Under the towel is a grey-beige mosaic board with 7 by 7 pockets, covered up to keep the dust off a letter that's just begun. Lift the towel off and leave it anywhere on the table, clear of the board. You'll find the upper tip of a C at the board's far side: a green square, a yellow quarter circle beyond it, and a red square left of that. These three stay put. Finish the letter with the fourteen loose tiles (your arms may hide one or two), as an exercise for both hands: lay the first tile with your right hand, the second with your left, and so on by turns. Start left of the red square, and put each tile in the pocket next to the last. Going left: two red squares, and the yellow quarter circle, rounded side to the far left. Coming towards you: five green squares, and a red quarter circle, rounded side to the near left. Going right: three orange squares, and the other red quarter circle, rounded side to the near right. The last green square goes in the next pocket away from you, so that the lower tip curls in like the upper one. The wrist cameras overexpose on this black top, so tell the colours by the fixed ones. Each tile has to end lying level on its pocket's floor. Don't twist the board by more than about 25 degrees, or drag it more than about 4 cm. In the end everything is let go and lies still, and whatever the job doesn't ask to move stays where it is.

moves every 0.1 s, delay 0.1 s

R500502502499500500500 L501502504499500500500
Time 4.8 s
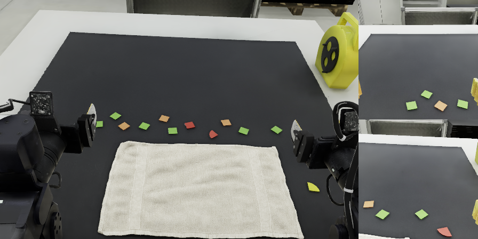C541 R578607371494509599600498506088 L448602375506505600600498494088

R500504504497499499500 L502504507497500500500
R500509509494498498500 L504513517492500500494
R499511512492497497500 L507518525489500500494
R500512513490497496492 L512523531485500500491
R500508514491496496492 L514521533484499500494
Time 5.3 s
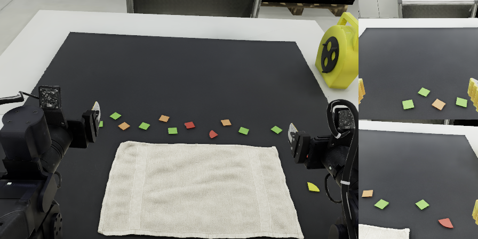C541 R578612374493519598600498508087 L450606381508513599600498492081

R500499514494496496495 L514508532488498500500
R500493515496496496494 L517500533491497499492
R501492516496496496494 L521499533492497499492
R502493517495496495500 L525499534491497499500
R502488514499497496500 L515494525495496498500
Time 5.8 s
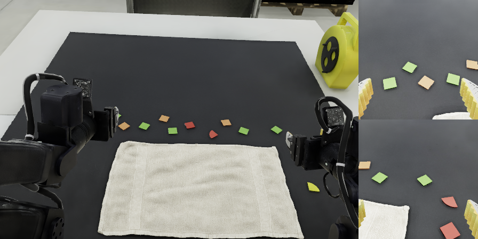C541 R578621378490537592599496512076 L460616392510537592600498490070

R503487514499496496495 L518495522495496498493
R504488516498496496495 L525496521494497498493
R504492518495495496500 L534500525491498498500
R502492513497496497500 L523496519495497498500
R503491513497496496494 L525494517495496498493
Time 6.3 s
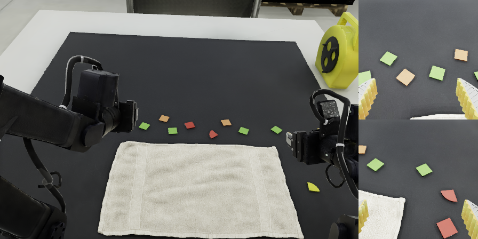C541 R579624382488549587598494517071 L470621399510552585599498490063

R505493514496496496494 L531497514493496498493
R507492517495496496500 L540498517492497497500
R505492513497497497500 L527495514496496497500
R506491513498496496494 L528494511497496497494
R508490514497496496494 L533496508494497498494
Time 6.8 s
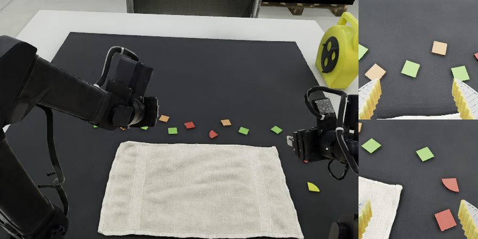C541 R581628384487560579598493521064 L482625402509563577600497491055

R510493515494495496500 L543498508492497498500
R507490514498496497500 L531495509497497497500
R508489514498496496494 L532495507497496496494
R509491512496496496494 L534497502495496497494
R512493514494495496500 L544498501493497497500
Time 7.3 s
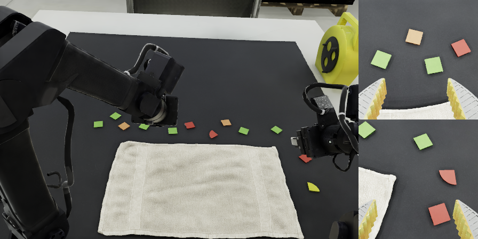C541 R583631385486570570596493526056 L495627402508572569600497491047

R509490514498496496500 L532496503497497497500
R510490513498496496495 L532496502497497496500
R512492512496496496495 L535498497495497498500
R515494513494496496500 L545500494493498498500
R512492513498497496500 L534498498497497497500
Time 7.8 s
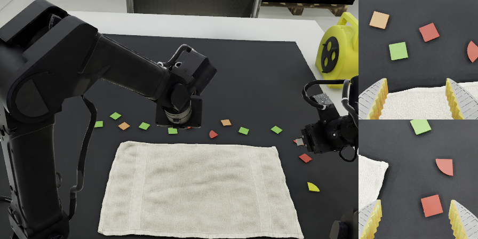C541 R587633386486580559595494531051 L509630399508580560600497491046

R513492512498497496495 L533497497497497496500
R516493510496497495495 L535499493495497497500
R519495511493496494500 L544500489494498497500
R516493511497497495500 L534500493496498497500
R518493511497497494500 L533500491495498496500
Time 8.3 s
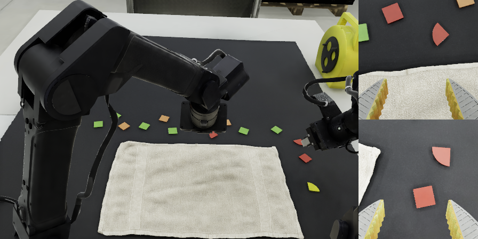C541 R590635387485586548593496536046 L522631394507585552600496492046

R520495509495497494500 L536501487494498497500
R523497510493497493500 L545503482493499497500
R519495510496498494500 L535503486495499496500
R520495509496498494500 L533503486494498496500
R522496507495497494500 L534503483493498497500
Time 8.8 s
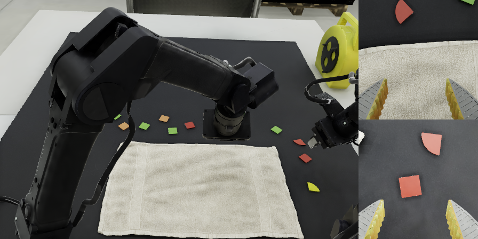C541 R595636387487592537592497540046 L533633388507589545600496493046

R525498507493497494500 L543505478492498496500
R520496507496497494500 L534504482494499496500
R522496508496497494500 L532504482494498496500
R524497506494497494500 L533504479494498497500
R528500506492497494500 L540507473493499497500
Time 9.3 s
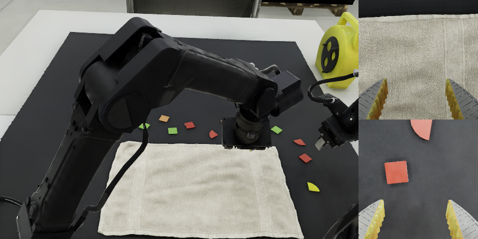C541 R600638387489596526590499544046 L544635380507592538600495494046

R522499506495497494500 L531506479494499497500
R522499506495497494500 L529507479494498497500
R524499504494497494500 L531506477493498498500
R527501504493497494500 L536508472492499498500
R523500504495498494500 L529508476494499498500
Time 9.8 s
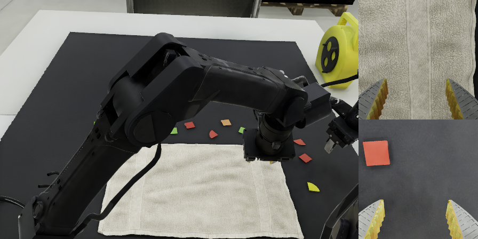C541 R607640386491599513588502547046 L555637372507595531600494494046

R521499505496498495500 L525508478495499497500
R519499504496498495500 L521506482495498498500
R519500504496498495500 L521506482495499498500
R518500504497498496500 L520507482495499498500
R517499505498499496500 L517507484496499499500
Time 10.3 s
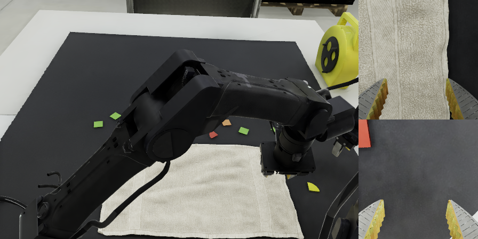C541 R611642386494600504587503550046 L563640364508597525600493495046

R515498505499499496500 L515506487497499499500
R512497505499500497500 L511505491
R512497504 L510504491
R513498505499500497500 L510504491497499499500
R513499504499499497500 L511505490
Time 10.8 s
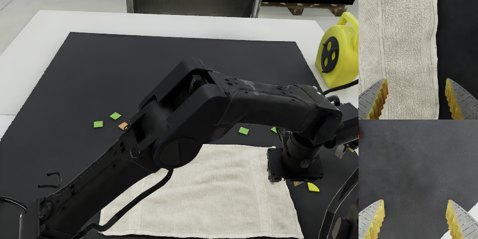C541 R614643385496600501586503551046 L566641360509597522600492495046

R513500504498499497500 L511507490
R512499504 L510506491
R511498505 L508505492
R510496505 L506503494
R509496505 L506503496
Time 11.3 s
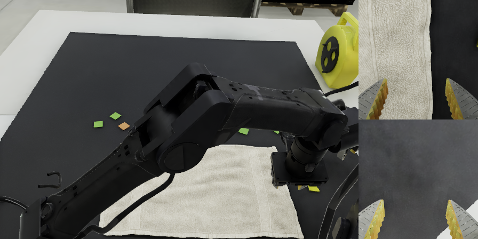C541 R615644385497600498585504552046 L567642358509597521600492496046

R509496505 L505503496
R506497504 L506503496
R504499502 L505503496
L504503497
L502502498
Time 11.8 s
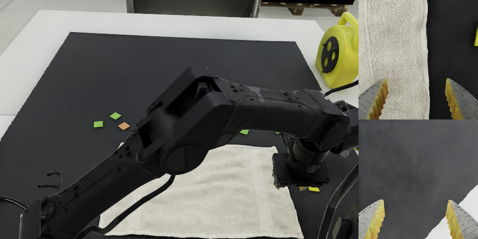C541 R617643386498600499586502552046 L568642358509597521600492496046

hold
hold
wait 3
L502502500
L503504499500500501500
L505510499502499503500
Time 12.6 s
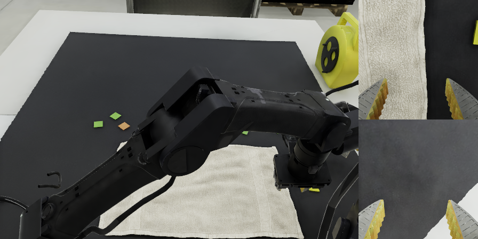C541 R617643386499600499586502552046 L569643358509597520600492496046

L507515499503499504500
L508517499504498504500
L505515502505498503500
L503509505505498502500
L501505507505498501500
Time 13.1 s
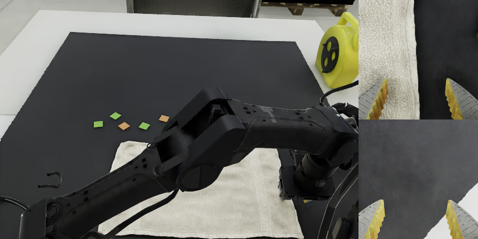C541 R618643386499600499586502552046 L572649355504598521600496497046

L501505507505498501500
L500507506504499501500
L500509506503499501500
L499511505503499501500
L499511505503499501500
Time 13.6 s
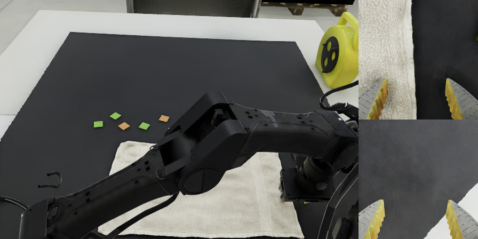C541 R618643386499600499586502552046 L573650355504597522600497498046

L498512505502499502500
L497512504
L498511504
L498511504
L498511504
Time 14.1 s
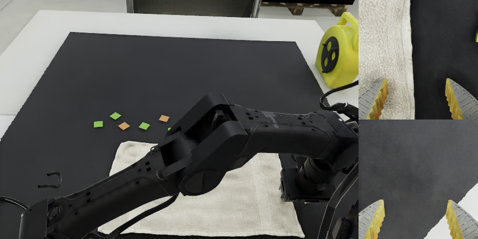C541 R618643386499600499586502552046 L573651355504597523600497498046

L497511504
L497511504
L497511504
L497511503
L497510503
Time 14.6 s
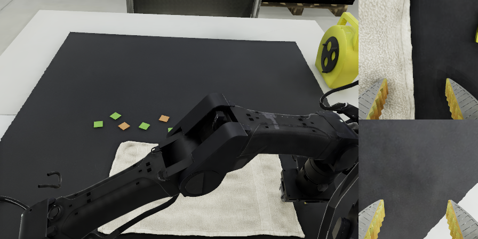C541 R618643386499600499586502552046 L573651355503597524600497498046

L497511503
L497510502
L497510502
L497511502
L497510502
L497510502501500501480
L497509503501500501480
L497510501500500501473
L497509500499500501482
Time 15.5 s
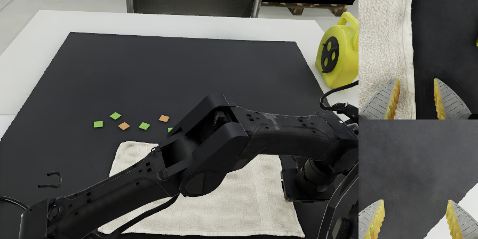C541 R618643386499600499586502552046 L573651356503596526600498498022

L498509499498500501492
L498508499
L498508499
L498508498
L499507497498500501490
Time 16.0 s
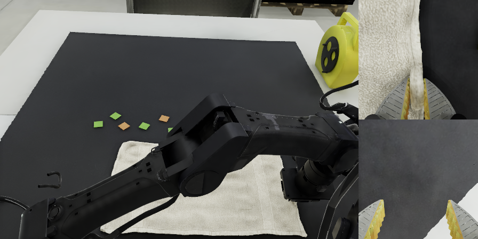C541 R618643386499600499586502552046 L573651357502596527600498498009

L499508497498501501490
L499507498498501500492
L498507498498501501492
L498507497498501501492
L499508497
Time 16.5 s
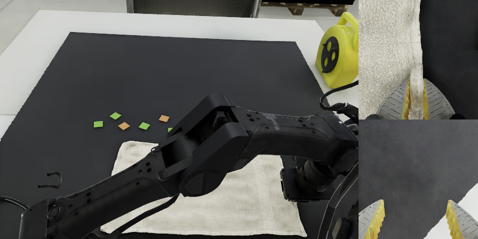C541 R618643386499600499586502552046 L573651357503596527600498499008

L499507497
L499507497
L499507498
L499502498
L499496498
L499494498
L499492497
L498486497498502499492
L497479498498502498492
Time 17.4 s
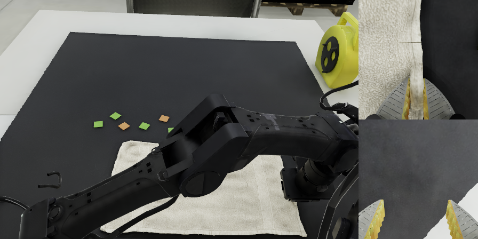C541 R618643386499600499586502552046 L573651357502596527600498499008

L495469497498502498492
L493458497498502497492
L493446498498503495492
L492435499499503494492
L495435502500503493492
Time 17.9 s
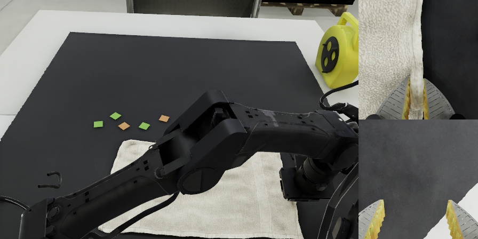C541 R618643386499600499586502552046 L571648355503597524600498498008

L496441504501502493492
L496455504501502495492
L495463504501502496492
L496465503501502497492
L496465503501502497492
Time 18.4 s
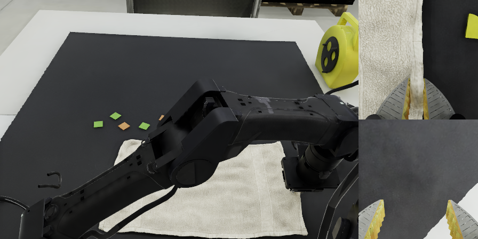C541 R618643386499600499586502552046 L571641355505597524600495497008

L497464504501501496492
L499463504501501495492
L501465505501501494492
L502471504502501495492
L502482503501501497492
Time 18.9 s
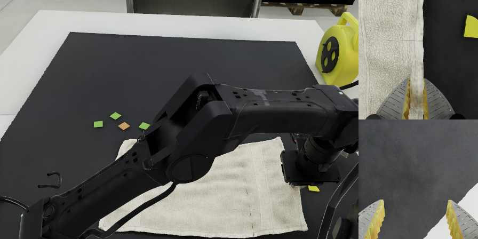C541 R618643386499600499586502552046 L570635356507597524600494497008

L501494500
L502499500
hold
hold
hold
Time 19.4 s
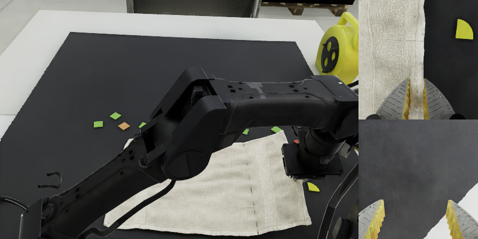C541 R618643386499600499586502552046 L570632356509597524600492496008

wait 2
L500502500
L500502500
L500503500
L499503500
L499504500
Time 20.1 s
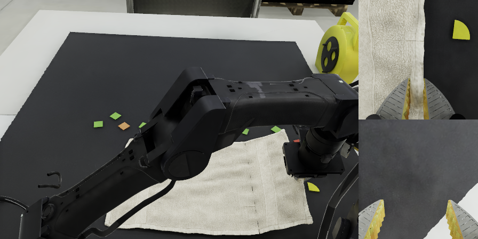C541 R618643386499600499586502552046 L570631356510597524600491496008

L499504500
L496502500
L495499500
L489493500500500500492
L482486500
L476473502502500498492
L474462503502501496492
L471459503503501496492
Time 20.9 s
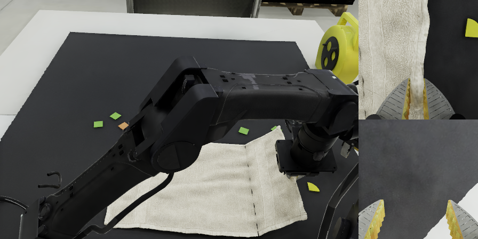C541 R618643386499600499586502552046 L565628356508597524600492496008

L469461504503501496492
L472468503502501497492
L471470504502502497492
L469471503503502497492
L469472502503502498492
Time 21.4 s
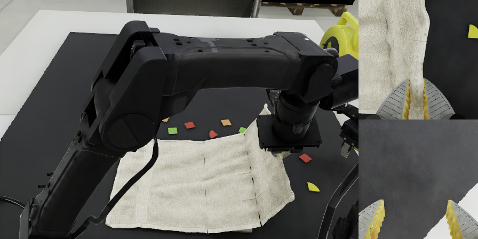C541 R618643386499600499586502552046 L554613357513596526599488494008

L468470502503501498492
L466472503
L464475503502501501492
L463476503503501501492
L462477502503501501492
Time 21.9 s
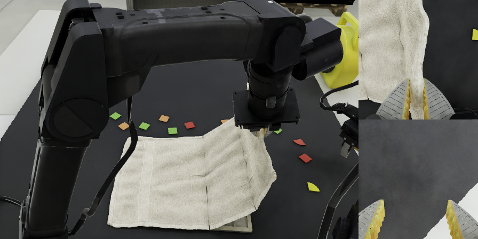C541 R618643386499600499586502552046 L542600358517594529598484493008

L462478502504501502492
L461479503504501502492
L459481503504501502492
L459483504505501502492
L458484504505501502492
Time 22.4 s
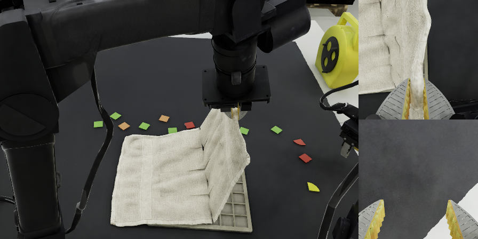C541 R618643386499600499586502552046 L528590359519593531598483491008

L456486504505501503492
L458488505505501503492
L457490505505500504492
L455492504505500505492
L456494504505500506492
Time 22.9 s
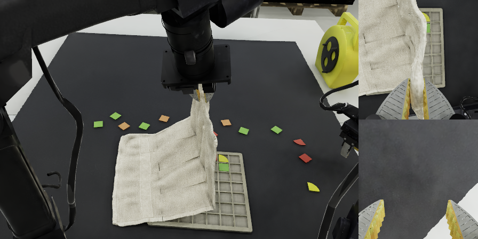C541 R618643386499600499586502552046 L512582360520592535598483490008

L455495504504500506492
L454498504503500507492
L455501504503500507492
L456502503502500507492
L455504503500500507492
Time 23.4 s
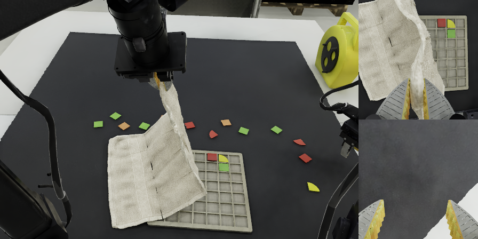C541 R618643386499600499586502552046 L494577362516591539599487492008

L457505502499500507492
L458507501499501506492
L458509499498502506492
L460509498497503506492
L461510498497504506492
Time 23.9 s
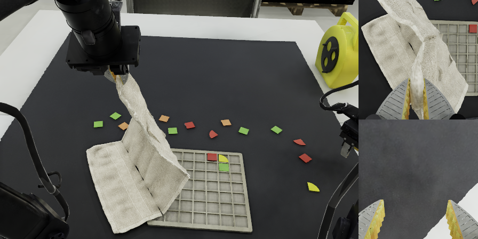C541 R618643386499600499586502552046 L475576364509591541600492497008

L460512499497504506492
L462513498497504506492
L462513498497504505492
L461515499496505505492
L463515499496505505492
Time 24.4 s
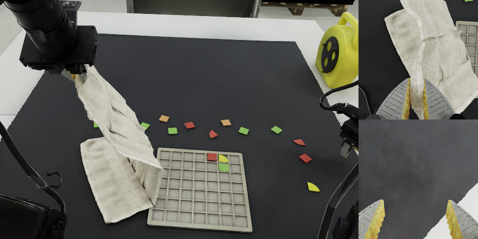C541 R618643386499600499586502552046 L458577365503591541600496500008

R498497500 L465516499497507504492
R496495500 L464516500497507503492
R495494501 L467514501498508501492
R488492503 L469515503498509500492
R481490505 L469518504497509499492
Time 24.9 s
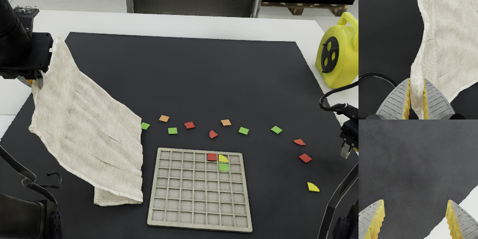C541 R617643385498600498586503552046 L439581364497592538600502503008

R477489506 L471519505497509499492
R468489506 L471523506497508499492
R462489505503502499500 L470525506496508498492
R459492503502503499500 L471525504496507498492
R461500501502503500500 L471527504496507497492
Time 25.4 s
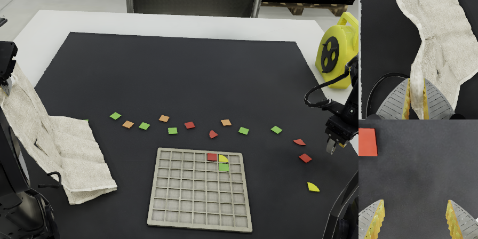C541 R607642388498600497584503554046 L423587365497594534600503501008

R463507501501504500500 L471528504497506498492
R466509500501504500500 L473529504497506497492
R474508501502504499500 L474531503497505497492
R483509499501504500500 L473533503497504497492
R488509497501504500500 L475533502497504497492
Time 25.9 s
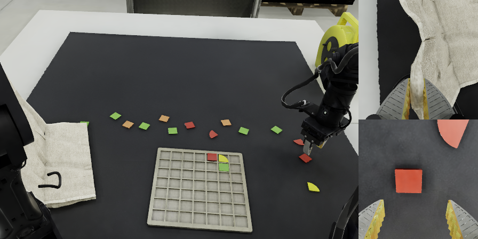C541 R594645390499600498584502554046 L408595367497595530600503499008

R492507497 L477537502496504496492
R493505495 L478541502496504496492
R494503496 L480540501496503496492
R494503496 L481540500497502496492
R494503497 L481542499497502497492
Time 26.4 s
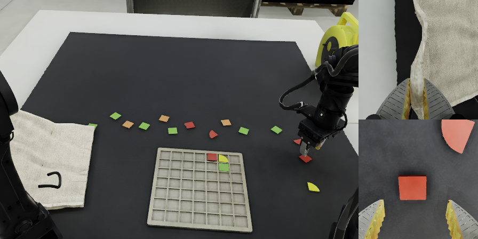C541 R593646390499600498586502552046 L396607368497596527600503497008

R494503497 L483542498497502496492
R496501497 L483543498496502496492
R498500499 L482543498496502496492
L483543498496501496492
R499498501 L484541496496501497492
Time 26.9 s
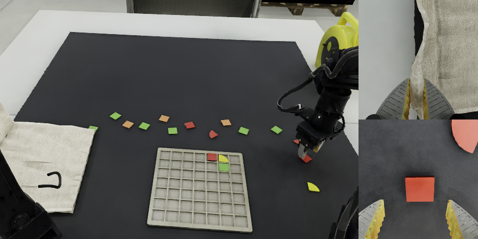C541 R592647389499600497586502551046 L385620369498597525600503496008

R499498500 L486538496496501497492
R500498501 L489534495496501497492
R500497501 L492532495496501497492
R500497501 L490536496495501497492
R500497501 L489539496494500498492
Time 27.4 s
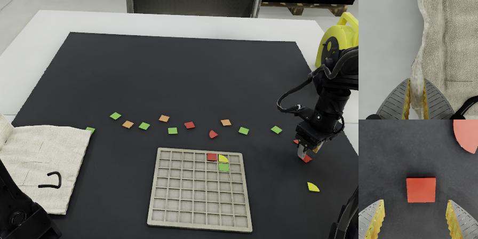C541 R592647388499600497586502551046 L380626370499597526600502496008

R500498501 L490540496494500498492
L493541495493500497492
L496542494492501496492
L499541494492501496492
L500542494492501496492
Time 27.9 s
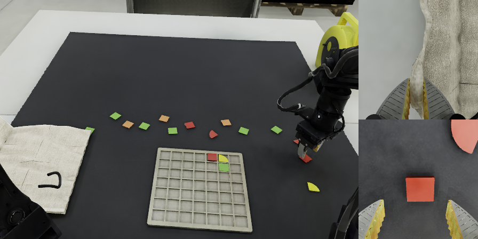C541 R592647389499600498586502551046 L375628370498596526600503496008

L501542494492500496492
L502542494492500495492
L505540493492500494492
L507539494493500494492
L508538494493500494492
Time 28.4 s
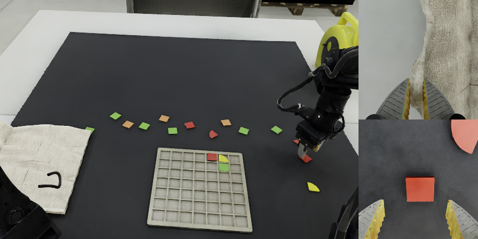C541 R592647389499600498586502551046 L372630370496597526600505496008

L509538494493500494492
L509538494493500494492
L509537494493500494492
L509537494493500494492
L510537494493500494492
L510537494493500494492
L510537494493500494492
L510537494493500494492
L510537494493500494492
L511537494493500494492
L500500500500500500492
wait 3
L500502501
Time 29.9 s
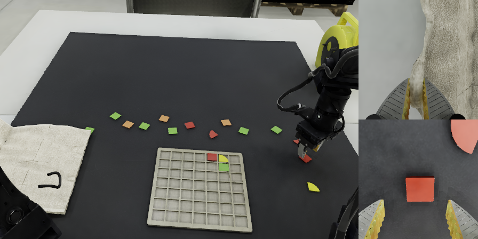C541 R592647389499600498586502551046 L371630370496597526600505496008

R499501503 L497504501499500499492
R499502505 L495505501
R498506507500498500500 L489511501499500495492
R498510509 L485517502499500492492
R498514508499497500500 L480524502500500489492
R499517505498497500500 L478529502500500489492
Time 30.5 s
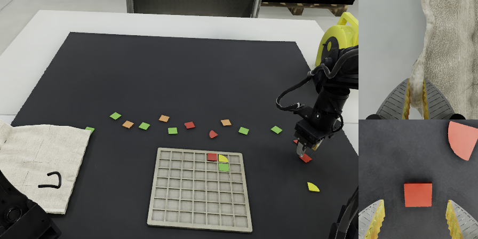C541 R591647390499600500586500552046 L369631370503597524600498496008

R499517502497497500500 L479531503500500491492
R499516501497498500500 L481531503499500493492
R499516499497499500500 L485528503499500495492
R500516498497499500500 L488525502499500497492
R500515496496499500500 L491521502499499499514
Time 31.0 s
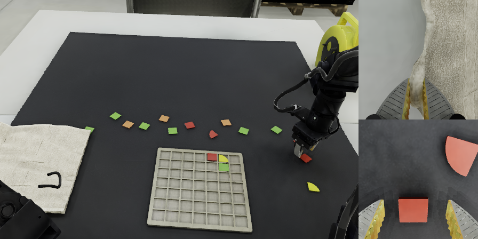C541 R591650392500600502585499553046 L364636370516596525599485495008

R499515493495499501500 L492518502499499500514
R499514493495500501500 L496514500498499499527
R499513493495500501500 L501504500499499497518
R500513494495500500500 L501494501500499498508
R500513494495500500500 L503488502
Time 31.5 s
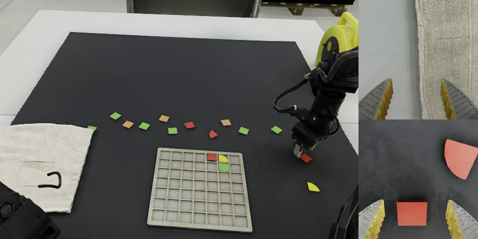C541 R591651393500600502585499553046 L361640371514596524599487495038

R500510495496500500500 L508481501
R500505498 L511473501
R500503498 L512476504
R500503498 L512479508502501503500
R500503498 L523487512501503502500
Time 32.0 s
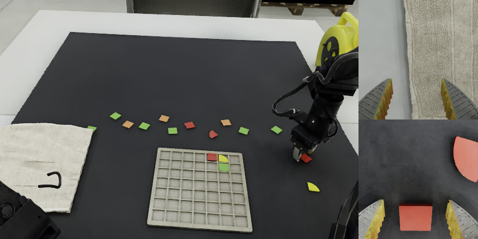C541 R591653392499600499585501553046 L364635370516596523599485495038

R500503498 L536496512500505500500
R500503498 L545500513499507499500
R500503498 L547500513499508500500
R500503498 L546499513499507500500
R500503498 L546500512499507500500
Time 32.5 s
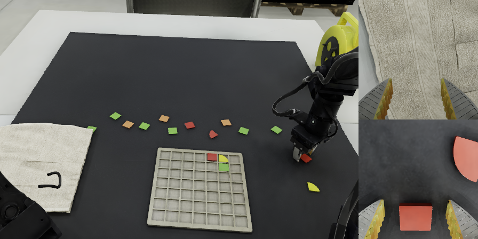C541 R591653392499600499585501553046 L377634375516596521598487483038

R500503498 L546500512499507500500
R500503498 L547501512498507500500
R500503498 L535501507499504500500
R500503498 L534501507499504500500
R500503498 L538502507499504500500
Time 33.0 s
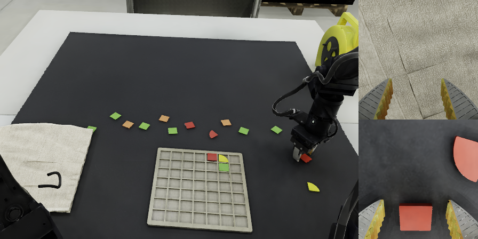C541 R591653392499600499585501553046 L393634381517597517595489471038

R500503498 L546502510498506501500
R500503498 L535501506499504500500
R500503499 L534501505499503500500
R500503499 L537502506499504500500
R500503499 L545503509498506500500
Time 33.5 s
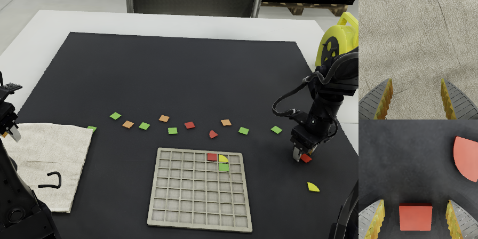C541 R591653392499600499584501554046 L407635385517597515591490461038

R500503499 L534502506499504500500
R501503499 L533503505499503500500
R500503499 L537503505498504501500
R500503499 L545503507498506501500
R500503499 L533502504499503500500
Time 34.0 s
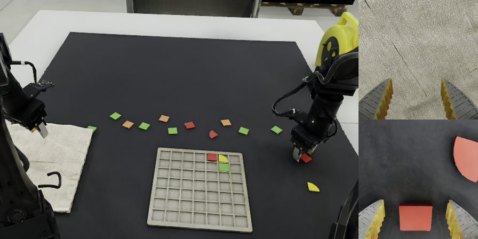C541 R591653392499600499584501554046 L422635391516598512586492450038

R500503499 L531502503499502500505
R500503499 L535502505499504501505
R500503499 L544503507498506501500
R500503499 L533503503498503500500
R500503499 L530504505499503500500
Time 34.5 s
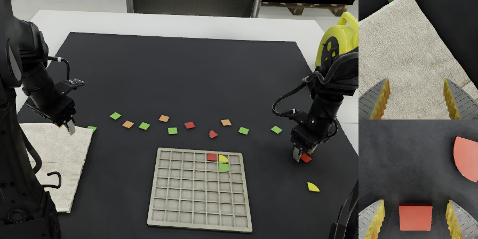C541 R591653392499600499584501554046 L437636394516598510580493440042

R500503499 L533505508499504501500
R500503499 L542505511499506501500
R500503499 L531505510498503501500
R500503499 L529504512499503501500
R500503499 L532504513499504501500
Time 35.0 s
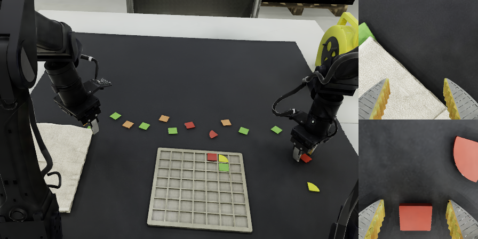C541 R591653392499600499584501554046 L450637397515599508573494432042

R500503499 L541505514499506501500
R500503499 L530505510499504501500
R500503499 L530505510499503501500
R500503499 L533504512499504501500
R500503499 L541505513498506501500
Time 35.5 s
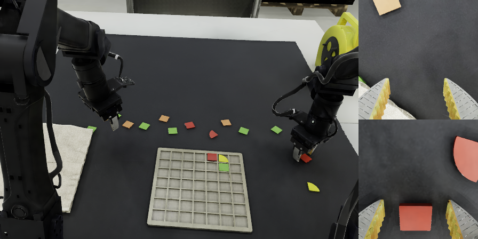C541 R591653392499600499584501554046 L463637403514599507566497425042

R500503499 L531505508498504501500
R500503499 L530506507498504501500
R500503499 L533506508498505502500
R500503499 L541506511498507502500
R500503499 L531506506498504502500
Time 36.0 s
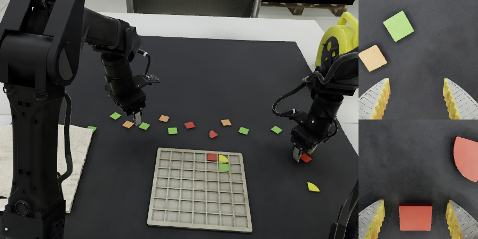C541 R591653392499600499584501554046 L478638408513599507557498418042

R500503499 L530506507498504502500
R500503499 L532506509498504502500
R500503499 L540507512499507502500
R500503499 L531508506498505501500
R500503499 L530508506498505502500
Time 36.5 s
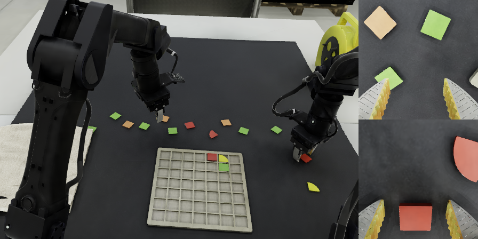C541 R591653392500600499584501554046 L492639413512599506548500412042

R500502499 L533507508498505502500
R500503499 L540508510499507502500
R500503499 L532509505499506502500
R500503499 L527511504499505502500
R500503499 L523511505498504502500
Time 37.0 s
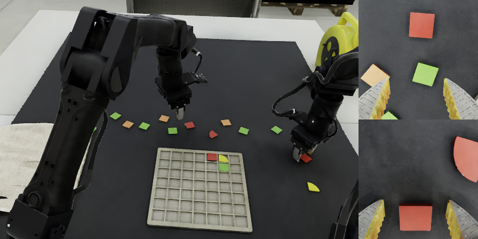C541 R591653392500600499584501554046 L505640417511599505539500408042

R500503499 L523513505499504502500
R500503499 L521514502498505501500
R500503499 L517512500498504501500
R500503499 L514510500498504501500
R500503499 L509509499499503501500
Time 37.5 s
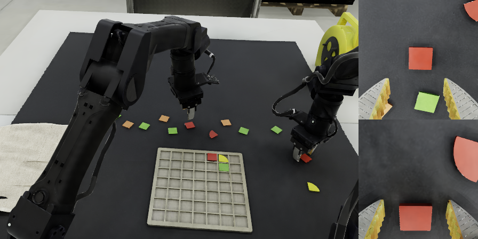C541 R591653392500600499584501554046 L513642420510599505534501406042

R500503499 L509511498499503502500
R500503499 L508512497498502502500
R500503499 L509514497498502502500
R500503499 L509515497498502501500
R500503499 L508514497498502501500
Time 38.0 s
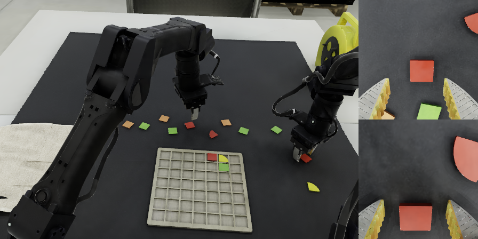C541 R591653392500600499584501554046 L516643421510599505532502405042

R500503499 L506511496498502501500
R500503499 L505509496
R500503499 L504508495
R500503499 L503508495
R500503499 L503509495497501501500
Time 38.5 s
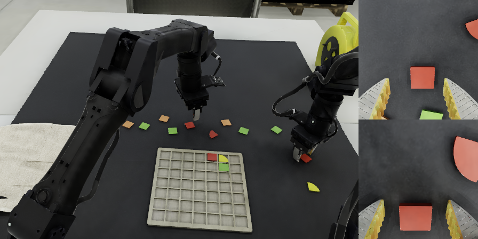C541 R591653392500600499584501554046 L517644422510599505532502405042

R500503499 L503509494497501501500
R500503499 L503508495
R500503499 L502504497
R500503499 L500502499
R500503499
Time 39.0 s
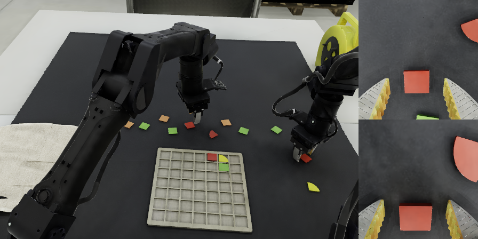C541 R591653392500600499584501554046 L518646420509600503531500405042

R500503499
R500503499
R500503499
R500503499
R500503499
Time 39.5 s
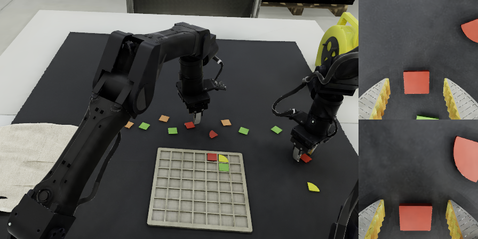C541 R591653392500600499584501554046 L518646420509600503530500405042

R500503499
R500501499499500500486
R500500499499500500486
R499500499500500501479
R498500499500500502485
R498500498500500502493
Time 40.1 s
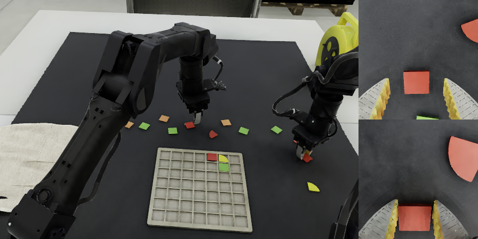C541 R592653392501600499584500554024 L518646420509600503530500405042

R498500498500500502495
R498500498500500502495
R498500498
R498500498500500502506
R498500498
R497498498
R497496499
R497492499
R496488499
R494476500502497501500
R493465504504494500500
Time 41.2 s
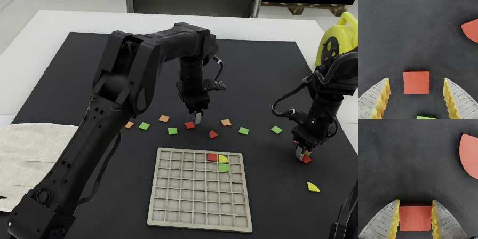C541 R590653390498600496584504554023 L518646420509600503530500405042

R483460509509489500500
R473457516514485500500
R473461516514486499500
R469471511512486500500
R466480506511486500500
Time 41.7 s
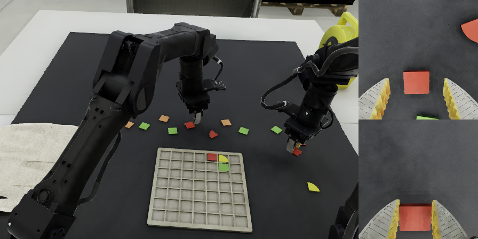C541 R580644390494600500575504566023 L518646420509600503530500405042

R464484505511486501500
R463483508512486502500
R462483509512486502500
R462483509511486502500
R461483508511486503500
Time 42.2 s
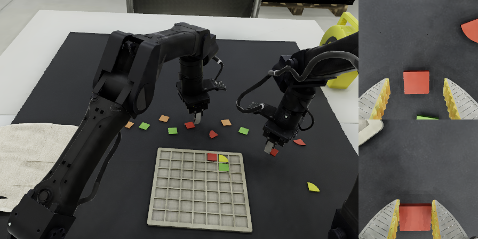C541 R564644389489599505559503580023 L518646420509600503530500405042

R460483509512486504500
R461483508512487504500
R460482508511486505500 L499501500
R458482508511486505500 L498504499
R459482509511486505500 L498505499
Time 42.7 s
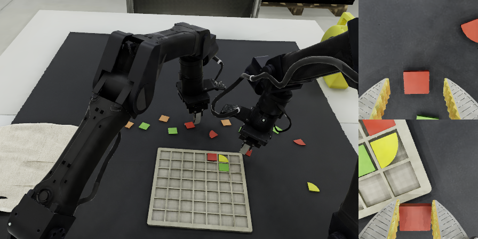C541 R547644389481598508542500591023 L518646420509600503530500405042

R458483510510486506500 L496510497500499500500
R457484511510486506500 L496513497
R457486512509486506500 L494511495
R469486514508491504500 L496502498
R474489516508492504500 L497499499
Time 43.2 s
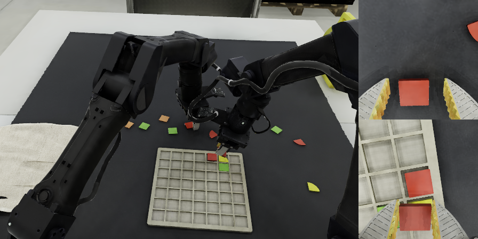C541 R531644387472596508523498597023 L517652420508600502530500405042

R475490517509493505500 L498497501
R474492516508493505500 L498498501
R477492514507494504500 L498499501
R480491515507495503500 L498500500501498499500
R483488517508496503500 L497500500
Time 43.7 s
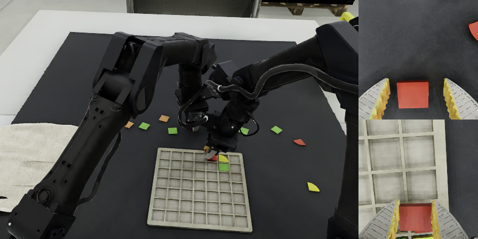C541 R524647387467594507514498599023 L517652420508600502530500405042

R486489517508497503500 L497501499
R489491517508499502500 L497501499
R491493516507500501500 L497502499
R493496513506500501500 L496503499
R495496513505500500500 L496503499
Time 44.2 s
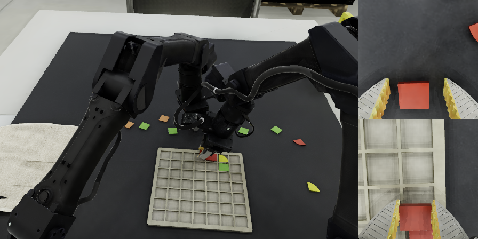C541 R521648388464593508510495599023 L517652420509600503530500405042

R496495511505500500500 L496503499
R496493510504501500500 L496503499
R496491511505501500500 L496503498
R496491510505501500500 L496503498
R496491510505501500500 L496503498
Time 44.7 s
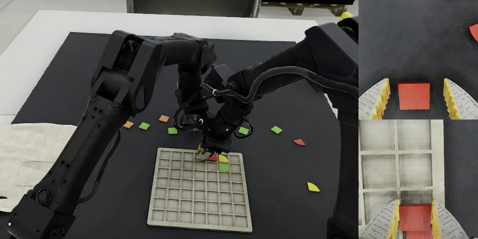C541 R520649388464593508510495599023 L517652420510599504530501405042

R497492510504501500500 L496503499
R498492510504501500500 L496503499
R499492510504501500500 L497503499
R499494507503501500500 L497503499
R500495505 L497503499
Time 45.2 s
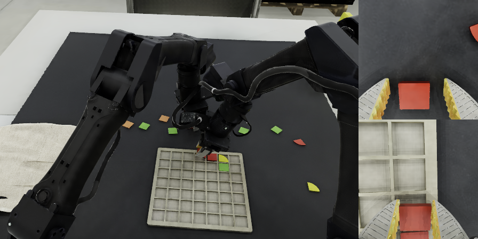C541 R519648390464593510510493599023 L517652420510599504531500405042

R500496503 L497503499
R500496502 L498502499
R500497501 L498502498
R500497501 L498502498
R499497501 L498502498
R499497501 L498502498
R500497501 L498502499
R500497501 L498502499
R500498501 L498502499
L499502499
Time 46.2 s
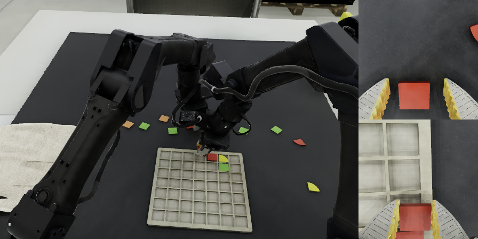C541 R519648391464593512510491599023 L517652420510599504532500405042

L498502499
L499502499
R496500498 L499503499
R493500496500498500500 L499504499
R494503496 L499504499
R496506497 L498505499
R499508498 L498505499
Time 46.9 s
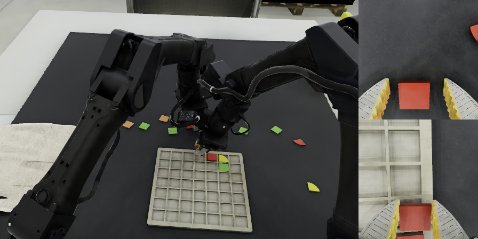C541 R518647391463592512510491599023 L517652420510599504532500405042

R500510496 L498505498
R501512494 L498505499
R502512493497499498500 L498505499
R503513492497499498500 L498505499
R505513491497499498500 L499505499
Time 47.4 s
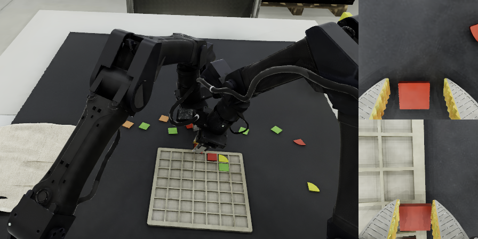C541 R517647392462591514510488599023 L517652420511599504532500405042

R506513490497499498500 L498505499
R509513489496499497500 L498505499
R510513488496499497500 L498505499
R511513487496499497500 L498505499
R510513487496499497500 L499505499
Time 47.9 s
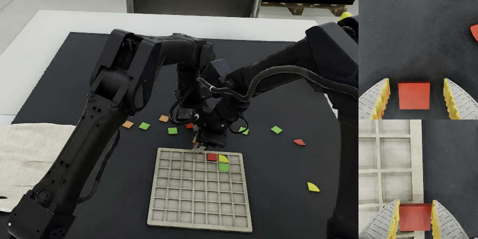C541 R517647392462591515510488599023 L517652420511599504532500405042

R509512488496499497500 L499505499
R509511489497499498500 L499505499
R509511489497499498500 L498505499
R508511489497499498500 L498505499
R506507493498499498500 L498505499
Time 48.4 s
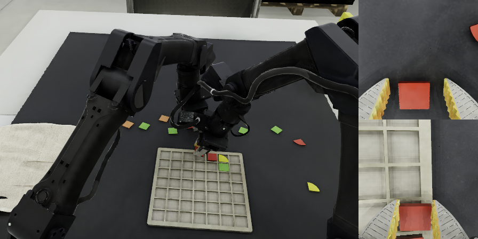C541 R518648390463592513510490599023 L517652420511599504532500405042

R504504496 L498505499
R503503498 L498505499
R503502498 L498505499
R502501499 L499505499
L498505499
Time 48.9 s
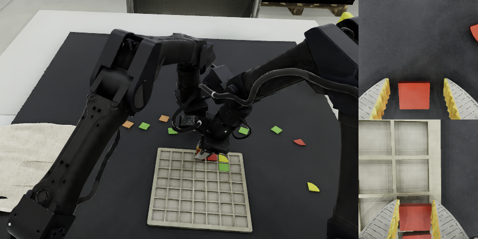C541 R519649389464592512509491599023 L517652420511599504532500405042

L498505499
L498505499
R500500500499500500517 L498503499499500501488
R500500500499500500517 L498500499499500501488
R499500501500500500510 L498500501500500502480
R499499501 L498500504502500502486
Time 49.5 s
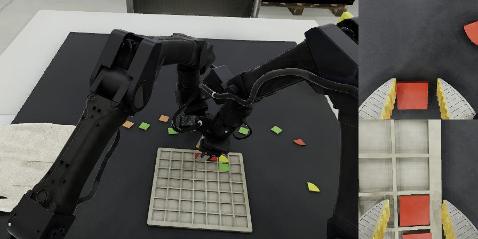C541 R520650389464592512509491599039 L517652419511599502532498405028

R499497501 L498500505503500502493
R499495501 L498500505502500502495
R499490502 L498498504502500502495
R499485503 L498496505502500502495
R507476502502503500500 L498493505503500502505
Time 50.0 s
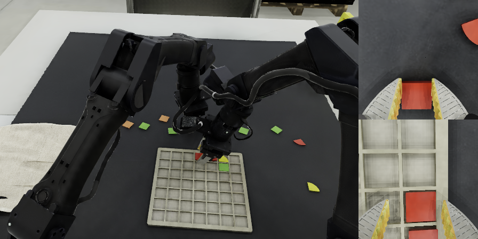C541 R520650388465593510509493599039 L517652418511599501532498405023

R515470502502507499500 L499490505503500502500
R526475500502511497500 L498485503503501501500
R534484497501514495500 L499480502504502500500
R539495491498516494500 L501476501505503498500
R541501488496517493500 L502471497506504495500
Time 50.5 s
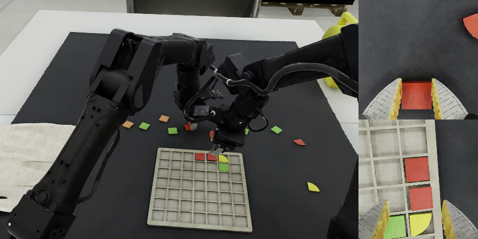C541 R529640386469594514518492598039 L516652418509600501532498405023

R542502487496517493500 L505467493507506492500
R543502487496517493500 L507462492508508490500
R530502492497513495500 L510462498508507491500
R530502492497513495505 L513460496509508488500
R534503489496514495505 L515461490510510485500
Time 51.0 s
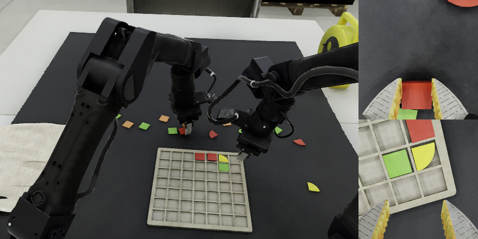C541 R545640381479597514535494594040 L512651412509600503528500404023

R542503486495516494500 L515461482509512484500
R529502491497512496500 L517461489507510486500
R529502491497512496500 L519464487507510485500
R533503488495514495500 L519469483508511484500
R541503485494516494500 L517470475508513483500
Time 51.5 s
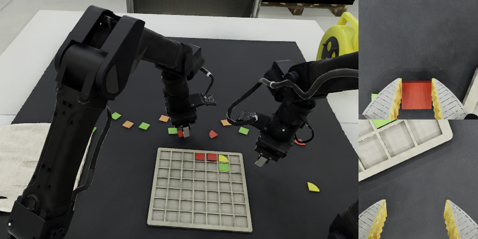C541 R558640377486598512549497587043 L511648405518598507521503402023

R528503490497512496500 L519468485507511485500
R529503490496511496500 L520469485507511484500
R534504487495513496500 L521473483507512483500
R540504485494515495500 L519475477507513483500
R528504489496510496500 L520473485506512485500
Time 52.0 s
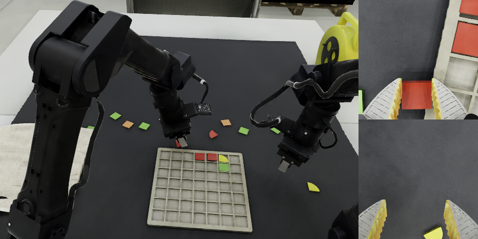C541 R572640372492599507564499577043 L510648396529595509513505401023

R523507491496508497500 L521475488506511486500
R521511490495508497500 L522477491506510486500
R522512490495508497500 L520479490506510487500
R519513490495506497500 L520477493506509487500
R516513491495505498500 L520477494505509488500
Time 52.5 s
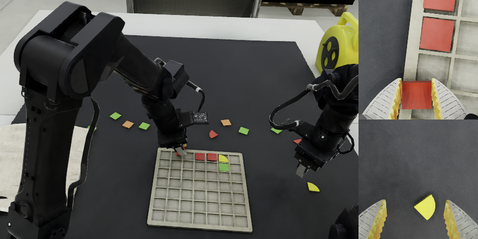C541 R582641369496600505574500567043 L510649391537593509507507400023

R512513491494504498500 L520478495504508489500
R509513493495503498500 L519481497504507490500
R507514493496502499500 L519483498504506490500
R507515494496502499500 L518485498503506491500
R507515495496501499500 L518488498502506492500
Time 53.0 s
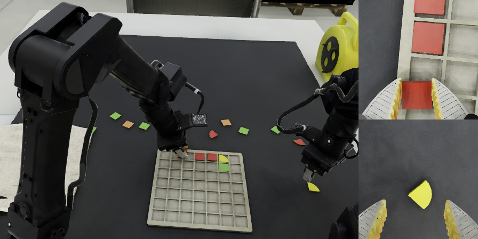C541 R586643367498600502578501563043 L510649389541591510505509401023

R506514495496501499500 L517489498502506493500
R504511495497501499500 L517489498502506493500
R502509496497500499500 L516489498502505493500
R501508497 L516489498502505493500
R501508498 L515489497501505494500
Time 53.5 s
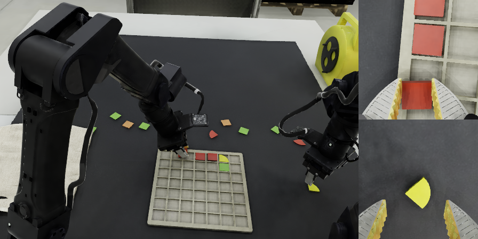C541 R588645366498600501579501562043 L511649390542590511504510401023

R501508498 L515489497501505494500
R501506498 L515489497501505494500
R501503498 L514489497501505494500
L511490500502504496500
L508491501502502497500
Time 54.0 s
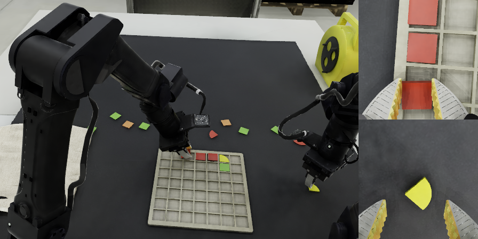C541 R588647365499600498579502562043 L513649388545589509502509400023

L505492503502501498500
L504492504
L502493505
L501493506
L501493505
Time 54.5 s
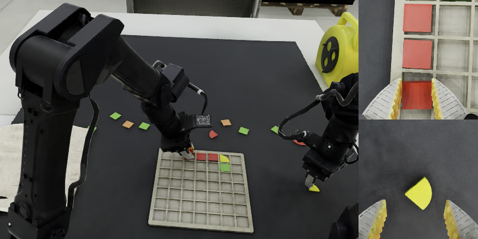C541 R588647365499600498578502562043 L514648387547588508500509400023

L501494505
L501495505
L501497504
L500498503
L499500502
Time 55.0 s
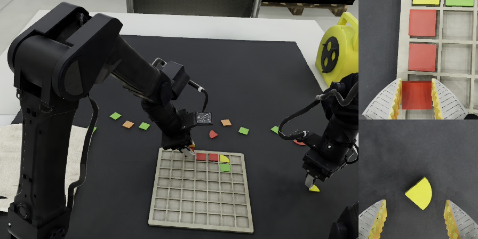C541 R588647365499600498578502562043 L515647388547588509500510401023

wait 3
R500503500 L502501500500502500500
R501505500 L505502498500505500500
R501510499 L505504498500505501500
R501512499500501500500 L503509495499504501500
R500509498 L501512493497503501500
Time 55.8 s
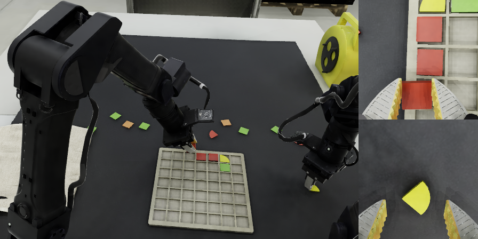C541 R588649366499600499579501562043 L516645390548587510498513401023

R500507499 L500514493497502501500
R500506501 L500515493497502501500
R500505500 L500515493496501501500
R500503499 L500516492496501502500
R500502500 L500517492496501502500
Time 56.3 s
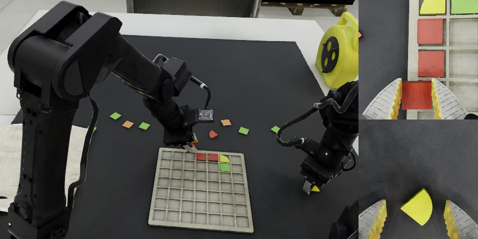C541 R588652365499600499579502562043 L516645390549587511497514401023

L498517492496501502500
L497516492496501502500
L495516491496501502500
L493516491496501502500
L492516490495501502500
L491516490495501502500
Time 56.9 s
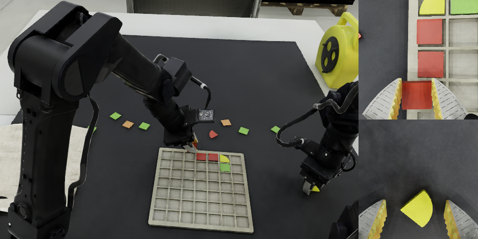C541 R588653365499600498579502562043 L516645390549587511496515401023

L492516489495501501500
L492516489495500501500
L492516489495500501500
L492516489495500502500
L492516489494500502500
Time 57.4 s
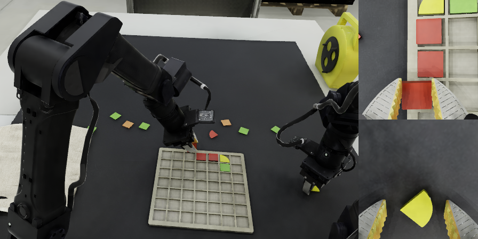C541 R588653365499600499579502562043 L516645390549587511495515401023

L492516489494500502500
L493514490495500501500
L495512492496500501500
L498509495497500501500
L500504498
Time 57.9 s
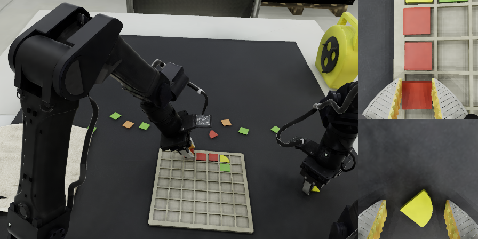C541 R588653365499600499579502562043 L514648388548588507495511401023

L500502500
hold
hold
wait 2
R500500500500500500488 L500500501500500500516
R500500500500500500488 L500500501500500500516
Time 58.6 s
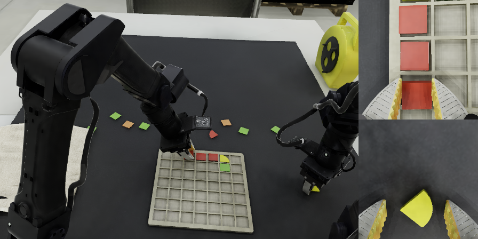C541 R588653365499600499579502561041 L514649387548588506495510401026

R500500500500500500494 L500499501501500500510
L500498501
L500498501
L500498501
R500500500500500500486 L500498501
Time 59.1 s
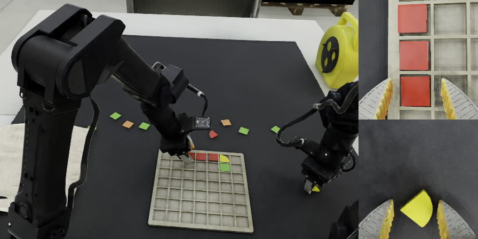C541 R588653365499600499579502561032 L514649387548588506495510401038

R500500500500500500486 L500497501
R500500500500500500493 L500495501
L500493501
R500498500 L500491501
R500496500 L499488502
R500492501500500500506 L498484504501498500500
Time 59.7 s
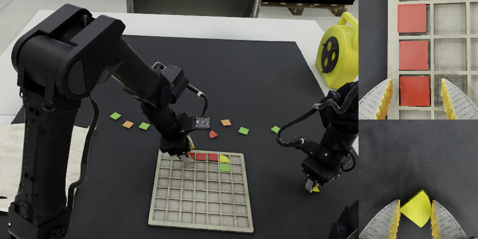C541 R588653365499600499579502561022 L514649387547588506495509401038

R500488502 L497479507502497500500
R497479504502497501500 L495473512503495501500
R496470508504493501500 L493471516503494501500
R487463517508486502500 L489472523503490503500
R478462521509480503500 L484474526503487504500
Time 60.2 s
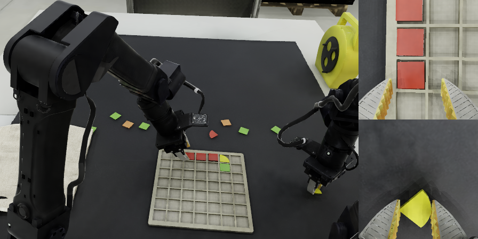C541 R588649363498600494578505562022 L511646387544590504497506400038

R466470522509475504500 L480478529503485505500
R458476522509473506500 L477480530503484506500
R454482520508473507500 L475482530502483507500
R452485519507473508500 L475484531502482507500
R451487519506473508500 L474487531501482507500
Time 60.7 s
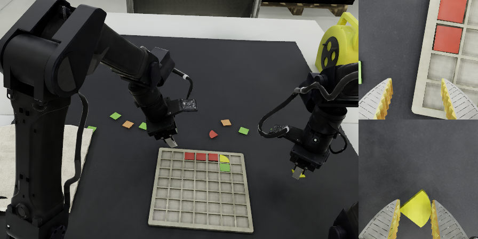C541 R575642368496600500556502583022 L502643395536593510513506401038

R450490519505473509500 L473491529500482508500
R450492518504473509500 L472495528498482508500
R449492518504473509500 L471499527497482508505
R448491518504472509500 L470500527497481508505
R447491518503472510500 L471498527497482508500
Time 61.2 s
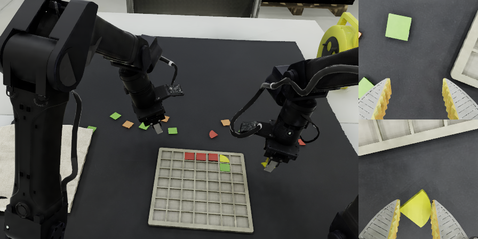C541 R558642373489599499527504596022 L491640405525596514532506406042

R447492517503472510500 L471498527497482508500
R447492516502472510500 L471498527497482508500
R447492514501472510500 L470499526496482507500
R447491514501471510500 L470499526496482507500
R447491512500471510500 L470499526496482507500
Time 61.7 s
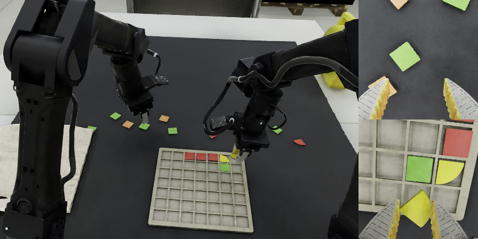C541 R540642380482598496494503600022 L480640414514598511551503414043

R447491511500471510500 L471500526496482507500
R447492510499471510500 L471501526495482507500
R447492509498471510500 L471503525495481507500
R448493509498472510500 L473507523496482506500
R452494509499474510500 L477508519497484506500
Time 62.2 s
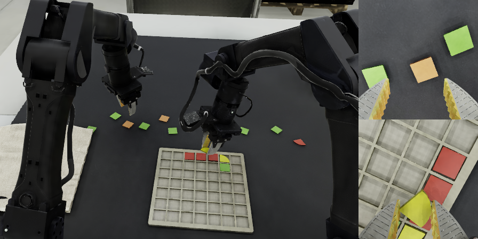C541 R522642385478596485462505592022 L469641423506600505567500426043

R461494506499478509500 L483507514497488505500
R468498504499481508500 L487506511498490504500
R473501502499483508500 L489506510498492504500
R476502500499485507500 L490505508498493503500
R478501499499487506500 L491505507499493503500
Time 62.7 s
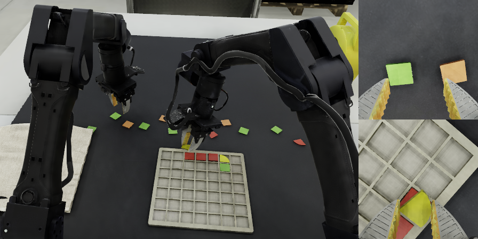C541 R511644389476595478442505581022 L463645427502600501575499434043

R481499499499489506500 L492504505499494503500
R484499498499492505500 L494503505499495503500
R487501498499494504500 L494504505499496503500
R488502497499495504500 L494504505499496503500
R488503497500496504500 L493505504499496503500
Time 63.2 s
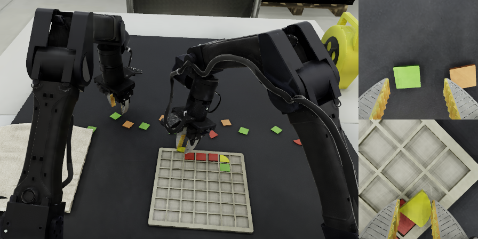C541 R508647389477594475436505577022 L462646429501600500577499437043

R488501498500496504500 L494504504500496503500
R490500496499496504500 L495502503500496502500
R491500495499497503500 L496501503500497502500
R491499495499497503500 L496501502499497502500
R491499495499497503500 L496501502500497502500
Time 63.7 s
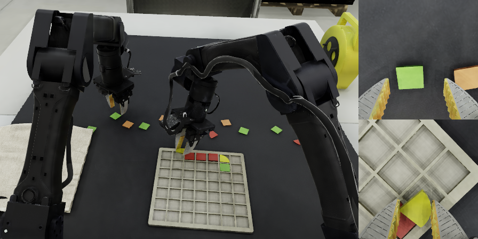C541 R507648390477594476435504576022 L461647429501600499578499438043

R492499495498497503500 L496501503500497502500
R493499496498497503500 L497501502500498502500
R494499498499498502500 L497501502
R496497501
R497496502
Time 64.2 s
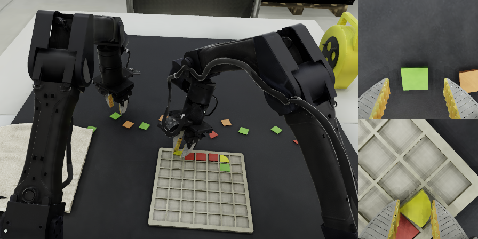C541 R506649388475593473434504575022 L461647430499600500579500439043

R498497502
R500498501
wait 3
R501501499 L500503500
R502502499 L500505500500499500500
R502505498 L500510500500498500500
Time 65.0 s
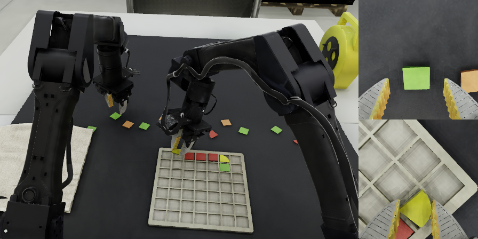C541 R505648389474593474433502574022 L460647430499600500580501439043

R503508496 L500513499499497500500
R504508496 L500515499
R505509495 L500516498
R504507496 L500513498
R504508495 L500510497
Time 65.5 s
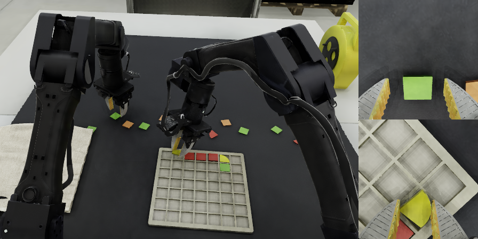C541 R505649389474593474433502574022 L460651430499600499581501441043

R504507495 L499508496
R504507495 L499508495
R505506496 L499508495
R506506498 L500508495
R506505501 L500508494
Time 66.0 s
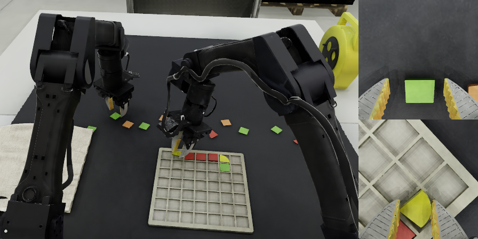C541 R505649388474593474433503574022 L460651431499600500581501442043

R506503504 L500506495
R506503505 L500503497
R506503507
R506502508
R505500508
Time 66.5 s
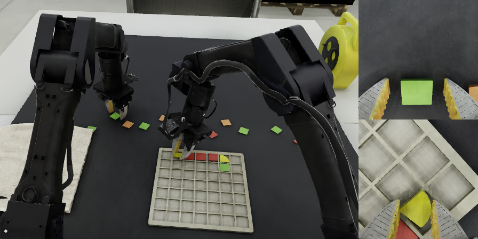C541 R506651388475593473432503573022 L460653430499600499581500442043

R504499507
R504499507
R504499507
R503499506
R502499504
hold
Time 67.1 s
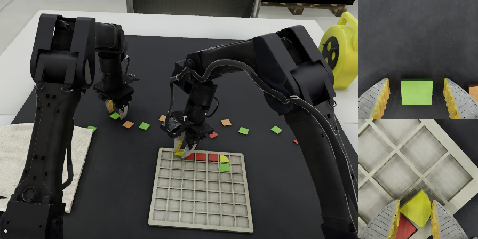C541 R507651389474593473433503574022 L460653430499600499581500442043

hold
hold
hold
R500501500501500500517 L500500499500499500488
R500501500501500500517 L500501499500499500488
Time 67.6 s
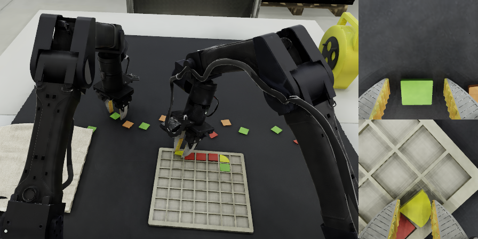C541 R507650390474593474433502574026 L460653430499600498581500442040

R501501500500500500510 L499500500500500501494
L498500500
L498500501
L498500501
R500500500 L498500501500500502485
R500499499 L498500501500500502485
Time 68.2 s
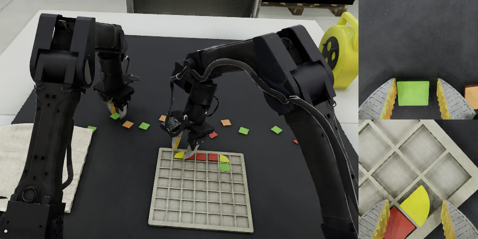C541 R507650390474593474433502574038 L461653429500600498582499442028

R500497500 L499501501500500501493
R500496500 L499500501500500501495
R501491500 L500498501500500501495
R501487501 L499496501500500501495
R505479504502504500500 L500494501500500501505
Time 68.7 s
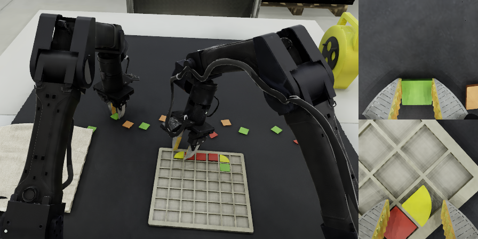C541 R507650389475593473433504574038 L460653429499600498582500442023

R507472508503507500500 L500491502
R516469512505514499500 L503485500501499499500
R523466516506520498500 L506480500502499497500
R531470517506525496500 L511472498504497496500
R534479517505527495500 L514465496505496495500
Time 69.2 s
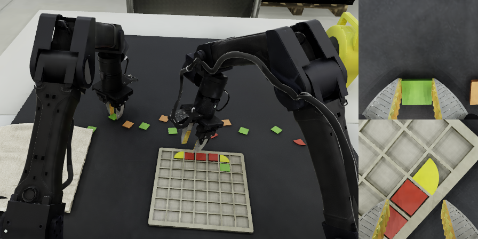C541 R514645392474594477443504582038 L459653428496600497582501443023

R536486516504528494500 L522460488507493493500
R537489515503528494500 L532458483509492491500
R537488516503528494500 L540462479510491490500
R537487516504528494500 L545468476509490489500
R524487511504521496500 L535475482506492490500
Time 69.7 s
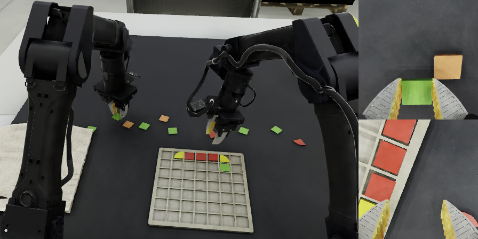C541 R529644399477597488473505596038 L464646421498600502587503451023

R524487510503520496505 L535478480506491489500
R526487512503522496505 L537480479508490489500
R522487511503518497500 L533479481506492490500
R525487512503520496500 L537478480507492489500
R527487512503522496500 L538481478508491489500
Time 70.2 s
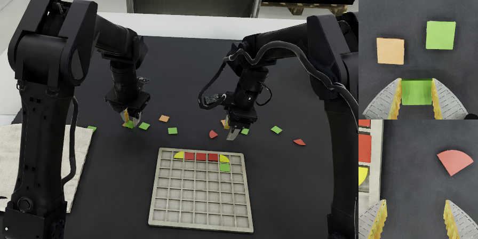C541 R540644403481598494498506600043 L474645412502600509592502460023

R522486511503518497500 L533482479506493490500
R526486512503520496500 L535480478506492490500
R527486514503522496500 L536482477507490490500
R522485512503518496500 L531482480506492491500
R525485515503520496500 L532482479506491491500
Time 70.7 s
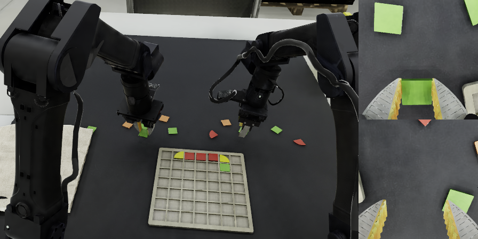C541 R551644407485599497521506597043 L485644403506598516595499469023

R527485518503521496500 L532483477507490491500
R522486516503518496500 L528484480506492493500
R525489516501520496500 L529484479506491493500
R527493515499522495500 L530485478508490493500
R522496513500518496500 L526485480506492493500
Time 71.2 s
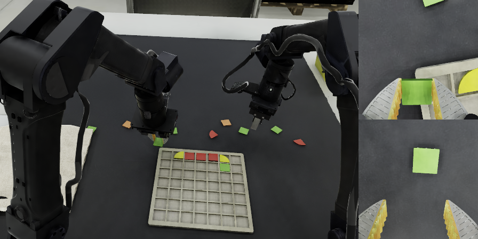C541 R561641412490600501543503590043 L494644394509597524598496479023

R525501513499520496500 L524488482506491493500
R524502512498520496500 L522492486507491493500
R522502512499519496500 L520493485506493494500
R520504510499517496500 L516493488505494495500
R515505509499515497500 L513491493504495495500
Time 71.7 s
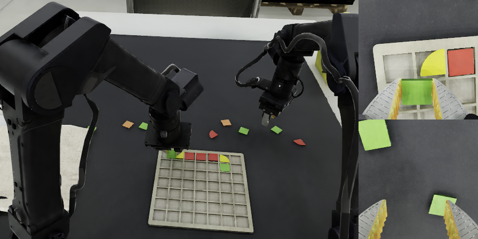C541 R571643416495600500562503578043 L502646386509595530599495487023

R513505508499513497500 L513491494504496495500
R511505506499512498500 L512492495503497495500
R509503506499510498500 L511492494503498495500
R506500505500508498500 L509492496502500496500
R506501505500506498500 L508494496501501496500
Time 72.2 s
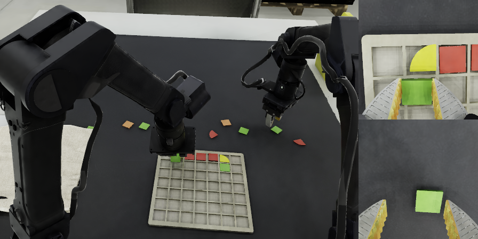C541 R576646418497600499572503570043 L504647384509594534600494493023

R506502505500506499500 L508495498501501496500
R506504505500506499500 L508498497501501496500
R506503504500505499500 L507499496501502497500
R503500504501504499500 L507498495500502498500
R502498505501503499500 L506497495499502498500
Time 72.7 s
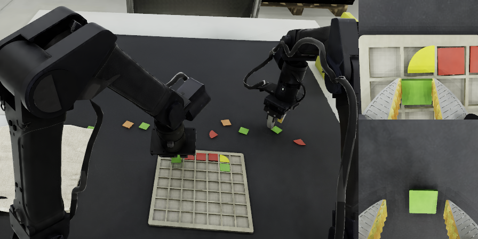C541 R577648418498600497575503567043 L504647385509593536599492494023

R501498504501503499500 L507497496500502498500
R501498505502502499500 L506497496499502498500
R501498504 L506497496499502498500
R501498503 L506497497499502498500
R501498503 L505497497499502498500
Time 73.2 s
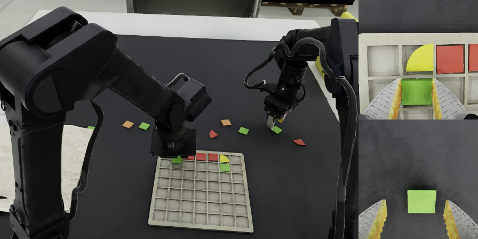C541 R578648418499600497576503565043 L505647384510593536599492493023

R500498502 L505497498
L503497499
L503497500
L502497500
L502496501
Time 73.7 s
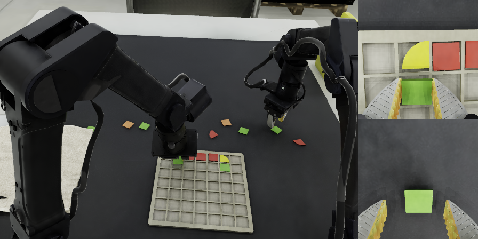C541 R578648418499600498576502565043 L506647384511593535599492492023

L501496501
L501496502
L502496502
L502496502
L501497502
L501497502
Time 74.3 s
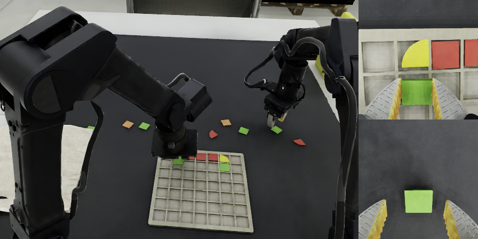C541 R578648418499600498576502565043 L506647383511593535599491492023

L501498502
L501499501
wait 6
R500502500 L501501501
R501505500 L501502500
R502509500500498500500 L501505500
R502513499 L502507499
R502514496497498500500 L501508499
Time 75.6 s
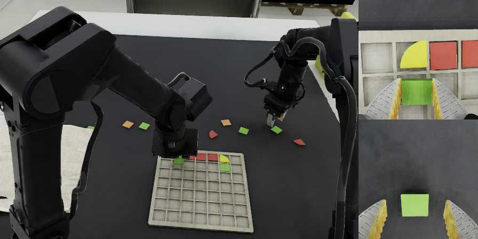C541 R578648420499600501576500565043 L506647384512593535599491492023

R502516493496498500500 L499510498
R502517493496498500500 L498511498
R502515494497499500500 L497512497
R502514494497499500500 L496513496
R502513492496499500500 L495513496
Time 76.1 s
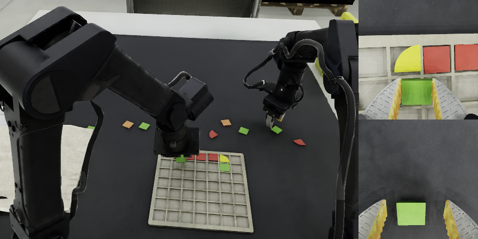C541 R578650421499600501575500566043 L507646384513592537599489491023

R502512492496499500500 L494513495
R502511492497499500500 L492513494
R502510492497499500500 L490513493
R502510492497499500500 L489513493498499502500
R502507495 L488513492498499502500
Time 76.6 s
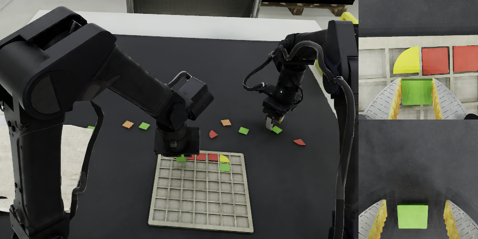C541 R578651420499600500575501566043 L507646384514592537599489491023

R502505496 L488512492498499502500
R501503498 L490511493498499502500
L491509494
L491509495
L491509495
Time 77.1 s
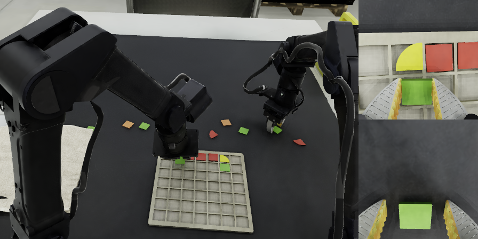C541 R578653419499600498575502567043 L507647384513592537599489491023

L493507496
L496504497
L498503499
L498502500
L499501500
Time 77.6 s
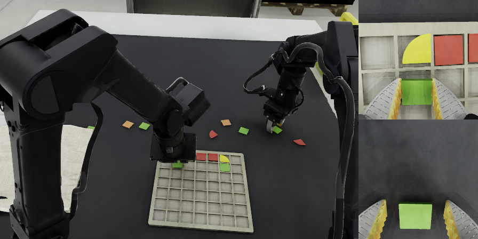C541 R578653419499600498575502567043 L505649382512593536599490491023

hold
hold
hold
R500500500500500500488 L499501500499500500516
R500500500500500500488 L499501500499500500516
R500500500500500500494 L499500500500500500510
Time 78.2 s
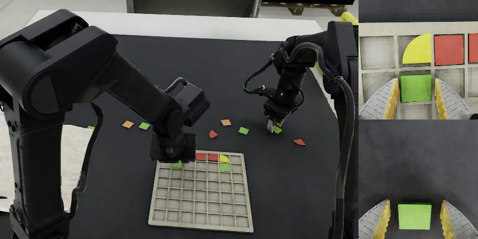C541 R579653419499600498575502567035 L505649382512593536599490492033

hold
hold
hold
R500500500500500500486
R500500500500500500486
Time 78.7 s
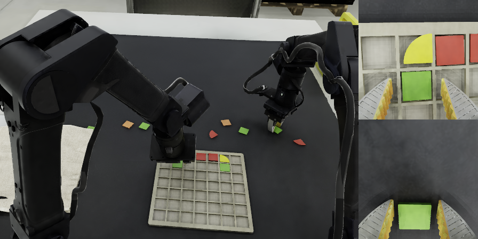C541 R579653419499600498575502567028 L505649382512593535599490492038

R499500500500500500493 L500497500
L500495500
R500498499 L500492501
R500496500 L500491501
R499492499500500500506 L500489503
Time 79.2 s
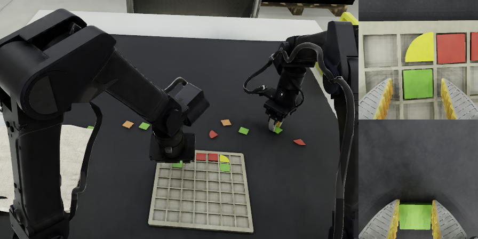C541 R579653419499600498575502567023 L504649382512593535599491492038

R499488500 L501487505500501500500
R495477499501502501500 L501483509499502500500
R491466498502504502500 L502478514499503499500
R479461496505508504500 L504476520500504498500
R469456495509511505500 L503477521499506498500
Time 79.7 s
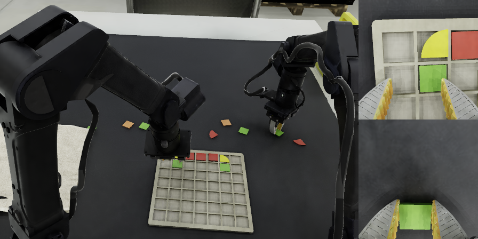C541 R578652416499600493576505565023 L501646382508595531599494492038

R464457491510512505500 L503481520499506498500
R457468486509513506500 L502485521498507499500
R456478483507514507500 L500488521497508500500
R455483478506515508500 L499491522496508500500
R454483478506516508500 L497496522495509501500
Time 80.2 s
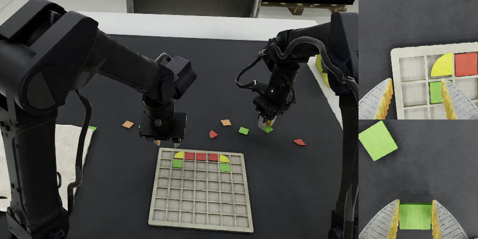C541 R566645410496600501583503556023 L498640389509596527599494487038

R454481478507516508500 L496499523495509501500
R454482479507516508500 L496499524495510502500
R454483478507516507500 L495500524494510502505
R455484478506517507500 L496500525495510502505
R456484477506517507500 L495500526495510501500
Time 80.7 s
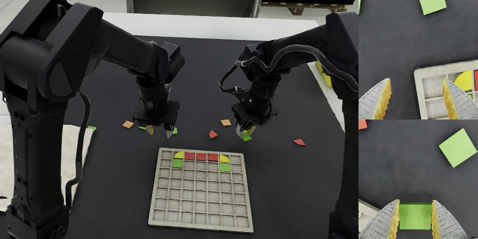C541 R550644401492599509590504543023 L493640398508598519598496479042

R458484478507517507500 L495501525495510502500
R459484478507517506500 L494502526495509502500
R461485478507518506500 L494503526495509502500
R462485479507518505500 L494504525495509502500
R463486479507519505500 L495505524496509502500
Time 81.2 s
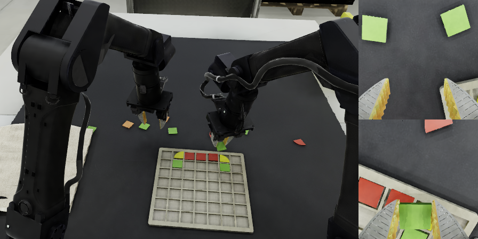C541 R532644391488598517595507530023 L488640407504599510596499471043

R463485480508519504500 L495507523496509502500
R464486480509519504500 L495509521496509502500
R465486480509519504500 L494511521496508503500
R468485482509518504500 L495511519496507503500
R478485489508515504500 L497509515497506502500
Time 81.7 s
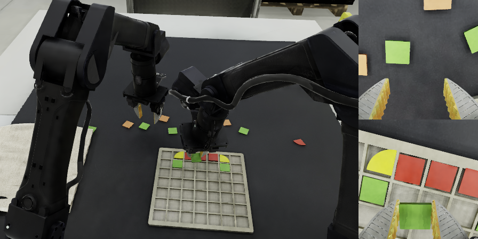C541 R516644381489596525599507515023 L485642414501600503593500462043

R482490493508514504500 L498508512498504502500
R483494495507513504500 L499507510499503501500
R484497493506511503500 L499508509499503501500
R487500493505510502500 L498508508
R490502494504508501500 L498508507
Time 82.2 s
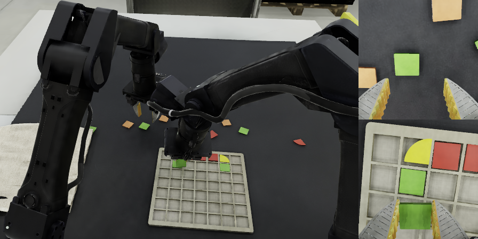C541 R508643377489594533599510504023 L484644417500600501591500458043

R492502496504507500500 L499507507499501502500
R495502498503505500500 L499507507
R496503500503504501500 L500508507
R497504500503503501500 L499508506499501502500
R498505499502502500500 L499509507
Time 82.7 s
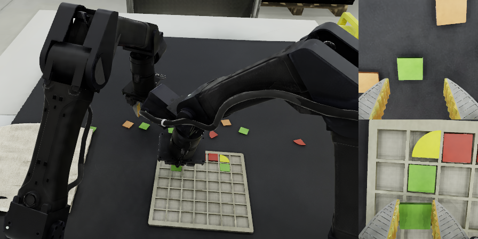C541 R505646376491593535599511499023 L483645418500600501590500457043

R500506497 L499508506
R500503497 L499507505
R500500497 L499505505
R500499497 L499505505
R499498497 L499505505
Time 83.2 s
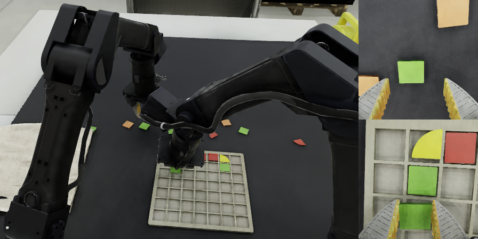C541 R505648376491593535599510498023 L483646418500600500590500456043

R499498497 L499505503
R499498498 L499503502
R500498500
R500497501
R500498501
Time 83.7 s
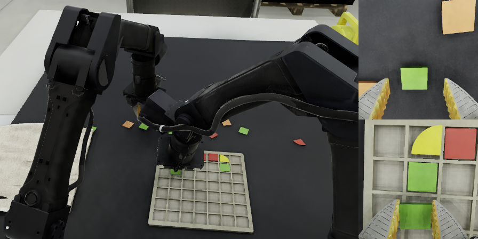C541 R505648375492593536600509498023 L483647419499600500590501456043

R499498500
R499498500
R499498500
R499498500
R500499501 L499502500
R500500501500501501500 L499505500
R500503501 L498509500499499500500
R501504501 L498513499
R502505501 L499512499
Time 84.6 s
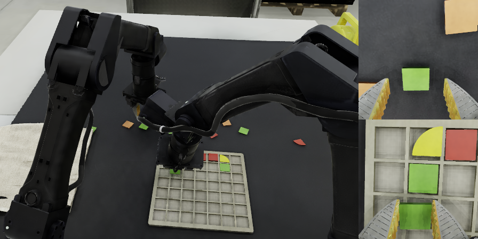C541 R505648376491592537599510497023 L482648419498600499590501457043

R502505500 L500510500
R502505500 L500510500500499500500
R502505500 L500510499
R502506500 L500510498
R502505500 L500508497
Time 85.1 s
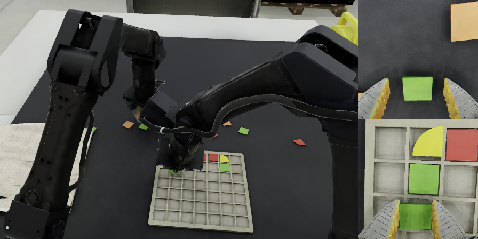C541 R505649376491592538599511497023 L482651420498600499590501457043

R503505499 L500506497
R504505498 L499506496
R505505497 L499506496
R503503497 L499506496
R503501497 L499505495
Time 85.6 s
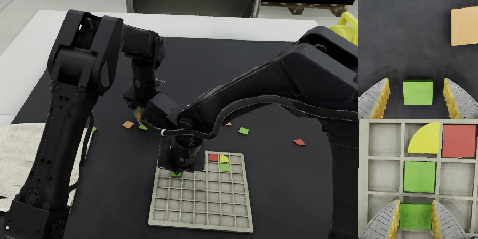C541 R506650375492593537599510497023 L482652420498600499590501457043

L499503496
L500502498
R499498500
R499498500
R499498500
R499498500
R499498500
R499498500
R499498500
R499498500
R499498500
R499498500
hold
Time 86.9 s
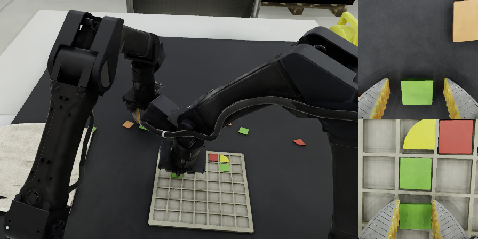C541 R506650374492593537599510496023 L482653419498600498590501457043

hold
hold
hold
R500500500500501500517 L500500500500500499488
R500500500500501500517 L500500500500500499488
R500500500500500500510 L499500500500500500494
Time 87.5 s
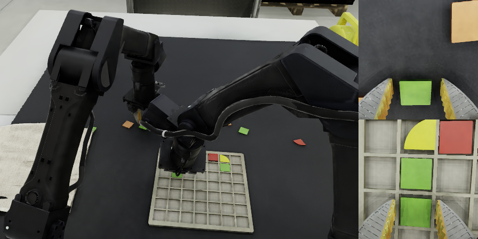C541 R506650374492593537599510496034 L483653419499600498590500457035

L498500500
L498500500
L498500500
L498500500500500501485
R500499500 L498500500500500501485
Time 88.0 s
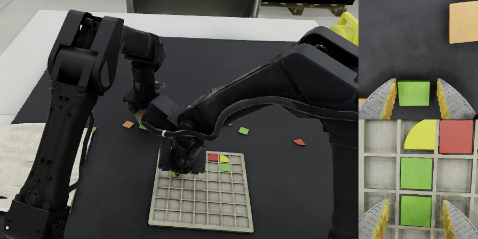C541 R506650374492593537599510496039 L483653419500600498590500457028

R500497500 L498500500500500501493
R500495500 L498500500500500501495
R501491501 L498498500500500501495
R501489502 L498496500500500501495
R505480505499502500500 L498491499500500501505
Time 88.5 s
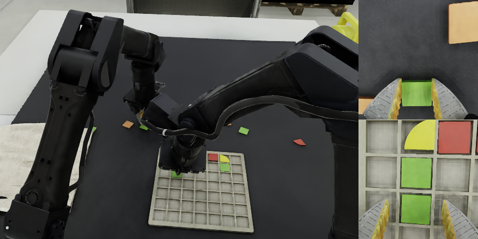C541 R506649374492593537599510496039 L483653419500600498590499457023

R509473509498503500500 L498487499
R517473517497505501500 L501478497502498500500
R524478524496507503500 L505469494504497498500
R527487522495506502500 L508464494505496496500
R527492521494505502500 L516461486507495493500
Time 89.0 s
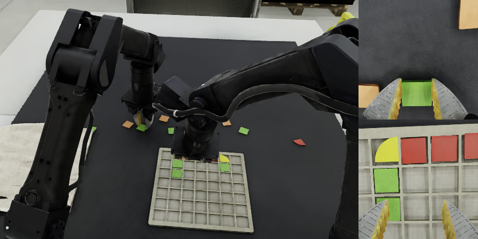C541 R516642377498594533599507488039 L481652417496600497591503459023

R528494522493505502500 L523463477509494491500
R530494524493505502500 L529466470509493490500
R527494527493505503505 L534472466509493489500
R525495529493504503505 L533478465509492489500
R525498530493504503500 L532482462509491489500
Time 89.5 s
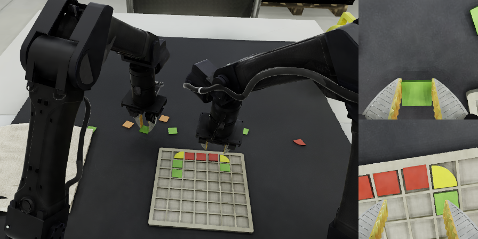C541 R531640385501597524597505476042 L484644406500600507594503467023

R517503522493502502500 L527483473506493491500
R516508521492502501500 L526483473506493491500
R517508526491503501500 L528485472508492490500
R522507533491505502500 L529485463508492491500
R516507526493503502500 L525484474506493492500
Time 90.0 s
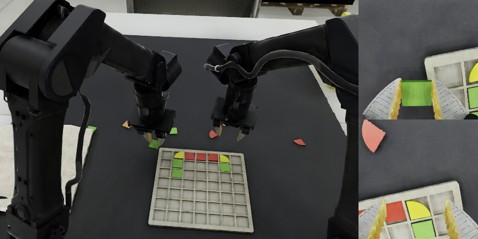C541 R540638395502599517595503468043 L492644392505599516597499476023

R514507526493503502500 L523485475507492492500
R514507529492503502500 L524487472508491492500
R518509536492505503500 L527487465508492492500
R515510528493504503500 L523486475507493492500
R512515523493503503500 L519491480507492493500
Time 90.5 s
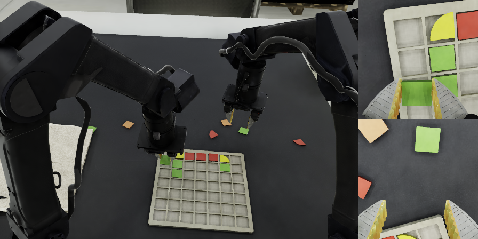C541 R548638406503600509592501460043 L498643378508596525599496483023

R509517519493503503500 L517495482506493493500
R509520518494503503500 L517497481505494494500
R510519515494503502500 L516495485505494494500
R508517513495502502500 L516493488505495494500
R506515512495501503500 L514492491504497494500
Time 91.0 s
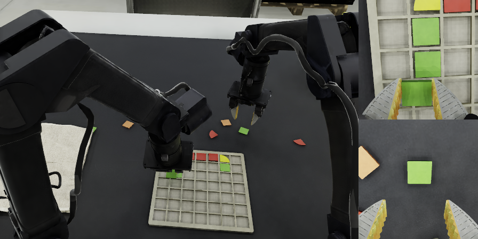C541 R553641413503600504589499455043 L502645370508594532599495491023

R506516508496501503500 L512493494503498494500
R505517506496501502500 L511495497502499495500
R505517505496501502500 L511497497501501495500
R504518506496501502500 L512499497501502496500
R505517506496501502500 L511501496500502496500
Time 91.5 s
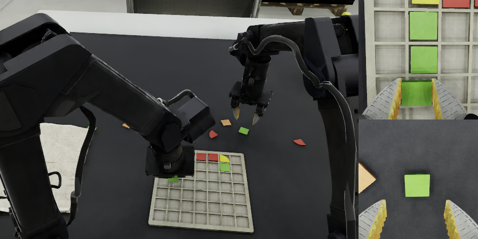C541 R554643415502600502589499454043 L503646369508593536600493495023

R504515505497500502500 L510500496499502497500
R502513504497500502500 L509499496499502498500
R501512503497500502500 L509498496499502498500
R501512503497500502500 L509498496499503498500
R501512503497500502500 L509498496499503497500
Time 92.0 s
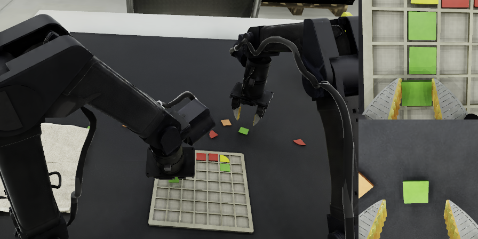C541 R555644415502600501588499453043 L503647369509593537600493495023

R501512503497500502500 L509498496498503497500
R502510501497500502500 L508498496498503498500
R501505500 L508498497498502498500
L507498498
L505497500
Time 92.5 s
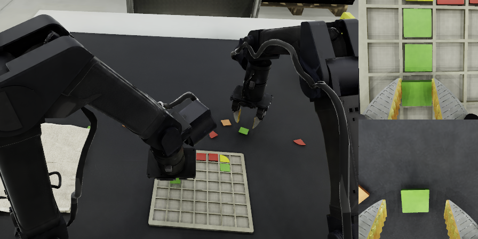C541 R555648416501600499588499453043 L504647368510593536599492494023

L504497501
L504497502
L503497502
L502497502
hold
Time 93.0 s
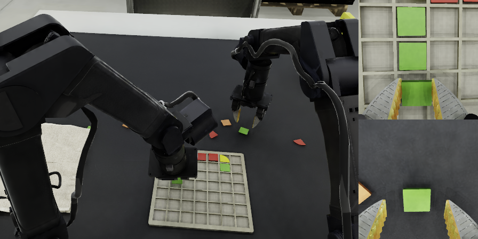C541 R555647416500600499589499453043 L505647368511593535599491493023

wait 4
R501503500 L500501501
R501505499500499500500 L499503502500501500500
R501509499500498500500 L499506502500502500500
R501513497 L498508503
R501514496499498499500 L497508502
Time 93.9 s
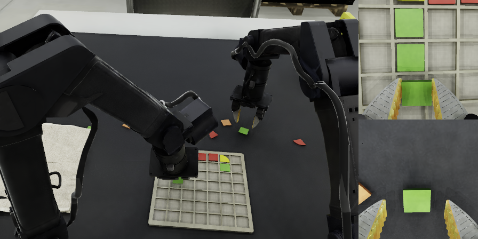C541 R555648417500600499589500454043 L506647369512593536599490493023

R502515494 L495508500
R502515494 L494508500
R501513495 L494509500
R501512494 L493509499
R501510494 L492508498
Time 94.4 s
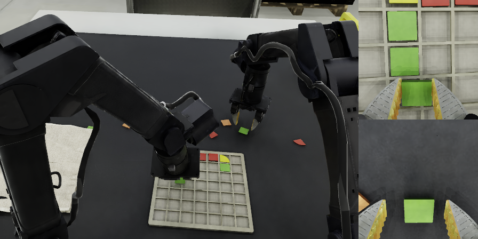C541 R555651417500600499589500455043 L507647369513592536599490492023

R501508494 L492507497
R501508494 L491507496
R501508494 L490507495
R501508494 L490507493
R501505495 L489506493
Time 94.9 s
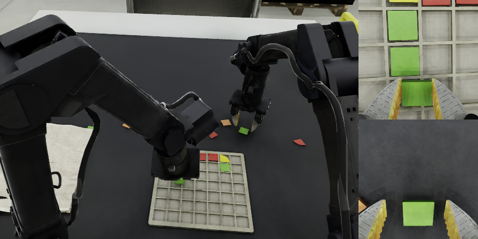C541 R555652416500600499589499455043 L506648369513593536599490492023

R500502498 L491505495
L492504496
L492503496
L492503496
L492503496
L495501498
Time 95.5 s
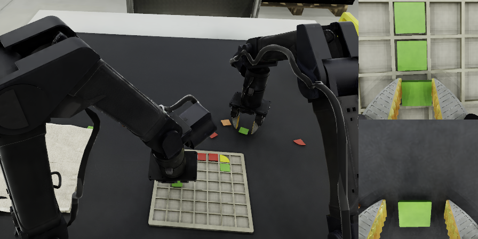C541 R555653416500600498589499455043 L505649368511593535599491492023

L498499500
hold
hold
hold
hold
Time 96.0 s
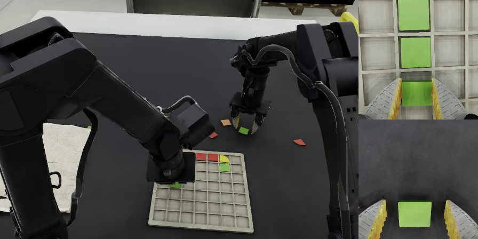C541 R555653416500600498589499455043 L504649367512593535599491492023

R501501500500499500488 L500501500500501500516
R501501500500499500488 L500501500500501500516
R501501500500500500480 L499500500500501500510
R500500500500500500485 L500499500
R500500500500500500493 L500497501
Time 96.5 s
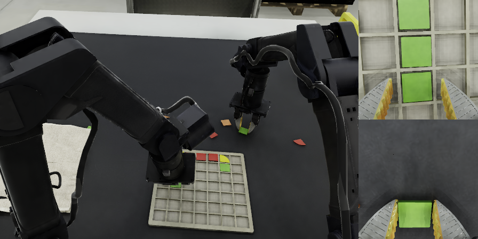C541 R555653416500600498590499456024 L504649367512593535599491490038

L500495501
R500498500 L500492501
R500496500 L499490501
R500492500500500500506 L495484506
R499488500 L493477510499500500500
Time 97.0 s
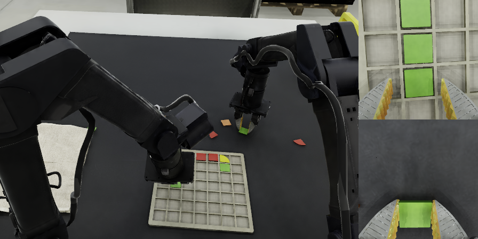C541 R555653416500600498590499456023 L503648366511593534599491490038

R496477498503499500500 L486476519498501500500
R493466496504498500500 L483476528497503499500
R494466497505498500500 L489483523498504499500
R485462491508496500500 L489487521497506499500
R478464482509495500500 L485490522496506500500
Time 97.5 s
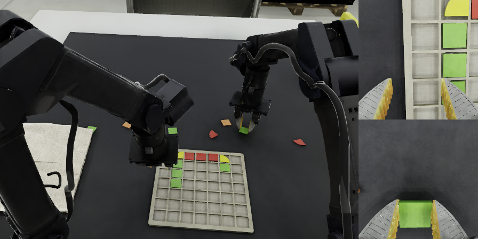C541 R555650413501600497590498457023 L494642373509595530599494492038

R475465478510494500500 L481490526497506500500
R472470478511495501500 L481492527497507500500
R472476476511496501500 L480495526495507501500
R471481473510497500500 L478498526494507502500
R480483482508499500500 L488499519496507501500
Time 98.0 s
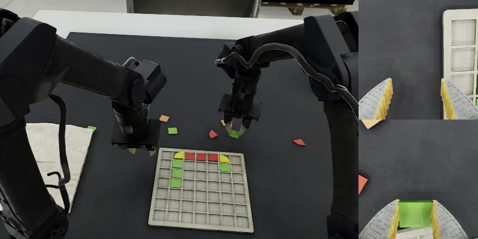C541 R544645402501600505595501468023 L482640382508597524599495490038

R481482483508499501500 L487499520496507501505
R478483481510499501500 L483498522495506501505
R473482474510498501500 L477499527495505501500
R478482482509499501500 L486499521497505500500
R480483483509500502500 L485499520497506501500
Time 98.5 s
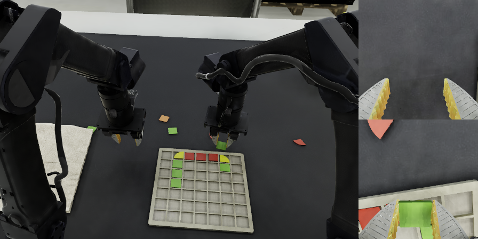C541 R534644391501599512597502476023 L473640390506598518599496486043

R478484481510500502500 L482499522495505501500
R473484474510498502500 L475499528495505502500
R479483483508499502500 L484500522497504501500
R481484484508500503500 L484501521497505501500
R478485481509500503500 L481501522496505501500
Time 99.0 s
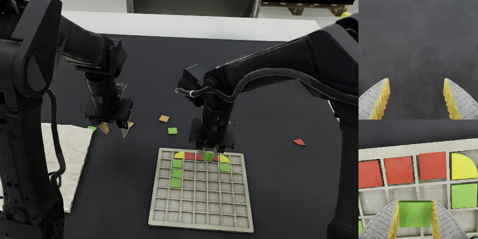C541 R525644381500598518598503483023 L465640397504599512599498483043

R473485474510498503500 L474501528495504502500
R479484483509500503500 L482501521496504501500
R480485484509501503500 L482503521497504501500
R477486482510500504500 L480504522496504502500
R473486476510499504500 L475506525495504502500
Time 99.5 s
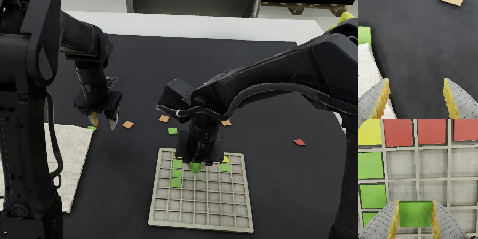C541 R516644371498597525599505490023 L456640404502600507598499480043

R480485483508500504500 L481506520496504502500
R484488488508502504500 L483508517497504502500
R486491491508502505500 L485509515497503502500
R486493490507501504500 L485511514497502502500
R488494491506501504500 L486511512497502502500
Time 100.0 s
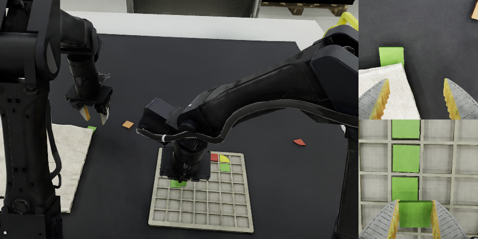C541 R508645363495595532600506496023 L449642410502600503597499476043

R489493494505501504500 L488509511497502502500
R492494495505501503500 L490507510498501503500
R495496498504502502500 L491508508498501503500
R497499500503503502500 L492509507498500502500
R498502501502503502500 L492510507
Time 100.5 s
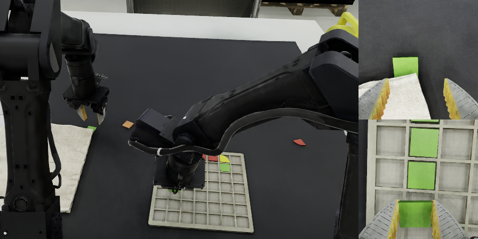C541 R504646360492593535600509498023 L446644413501600501597499475043

R499505501502502501500 L492510507
R500505500 L493509507
R501502500 L494507506
L495505506
R499498501 L496504506
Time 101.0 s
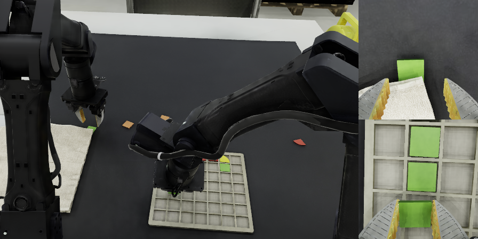C541 R504648360492593536600509497023 L445646413501600499597499475043

R499497501 L496504506
R499497501 L496505505
R499498501 L496504503
R499498501 L497502502
R499498500 L498500502
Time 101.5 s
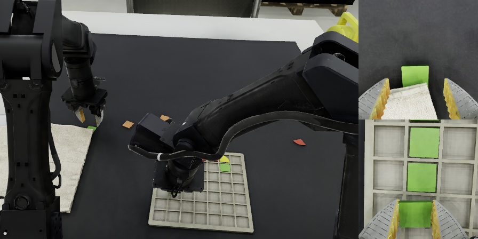C541 R504648360492593537599509497023 L444647414500600499597500475043

R499498500
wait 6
R500500500 L501503499
R500502500500501500500 L502505499
R500505500 L503509499499499501500
R501507500 L503512497
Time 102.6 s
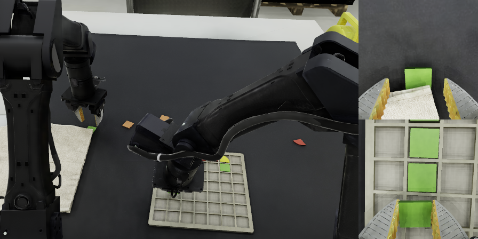C541 R504647360492592538599510496023 L444648415499600499597500475043

R502508499 L503511498
R504509498 L503511499
R504510498 L504512498
R503510498 L504511497
R504510498 L503510495
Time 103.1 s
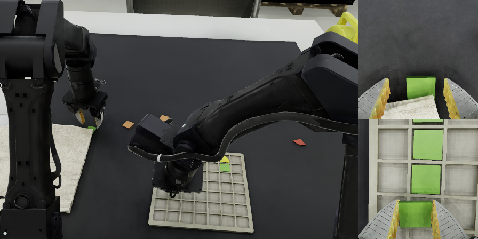C541 R503648360491592538599512495023 L444650416499600499597501475043

R504508498 L503508495
R505507497 L503507494
R506507496 L503507494
R506506496 L504507494
R505505496 L503506494
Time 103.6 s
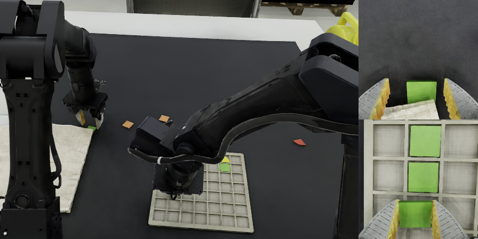C541 R504649360492592538599511495023 L444651416499600499597501475043

R504503497 L503504495
R504503497 L503502498
R503502499 L503501499
R502501499 L502500500
L502500500
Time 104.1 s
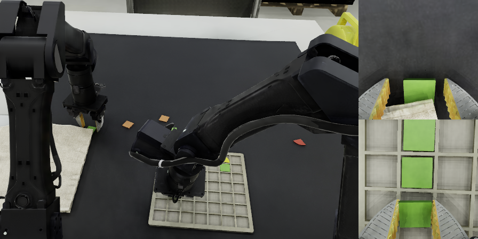C541 R505650359493593537599510495023 L444653414499600498597501476043

L502500500
L502500500
L502500500
L502500500
L502500500
L502500500
L502500500
L502500500
L502500500
R500500500500501501517 L502500500500500499488
R500499500500501501517 L502500500500500499488
R500499500500501500510 L501500500500500499494
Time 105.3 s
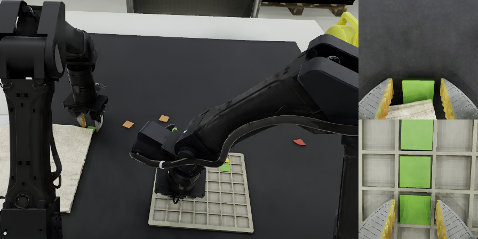C541 R505650359493592537599510495034 L444653414499600498597501476034

hold
hold
hold
R499498501 L500500500500500500486
R499498501 L500500500500500500486
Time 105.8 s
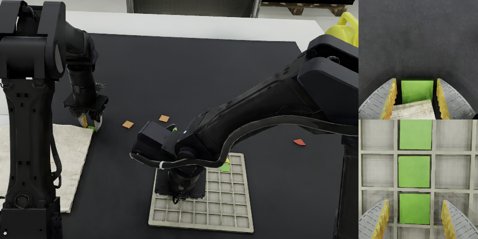C541 R505650359493592538599510494039 L444653414499600498597501476028

R499496501 L500500500500500500493
R498493501 L500500500500500500494
R498491502 L500499501500500500494
R496489503 L500499503500500500494
R495487505 L501498506501500500505
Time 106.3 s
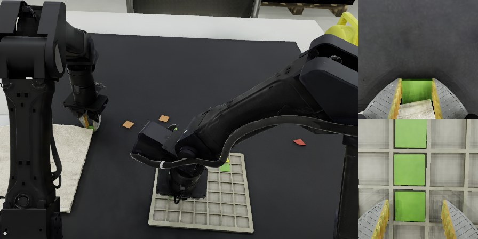C541 R506650358494593537599508494039 L444653414499600498597501476023

R495485506 L502496510
R497482510499500502500 L502494511
R499479513 L503491513
R501480519497500502500 L503487511
R503482522496499502500 L503483509
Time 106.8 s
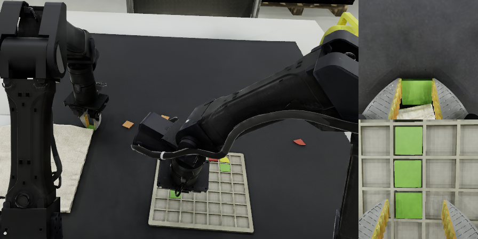C541 R507645360496593537599507493039 L444653416499600497597501476023

R505486526494499502500 L506473505503499500500
R507488528493498502500 L510465501505499499500
R507491529492497502500 L519462494508498498500
R506496526492496502500 L526460486510497497500
R505500522492496501500 L528466480509497497500
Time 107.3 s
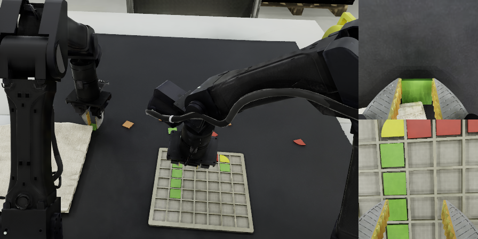C541 R512639371497595532599507488039 L447648412499600497597501477023

R506505519492496500500 L530476478509496496500
R506508520492496499500 L530483475508495495500
R507508521491497500500 L532485471508495495500
R503508515493497500500 L523485482506496496500
R504507515493497501505 L524485482506496496500
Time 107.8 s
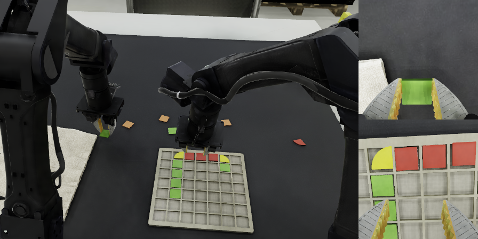C541 R517638379497597526599506487039 L459644401501600504598500479023

R505507517493497500505 L526487480507495495500
R508507522492498500500 L531487472508495495500
R504508516493497501500 L523486483507496495500
R504508516493497501500 L522487483506495496500
R505508517493497501500 L525489480507495496500
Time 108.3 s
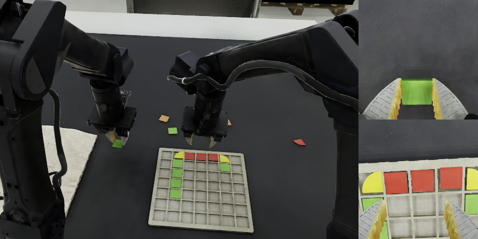C541 R520638386499598520599504487043 L468643391504599510598498482023

R508508522492498501500 L531490472507495496500
R505509516493498501500 L520488483507495496500
R504509516494498501500 L519489483506494497500
R505509518493498501500 L521490480507494497500
R508509522492498501500 L528491473508495497500
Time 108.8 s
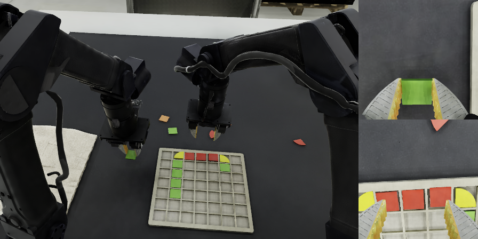C541 R524638393500599515599502486043 L478642381508599515599495484023

R506510517494498502500 L517490484507494498500
R505511515494498502500 L516491484507493498500
R505512516493498502500 L519491482508493498500
R507514520492498501500 L526491475508493497500
R506514515493498502500 L517490486507493497500
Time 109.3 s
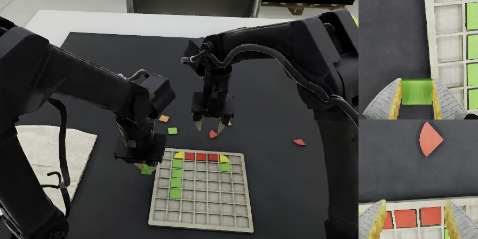C541 R527639400501600510599500485043 L488642369509597521599494484023

R505515514494498502500 L516492486507492497500
R504515514494498502500 L519492482508492497500
R505516516493499502500 L524492477508493497500
R505516512494499502500 L516491486507492497500
R504515509495499502500 L513495491507492497500
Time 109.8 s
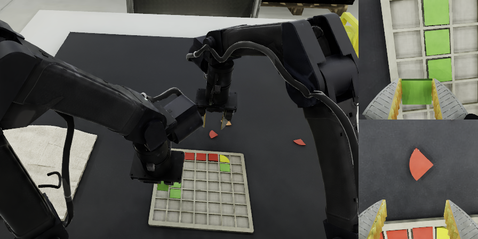C541 R530641406502600505599498485043 L498642359511596526599493487023

R502514506495498502500 L511498493507493497500
R501514506495498502500 L511501491507494498500
R502515505495499502500 L508502493506494499500
R502514504495499503500 L505503495505495500500
R501513504496499503500 L504501498504495500500
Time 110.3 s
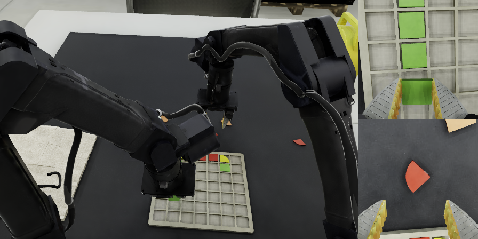C541 R531643408503600504599498485043 L503643353512594532599491490023

R501513504496499503500 L501502500503496500500
R501514503496499502500 L501504502503497499500
R501516504495499502500 L500505503503498499500
R502516504495499502500 L498506502
R502515504496499502500 L498504502
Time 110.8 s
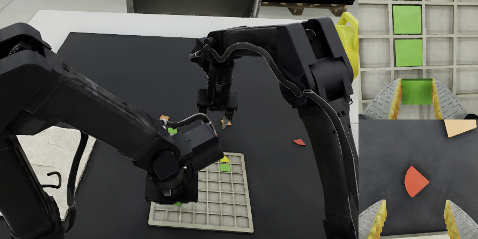C541 R532644409503600503599498485043 L504646352512593534599490493023

R502513502496499503500 L499501502
R501511502496499503500 L499498502
R500511502496499503500 L500497502
R500511502497500502500 L500497502
R500512501496500502500 L500497502
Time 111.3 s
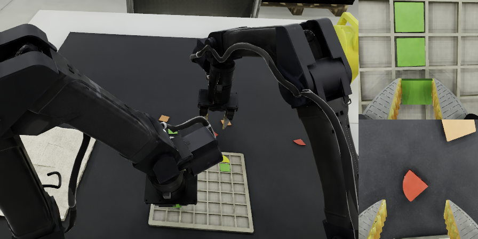C541 R532645410502600502599498485043 L504647352512593534599490493023

R500510500497500502500 L500497502
R500506500 L500498502
L500498501
L500498501
hold
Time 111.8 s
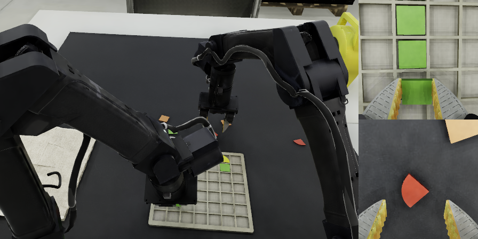C541 R532647410500600499599499485043 L504647353511593535599491494023

hold
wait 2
R501503500 L500500501
R501505500500499499500 L500502502
R501510501 L499505503500501500500
R501514501499498499500 L498507504
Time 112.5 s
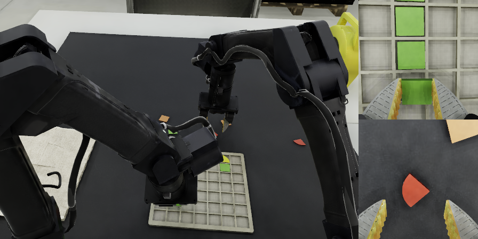C541 R532647410500600499599500486043 L504647353512592536599490494023

R502513500 L497507502499502502500
R501512500 L497507502499502502500
R501510501 L497508501499502502500
R501509501 L496509501498502503500
R501508500 L495509500498501503500
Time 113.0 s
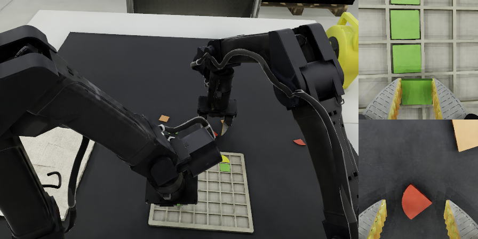C541 R532651410500600499599499487043 L505647353514592537599488493023

R502508498 L496508500498501503500
R502507498 L496507499498501502500
R502506498 L495506497498501502500
R502505498 L495506496498501502500
R502505498 L496504495
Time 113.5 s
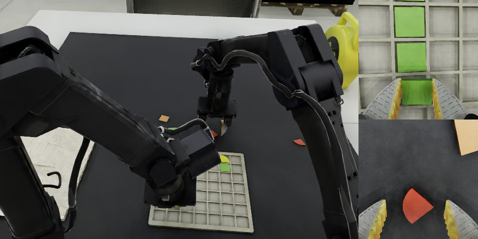C541 R532652411500600499599500487043 L504648353513592537599489493023

R502505497 L497503496
R502504497 L498502497
R502503498 L499501498
L500500498
L500500498
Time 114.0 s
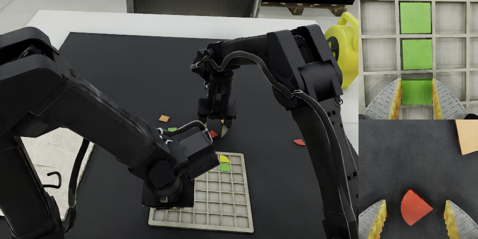C541 R532653410501600498599499487043 L503649353512592536599490493023

L500500498
L500501498
L500501498
L500501498
L500501498
hold
R500500500501499500488 L500500499500500500516
R500500500501499500488 L500500499500500500516
R500499499500500500494 L500500500500500500509
R500496499
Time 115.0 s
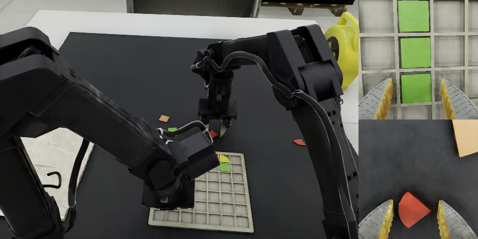C541 R533653410501600498599499487033 L503649352512593536599490492038

R499496499
R499497499
R499497499500500501485
R499497499500500501485 L500499500
R499497499500499501493 L500497500
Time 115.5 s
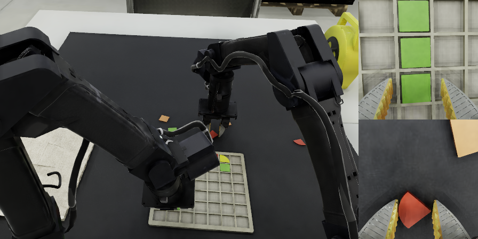C541 R533653410501600498599498487024 L503649352512593536599490492038

R498497498 L500495500
R498495498 L501491502
R499493499 L502489503
R498489498500500501506 L501482507500501499500
R498485499 L500475512499502499500
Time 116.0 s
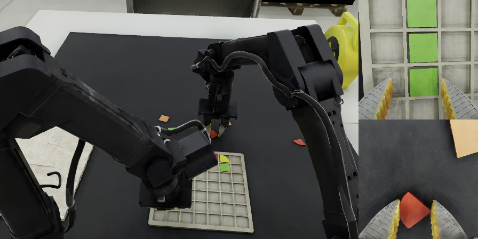C541 R533653410501600498599498488022 L501648351510593535599492492038

R496475496502498501500 L495473524498505498500
R494466494503495501500 L490475533497507497500
R493465497505495501500 L493483526498508498500
R488463489508492502500 L492487525497511499500
R483465477509488502500 L489490529496512500500
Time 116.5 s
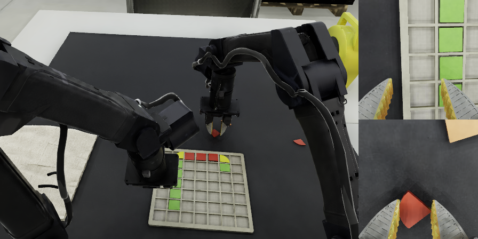C541 R534649408502600497599498490022 L493642358509595530599493492038

R481468474509487501500 L487490532497512500500
R479472472510486502500 L488492534497513500500
R481478470510486501500 L488495535496514501500
R482482466510485500500 L486496536496513501500
R481483466511485501500 L488496538496514501505
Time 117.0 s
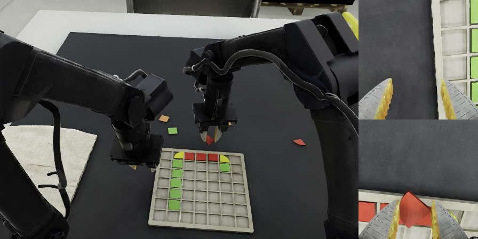C541 R527644394499600503600501507022 L484640370508597522599495485038

R481484467511485501500 L488496540496513501505
R483484467510486501500 L489496542497513501500
R482485467510486501500 L490497543497513501500
R482486467511486502500 L491497545497513501500
R481486467511486502500 L491498545497512501500
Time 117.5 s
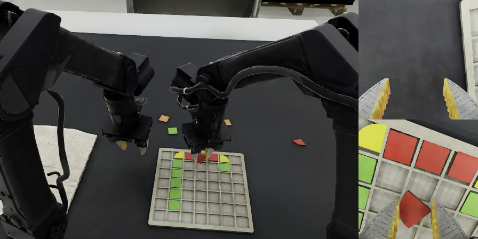C541 R520643378496599511596501527022 L478640384506599513597497475042

R482486467511486502500 L492498546497511501500
R481486467510486503500 L493498547497511502500
R482487468510487503500 L493499548498511502500
R482487467510487504500 L494501548498510502500
R481488467510487504500 L493503547498509502500
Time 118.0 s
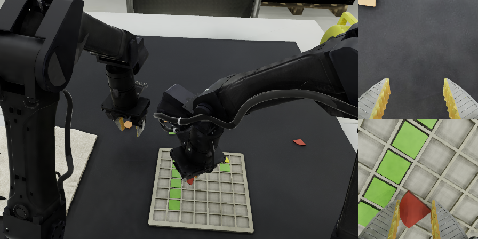C541 R512643362489598518588501547022 L474640400503600505594499465042

R482488469509488505500 L494505544499509502500
R487489481508493504500 L494505533500507502500
R490493486507495504500 L493507528500506502500
R490497489507496504500 L492509526499505502500
R491498488506495504500 L491511526499504502500
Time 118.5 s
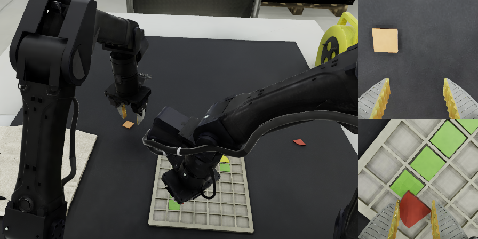C541 R507643350483596521580501561022 L474641412502600501590499457042

R492497490506496503500 L491512522499504502500
R492495492506497503500 L492510520500504502500
R492493495505498504500 L492508518500503502500
R494494498505500503500 L492509516500502502500
R495496501504501503500 L491510514
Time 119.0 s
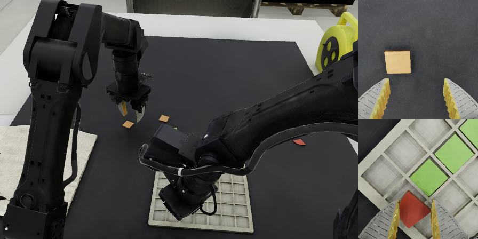C541 R505647345480595522575500566022 L473644417501600499589498453042

R495497502504501503500 L491511513501502502500
R496500502503501502500 L491511513501502502500
R497499501503501501500 L492509513
R497498501503501501500 L493507511
R497498501503501501500 L493505511
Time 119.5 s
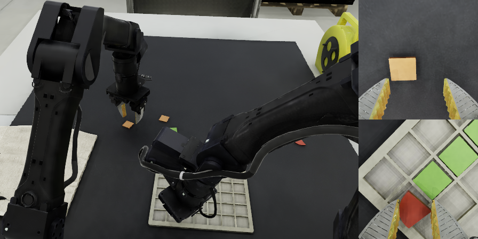C541 R505647345478595523575501566022 L472646418500600498588499452042

R497497501503501501500 L493505510
R498497501 L494505510
R497497501 L494505510
R498497502 L494504508
R498497502 L497502506
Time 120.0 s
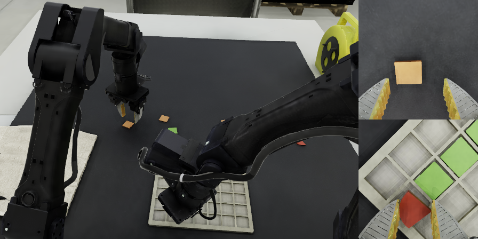C541 R504647345478594525575500566022 L471647419499600498588499452042

R499498502 L499500504
R498498501 L500500502
R498498500
R499498500
R499498500
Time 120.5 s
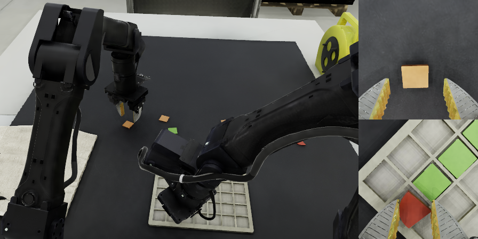C541 R504647345478594526576500566022 L471647420499600499587500451042

R499498500
R499498500
R499498500
R499498500
R499498500
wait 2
R498500500 L500503500499499500500
R498502500 L500505500
R497505501 L500510501499498500500
R498508500 L500511502500497500500
R500509499 L500509501500497500500
R503511498499500497500 L499509498499497500500
R504512498498500497500 L499510497498497501500
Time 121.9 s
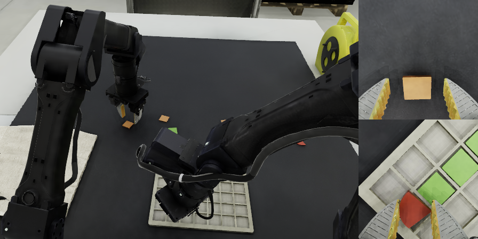C541 R502647346475593527575501566022 L471650422499600500588501452042

R504513498498500497500 L499511495498497501500
R504513498498500497500 L499510495498497501500
R505512497498500497500 L499507494498498501500
R506512497498500497500 L498507493497498501500
R508511496498500497500 L499507493497498501500
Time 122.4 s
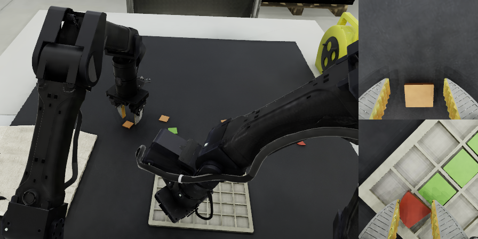C541 R502647346475593527575501566022 L471651423499600501588501452042

R509511494498500497500 L499507493497498501500
R509509494498500497500 L499506493497498500500
R507507495 L499505494
R505505496 L499504495
R504505496 L499503496
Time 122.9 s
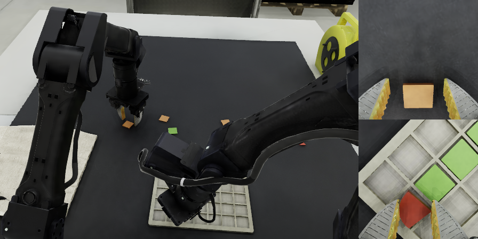C541 R504649345476593527576500566022 L471652422499600499588501453042

R503504497 L500501497
R503504497
R503504497
R503503497
R502503498
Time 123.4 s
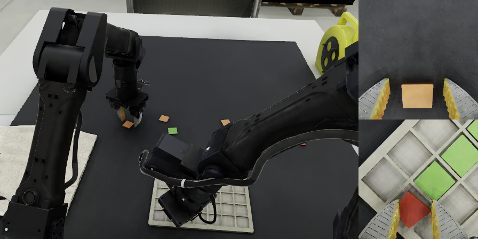C541 R505649345477594526576500566022 L471653422499600499589501454042

R501502499
hold
hold
R499500500 L499500500500500501488
R498499500 L499500500500500500488
R497498501 L499500500501500501480
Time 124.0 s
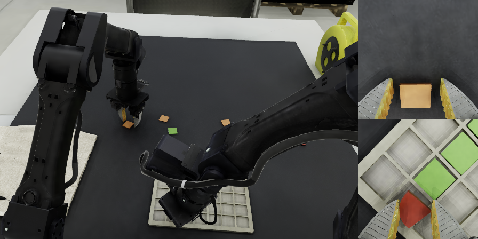C541 R505649345477594526576500566022 L471653421500600498589500454034

R496496501 L498500500501500501486
R496494502 L497500500500500502493
R494492503 L497500500500500502495
R491489503 L497498501501500502495
R490487504 L497496501501500502495
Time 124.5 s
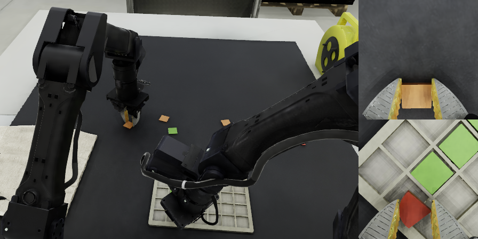C541 R506650344479595525576499566022 L471653421501600498589499454023

R489486505 L497493501501500502505
R490486505501500503500 L497490501
R490486506502500503500 L497484502
R490487506502500503500 L497479502
R489487507502500504500 L499476506
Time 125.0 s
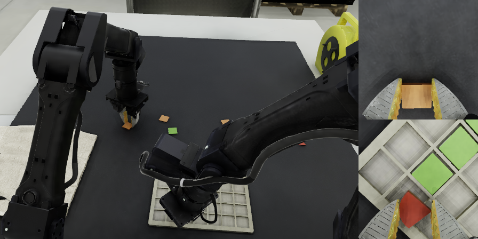C541 R506649344480595525576499566022 L470653419499600496589499454023

R490487507502500503500 L502473511505500499500
R490488507502500503500 L504471514506500499500
R490490507502500503500 L505469517508501498500
R491492507502500503500 L505469517508501498500
R493496505 L505468515508501498500
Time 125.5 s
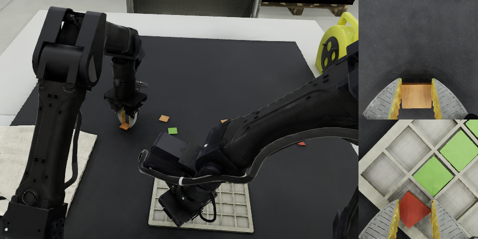C541 R505648344479595525576499566022 L469651418497600492589499455023

R494497505 L505468516508501498500
R494497504 L505470516508501498500
R495498504 L506471517509501498500
R495498504 L506472517509501498500
R496498504 L506473516509501498500
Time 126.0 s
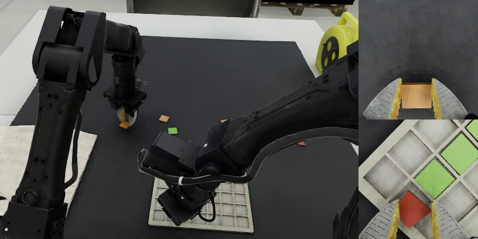C541 R505648345479594525576499566022 L469650418497600491589499455023

R496498504 L506473516509501497500
R496498503 L505476513507501498500
R497498503 L504484509505501498500
R498499503 L503494503
R499499502 L502501499
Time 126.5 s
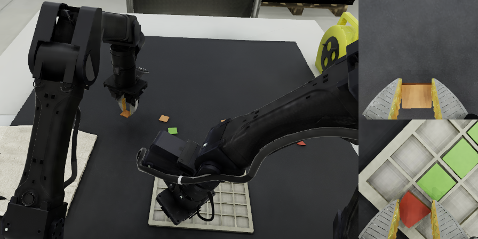C541 R504648345478594526576500566022 L470643422498600499589501455023

L502502499
L501502499
L501502499
L500502499
L500502499
L500502499
L501502498
L500502498
L500502498
R501502501 L500502498
R501503501 L500502498
R502506502 L500502498
R502507501 L500502498
R504508500 L500502498
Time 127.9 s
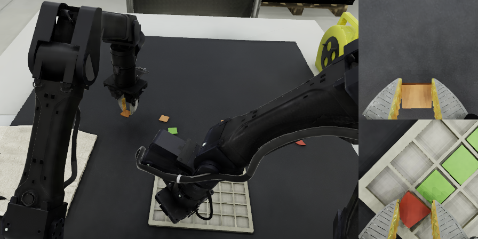C541 R503648346477594527576500565022 L470642422498600499589501454023

R505508498 L500502498
R506508497 L500502498
R507508497 L500501498
R508508495
R509507494
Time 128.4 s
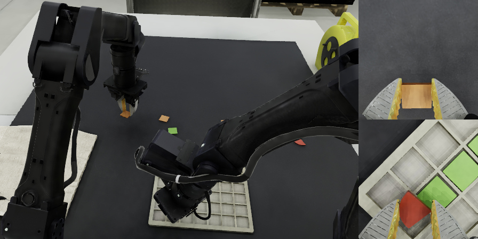C541 R502648347476593527576500566022 L470643421498600499589501454023

R510507492
R511507491
R511507490
R510506489
R509505490
R508504491
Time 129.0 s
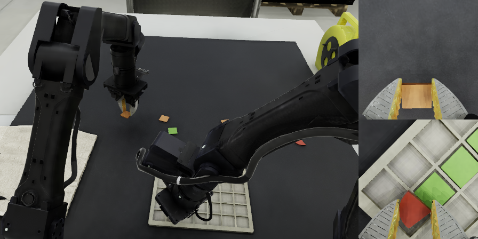C541 R503649347477593527576500566022 L470643421498600499589501454023

R507503492
R507503492
R505501494
R502499496
R500497498
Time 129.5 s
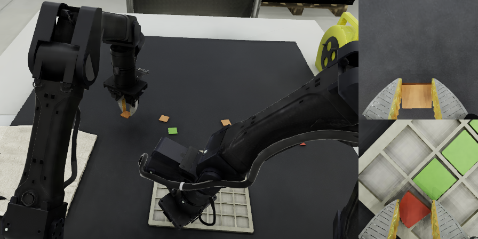C541 R505651345479594526575499566022 L470643421498600499589501454023

R499498499
hold
hold
hold
R500500500500500500517 L501498498
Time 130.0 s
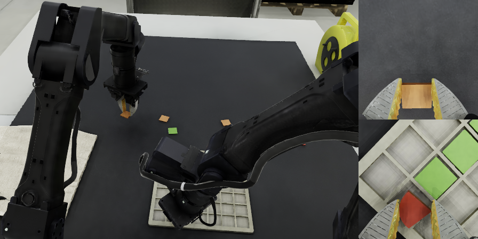C541 R505650344478594526576500565022 L470643421498600499589501454023

R500500500500500500517 L502495496
R500500500500500500510 L502493489501502500500
R500499500 L503491484503503500500
R500497500 L504491475504508499500
R500495500 L506492469505512499500
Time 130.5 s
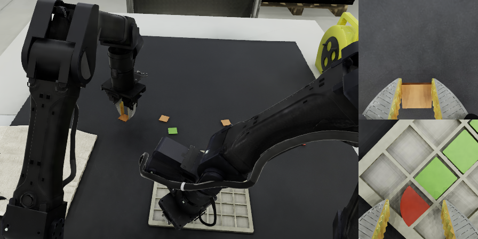C541 R505650344478594526576500565038 L469642416498600498588501453023

R500492501 L507494463505515499500
R501490501 L507496461506517498500
R499490502 L506498471504514499500
R501483507499497500500 L508499470504514499500
R505475511498495500500 L510501468505516498500
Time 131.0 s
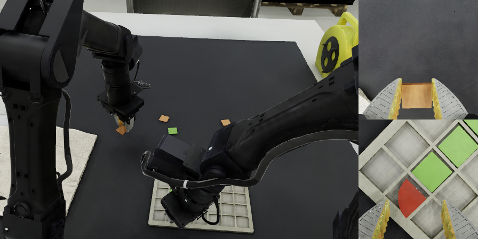C541 R506648344479594526576499565039 L471640401500600505579503439023

R501474512499493501500 L509500470503514498500
R505477518498489502500 L511498474504514498500
R515483521497486500500 L513500474504514498500
R522486523496484499500 L514501470503514498500
R523490523496480499500 L515500472503514497500
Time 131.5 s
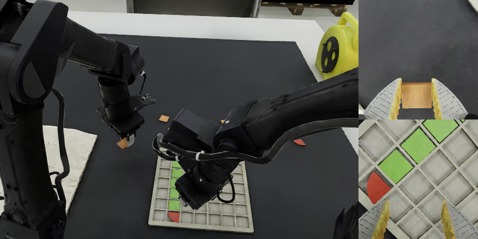C541 R514641350481595523572498569039 L474640387504599510567505426023

R524495523495478498500 L516501473504513497500
R525497524495477498500 L517501473503514497500
R514496516497481500500 L513501481502510498500
R510494520498481501500 L515501483502510497500
R512494526497480500500 L518502480503510497500
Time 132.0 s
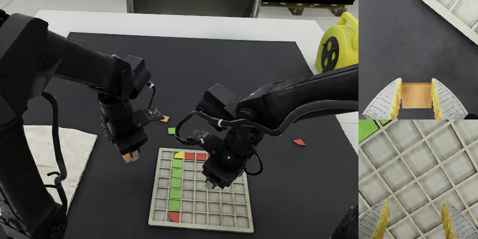C541 R527641360482597515560498580039 L479639376510599514554506416023

R517495534496480499500 L521501475503512497500
R510499524497482500500 L516501482502509497500
R508500526497482500506 L517501484501509497500
R509499530496481499506 L520502482501510497500
R512500540497481498500 L524502477502512497500
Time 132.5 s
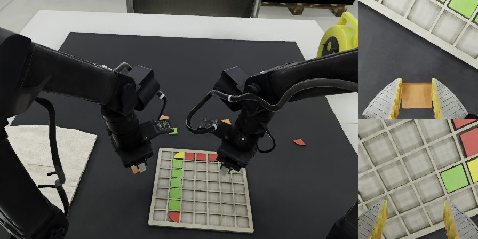C541 R534639370484598509546499589043 L485639367515598516543508410023

R507500529498483500500 L518501484501508497500
R505500530498483500500 L518501485501508497500
R505500534497483499500 L522502484501509497500
R506502544497482499500 L526502479501511496500
R504503532498485500500 L519502485501507497500
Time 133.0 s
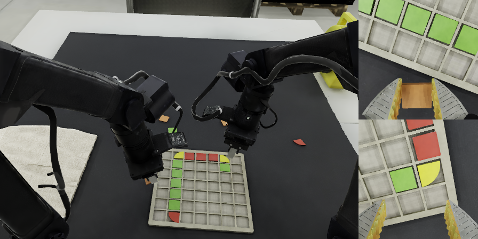C541 R539639384488599504530500595044 L493639360521596516528510404023

R502503533498485499500 L519502485500506497500
R501502536498484498500 L523502484500507497500
R501503547498483497500 L527502481500509496500
R503505534498487498500 L520503486500506497500
R502506535499486498500 L518505486499506498500
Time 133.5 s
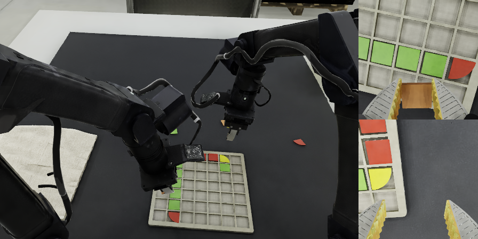C541 R539638399490600500513501599044 L502639353528595515514511402023

R501505537499485497500 L520507485499507498500
R500507545499484496500 L523508482499508498500
R502509533499487497500 L516510485498505499500
R505514529499488497500 L512513487498504500500
R506515525499489497500 L510514489498503500500
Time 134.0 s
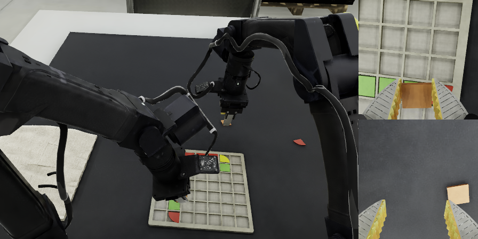C541 R538639412495600499498501600044 L510639348535593514503514401023

R506517526499490497500 L509515489497503500500
R507518521498491497500 L507514490497503501500
R507516518498492498500 L506513491497502501500
R507514515498494498500 L505512492498502501500
R507512509497496499500 L503510494
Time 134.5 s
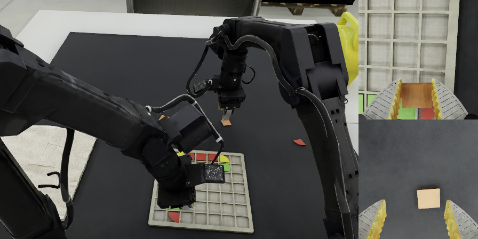C541 R538641421498600500487500599044 L513641345537592512498514401023

R507514507497496499500 L502511495
R507515507497497499500 L501513496
R508517507497497499500 L500514496
R508518506497497499500 L500515496498499502500
R509517506497497500500 L501513497
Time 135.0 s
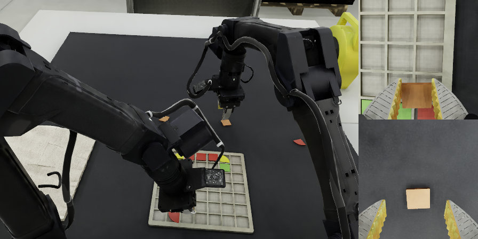C541 R538643423499600500484500599044 L513643344538592512497514401023

R507514505498498500500 L500511497498499502500
R506512504 L500509497497499502500
R505512503 L500508498498499502500
R505511502 L501508498
R505511502 L501508498
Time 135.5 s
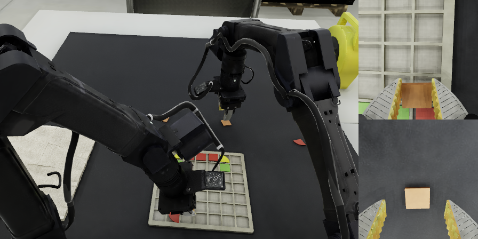C541 R539644424500600500483500598044 L513645344537592511497514401023

R505511502 L501505498
R504510502 L501502499
R503506502
R500502501
hold
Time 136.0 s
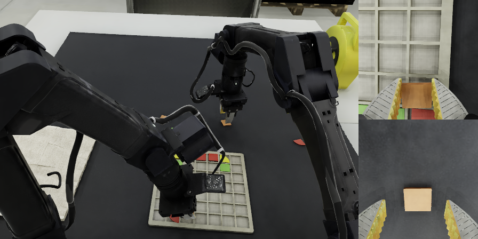C541 R541647424501600498482502598044 L513646343536593510498512401023

hold
hold
R499502500 L500501501
R499504500500499501500 L500502501500501500500
R499508499499498500500 L499505501500502500500
R499512498 L498506500500503500500
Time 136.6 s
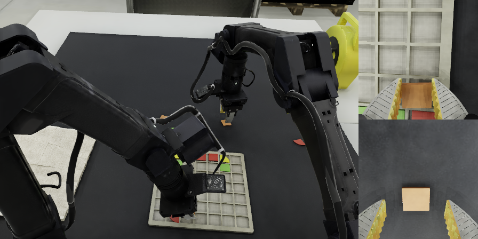C541 R541647425500600498481502598044 L514647343536593510498512401023

R499513498499498500500 L497506499500503500500
R499512497 L495506498499503501500
R500513495 L495506499499503501500
R501514492497499500500 L496505499
R501513492496499500500 L496505500
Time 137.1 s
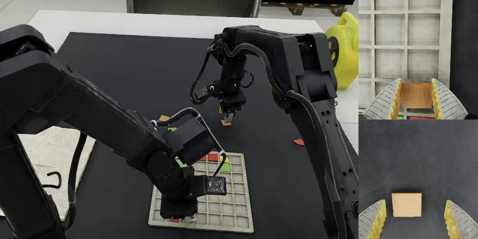C541 R540649426500600500480499598044 L514648343537592509496512401023

R501512491496500499500 L495504499
R501510492497500499500 L494503499
R501508493497500500500 L494502498
R501507492497500500500 L494501497
R501507492497500500500 L495500497
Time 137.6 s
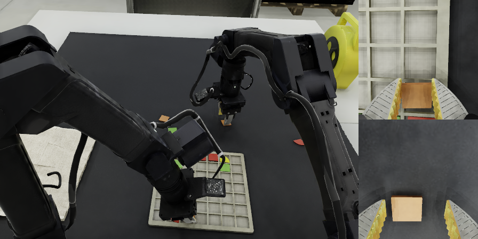C541 R540651426500600500479500598044 L514649342537593509496511401023

R500506494 L495499497
R499503497 L495499498
R499501499 L495499498
L496499499
L496499499
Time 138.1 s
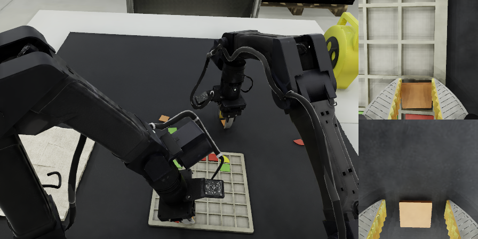C541 R540652424500600497479502598044 L513649342536593509496511401023

L496499499
L496499499
L498499499
hold
hold
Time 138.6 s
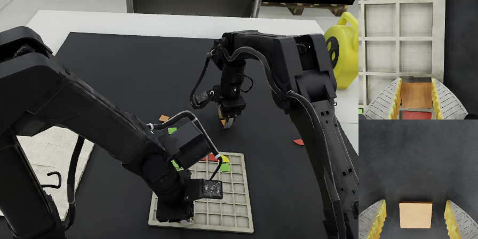C541 R540652424500600497479503598044 L512649342536593509495511401023

hold
R500501500 L500499500501500500516
R500502500 L500499500500500500516
R500502500500500500487 L500499501500500500510
R500502500500500499487 L500499501
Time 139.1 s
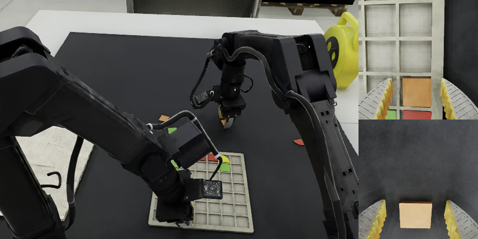C541 R540652424500600498479502598041 L512649342537593509495512401038

R500502499500500499480 L502497501
R500502499500500500486 L504495502
R500502499500500499493 L505491503
R500502499 L507487505
R500500499 L508479510
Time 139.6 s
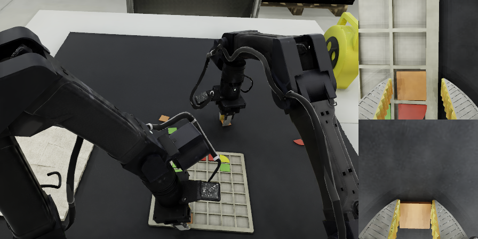C541 R540653424500600498479502598022 L510650341534594507494510401038

R500498499 L508473515502501497500
R500494499500500500506 L503471525502502498500
R500490498 L499473533502503499500
R499480495 L495479539502505499500
R499470493500501502500 L493483542502507499500
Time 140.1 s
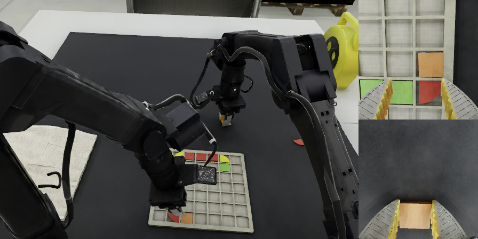C541 R540653424500600498479502598022 L507643347531595506494508401038

R499468493 L495489533501507499500
R497463484503503505500 L494494533500508501500
R497458475506504507500 L493496535500508501500
R496456474507505508500 L493497537501507501500
R494460472507506508500 L494497537501507501500
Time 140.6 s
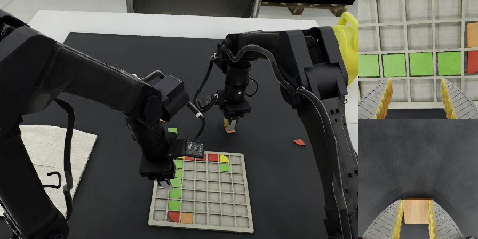C541 R542649415499600493480507598019 L501640360529596504490507401038

R494471468505506508500 L495497537501507501500
R500500500500500500500 L500500500500500500500
R500500500500500500500 L500500500500500500500
R499500505 L499500497
R500495497 L500499505
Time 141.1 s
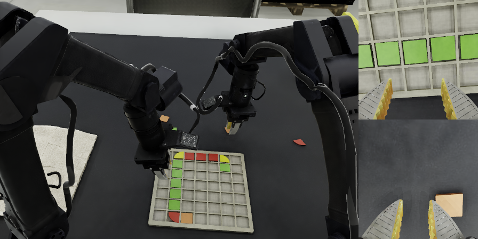C541 R543648408495600493484506598019 L499640365527596502485507401038

R498489503503500501500 L501499505
R498488504503500501500 L501499505
R498487504504499501500 L501499505
R498488504504499501500 L502499505
R498488504503500501500 L502499504
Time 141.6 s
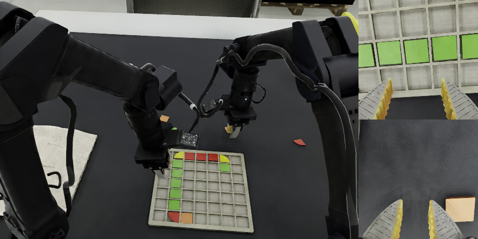C541 R543649407496600492484507598019 L499640366527596503485507401038

R499487504503500501500 L501500502
R499489504503500500500
R499492504
R500496503
R500498502
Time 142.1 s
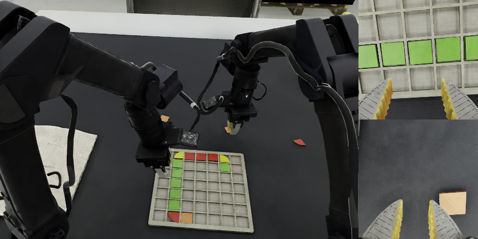C541 R543646408495600495483504599019 L499640366527596503486507401038

R500499502
R499499503
R499497505 L498500504
R499495507 L496500508500501501500
R500497506500499500514 L490500517500503502500
R500501506499498499505 L486499524500505502500
R501505505498498498504 L483499533501507502500
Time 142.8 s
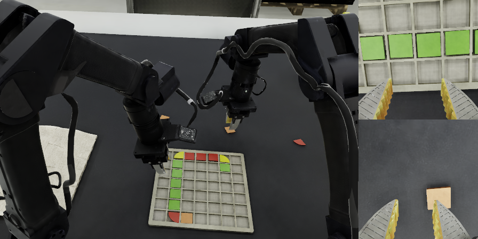C541 R542643411494600498483501599026 L497640370525597502489505401038

R501508505498498498500 L484499536501509502500
R502514502496498497500 L486500534502510502500
R503518500495498497506 L490500535502511503505
R503520500495497497506 L492500537501511503505
R503520500496497496500 L493500542502510504500
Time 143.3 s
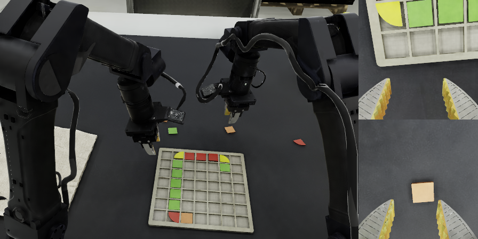C541 R541640414494600501481498598033 L491640385522598499484503401042

R503520501496497496507 L496501543502510504500
R503520501496497496507 L500501543502510505500
R503520501496496496500 L503502543502510505500
R503521500496496496505 L507503541502509505500
R503521500496496496505 L510503541502509505500
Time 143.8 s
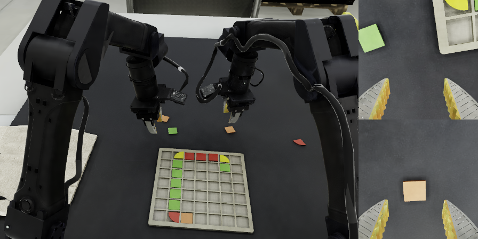C541 R541640416495600502477497597041 L492639404518598497477501403043

R502521499495497496500 L512503538502508505500
R502520498495498497500 L509503526502507504500
R502520497495498497500 L507508521502507504500
R502520496495499497500 L505511518501507504500
R502521496495499497500 L505514518501507504500
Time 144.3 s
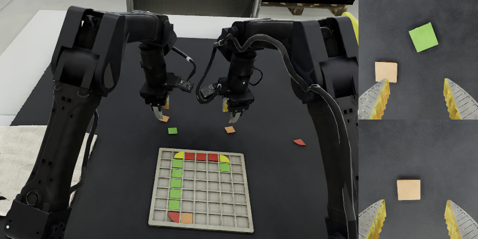C541 R541641418497600503475497597044 L496640418514599497472501404043

R502521496495499497500 L504514513500506504500
R502521496495499497500 L504511511501506503500
R501520496495499498500 L504508509501505503500
R501519495495499498500 L502506505501505503500
R501520495495499498500 L501508503500505503500
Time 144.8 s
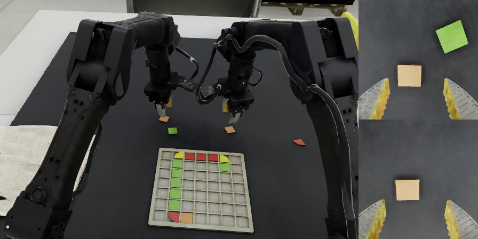C541 R541642418497600502474497597044 L497643424512599497470501405043

R501520496495499498500 L501510502500505503500
R501518496496499498500 L501512503500504502500
R501511498 L500512503500504503500
R500505499 L500510502500504502500
R500505499 L501507500500504502500
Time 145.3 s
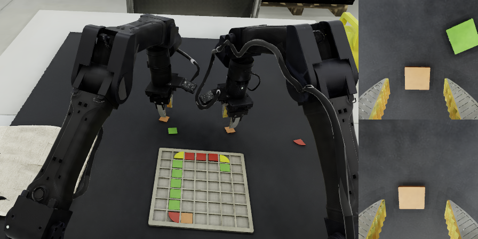C541 R542646417498600499474501596044 L497646425512599497469501405043

R500505499 L501505499500504502500
R500505499 L501505499500504502500
R500505499 L501505498500504502500
R500504499 L501506497500504502500
R500503499 L500505498500503502500
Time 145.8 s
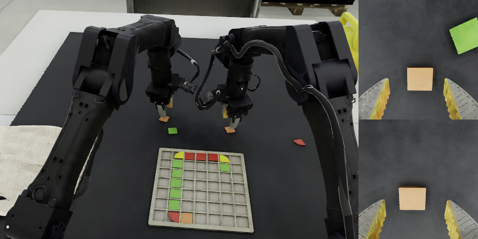C541 R542647417499600498473501596044 L497646426511599497468501405043

L500504497
L500504497
L501504497
L501504496
L501503496
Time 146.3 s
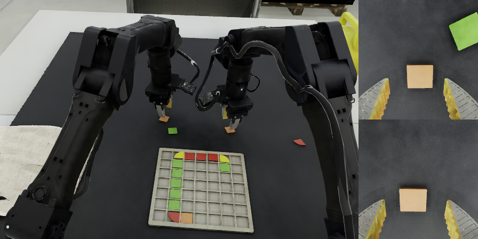C541 R542647417499600498473502596044 L497646426510599498466501406043

L501502498
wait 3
R500503499 L500503500
R501505499 L500505499
R501509498 L501508499499499500500
R502511497 L501508500
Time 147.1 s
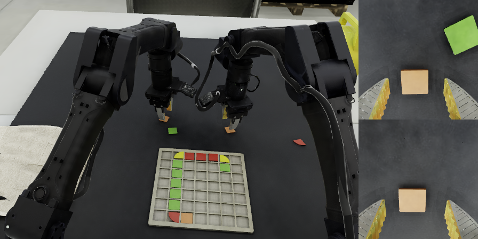C541 R542647417499600499473501596044 L497648425509600496465499406043

R503513496 L502508501500498499500
R503511496 L502505502
R502511496 L502505501
R502511497 L502506502
R502509497 L502505501
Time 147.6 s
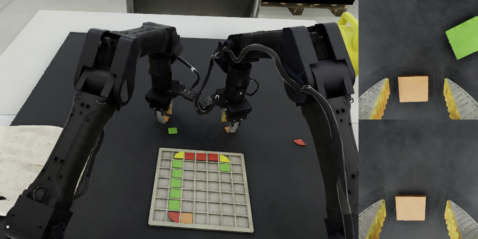C541 R542650417499600499473501596044 L497651425509600496465499406043

R502508497 L501505500
R502507497 L502503501
R502506497 L502502501
R502505496 L502501502
R502504496 L502500502
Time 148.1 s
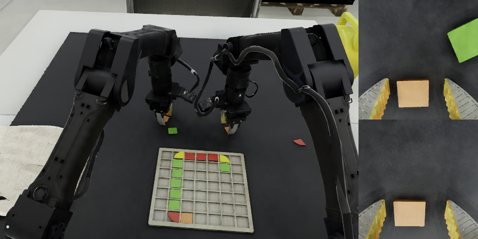C541 R542652418499600499473501596044 L497652425509600495465498406043

R502504497 L502500502
R502502498 L502500502
R501502499 L502500502
R501501499 L502500501
L502500501
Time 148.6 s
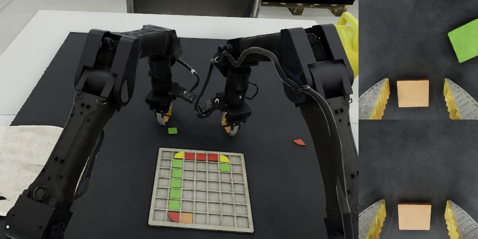C541 R542653417499600498473502596044 L497652425509600495466498406043

L502500501
L502500501
L502500501
L502500501
L502500501
R501500500499500499487 L502500501501500499488
R501500500499500499487 L502500501501500499488
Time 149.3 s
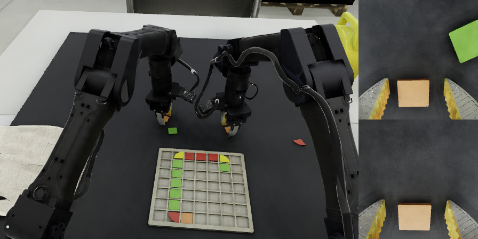C541 R542653417499600498473502596042 L497652425509600496467499406040

R500500501500500500493 L501500499500500500493
L500501498
L500501498
hold
R499500501500500500486 L500501498499500500486
R499500501500500500486 L500501498499500500486
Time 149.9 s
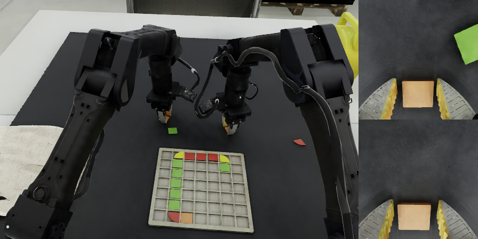C541 R542653417499600498473502596028 L497652425510599496467500406028

R500499501500500500493 L500501499500500500493
R500500501500500500495 L500501499500500500495
L500501499500500500495
L500501499499500500495
R500499501500500500506 L500501498499500500505
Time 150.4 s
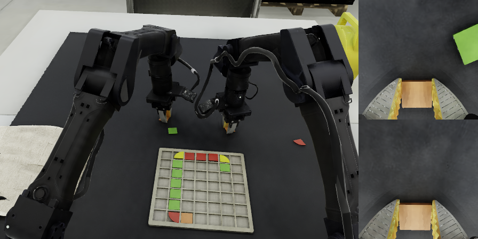C541 R542653417499600498473502596023 L497652425510599497467500406023

hold
R500498500 L500499499
R500496500 L500497499
R499492500 L500495499
R499487499 L500495499
R497477497501501501500 L501494500
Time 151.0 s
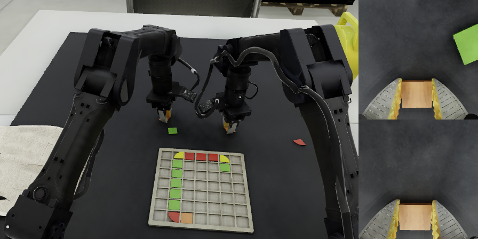C541 R542653416500600496473503596023 L497652425510599497467500406023

R496467494502502503500 L500493501
R490463484504504506500 L501492501
R484459475506506508500 L501492501
R481460469505506509500 L501491502
R477469466505507510500 L501490502
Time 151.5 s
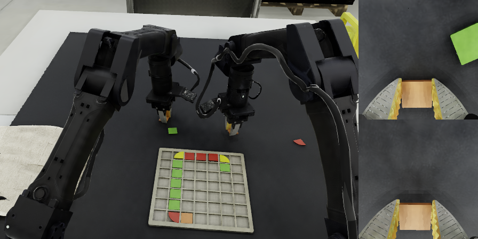C541 R542647409500600494475505597023 L497652425509599496467499406023

R478479462503508511500 L501488503
R478484456502509511500 L501487503
R483483469502508509500 L501487504
R483483469502508509500 L502485506
R482485466503508510500 L502484506
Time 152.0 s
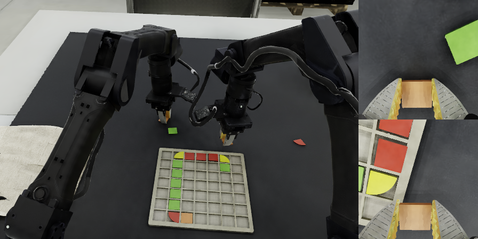C541 R536644396492600497481501598023 L497652424509599494467498406023

R480485457502508511500 L502483506
R483484469502507510500 L502485505
R483484470502508510500 L502484505
R483488465502508510500 L502483506503500499500
R480488456501508511500 L502483506
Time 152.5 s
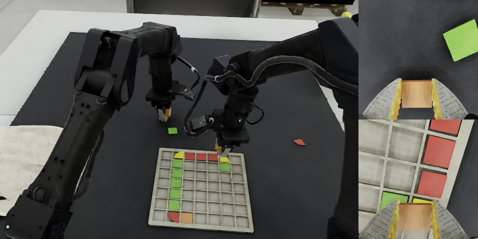C541 R531644383485599501487497599023 L497650424509599494467498406023

R484486468501507509500 L502483506
R485487469501508509500 L502483506503500499500
R484490465501509510500 L501483506
R482490456501509511500 L501483506
R486489468500508509500 L501484506503500499500
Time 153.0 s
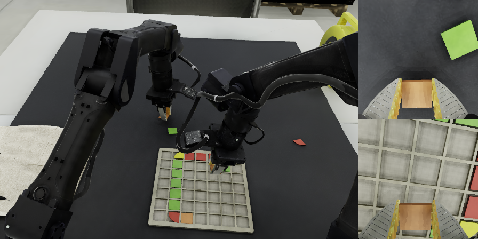C541 R525643369479598504492494600023 L497649424509599494467498406023

R487490468500509509500 L501486505
R486493465500509510500 L500486505
R485493458500509510500 L500485505
R489492470500508508500 L501486506
R492496475500509507500 L501487505
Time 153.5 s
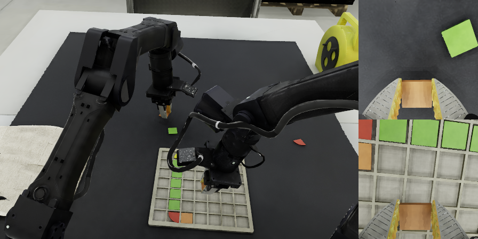C541 R519642356471596507498492600023 L497647424509599495467498406023

R494501479501508507500 L500487505
R495502479501508506500 L500487505
R497501483501507505500 L500487505
R498500486501507505500 L501487505
R499499489501506504500 L500488504
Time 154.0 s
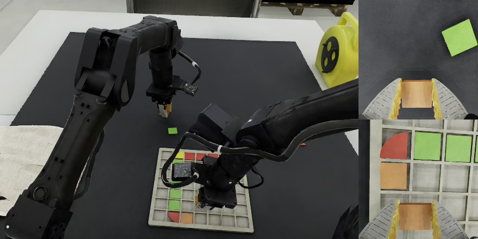C541 R516645348467594509503491600023 L498647424509599495467498406023

R499499493501505504500 L500487505
R500501496501504504500 L500487505
R501503497501503503500 L501487505
R502505496500502502500 L500487505
R502504496 L500487505
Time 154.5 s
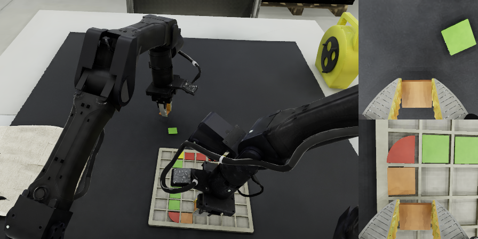C541 R515646346465593511507491599023 L498646424509599495467498406023

R503503496 L500488505
R503502496 L500489505
R502501496 L500490504
R502501496 L500490504
R502500496 L500490504
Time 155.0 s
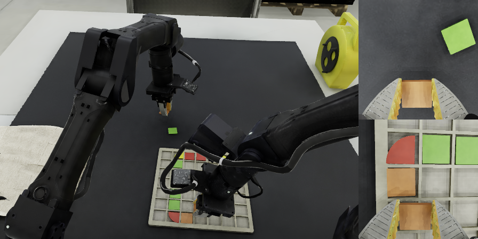C541 R515647346465593511507491599023 L498645425509599495467498406023

R501499497 L500491504
R500497499 L500494503
R499496500 L499497502
R498496501
R498497501
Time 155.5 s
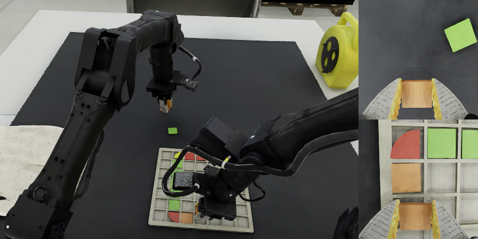C541 R516648345465593511508491599023 L498643425510599497467500406023

hold
hold
R500501500
R500503499
R501506498
R502509497
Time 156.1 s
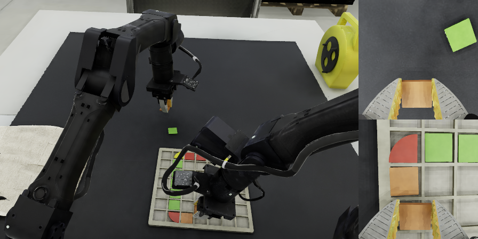C541 R516647345464592512508490599023 L498643425510599497467500406023

R502508498
R503508498
R503509498
R504509498
R504510497
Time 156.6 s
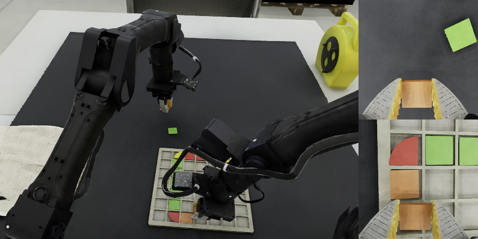C541 R515648345462592513508490599023 L498643425510599497467500406023

R504509497
R505508497499501497500
R506507496
R506507496
R505505497
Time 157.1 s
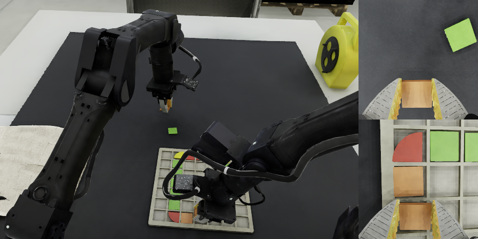C541 R516649344463592512508490599023 L498643425510599497467500406023

R504503498
R503502499
R502501500
hold
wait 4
R500500499500500500517 L500498498
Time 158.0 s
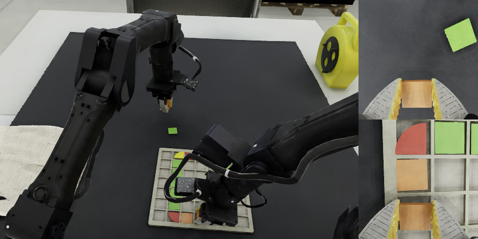C541 R517650344464593512509490599023 L498643425510599497467500406023

R500500499500500500517 L501496496
R500499500500500500510 L501495490
L501493484500499499500
R500496500 L502488476501498498500
R500495500 L506479473503498496500
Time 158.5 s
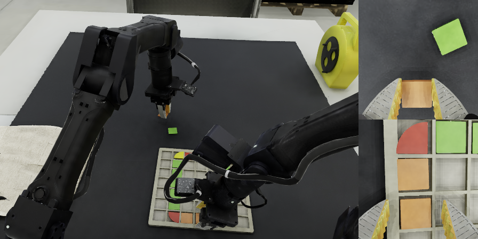C541 R517650343465593512509490599039 L497646422508599493467496406023

R500491501 L508477466503496494500
R500489502 L509481459502495493500
R502480507 L509485453500494492500
R504472513500501501500 L511487451499494491500
R498473514 L510488463499495492500
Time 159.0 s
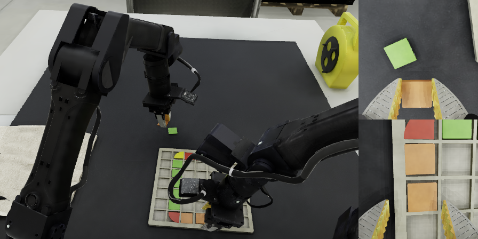C541 R521648342468594510509492599039 L497643408513599497470501405023

R503477523502501502500 L511489466500495492500
R515482526500502499500 L512491465500495492500
R517483527 L511491463499495493500
R516484529501500501500 L513490464500495492500
R518487530500500501500 L513491465500495492500
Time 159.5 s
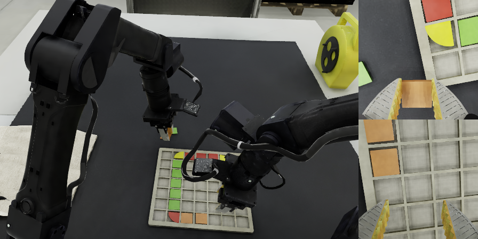C541 R529643350473596512517492598039 L500642395519598498474503403023

R521490531500500500500 L513492463499495493500
R522492532499499499500 L514492463499495492500
R524494531498499498500 L515492463500494492500
R525495531498499498500 L514492463499494492500
R525495532499499499505 L515493463499494493500
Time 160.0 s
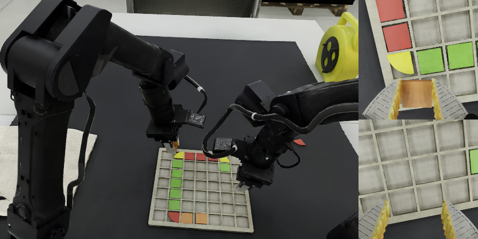C541 R541641361479597512525493597039 L504641383525597500478506403023

R526496533499499499505 L516494463499494493500
R526496532498499499500 L516495463498494493500
R526496532498499498500 L516495464498494493500
R527496533498499498500 L516495465498494493500
R528497533498500498500 L516496465498494493500
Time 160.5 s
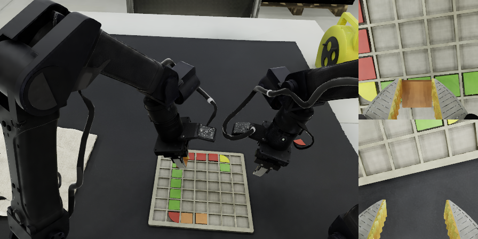C541 R554640372484598510530496595043 L510641371531595502482508402023

R531498533498500497500 L516496465498493493500
R532499534498501497500 L516496465498493493500
R533499534498501496500 L515497466498493493500
R534499533498501496500 L515497468498493494500
R535499533498501496500 L515498469499493495500
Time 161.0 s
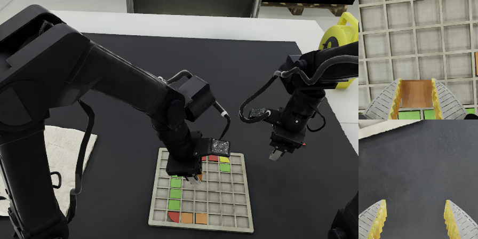C541 R567640384488599506536499593043 L518640359538592504486510401023

R536500533498502496500 L515499471499492495500
R536501533498502496500 L511502473499492495500
R537503533497502496500 L509505475499492496500
R535503531497502496500 L506506478500493497500
R525503522498501497500 L502504485500494498500
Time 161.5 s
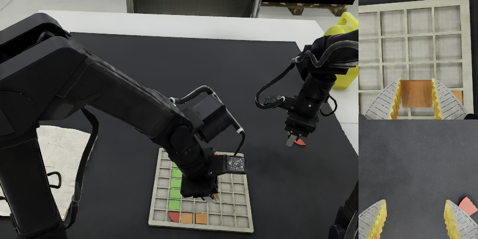C541 R580640396493600503542500591043 L526641348544590505491511401023

R521507518498500497500 L499505489500494498500
R520509516498500497500 L499505491500495498500
R521512516497501498500 L499506489500496498500
R519511513497501498500 L498506490500496499500
R516509512 L496507491500497500500
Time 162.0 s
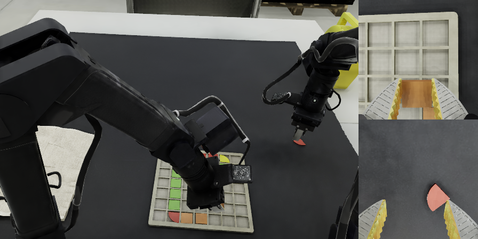C541 R587643402497600501544501590043 L529642345546588508495511401023

R514507510 L496507493500497500500
R511506508 L495506494
R510507507498500499500 L494508494
R509509507 L493511495
R510510506 L493512495
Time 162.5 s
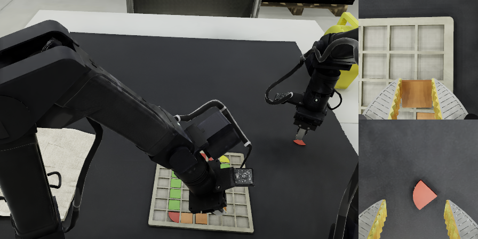C541 R590644405498600500545501589043 L530643344547588509496512401023

R510511506 L492514494
R509508506 L493512495
R508506506 L493509495
R507504506 L493507495
R506504506 L493507495
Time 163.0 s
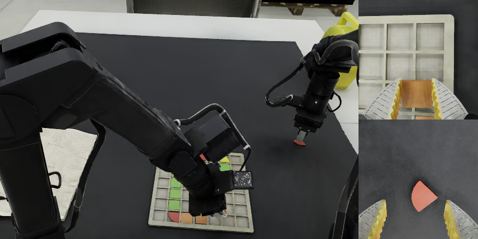C541 R591646405498600498546503589043 L530645343547588509496512401023

R506504506 L493507495
R506504506 L493507495
R505503504 L495504496
R503502502 L498501498
R501500502
hold
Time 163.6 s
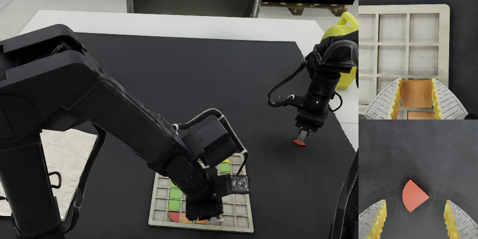C541 R593647406498600498545502589043 L528647342546588508497511401023

hold
L501498501
L501498500
L500498500
L500498500
L500498501
L501498501
L501498501
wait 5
R500503499 L500501501
R501505498 L500502501
R501509496 L499505501
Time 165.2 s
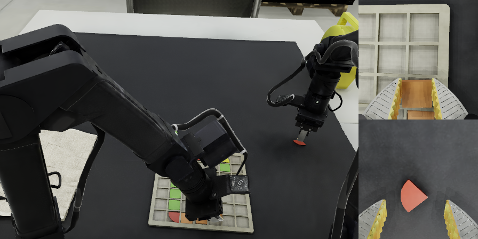C541 R593647406498600498545502589043 L528646342546588509498511401023

R501513495499501500500 L498508500
R500514492 L496510499
R499515490497501500500 L495511498
R499515490497501500500 L495511498
R498514490497501501500 L495512498498500503500
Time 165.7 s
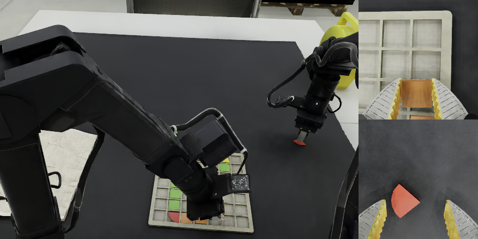C541 R593650408499600501545500589043 L529646342549587510498512401023

R498512490496501501500 L495512498498500503500
R498510490497501501500 L494512498498500503500
R498508491 L493512497498500503500
R498506491 L492511495498500503500
R498506490 L492510495499500503500
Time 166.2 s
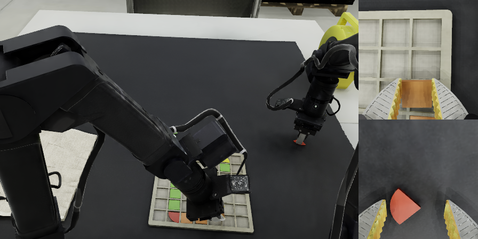C541 R593651408499600500545500589043 L529647342549587510498512401023

R498506491 L493509495499500503500
R499504494 L494507497
R499501497 L496505497
R499501498 L496505497
L497504497
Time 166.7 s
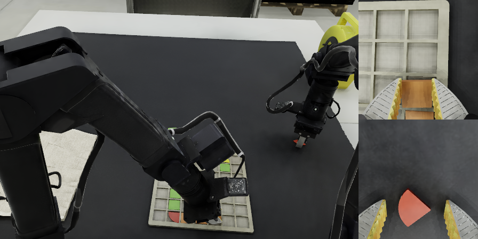C541 R593653406498600498545502589043 L527648342547588509498512401023

R500501498 L497504497
R500501498 L497504497
L497504497
L498503498
L499502499
L499502499
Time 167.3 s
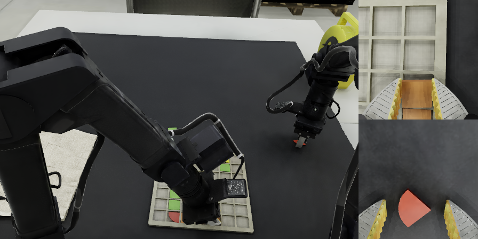C541 R593653406498600499546502589043 L527648341547588509497511401023

L499502499
L499502499
hold
hold
R500500499499500500488 L500501500499500500516
R500500499499500500488 L500501500499500500516
R500500500499499500494 L500501500500500500510
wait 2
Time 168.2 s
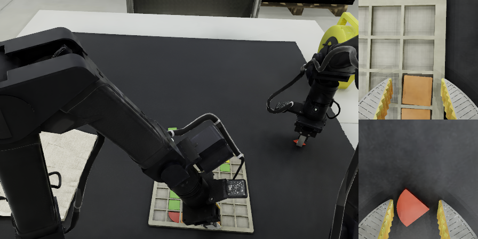C541 R593653406498600499546502589032 L527649341547588509498511401038

hold
R499500500500499500485
R499500501500499500485 L500499501
R499500502500499500493 L500497501
R499500502 L500495501
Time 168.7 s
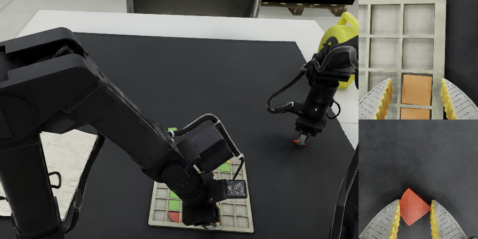C541 R593653406498600498546502589022 L526649341546588509498511401038

R499498502 L500492501
R499496502 L500489502
R499492502501500499507 L501483506500500500500
R499488504 L503476511
R497478502503496500500 L507468520502500498500
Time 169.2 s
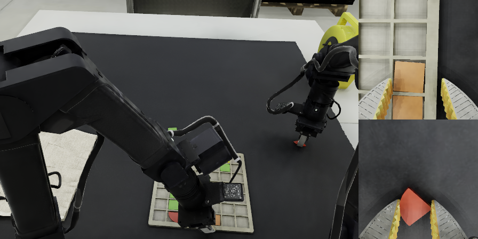C541 R593653404498600496546505589022 L523650340541591506497508400038

R494467502505493501500 L509463527503500497500
R486462497507488503500 L507467534503500498500
R478458492510484504500 L504472538503501499500
R475464490510485504500 L504478533502502499500
R470475483508484505500 L502484532501503500500
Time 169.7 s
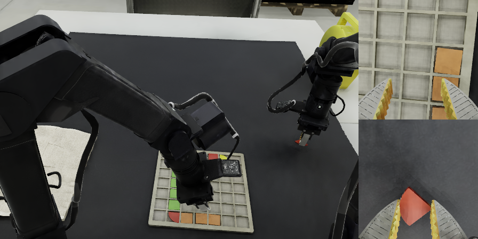C541 R590646399497600495537506593022 L521643350536593509502509400038

R468484478506483506500 L500489532500503502500
R468487478506483507500 L500489533500503502500
R467485481508482507500 L500488535500503501500
R465486480508482508500 L499489536500502502500
R466486481507483507500 L499490535500502502500
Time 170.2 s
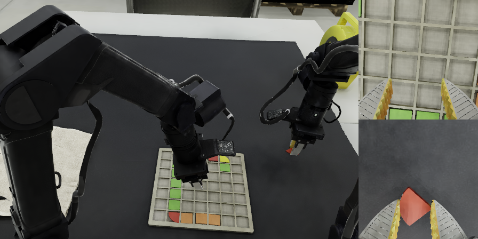C541 R579644387491599493517508598022 L517642362528596507504507400038

R466487480507483508500 L499490535500503502505
R465488478507482508500 L497490538501502502505
R467488479507483508500 L497491537501502502500
R466489479506483508500 L496491538501502503500
R465490478506483509500 L495492539501502504500
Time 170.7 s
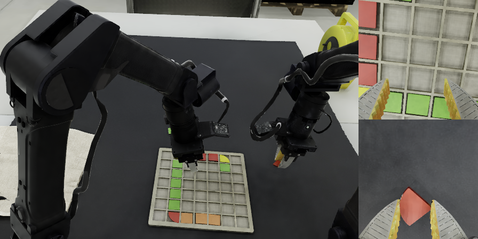C541 R567643375486599491495508600022 L515642374522598505505504400043

R466491479505483509500 L495492539502502504500
R466490478505483509500 L493492540502501504500
R465490476504483509500 L492492541501501504500
R466491477504484509500 L492493539501501504500
R466491477504484509500 L491494540502501504500
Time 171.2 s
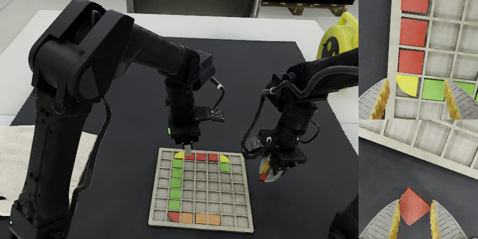C541 R555643364481597486472508596022 L512642388514599503507502400043

R465492474503484509500 L491494540501501505500
R466492475503485509500 L491494539501501505500
R466492475502485509500 L491498538502501505500
R465493475502485510500 L491501535502501504500
R466493475501485510500 L491502533501501504500
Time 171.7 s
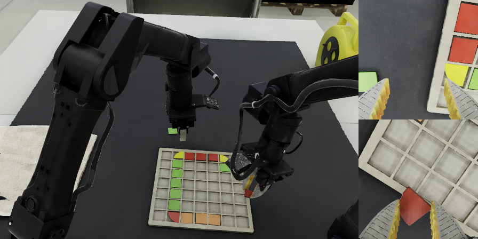C541 R543642353479596480452508587022 L508642400506600501508500400043

R476493484502490508500 L493500524501501503500
R480497488502492508500 L494499520
R481500489502492507500 L495498518501501502500
R481502487501492507500 L495499518
R483502489501493507500 L495500517
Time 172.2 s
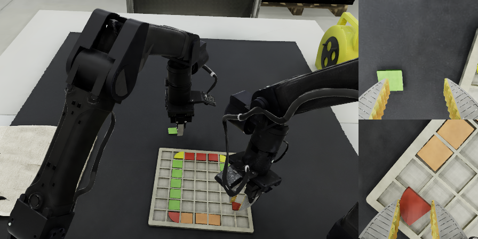C541 R535643346478594476439506579022 L507645407501600500509500400043

R486503490500494506500 L495499515501501501500
R488502492500495505500 L496497513
R491503494500497504500 L497498512
R492504496500498504500 L496499511
R494506497500499504500 L496500511501501501500
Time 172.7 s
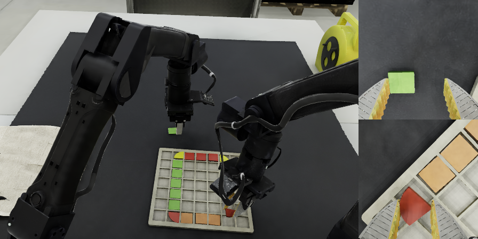C541 R532645343477594474435505576022 L506647410500600500510500400043

R494506497500499504500 L496500512
R494504497500499503500 L496499511
R494501497500499503500 L496498509
R494499498501499504500 L496496508
R494498498501499504500 L497495508
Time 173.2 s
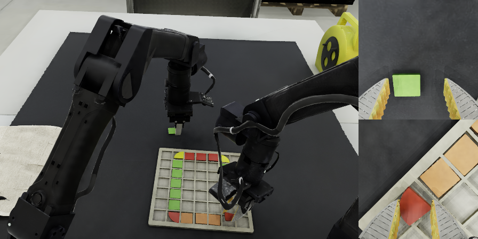C541 R532648343477594473434505575022 L506648411499600500510500400043

R494498498501499504500 L498495508
R494497499501499504500 L497495508
R495497499501499503500 L498497506
R496497500 L498499503
R497497500
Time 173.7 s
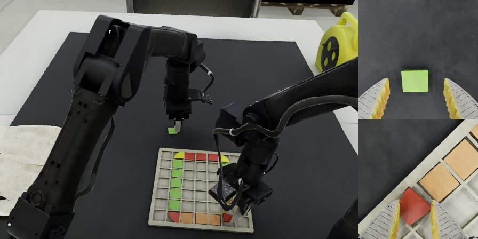C541 R531648342476593473434504575022 L505647413499600501509501400043

R498497501
R499498501
hold
hold
hold
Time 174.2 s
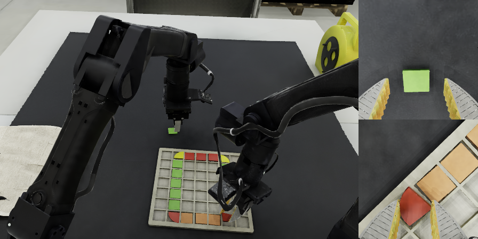C541 R531648342474593474434503575022 L505647413499600501509501400043

L499502499
L499504499499499500500
R501500501499500501500 L498509499499498500500
L497514500499497500500
R501500502498500503500 L497514499
R502501502497500503500 L498515498
R503501502496501503500 L498513496
R503502501496501503500 L498512494
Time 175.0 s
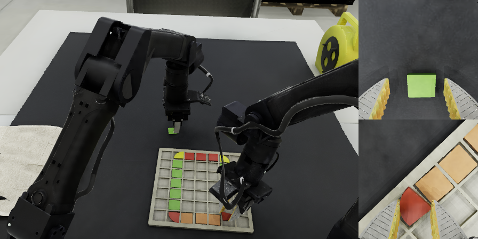C541 R531647343472592473433501574022 L505650414499600501509501400043

R503502501496501502500 L497511494
R503503500495500502500 L497510494
R503504500495500501500 L497509494
R503504501496501501500 L497509494
R502503501497501500500 L497509494
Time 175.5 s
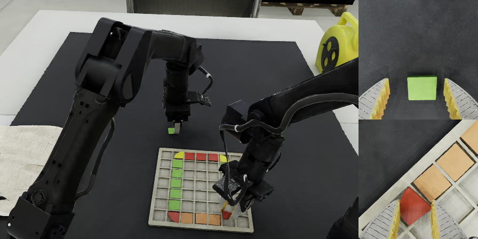C541 R531647343468590471433500574022 L505651414499600501509501400043

R502502501497501500500 L498507495
R502504500497501500500 L499503498
R502506501497501499500
R502508500
R501509501
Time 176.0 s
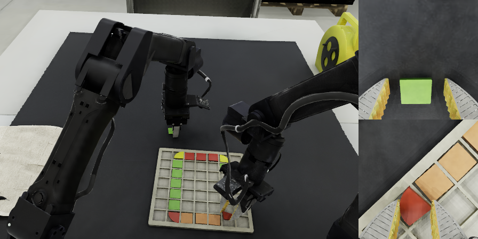C541 R531648343468590469433501574022 L504653413498600499511500401043

R501507501
R502507499
R503507499
R503506498
R503506498
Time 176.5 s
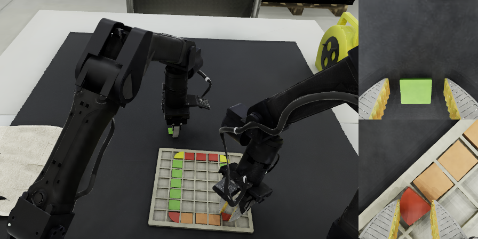C541 R531649343468590469433501574022 L504653413498600499511500401043

R502505499
R502504499
R503504500
R503504500
R504503502
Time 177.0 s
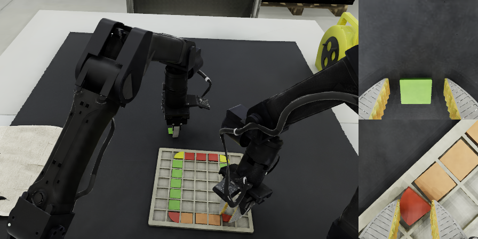C541 R531650343468589469433502574022 L504653413498600499511500401043

R504502503
R504502503
R503501504
R502501504
R501501503
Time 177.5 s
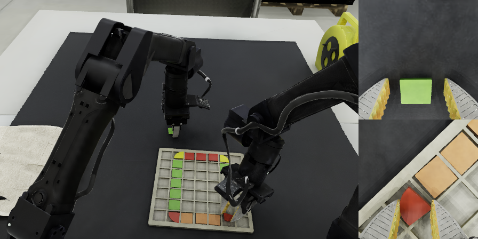C541 R532651344468589469433502574022 L504653413498600499511500401043

R501501503
R501500503
R500500503
R500500503
R500500502
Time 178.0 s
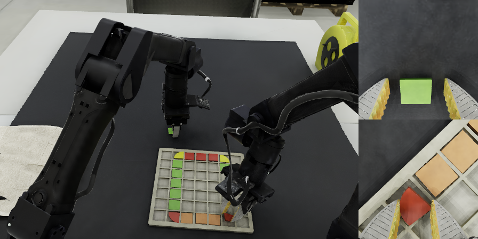C541 R533651344468589468433502574022 L504653413498600499511500401043

R500500502
R500500502
R500500502
R500500502
R500500502
R500500502
R500499502501500500514 L500501500500500500488
R500499502501500500508 L500501500500500500488
R500499502501500500512 L500501500500500500480
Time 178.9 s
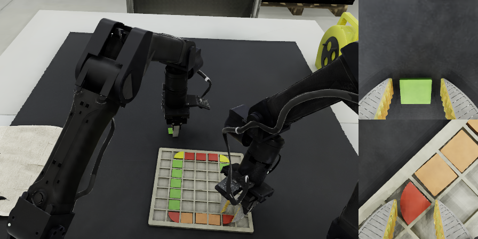C541 R532651345468589468433502574029 L504653413498600499511500401035

R500499501500500500507 L500500500500500500485
R499499500500500500505 L500500500500500500493
L500500500500500500495
L500500500500500500495
L500500500500500500495
L500500500500500500505
R500499499
R500497499 L500498500
R500495499 L500496500
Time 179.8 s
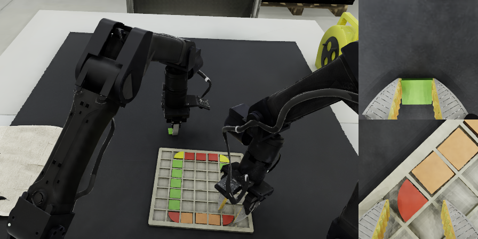C541 R533651345468589469433502574039 L504653413498600499511499401023

R499491501 L501493500
R499487502 L501490499
R499481503503504501500 L502485500501498499500
R498475505504508501500 L503479499501497499500
R498471506505515499500 L503473495501494498500
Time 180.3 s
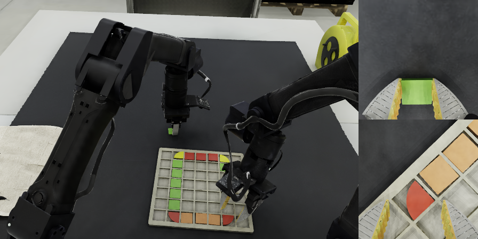C541 R533647344469589467434504575039 L504653412498600499511499401023

R499470506504520498500 L505466496502491497500
R500470505504525496500 L508460490503487495500
R500469505503527495500 L510456485504485493500
R501469505502529494500 L512460478504482491500
R502469505502529495500 L515467473504481490500
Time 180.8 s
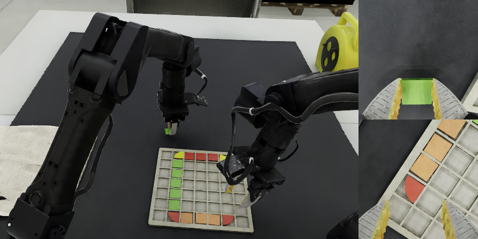C541 R534635345466592480454502589039 L501648408498600496525497403023

R506470507502530495500 L518475468503481490500
R509471509502530495500 L518478465503481491500
R514476512502529494500 L519479466503480491500
R518479514502529494500 L518479467503479491500
R523485516501529494500 L520480468503479490500
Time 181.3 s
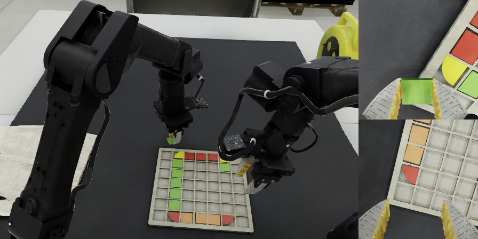C541 R538624347469595493486503599039 L504645396505600500546498411023

R526489518502530495500 L520481467503479490500
R527493518501529495500 L521481467503479491500
R528495517501529495500 L522481467503479491500
R528496517501528494500 L523482469503479491500
R528495517501528494500 L522483470504478492500
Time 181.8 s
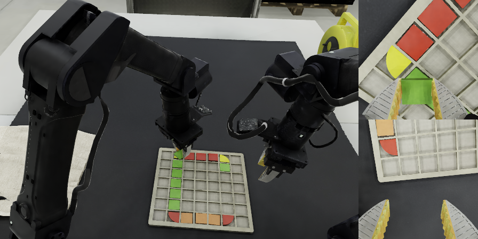C541 R548622352476597502521504598039 L509644383511599506566497425023

R529495517500528494500 L522484471504478492500
R529496517500528495500 L521484472505478493500
R529497516499527495500 L521484475505477493500
R529498515498527495500 L522485477506477494500
R529499516498527495500 L523485478506477494500
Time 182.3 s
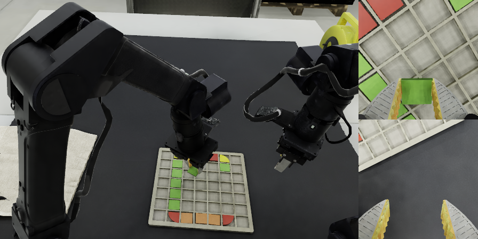C541 R560621358484598507553503585039 L517643370515598512581494442023

R529499516498528495500 L523485478506477494500
R529499515497528495500 L523485480507476494500
R529498514497528495500 L524485481508476493500
R530499515496527495500 L525485482508476493500
R530499515496527495500 L525487483508476494500
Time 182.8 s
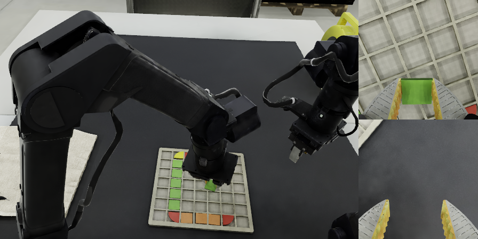C541 R571621363492599506578503562039 L526643359515597521592494462023

R529501514496527496500 L524491486508477494500
R527502512497525496500 L523494490508479495500
R521501509498520497500 L519493494506483495500
R517502508498517497500 L517492498506487495500
R515502507499515498500 L515492499505490495500
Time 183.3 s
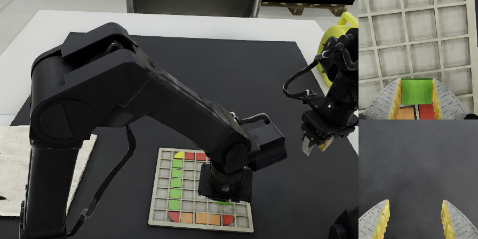C541 R581622367497600502593503537039 L531645352511595530598494483023

R514503506498514498500 L515493498505492496500
R513502506499513498500 L516492498505494496500
R510501506500510498500 L516490499504496495500
R509501505500508498500 L514491500504497495500
R508502506500506498500 L514493501504498495500
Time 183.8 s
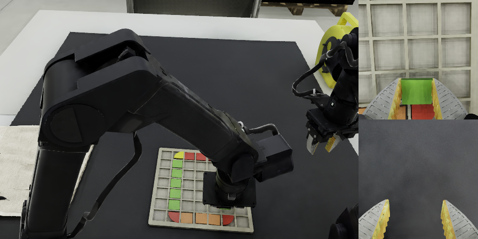C541 R584624368498600499597503524039 L532647351508594533599494492023

R509503506500506498500 L512497500503499497500
R508503505501505499500 L510497499503500498500
R507501504501504499500 L509495499503500498500
R505500504501503499500 L510492499503501497500
R504500504502503499500 L509491499503500497500
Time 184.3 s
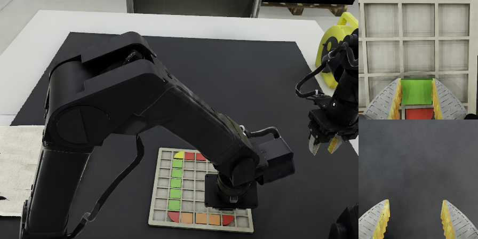C541 R586625368498600497598503520039 L533648351509594533600493493023

R503500504502503499500 L508491499502500497500
R503499504502502499500 L508492499502501498500
R503499503 L507492500502501498500
R502499502 L507492501502500498500
R502499502 L506492501
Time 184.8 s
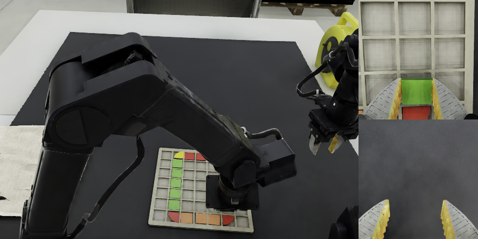C541 R587625369498600498598502519039 L534648351510593534599493492023

L505494501
L502496501
L501497500
hold
hold
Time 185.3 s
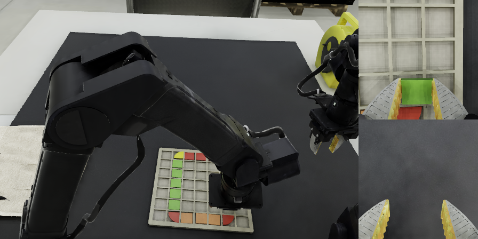C541 R587625369499600498598502518039 L535647351511593536599491493023

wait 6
L499500500
L498501500
L496505500
L494508500
L493509500
L491510499
L490512498
L490512499
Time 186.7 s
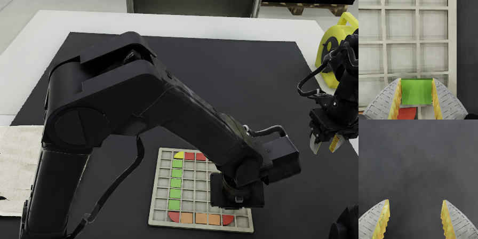C541 R587625369499600499598502518039 L536646351513592536599489493023

L490512499
L489512498
L488512497499500503500
L487512496499500503500
L487511495
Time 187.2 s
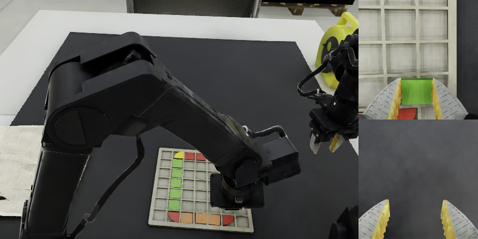C541 R587625369499600499598502518039 L536647351513592536599489493023

L488509495
L489508495
L490507496
L490508497
L491508498
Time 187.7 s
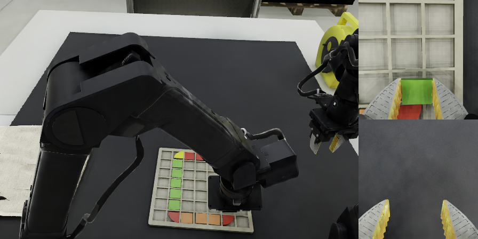C541 R587625369499600499598502518039 L535647350513592536599489492023

L491508498
L491508498
L492506498
L496503499
L498501500
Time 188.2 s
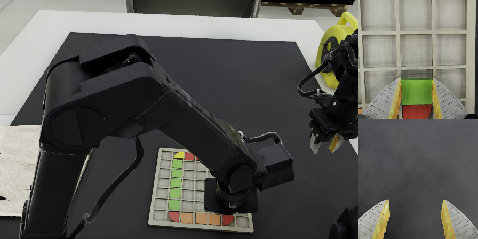C541 R587625369499600499598502518039 L533649350511593536599491493023

hold
hold
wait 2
L500500500500500500516
L500500500500500500516
L500500500500500500510
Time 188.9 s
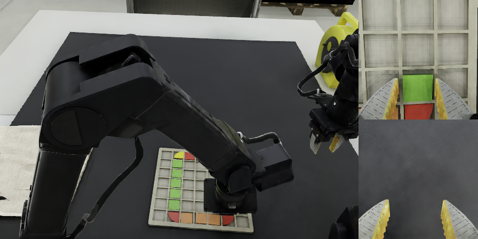C541 R587625369499600499598502518039 L533649350511593536599491493033

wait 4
L500499500
L500497500
L500495500
L499492500
L499489501
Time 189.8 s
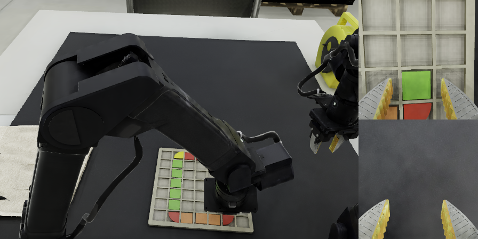C541 R587625369499600499598502518039 L533648350512593536599490493038

L499477501499501501500
L501467502498502501500
L506448504497503498500
L509436504495505497500
L494438510493506497500
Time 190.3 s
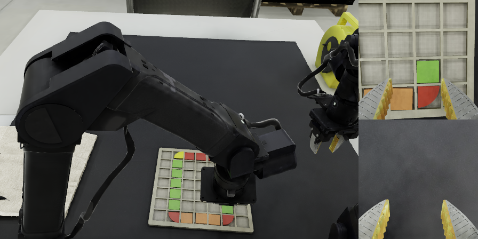C541 R587625369499600499598502518039 L529637349507594534600495492038

L481444515492507498500
L471465516492507499500
L471481515493508499500
L468493513493509500500
L472503505493508503500
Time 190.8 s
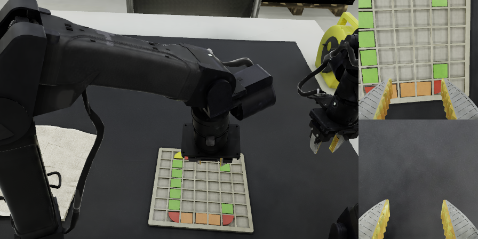C541 R587625369499600499598502518039 L519619356511595528599492490038

L471505504493509504500
L468505505492508504500
L460504509492508503500
L473503506493507502500
L473504505493509502500
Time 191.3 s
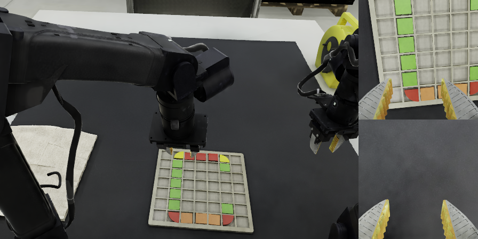C541 R587625369499600499598502518039 L505619362508597523599495487038

L469505506492509502500
L461504509492508502500
L473503504494508501500
L474503504493509501500
L470504505492509502500
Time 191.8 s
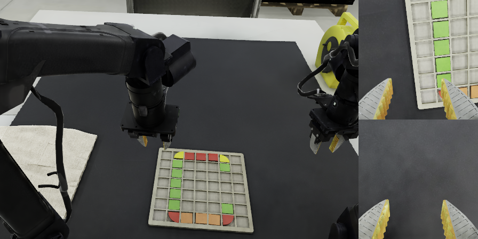C541 R587625369499600499598502518039 L491619367506598518599497484038

L463504509492508502500
L475503505494509501500
L475503504494509500500
L470503505493509500500
L463503509493508501500
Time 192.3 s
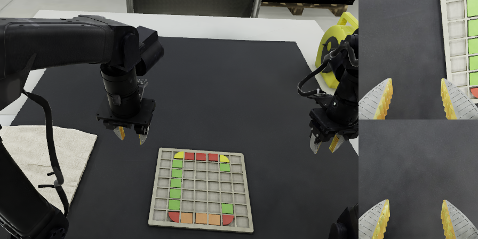C541 R587625369499600499598502518039 L478620371503599513598500480038

L475502506494509500500
L477502507494509499500
L473502510493509499500
L467502515493508500500
L478499514496508499500
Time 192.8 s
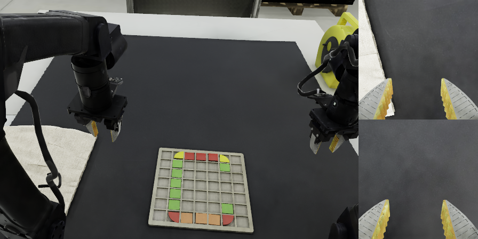C541 R587625369499600499598502518039 L463621374499600506597502477038

L482500514497509498500
L482501513497508498500
L481502513496506499500
L485502512496506499500
L488501511497505499500
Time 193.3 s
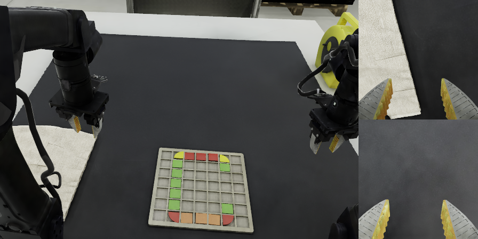C541 R587625369499600499598502518039 L453622378498600502596503472038

L489501510498505498500
L493500508498504498500
L495501508498503498500
L495502509498503499500
L493503509498502499500
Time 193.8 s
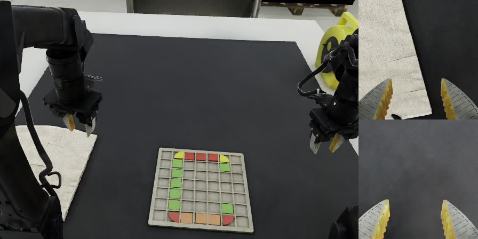C541 R587625369499600499598502518039 L450623379498600500595502469038

L493504509
L494503509
L496502508
L497501508
L498501508
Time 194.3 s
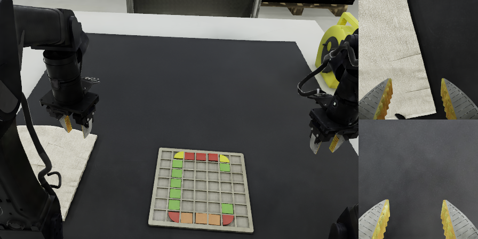C541 R587625369499600499598502518039 L448624379497600499595502469038

L499501508
L499501508
L499501508
L500500507
L500499505
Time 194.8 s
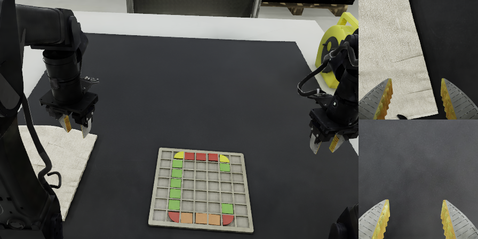C541 R587625369499600499598502518039 L447624380497600498595502468038

L501499503
hold
hold
hold
hold
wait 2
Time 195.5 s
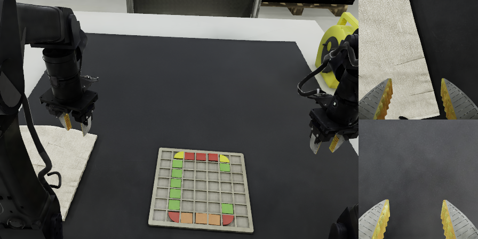C541 R587625369499600499598502518039 L447624381498600498595501468038

hold
hold
hold
hold
hold
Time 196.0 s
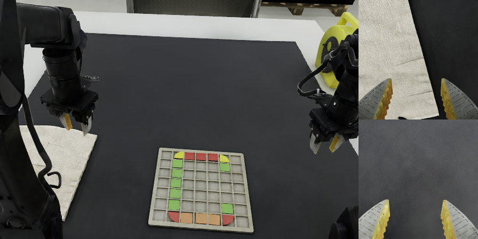C541 R587625369499600499598502518039 L447624381498600498595501468038

hold
hold
hold
hold
hold
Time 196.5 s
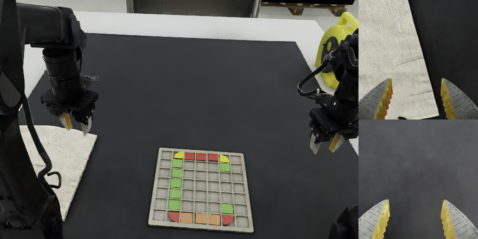C541 R587625369499600499598502518039 L447624381498600498595501468038

done
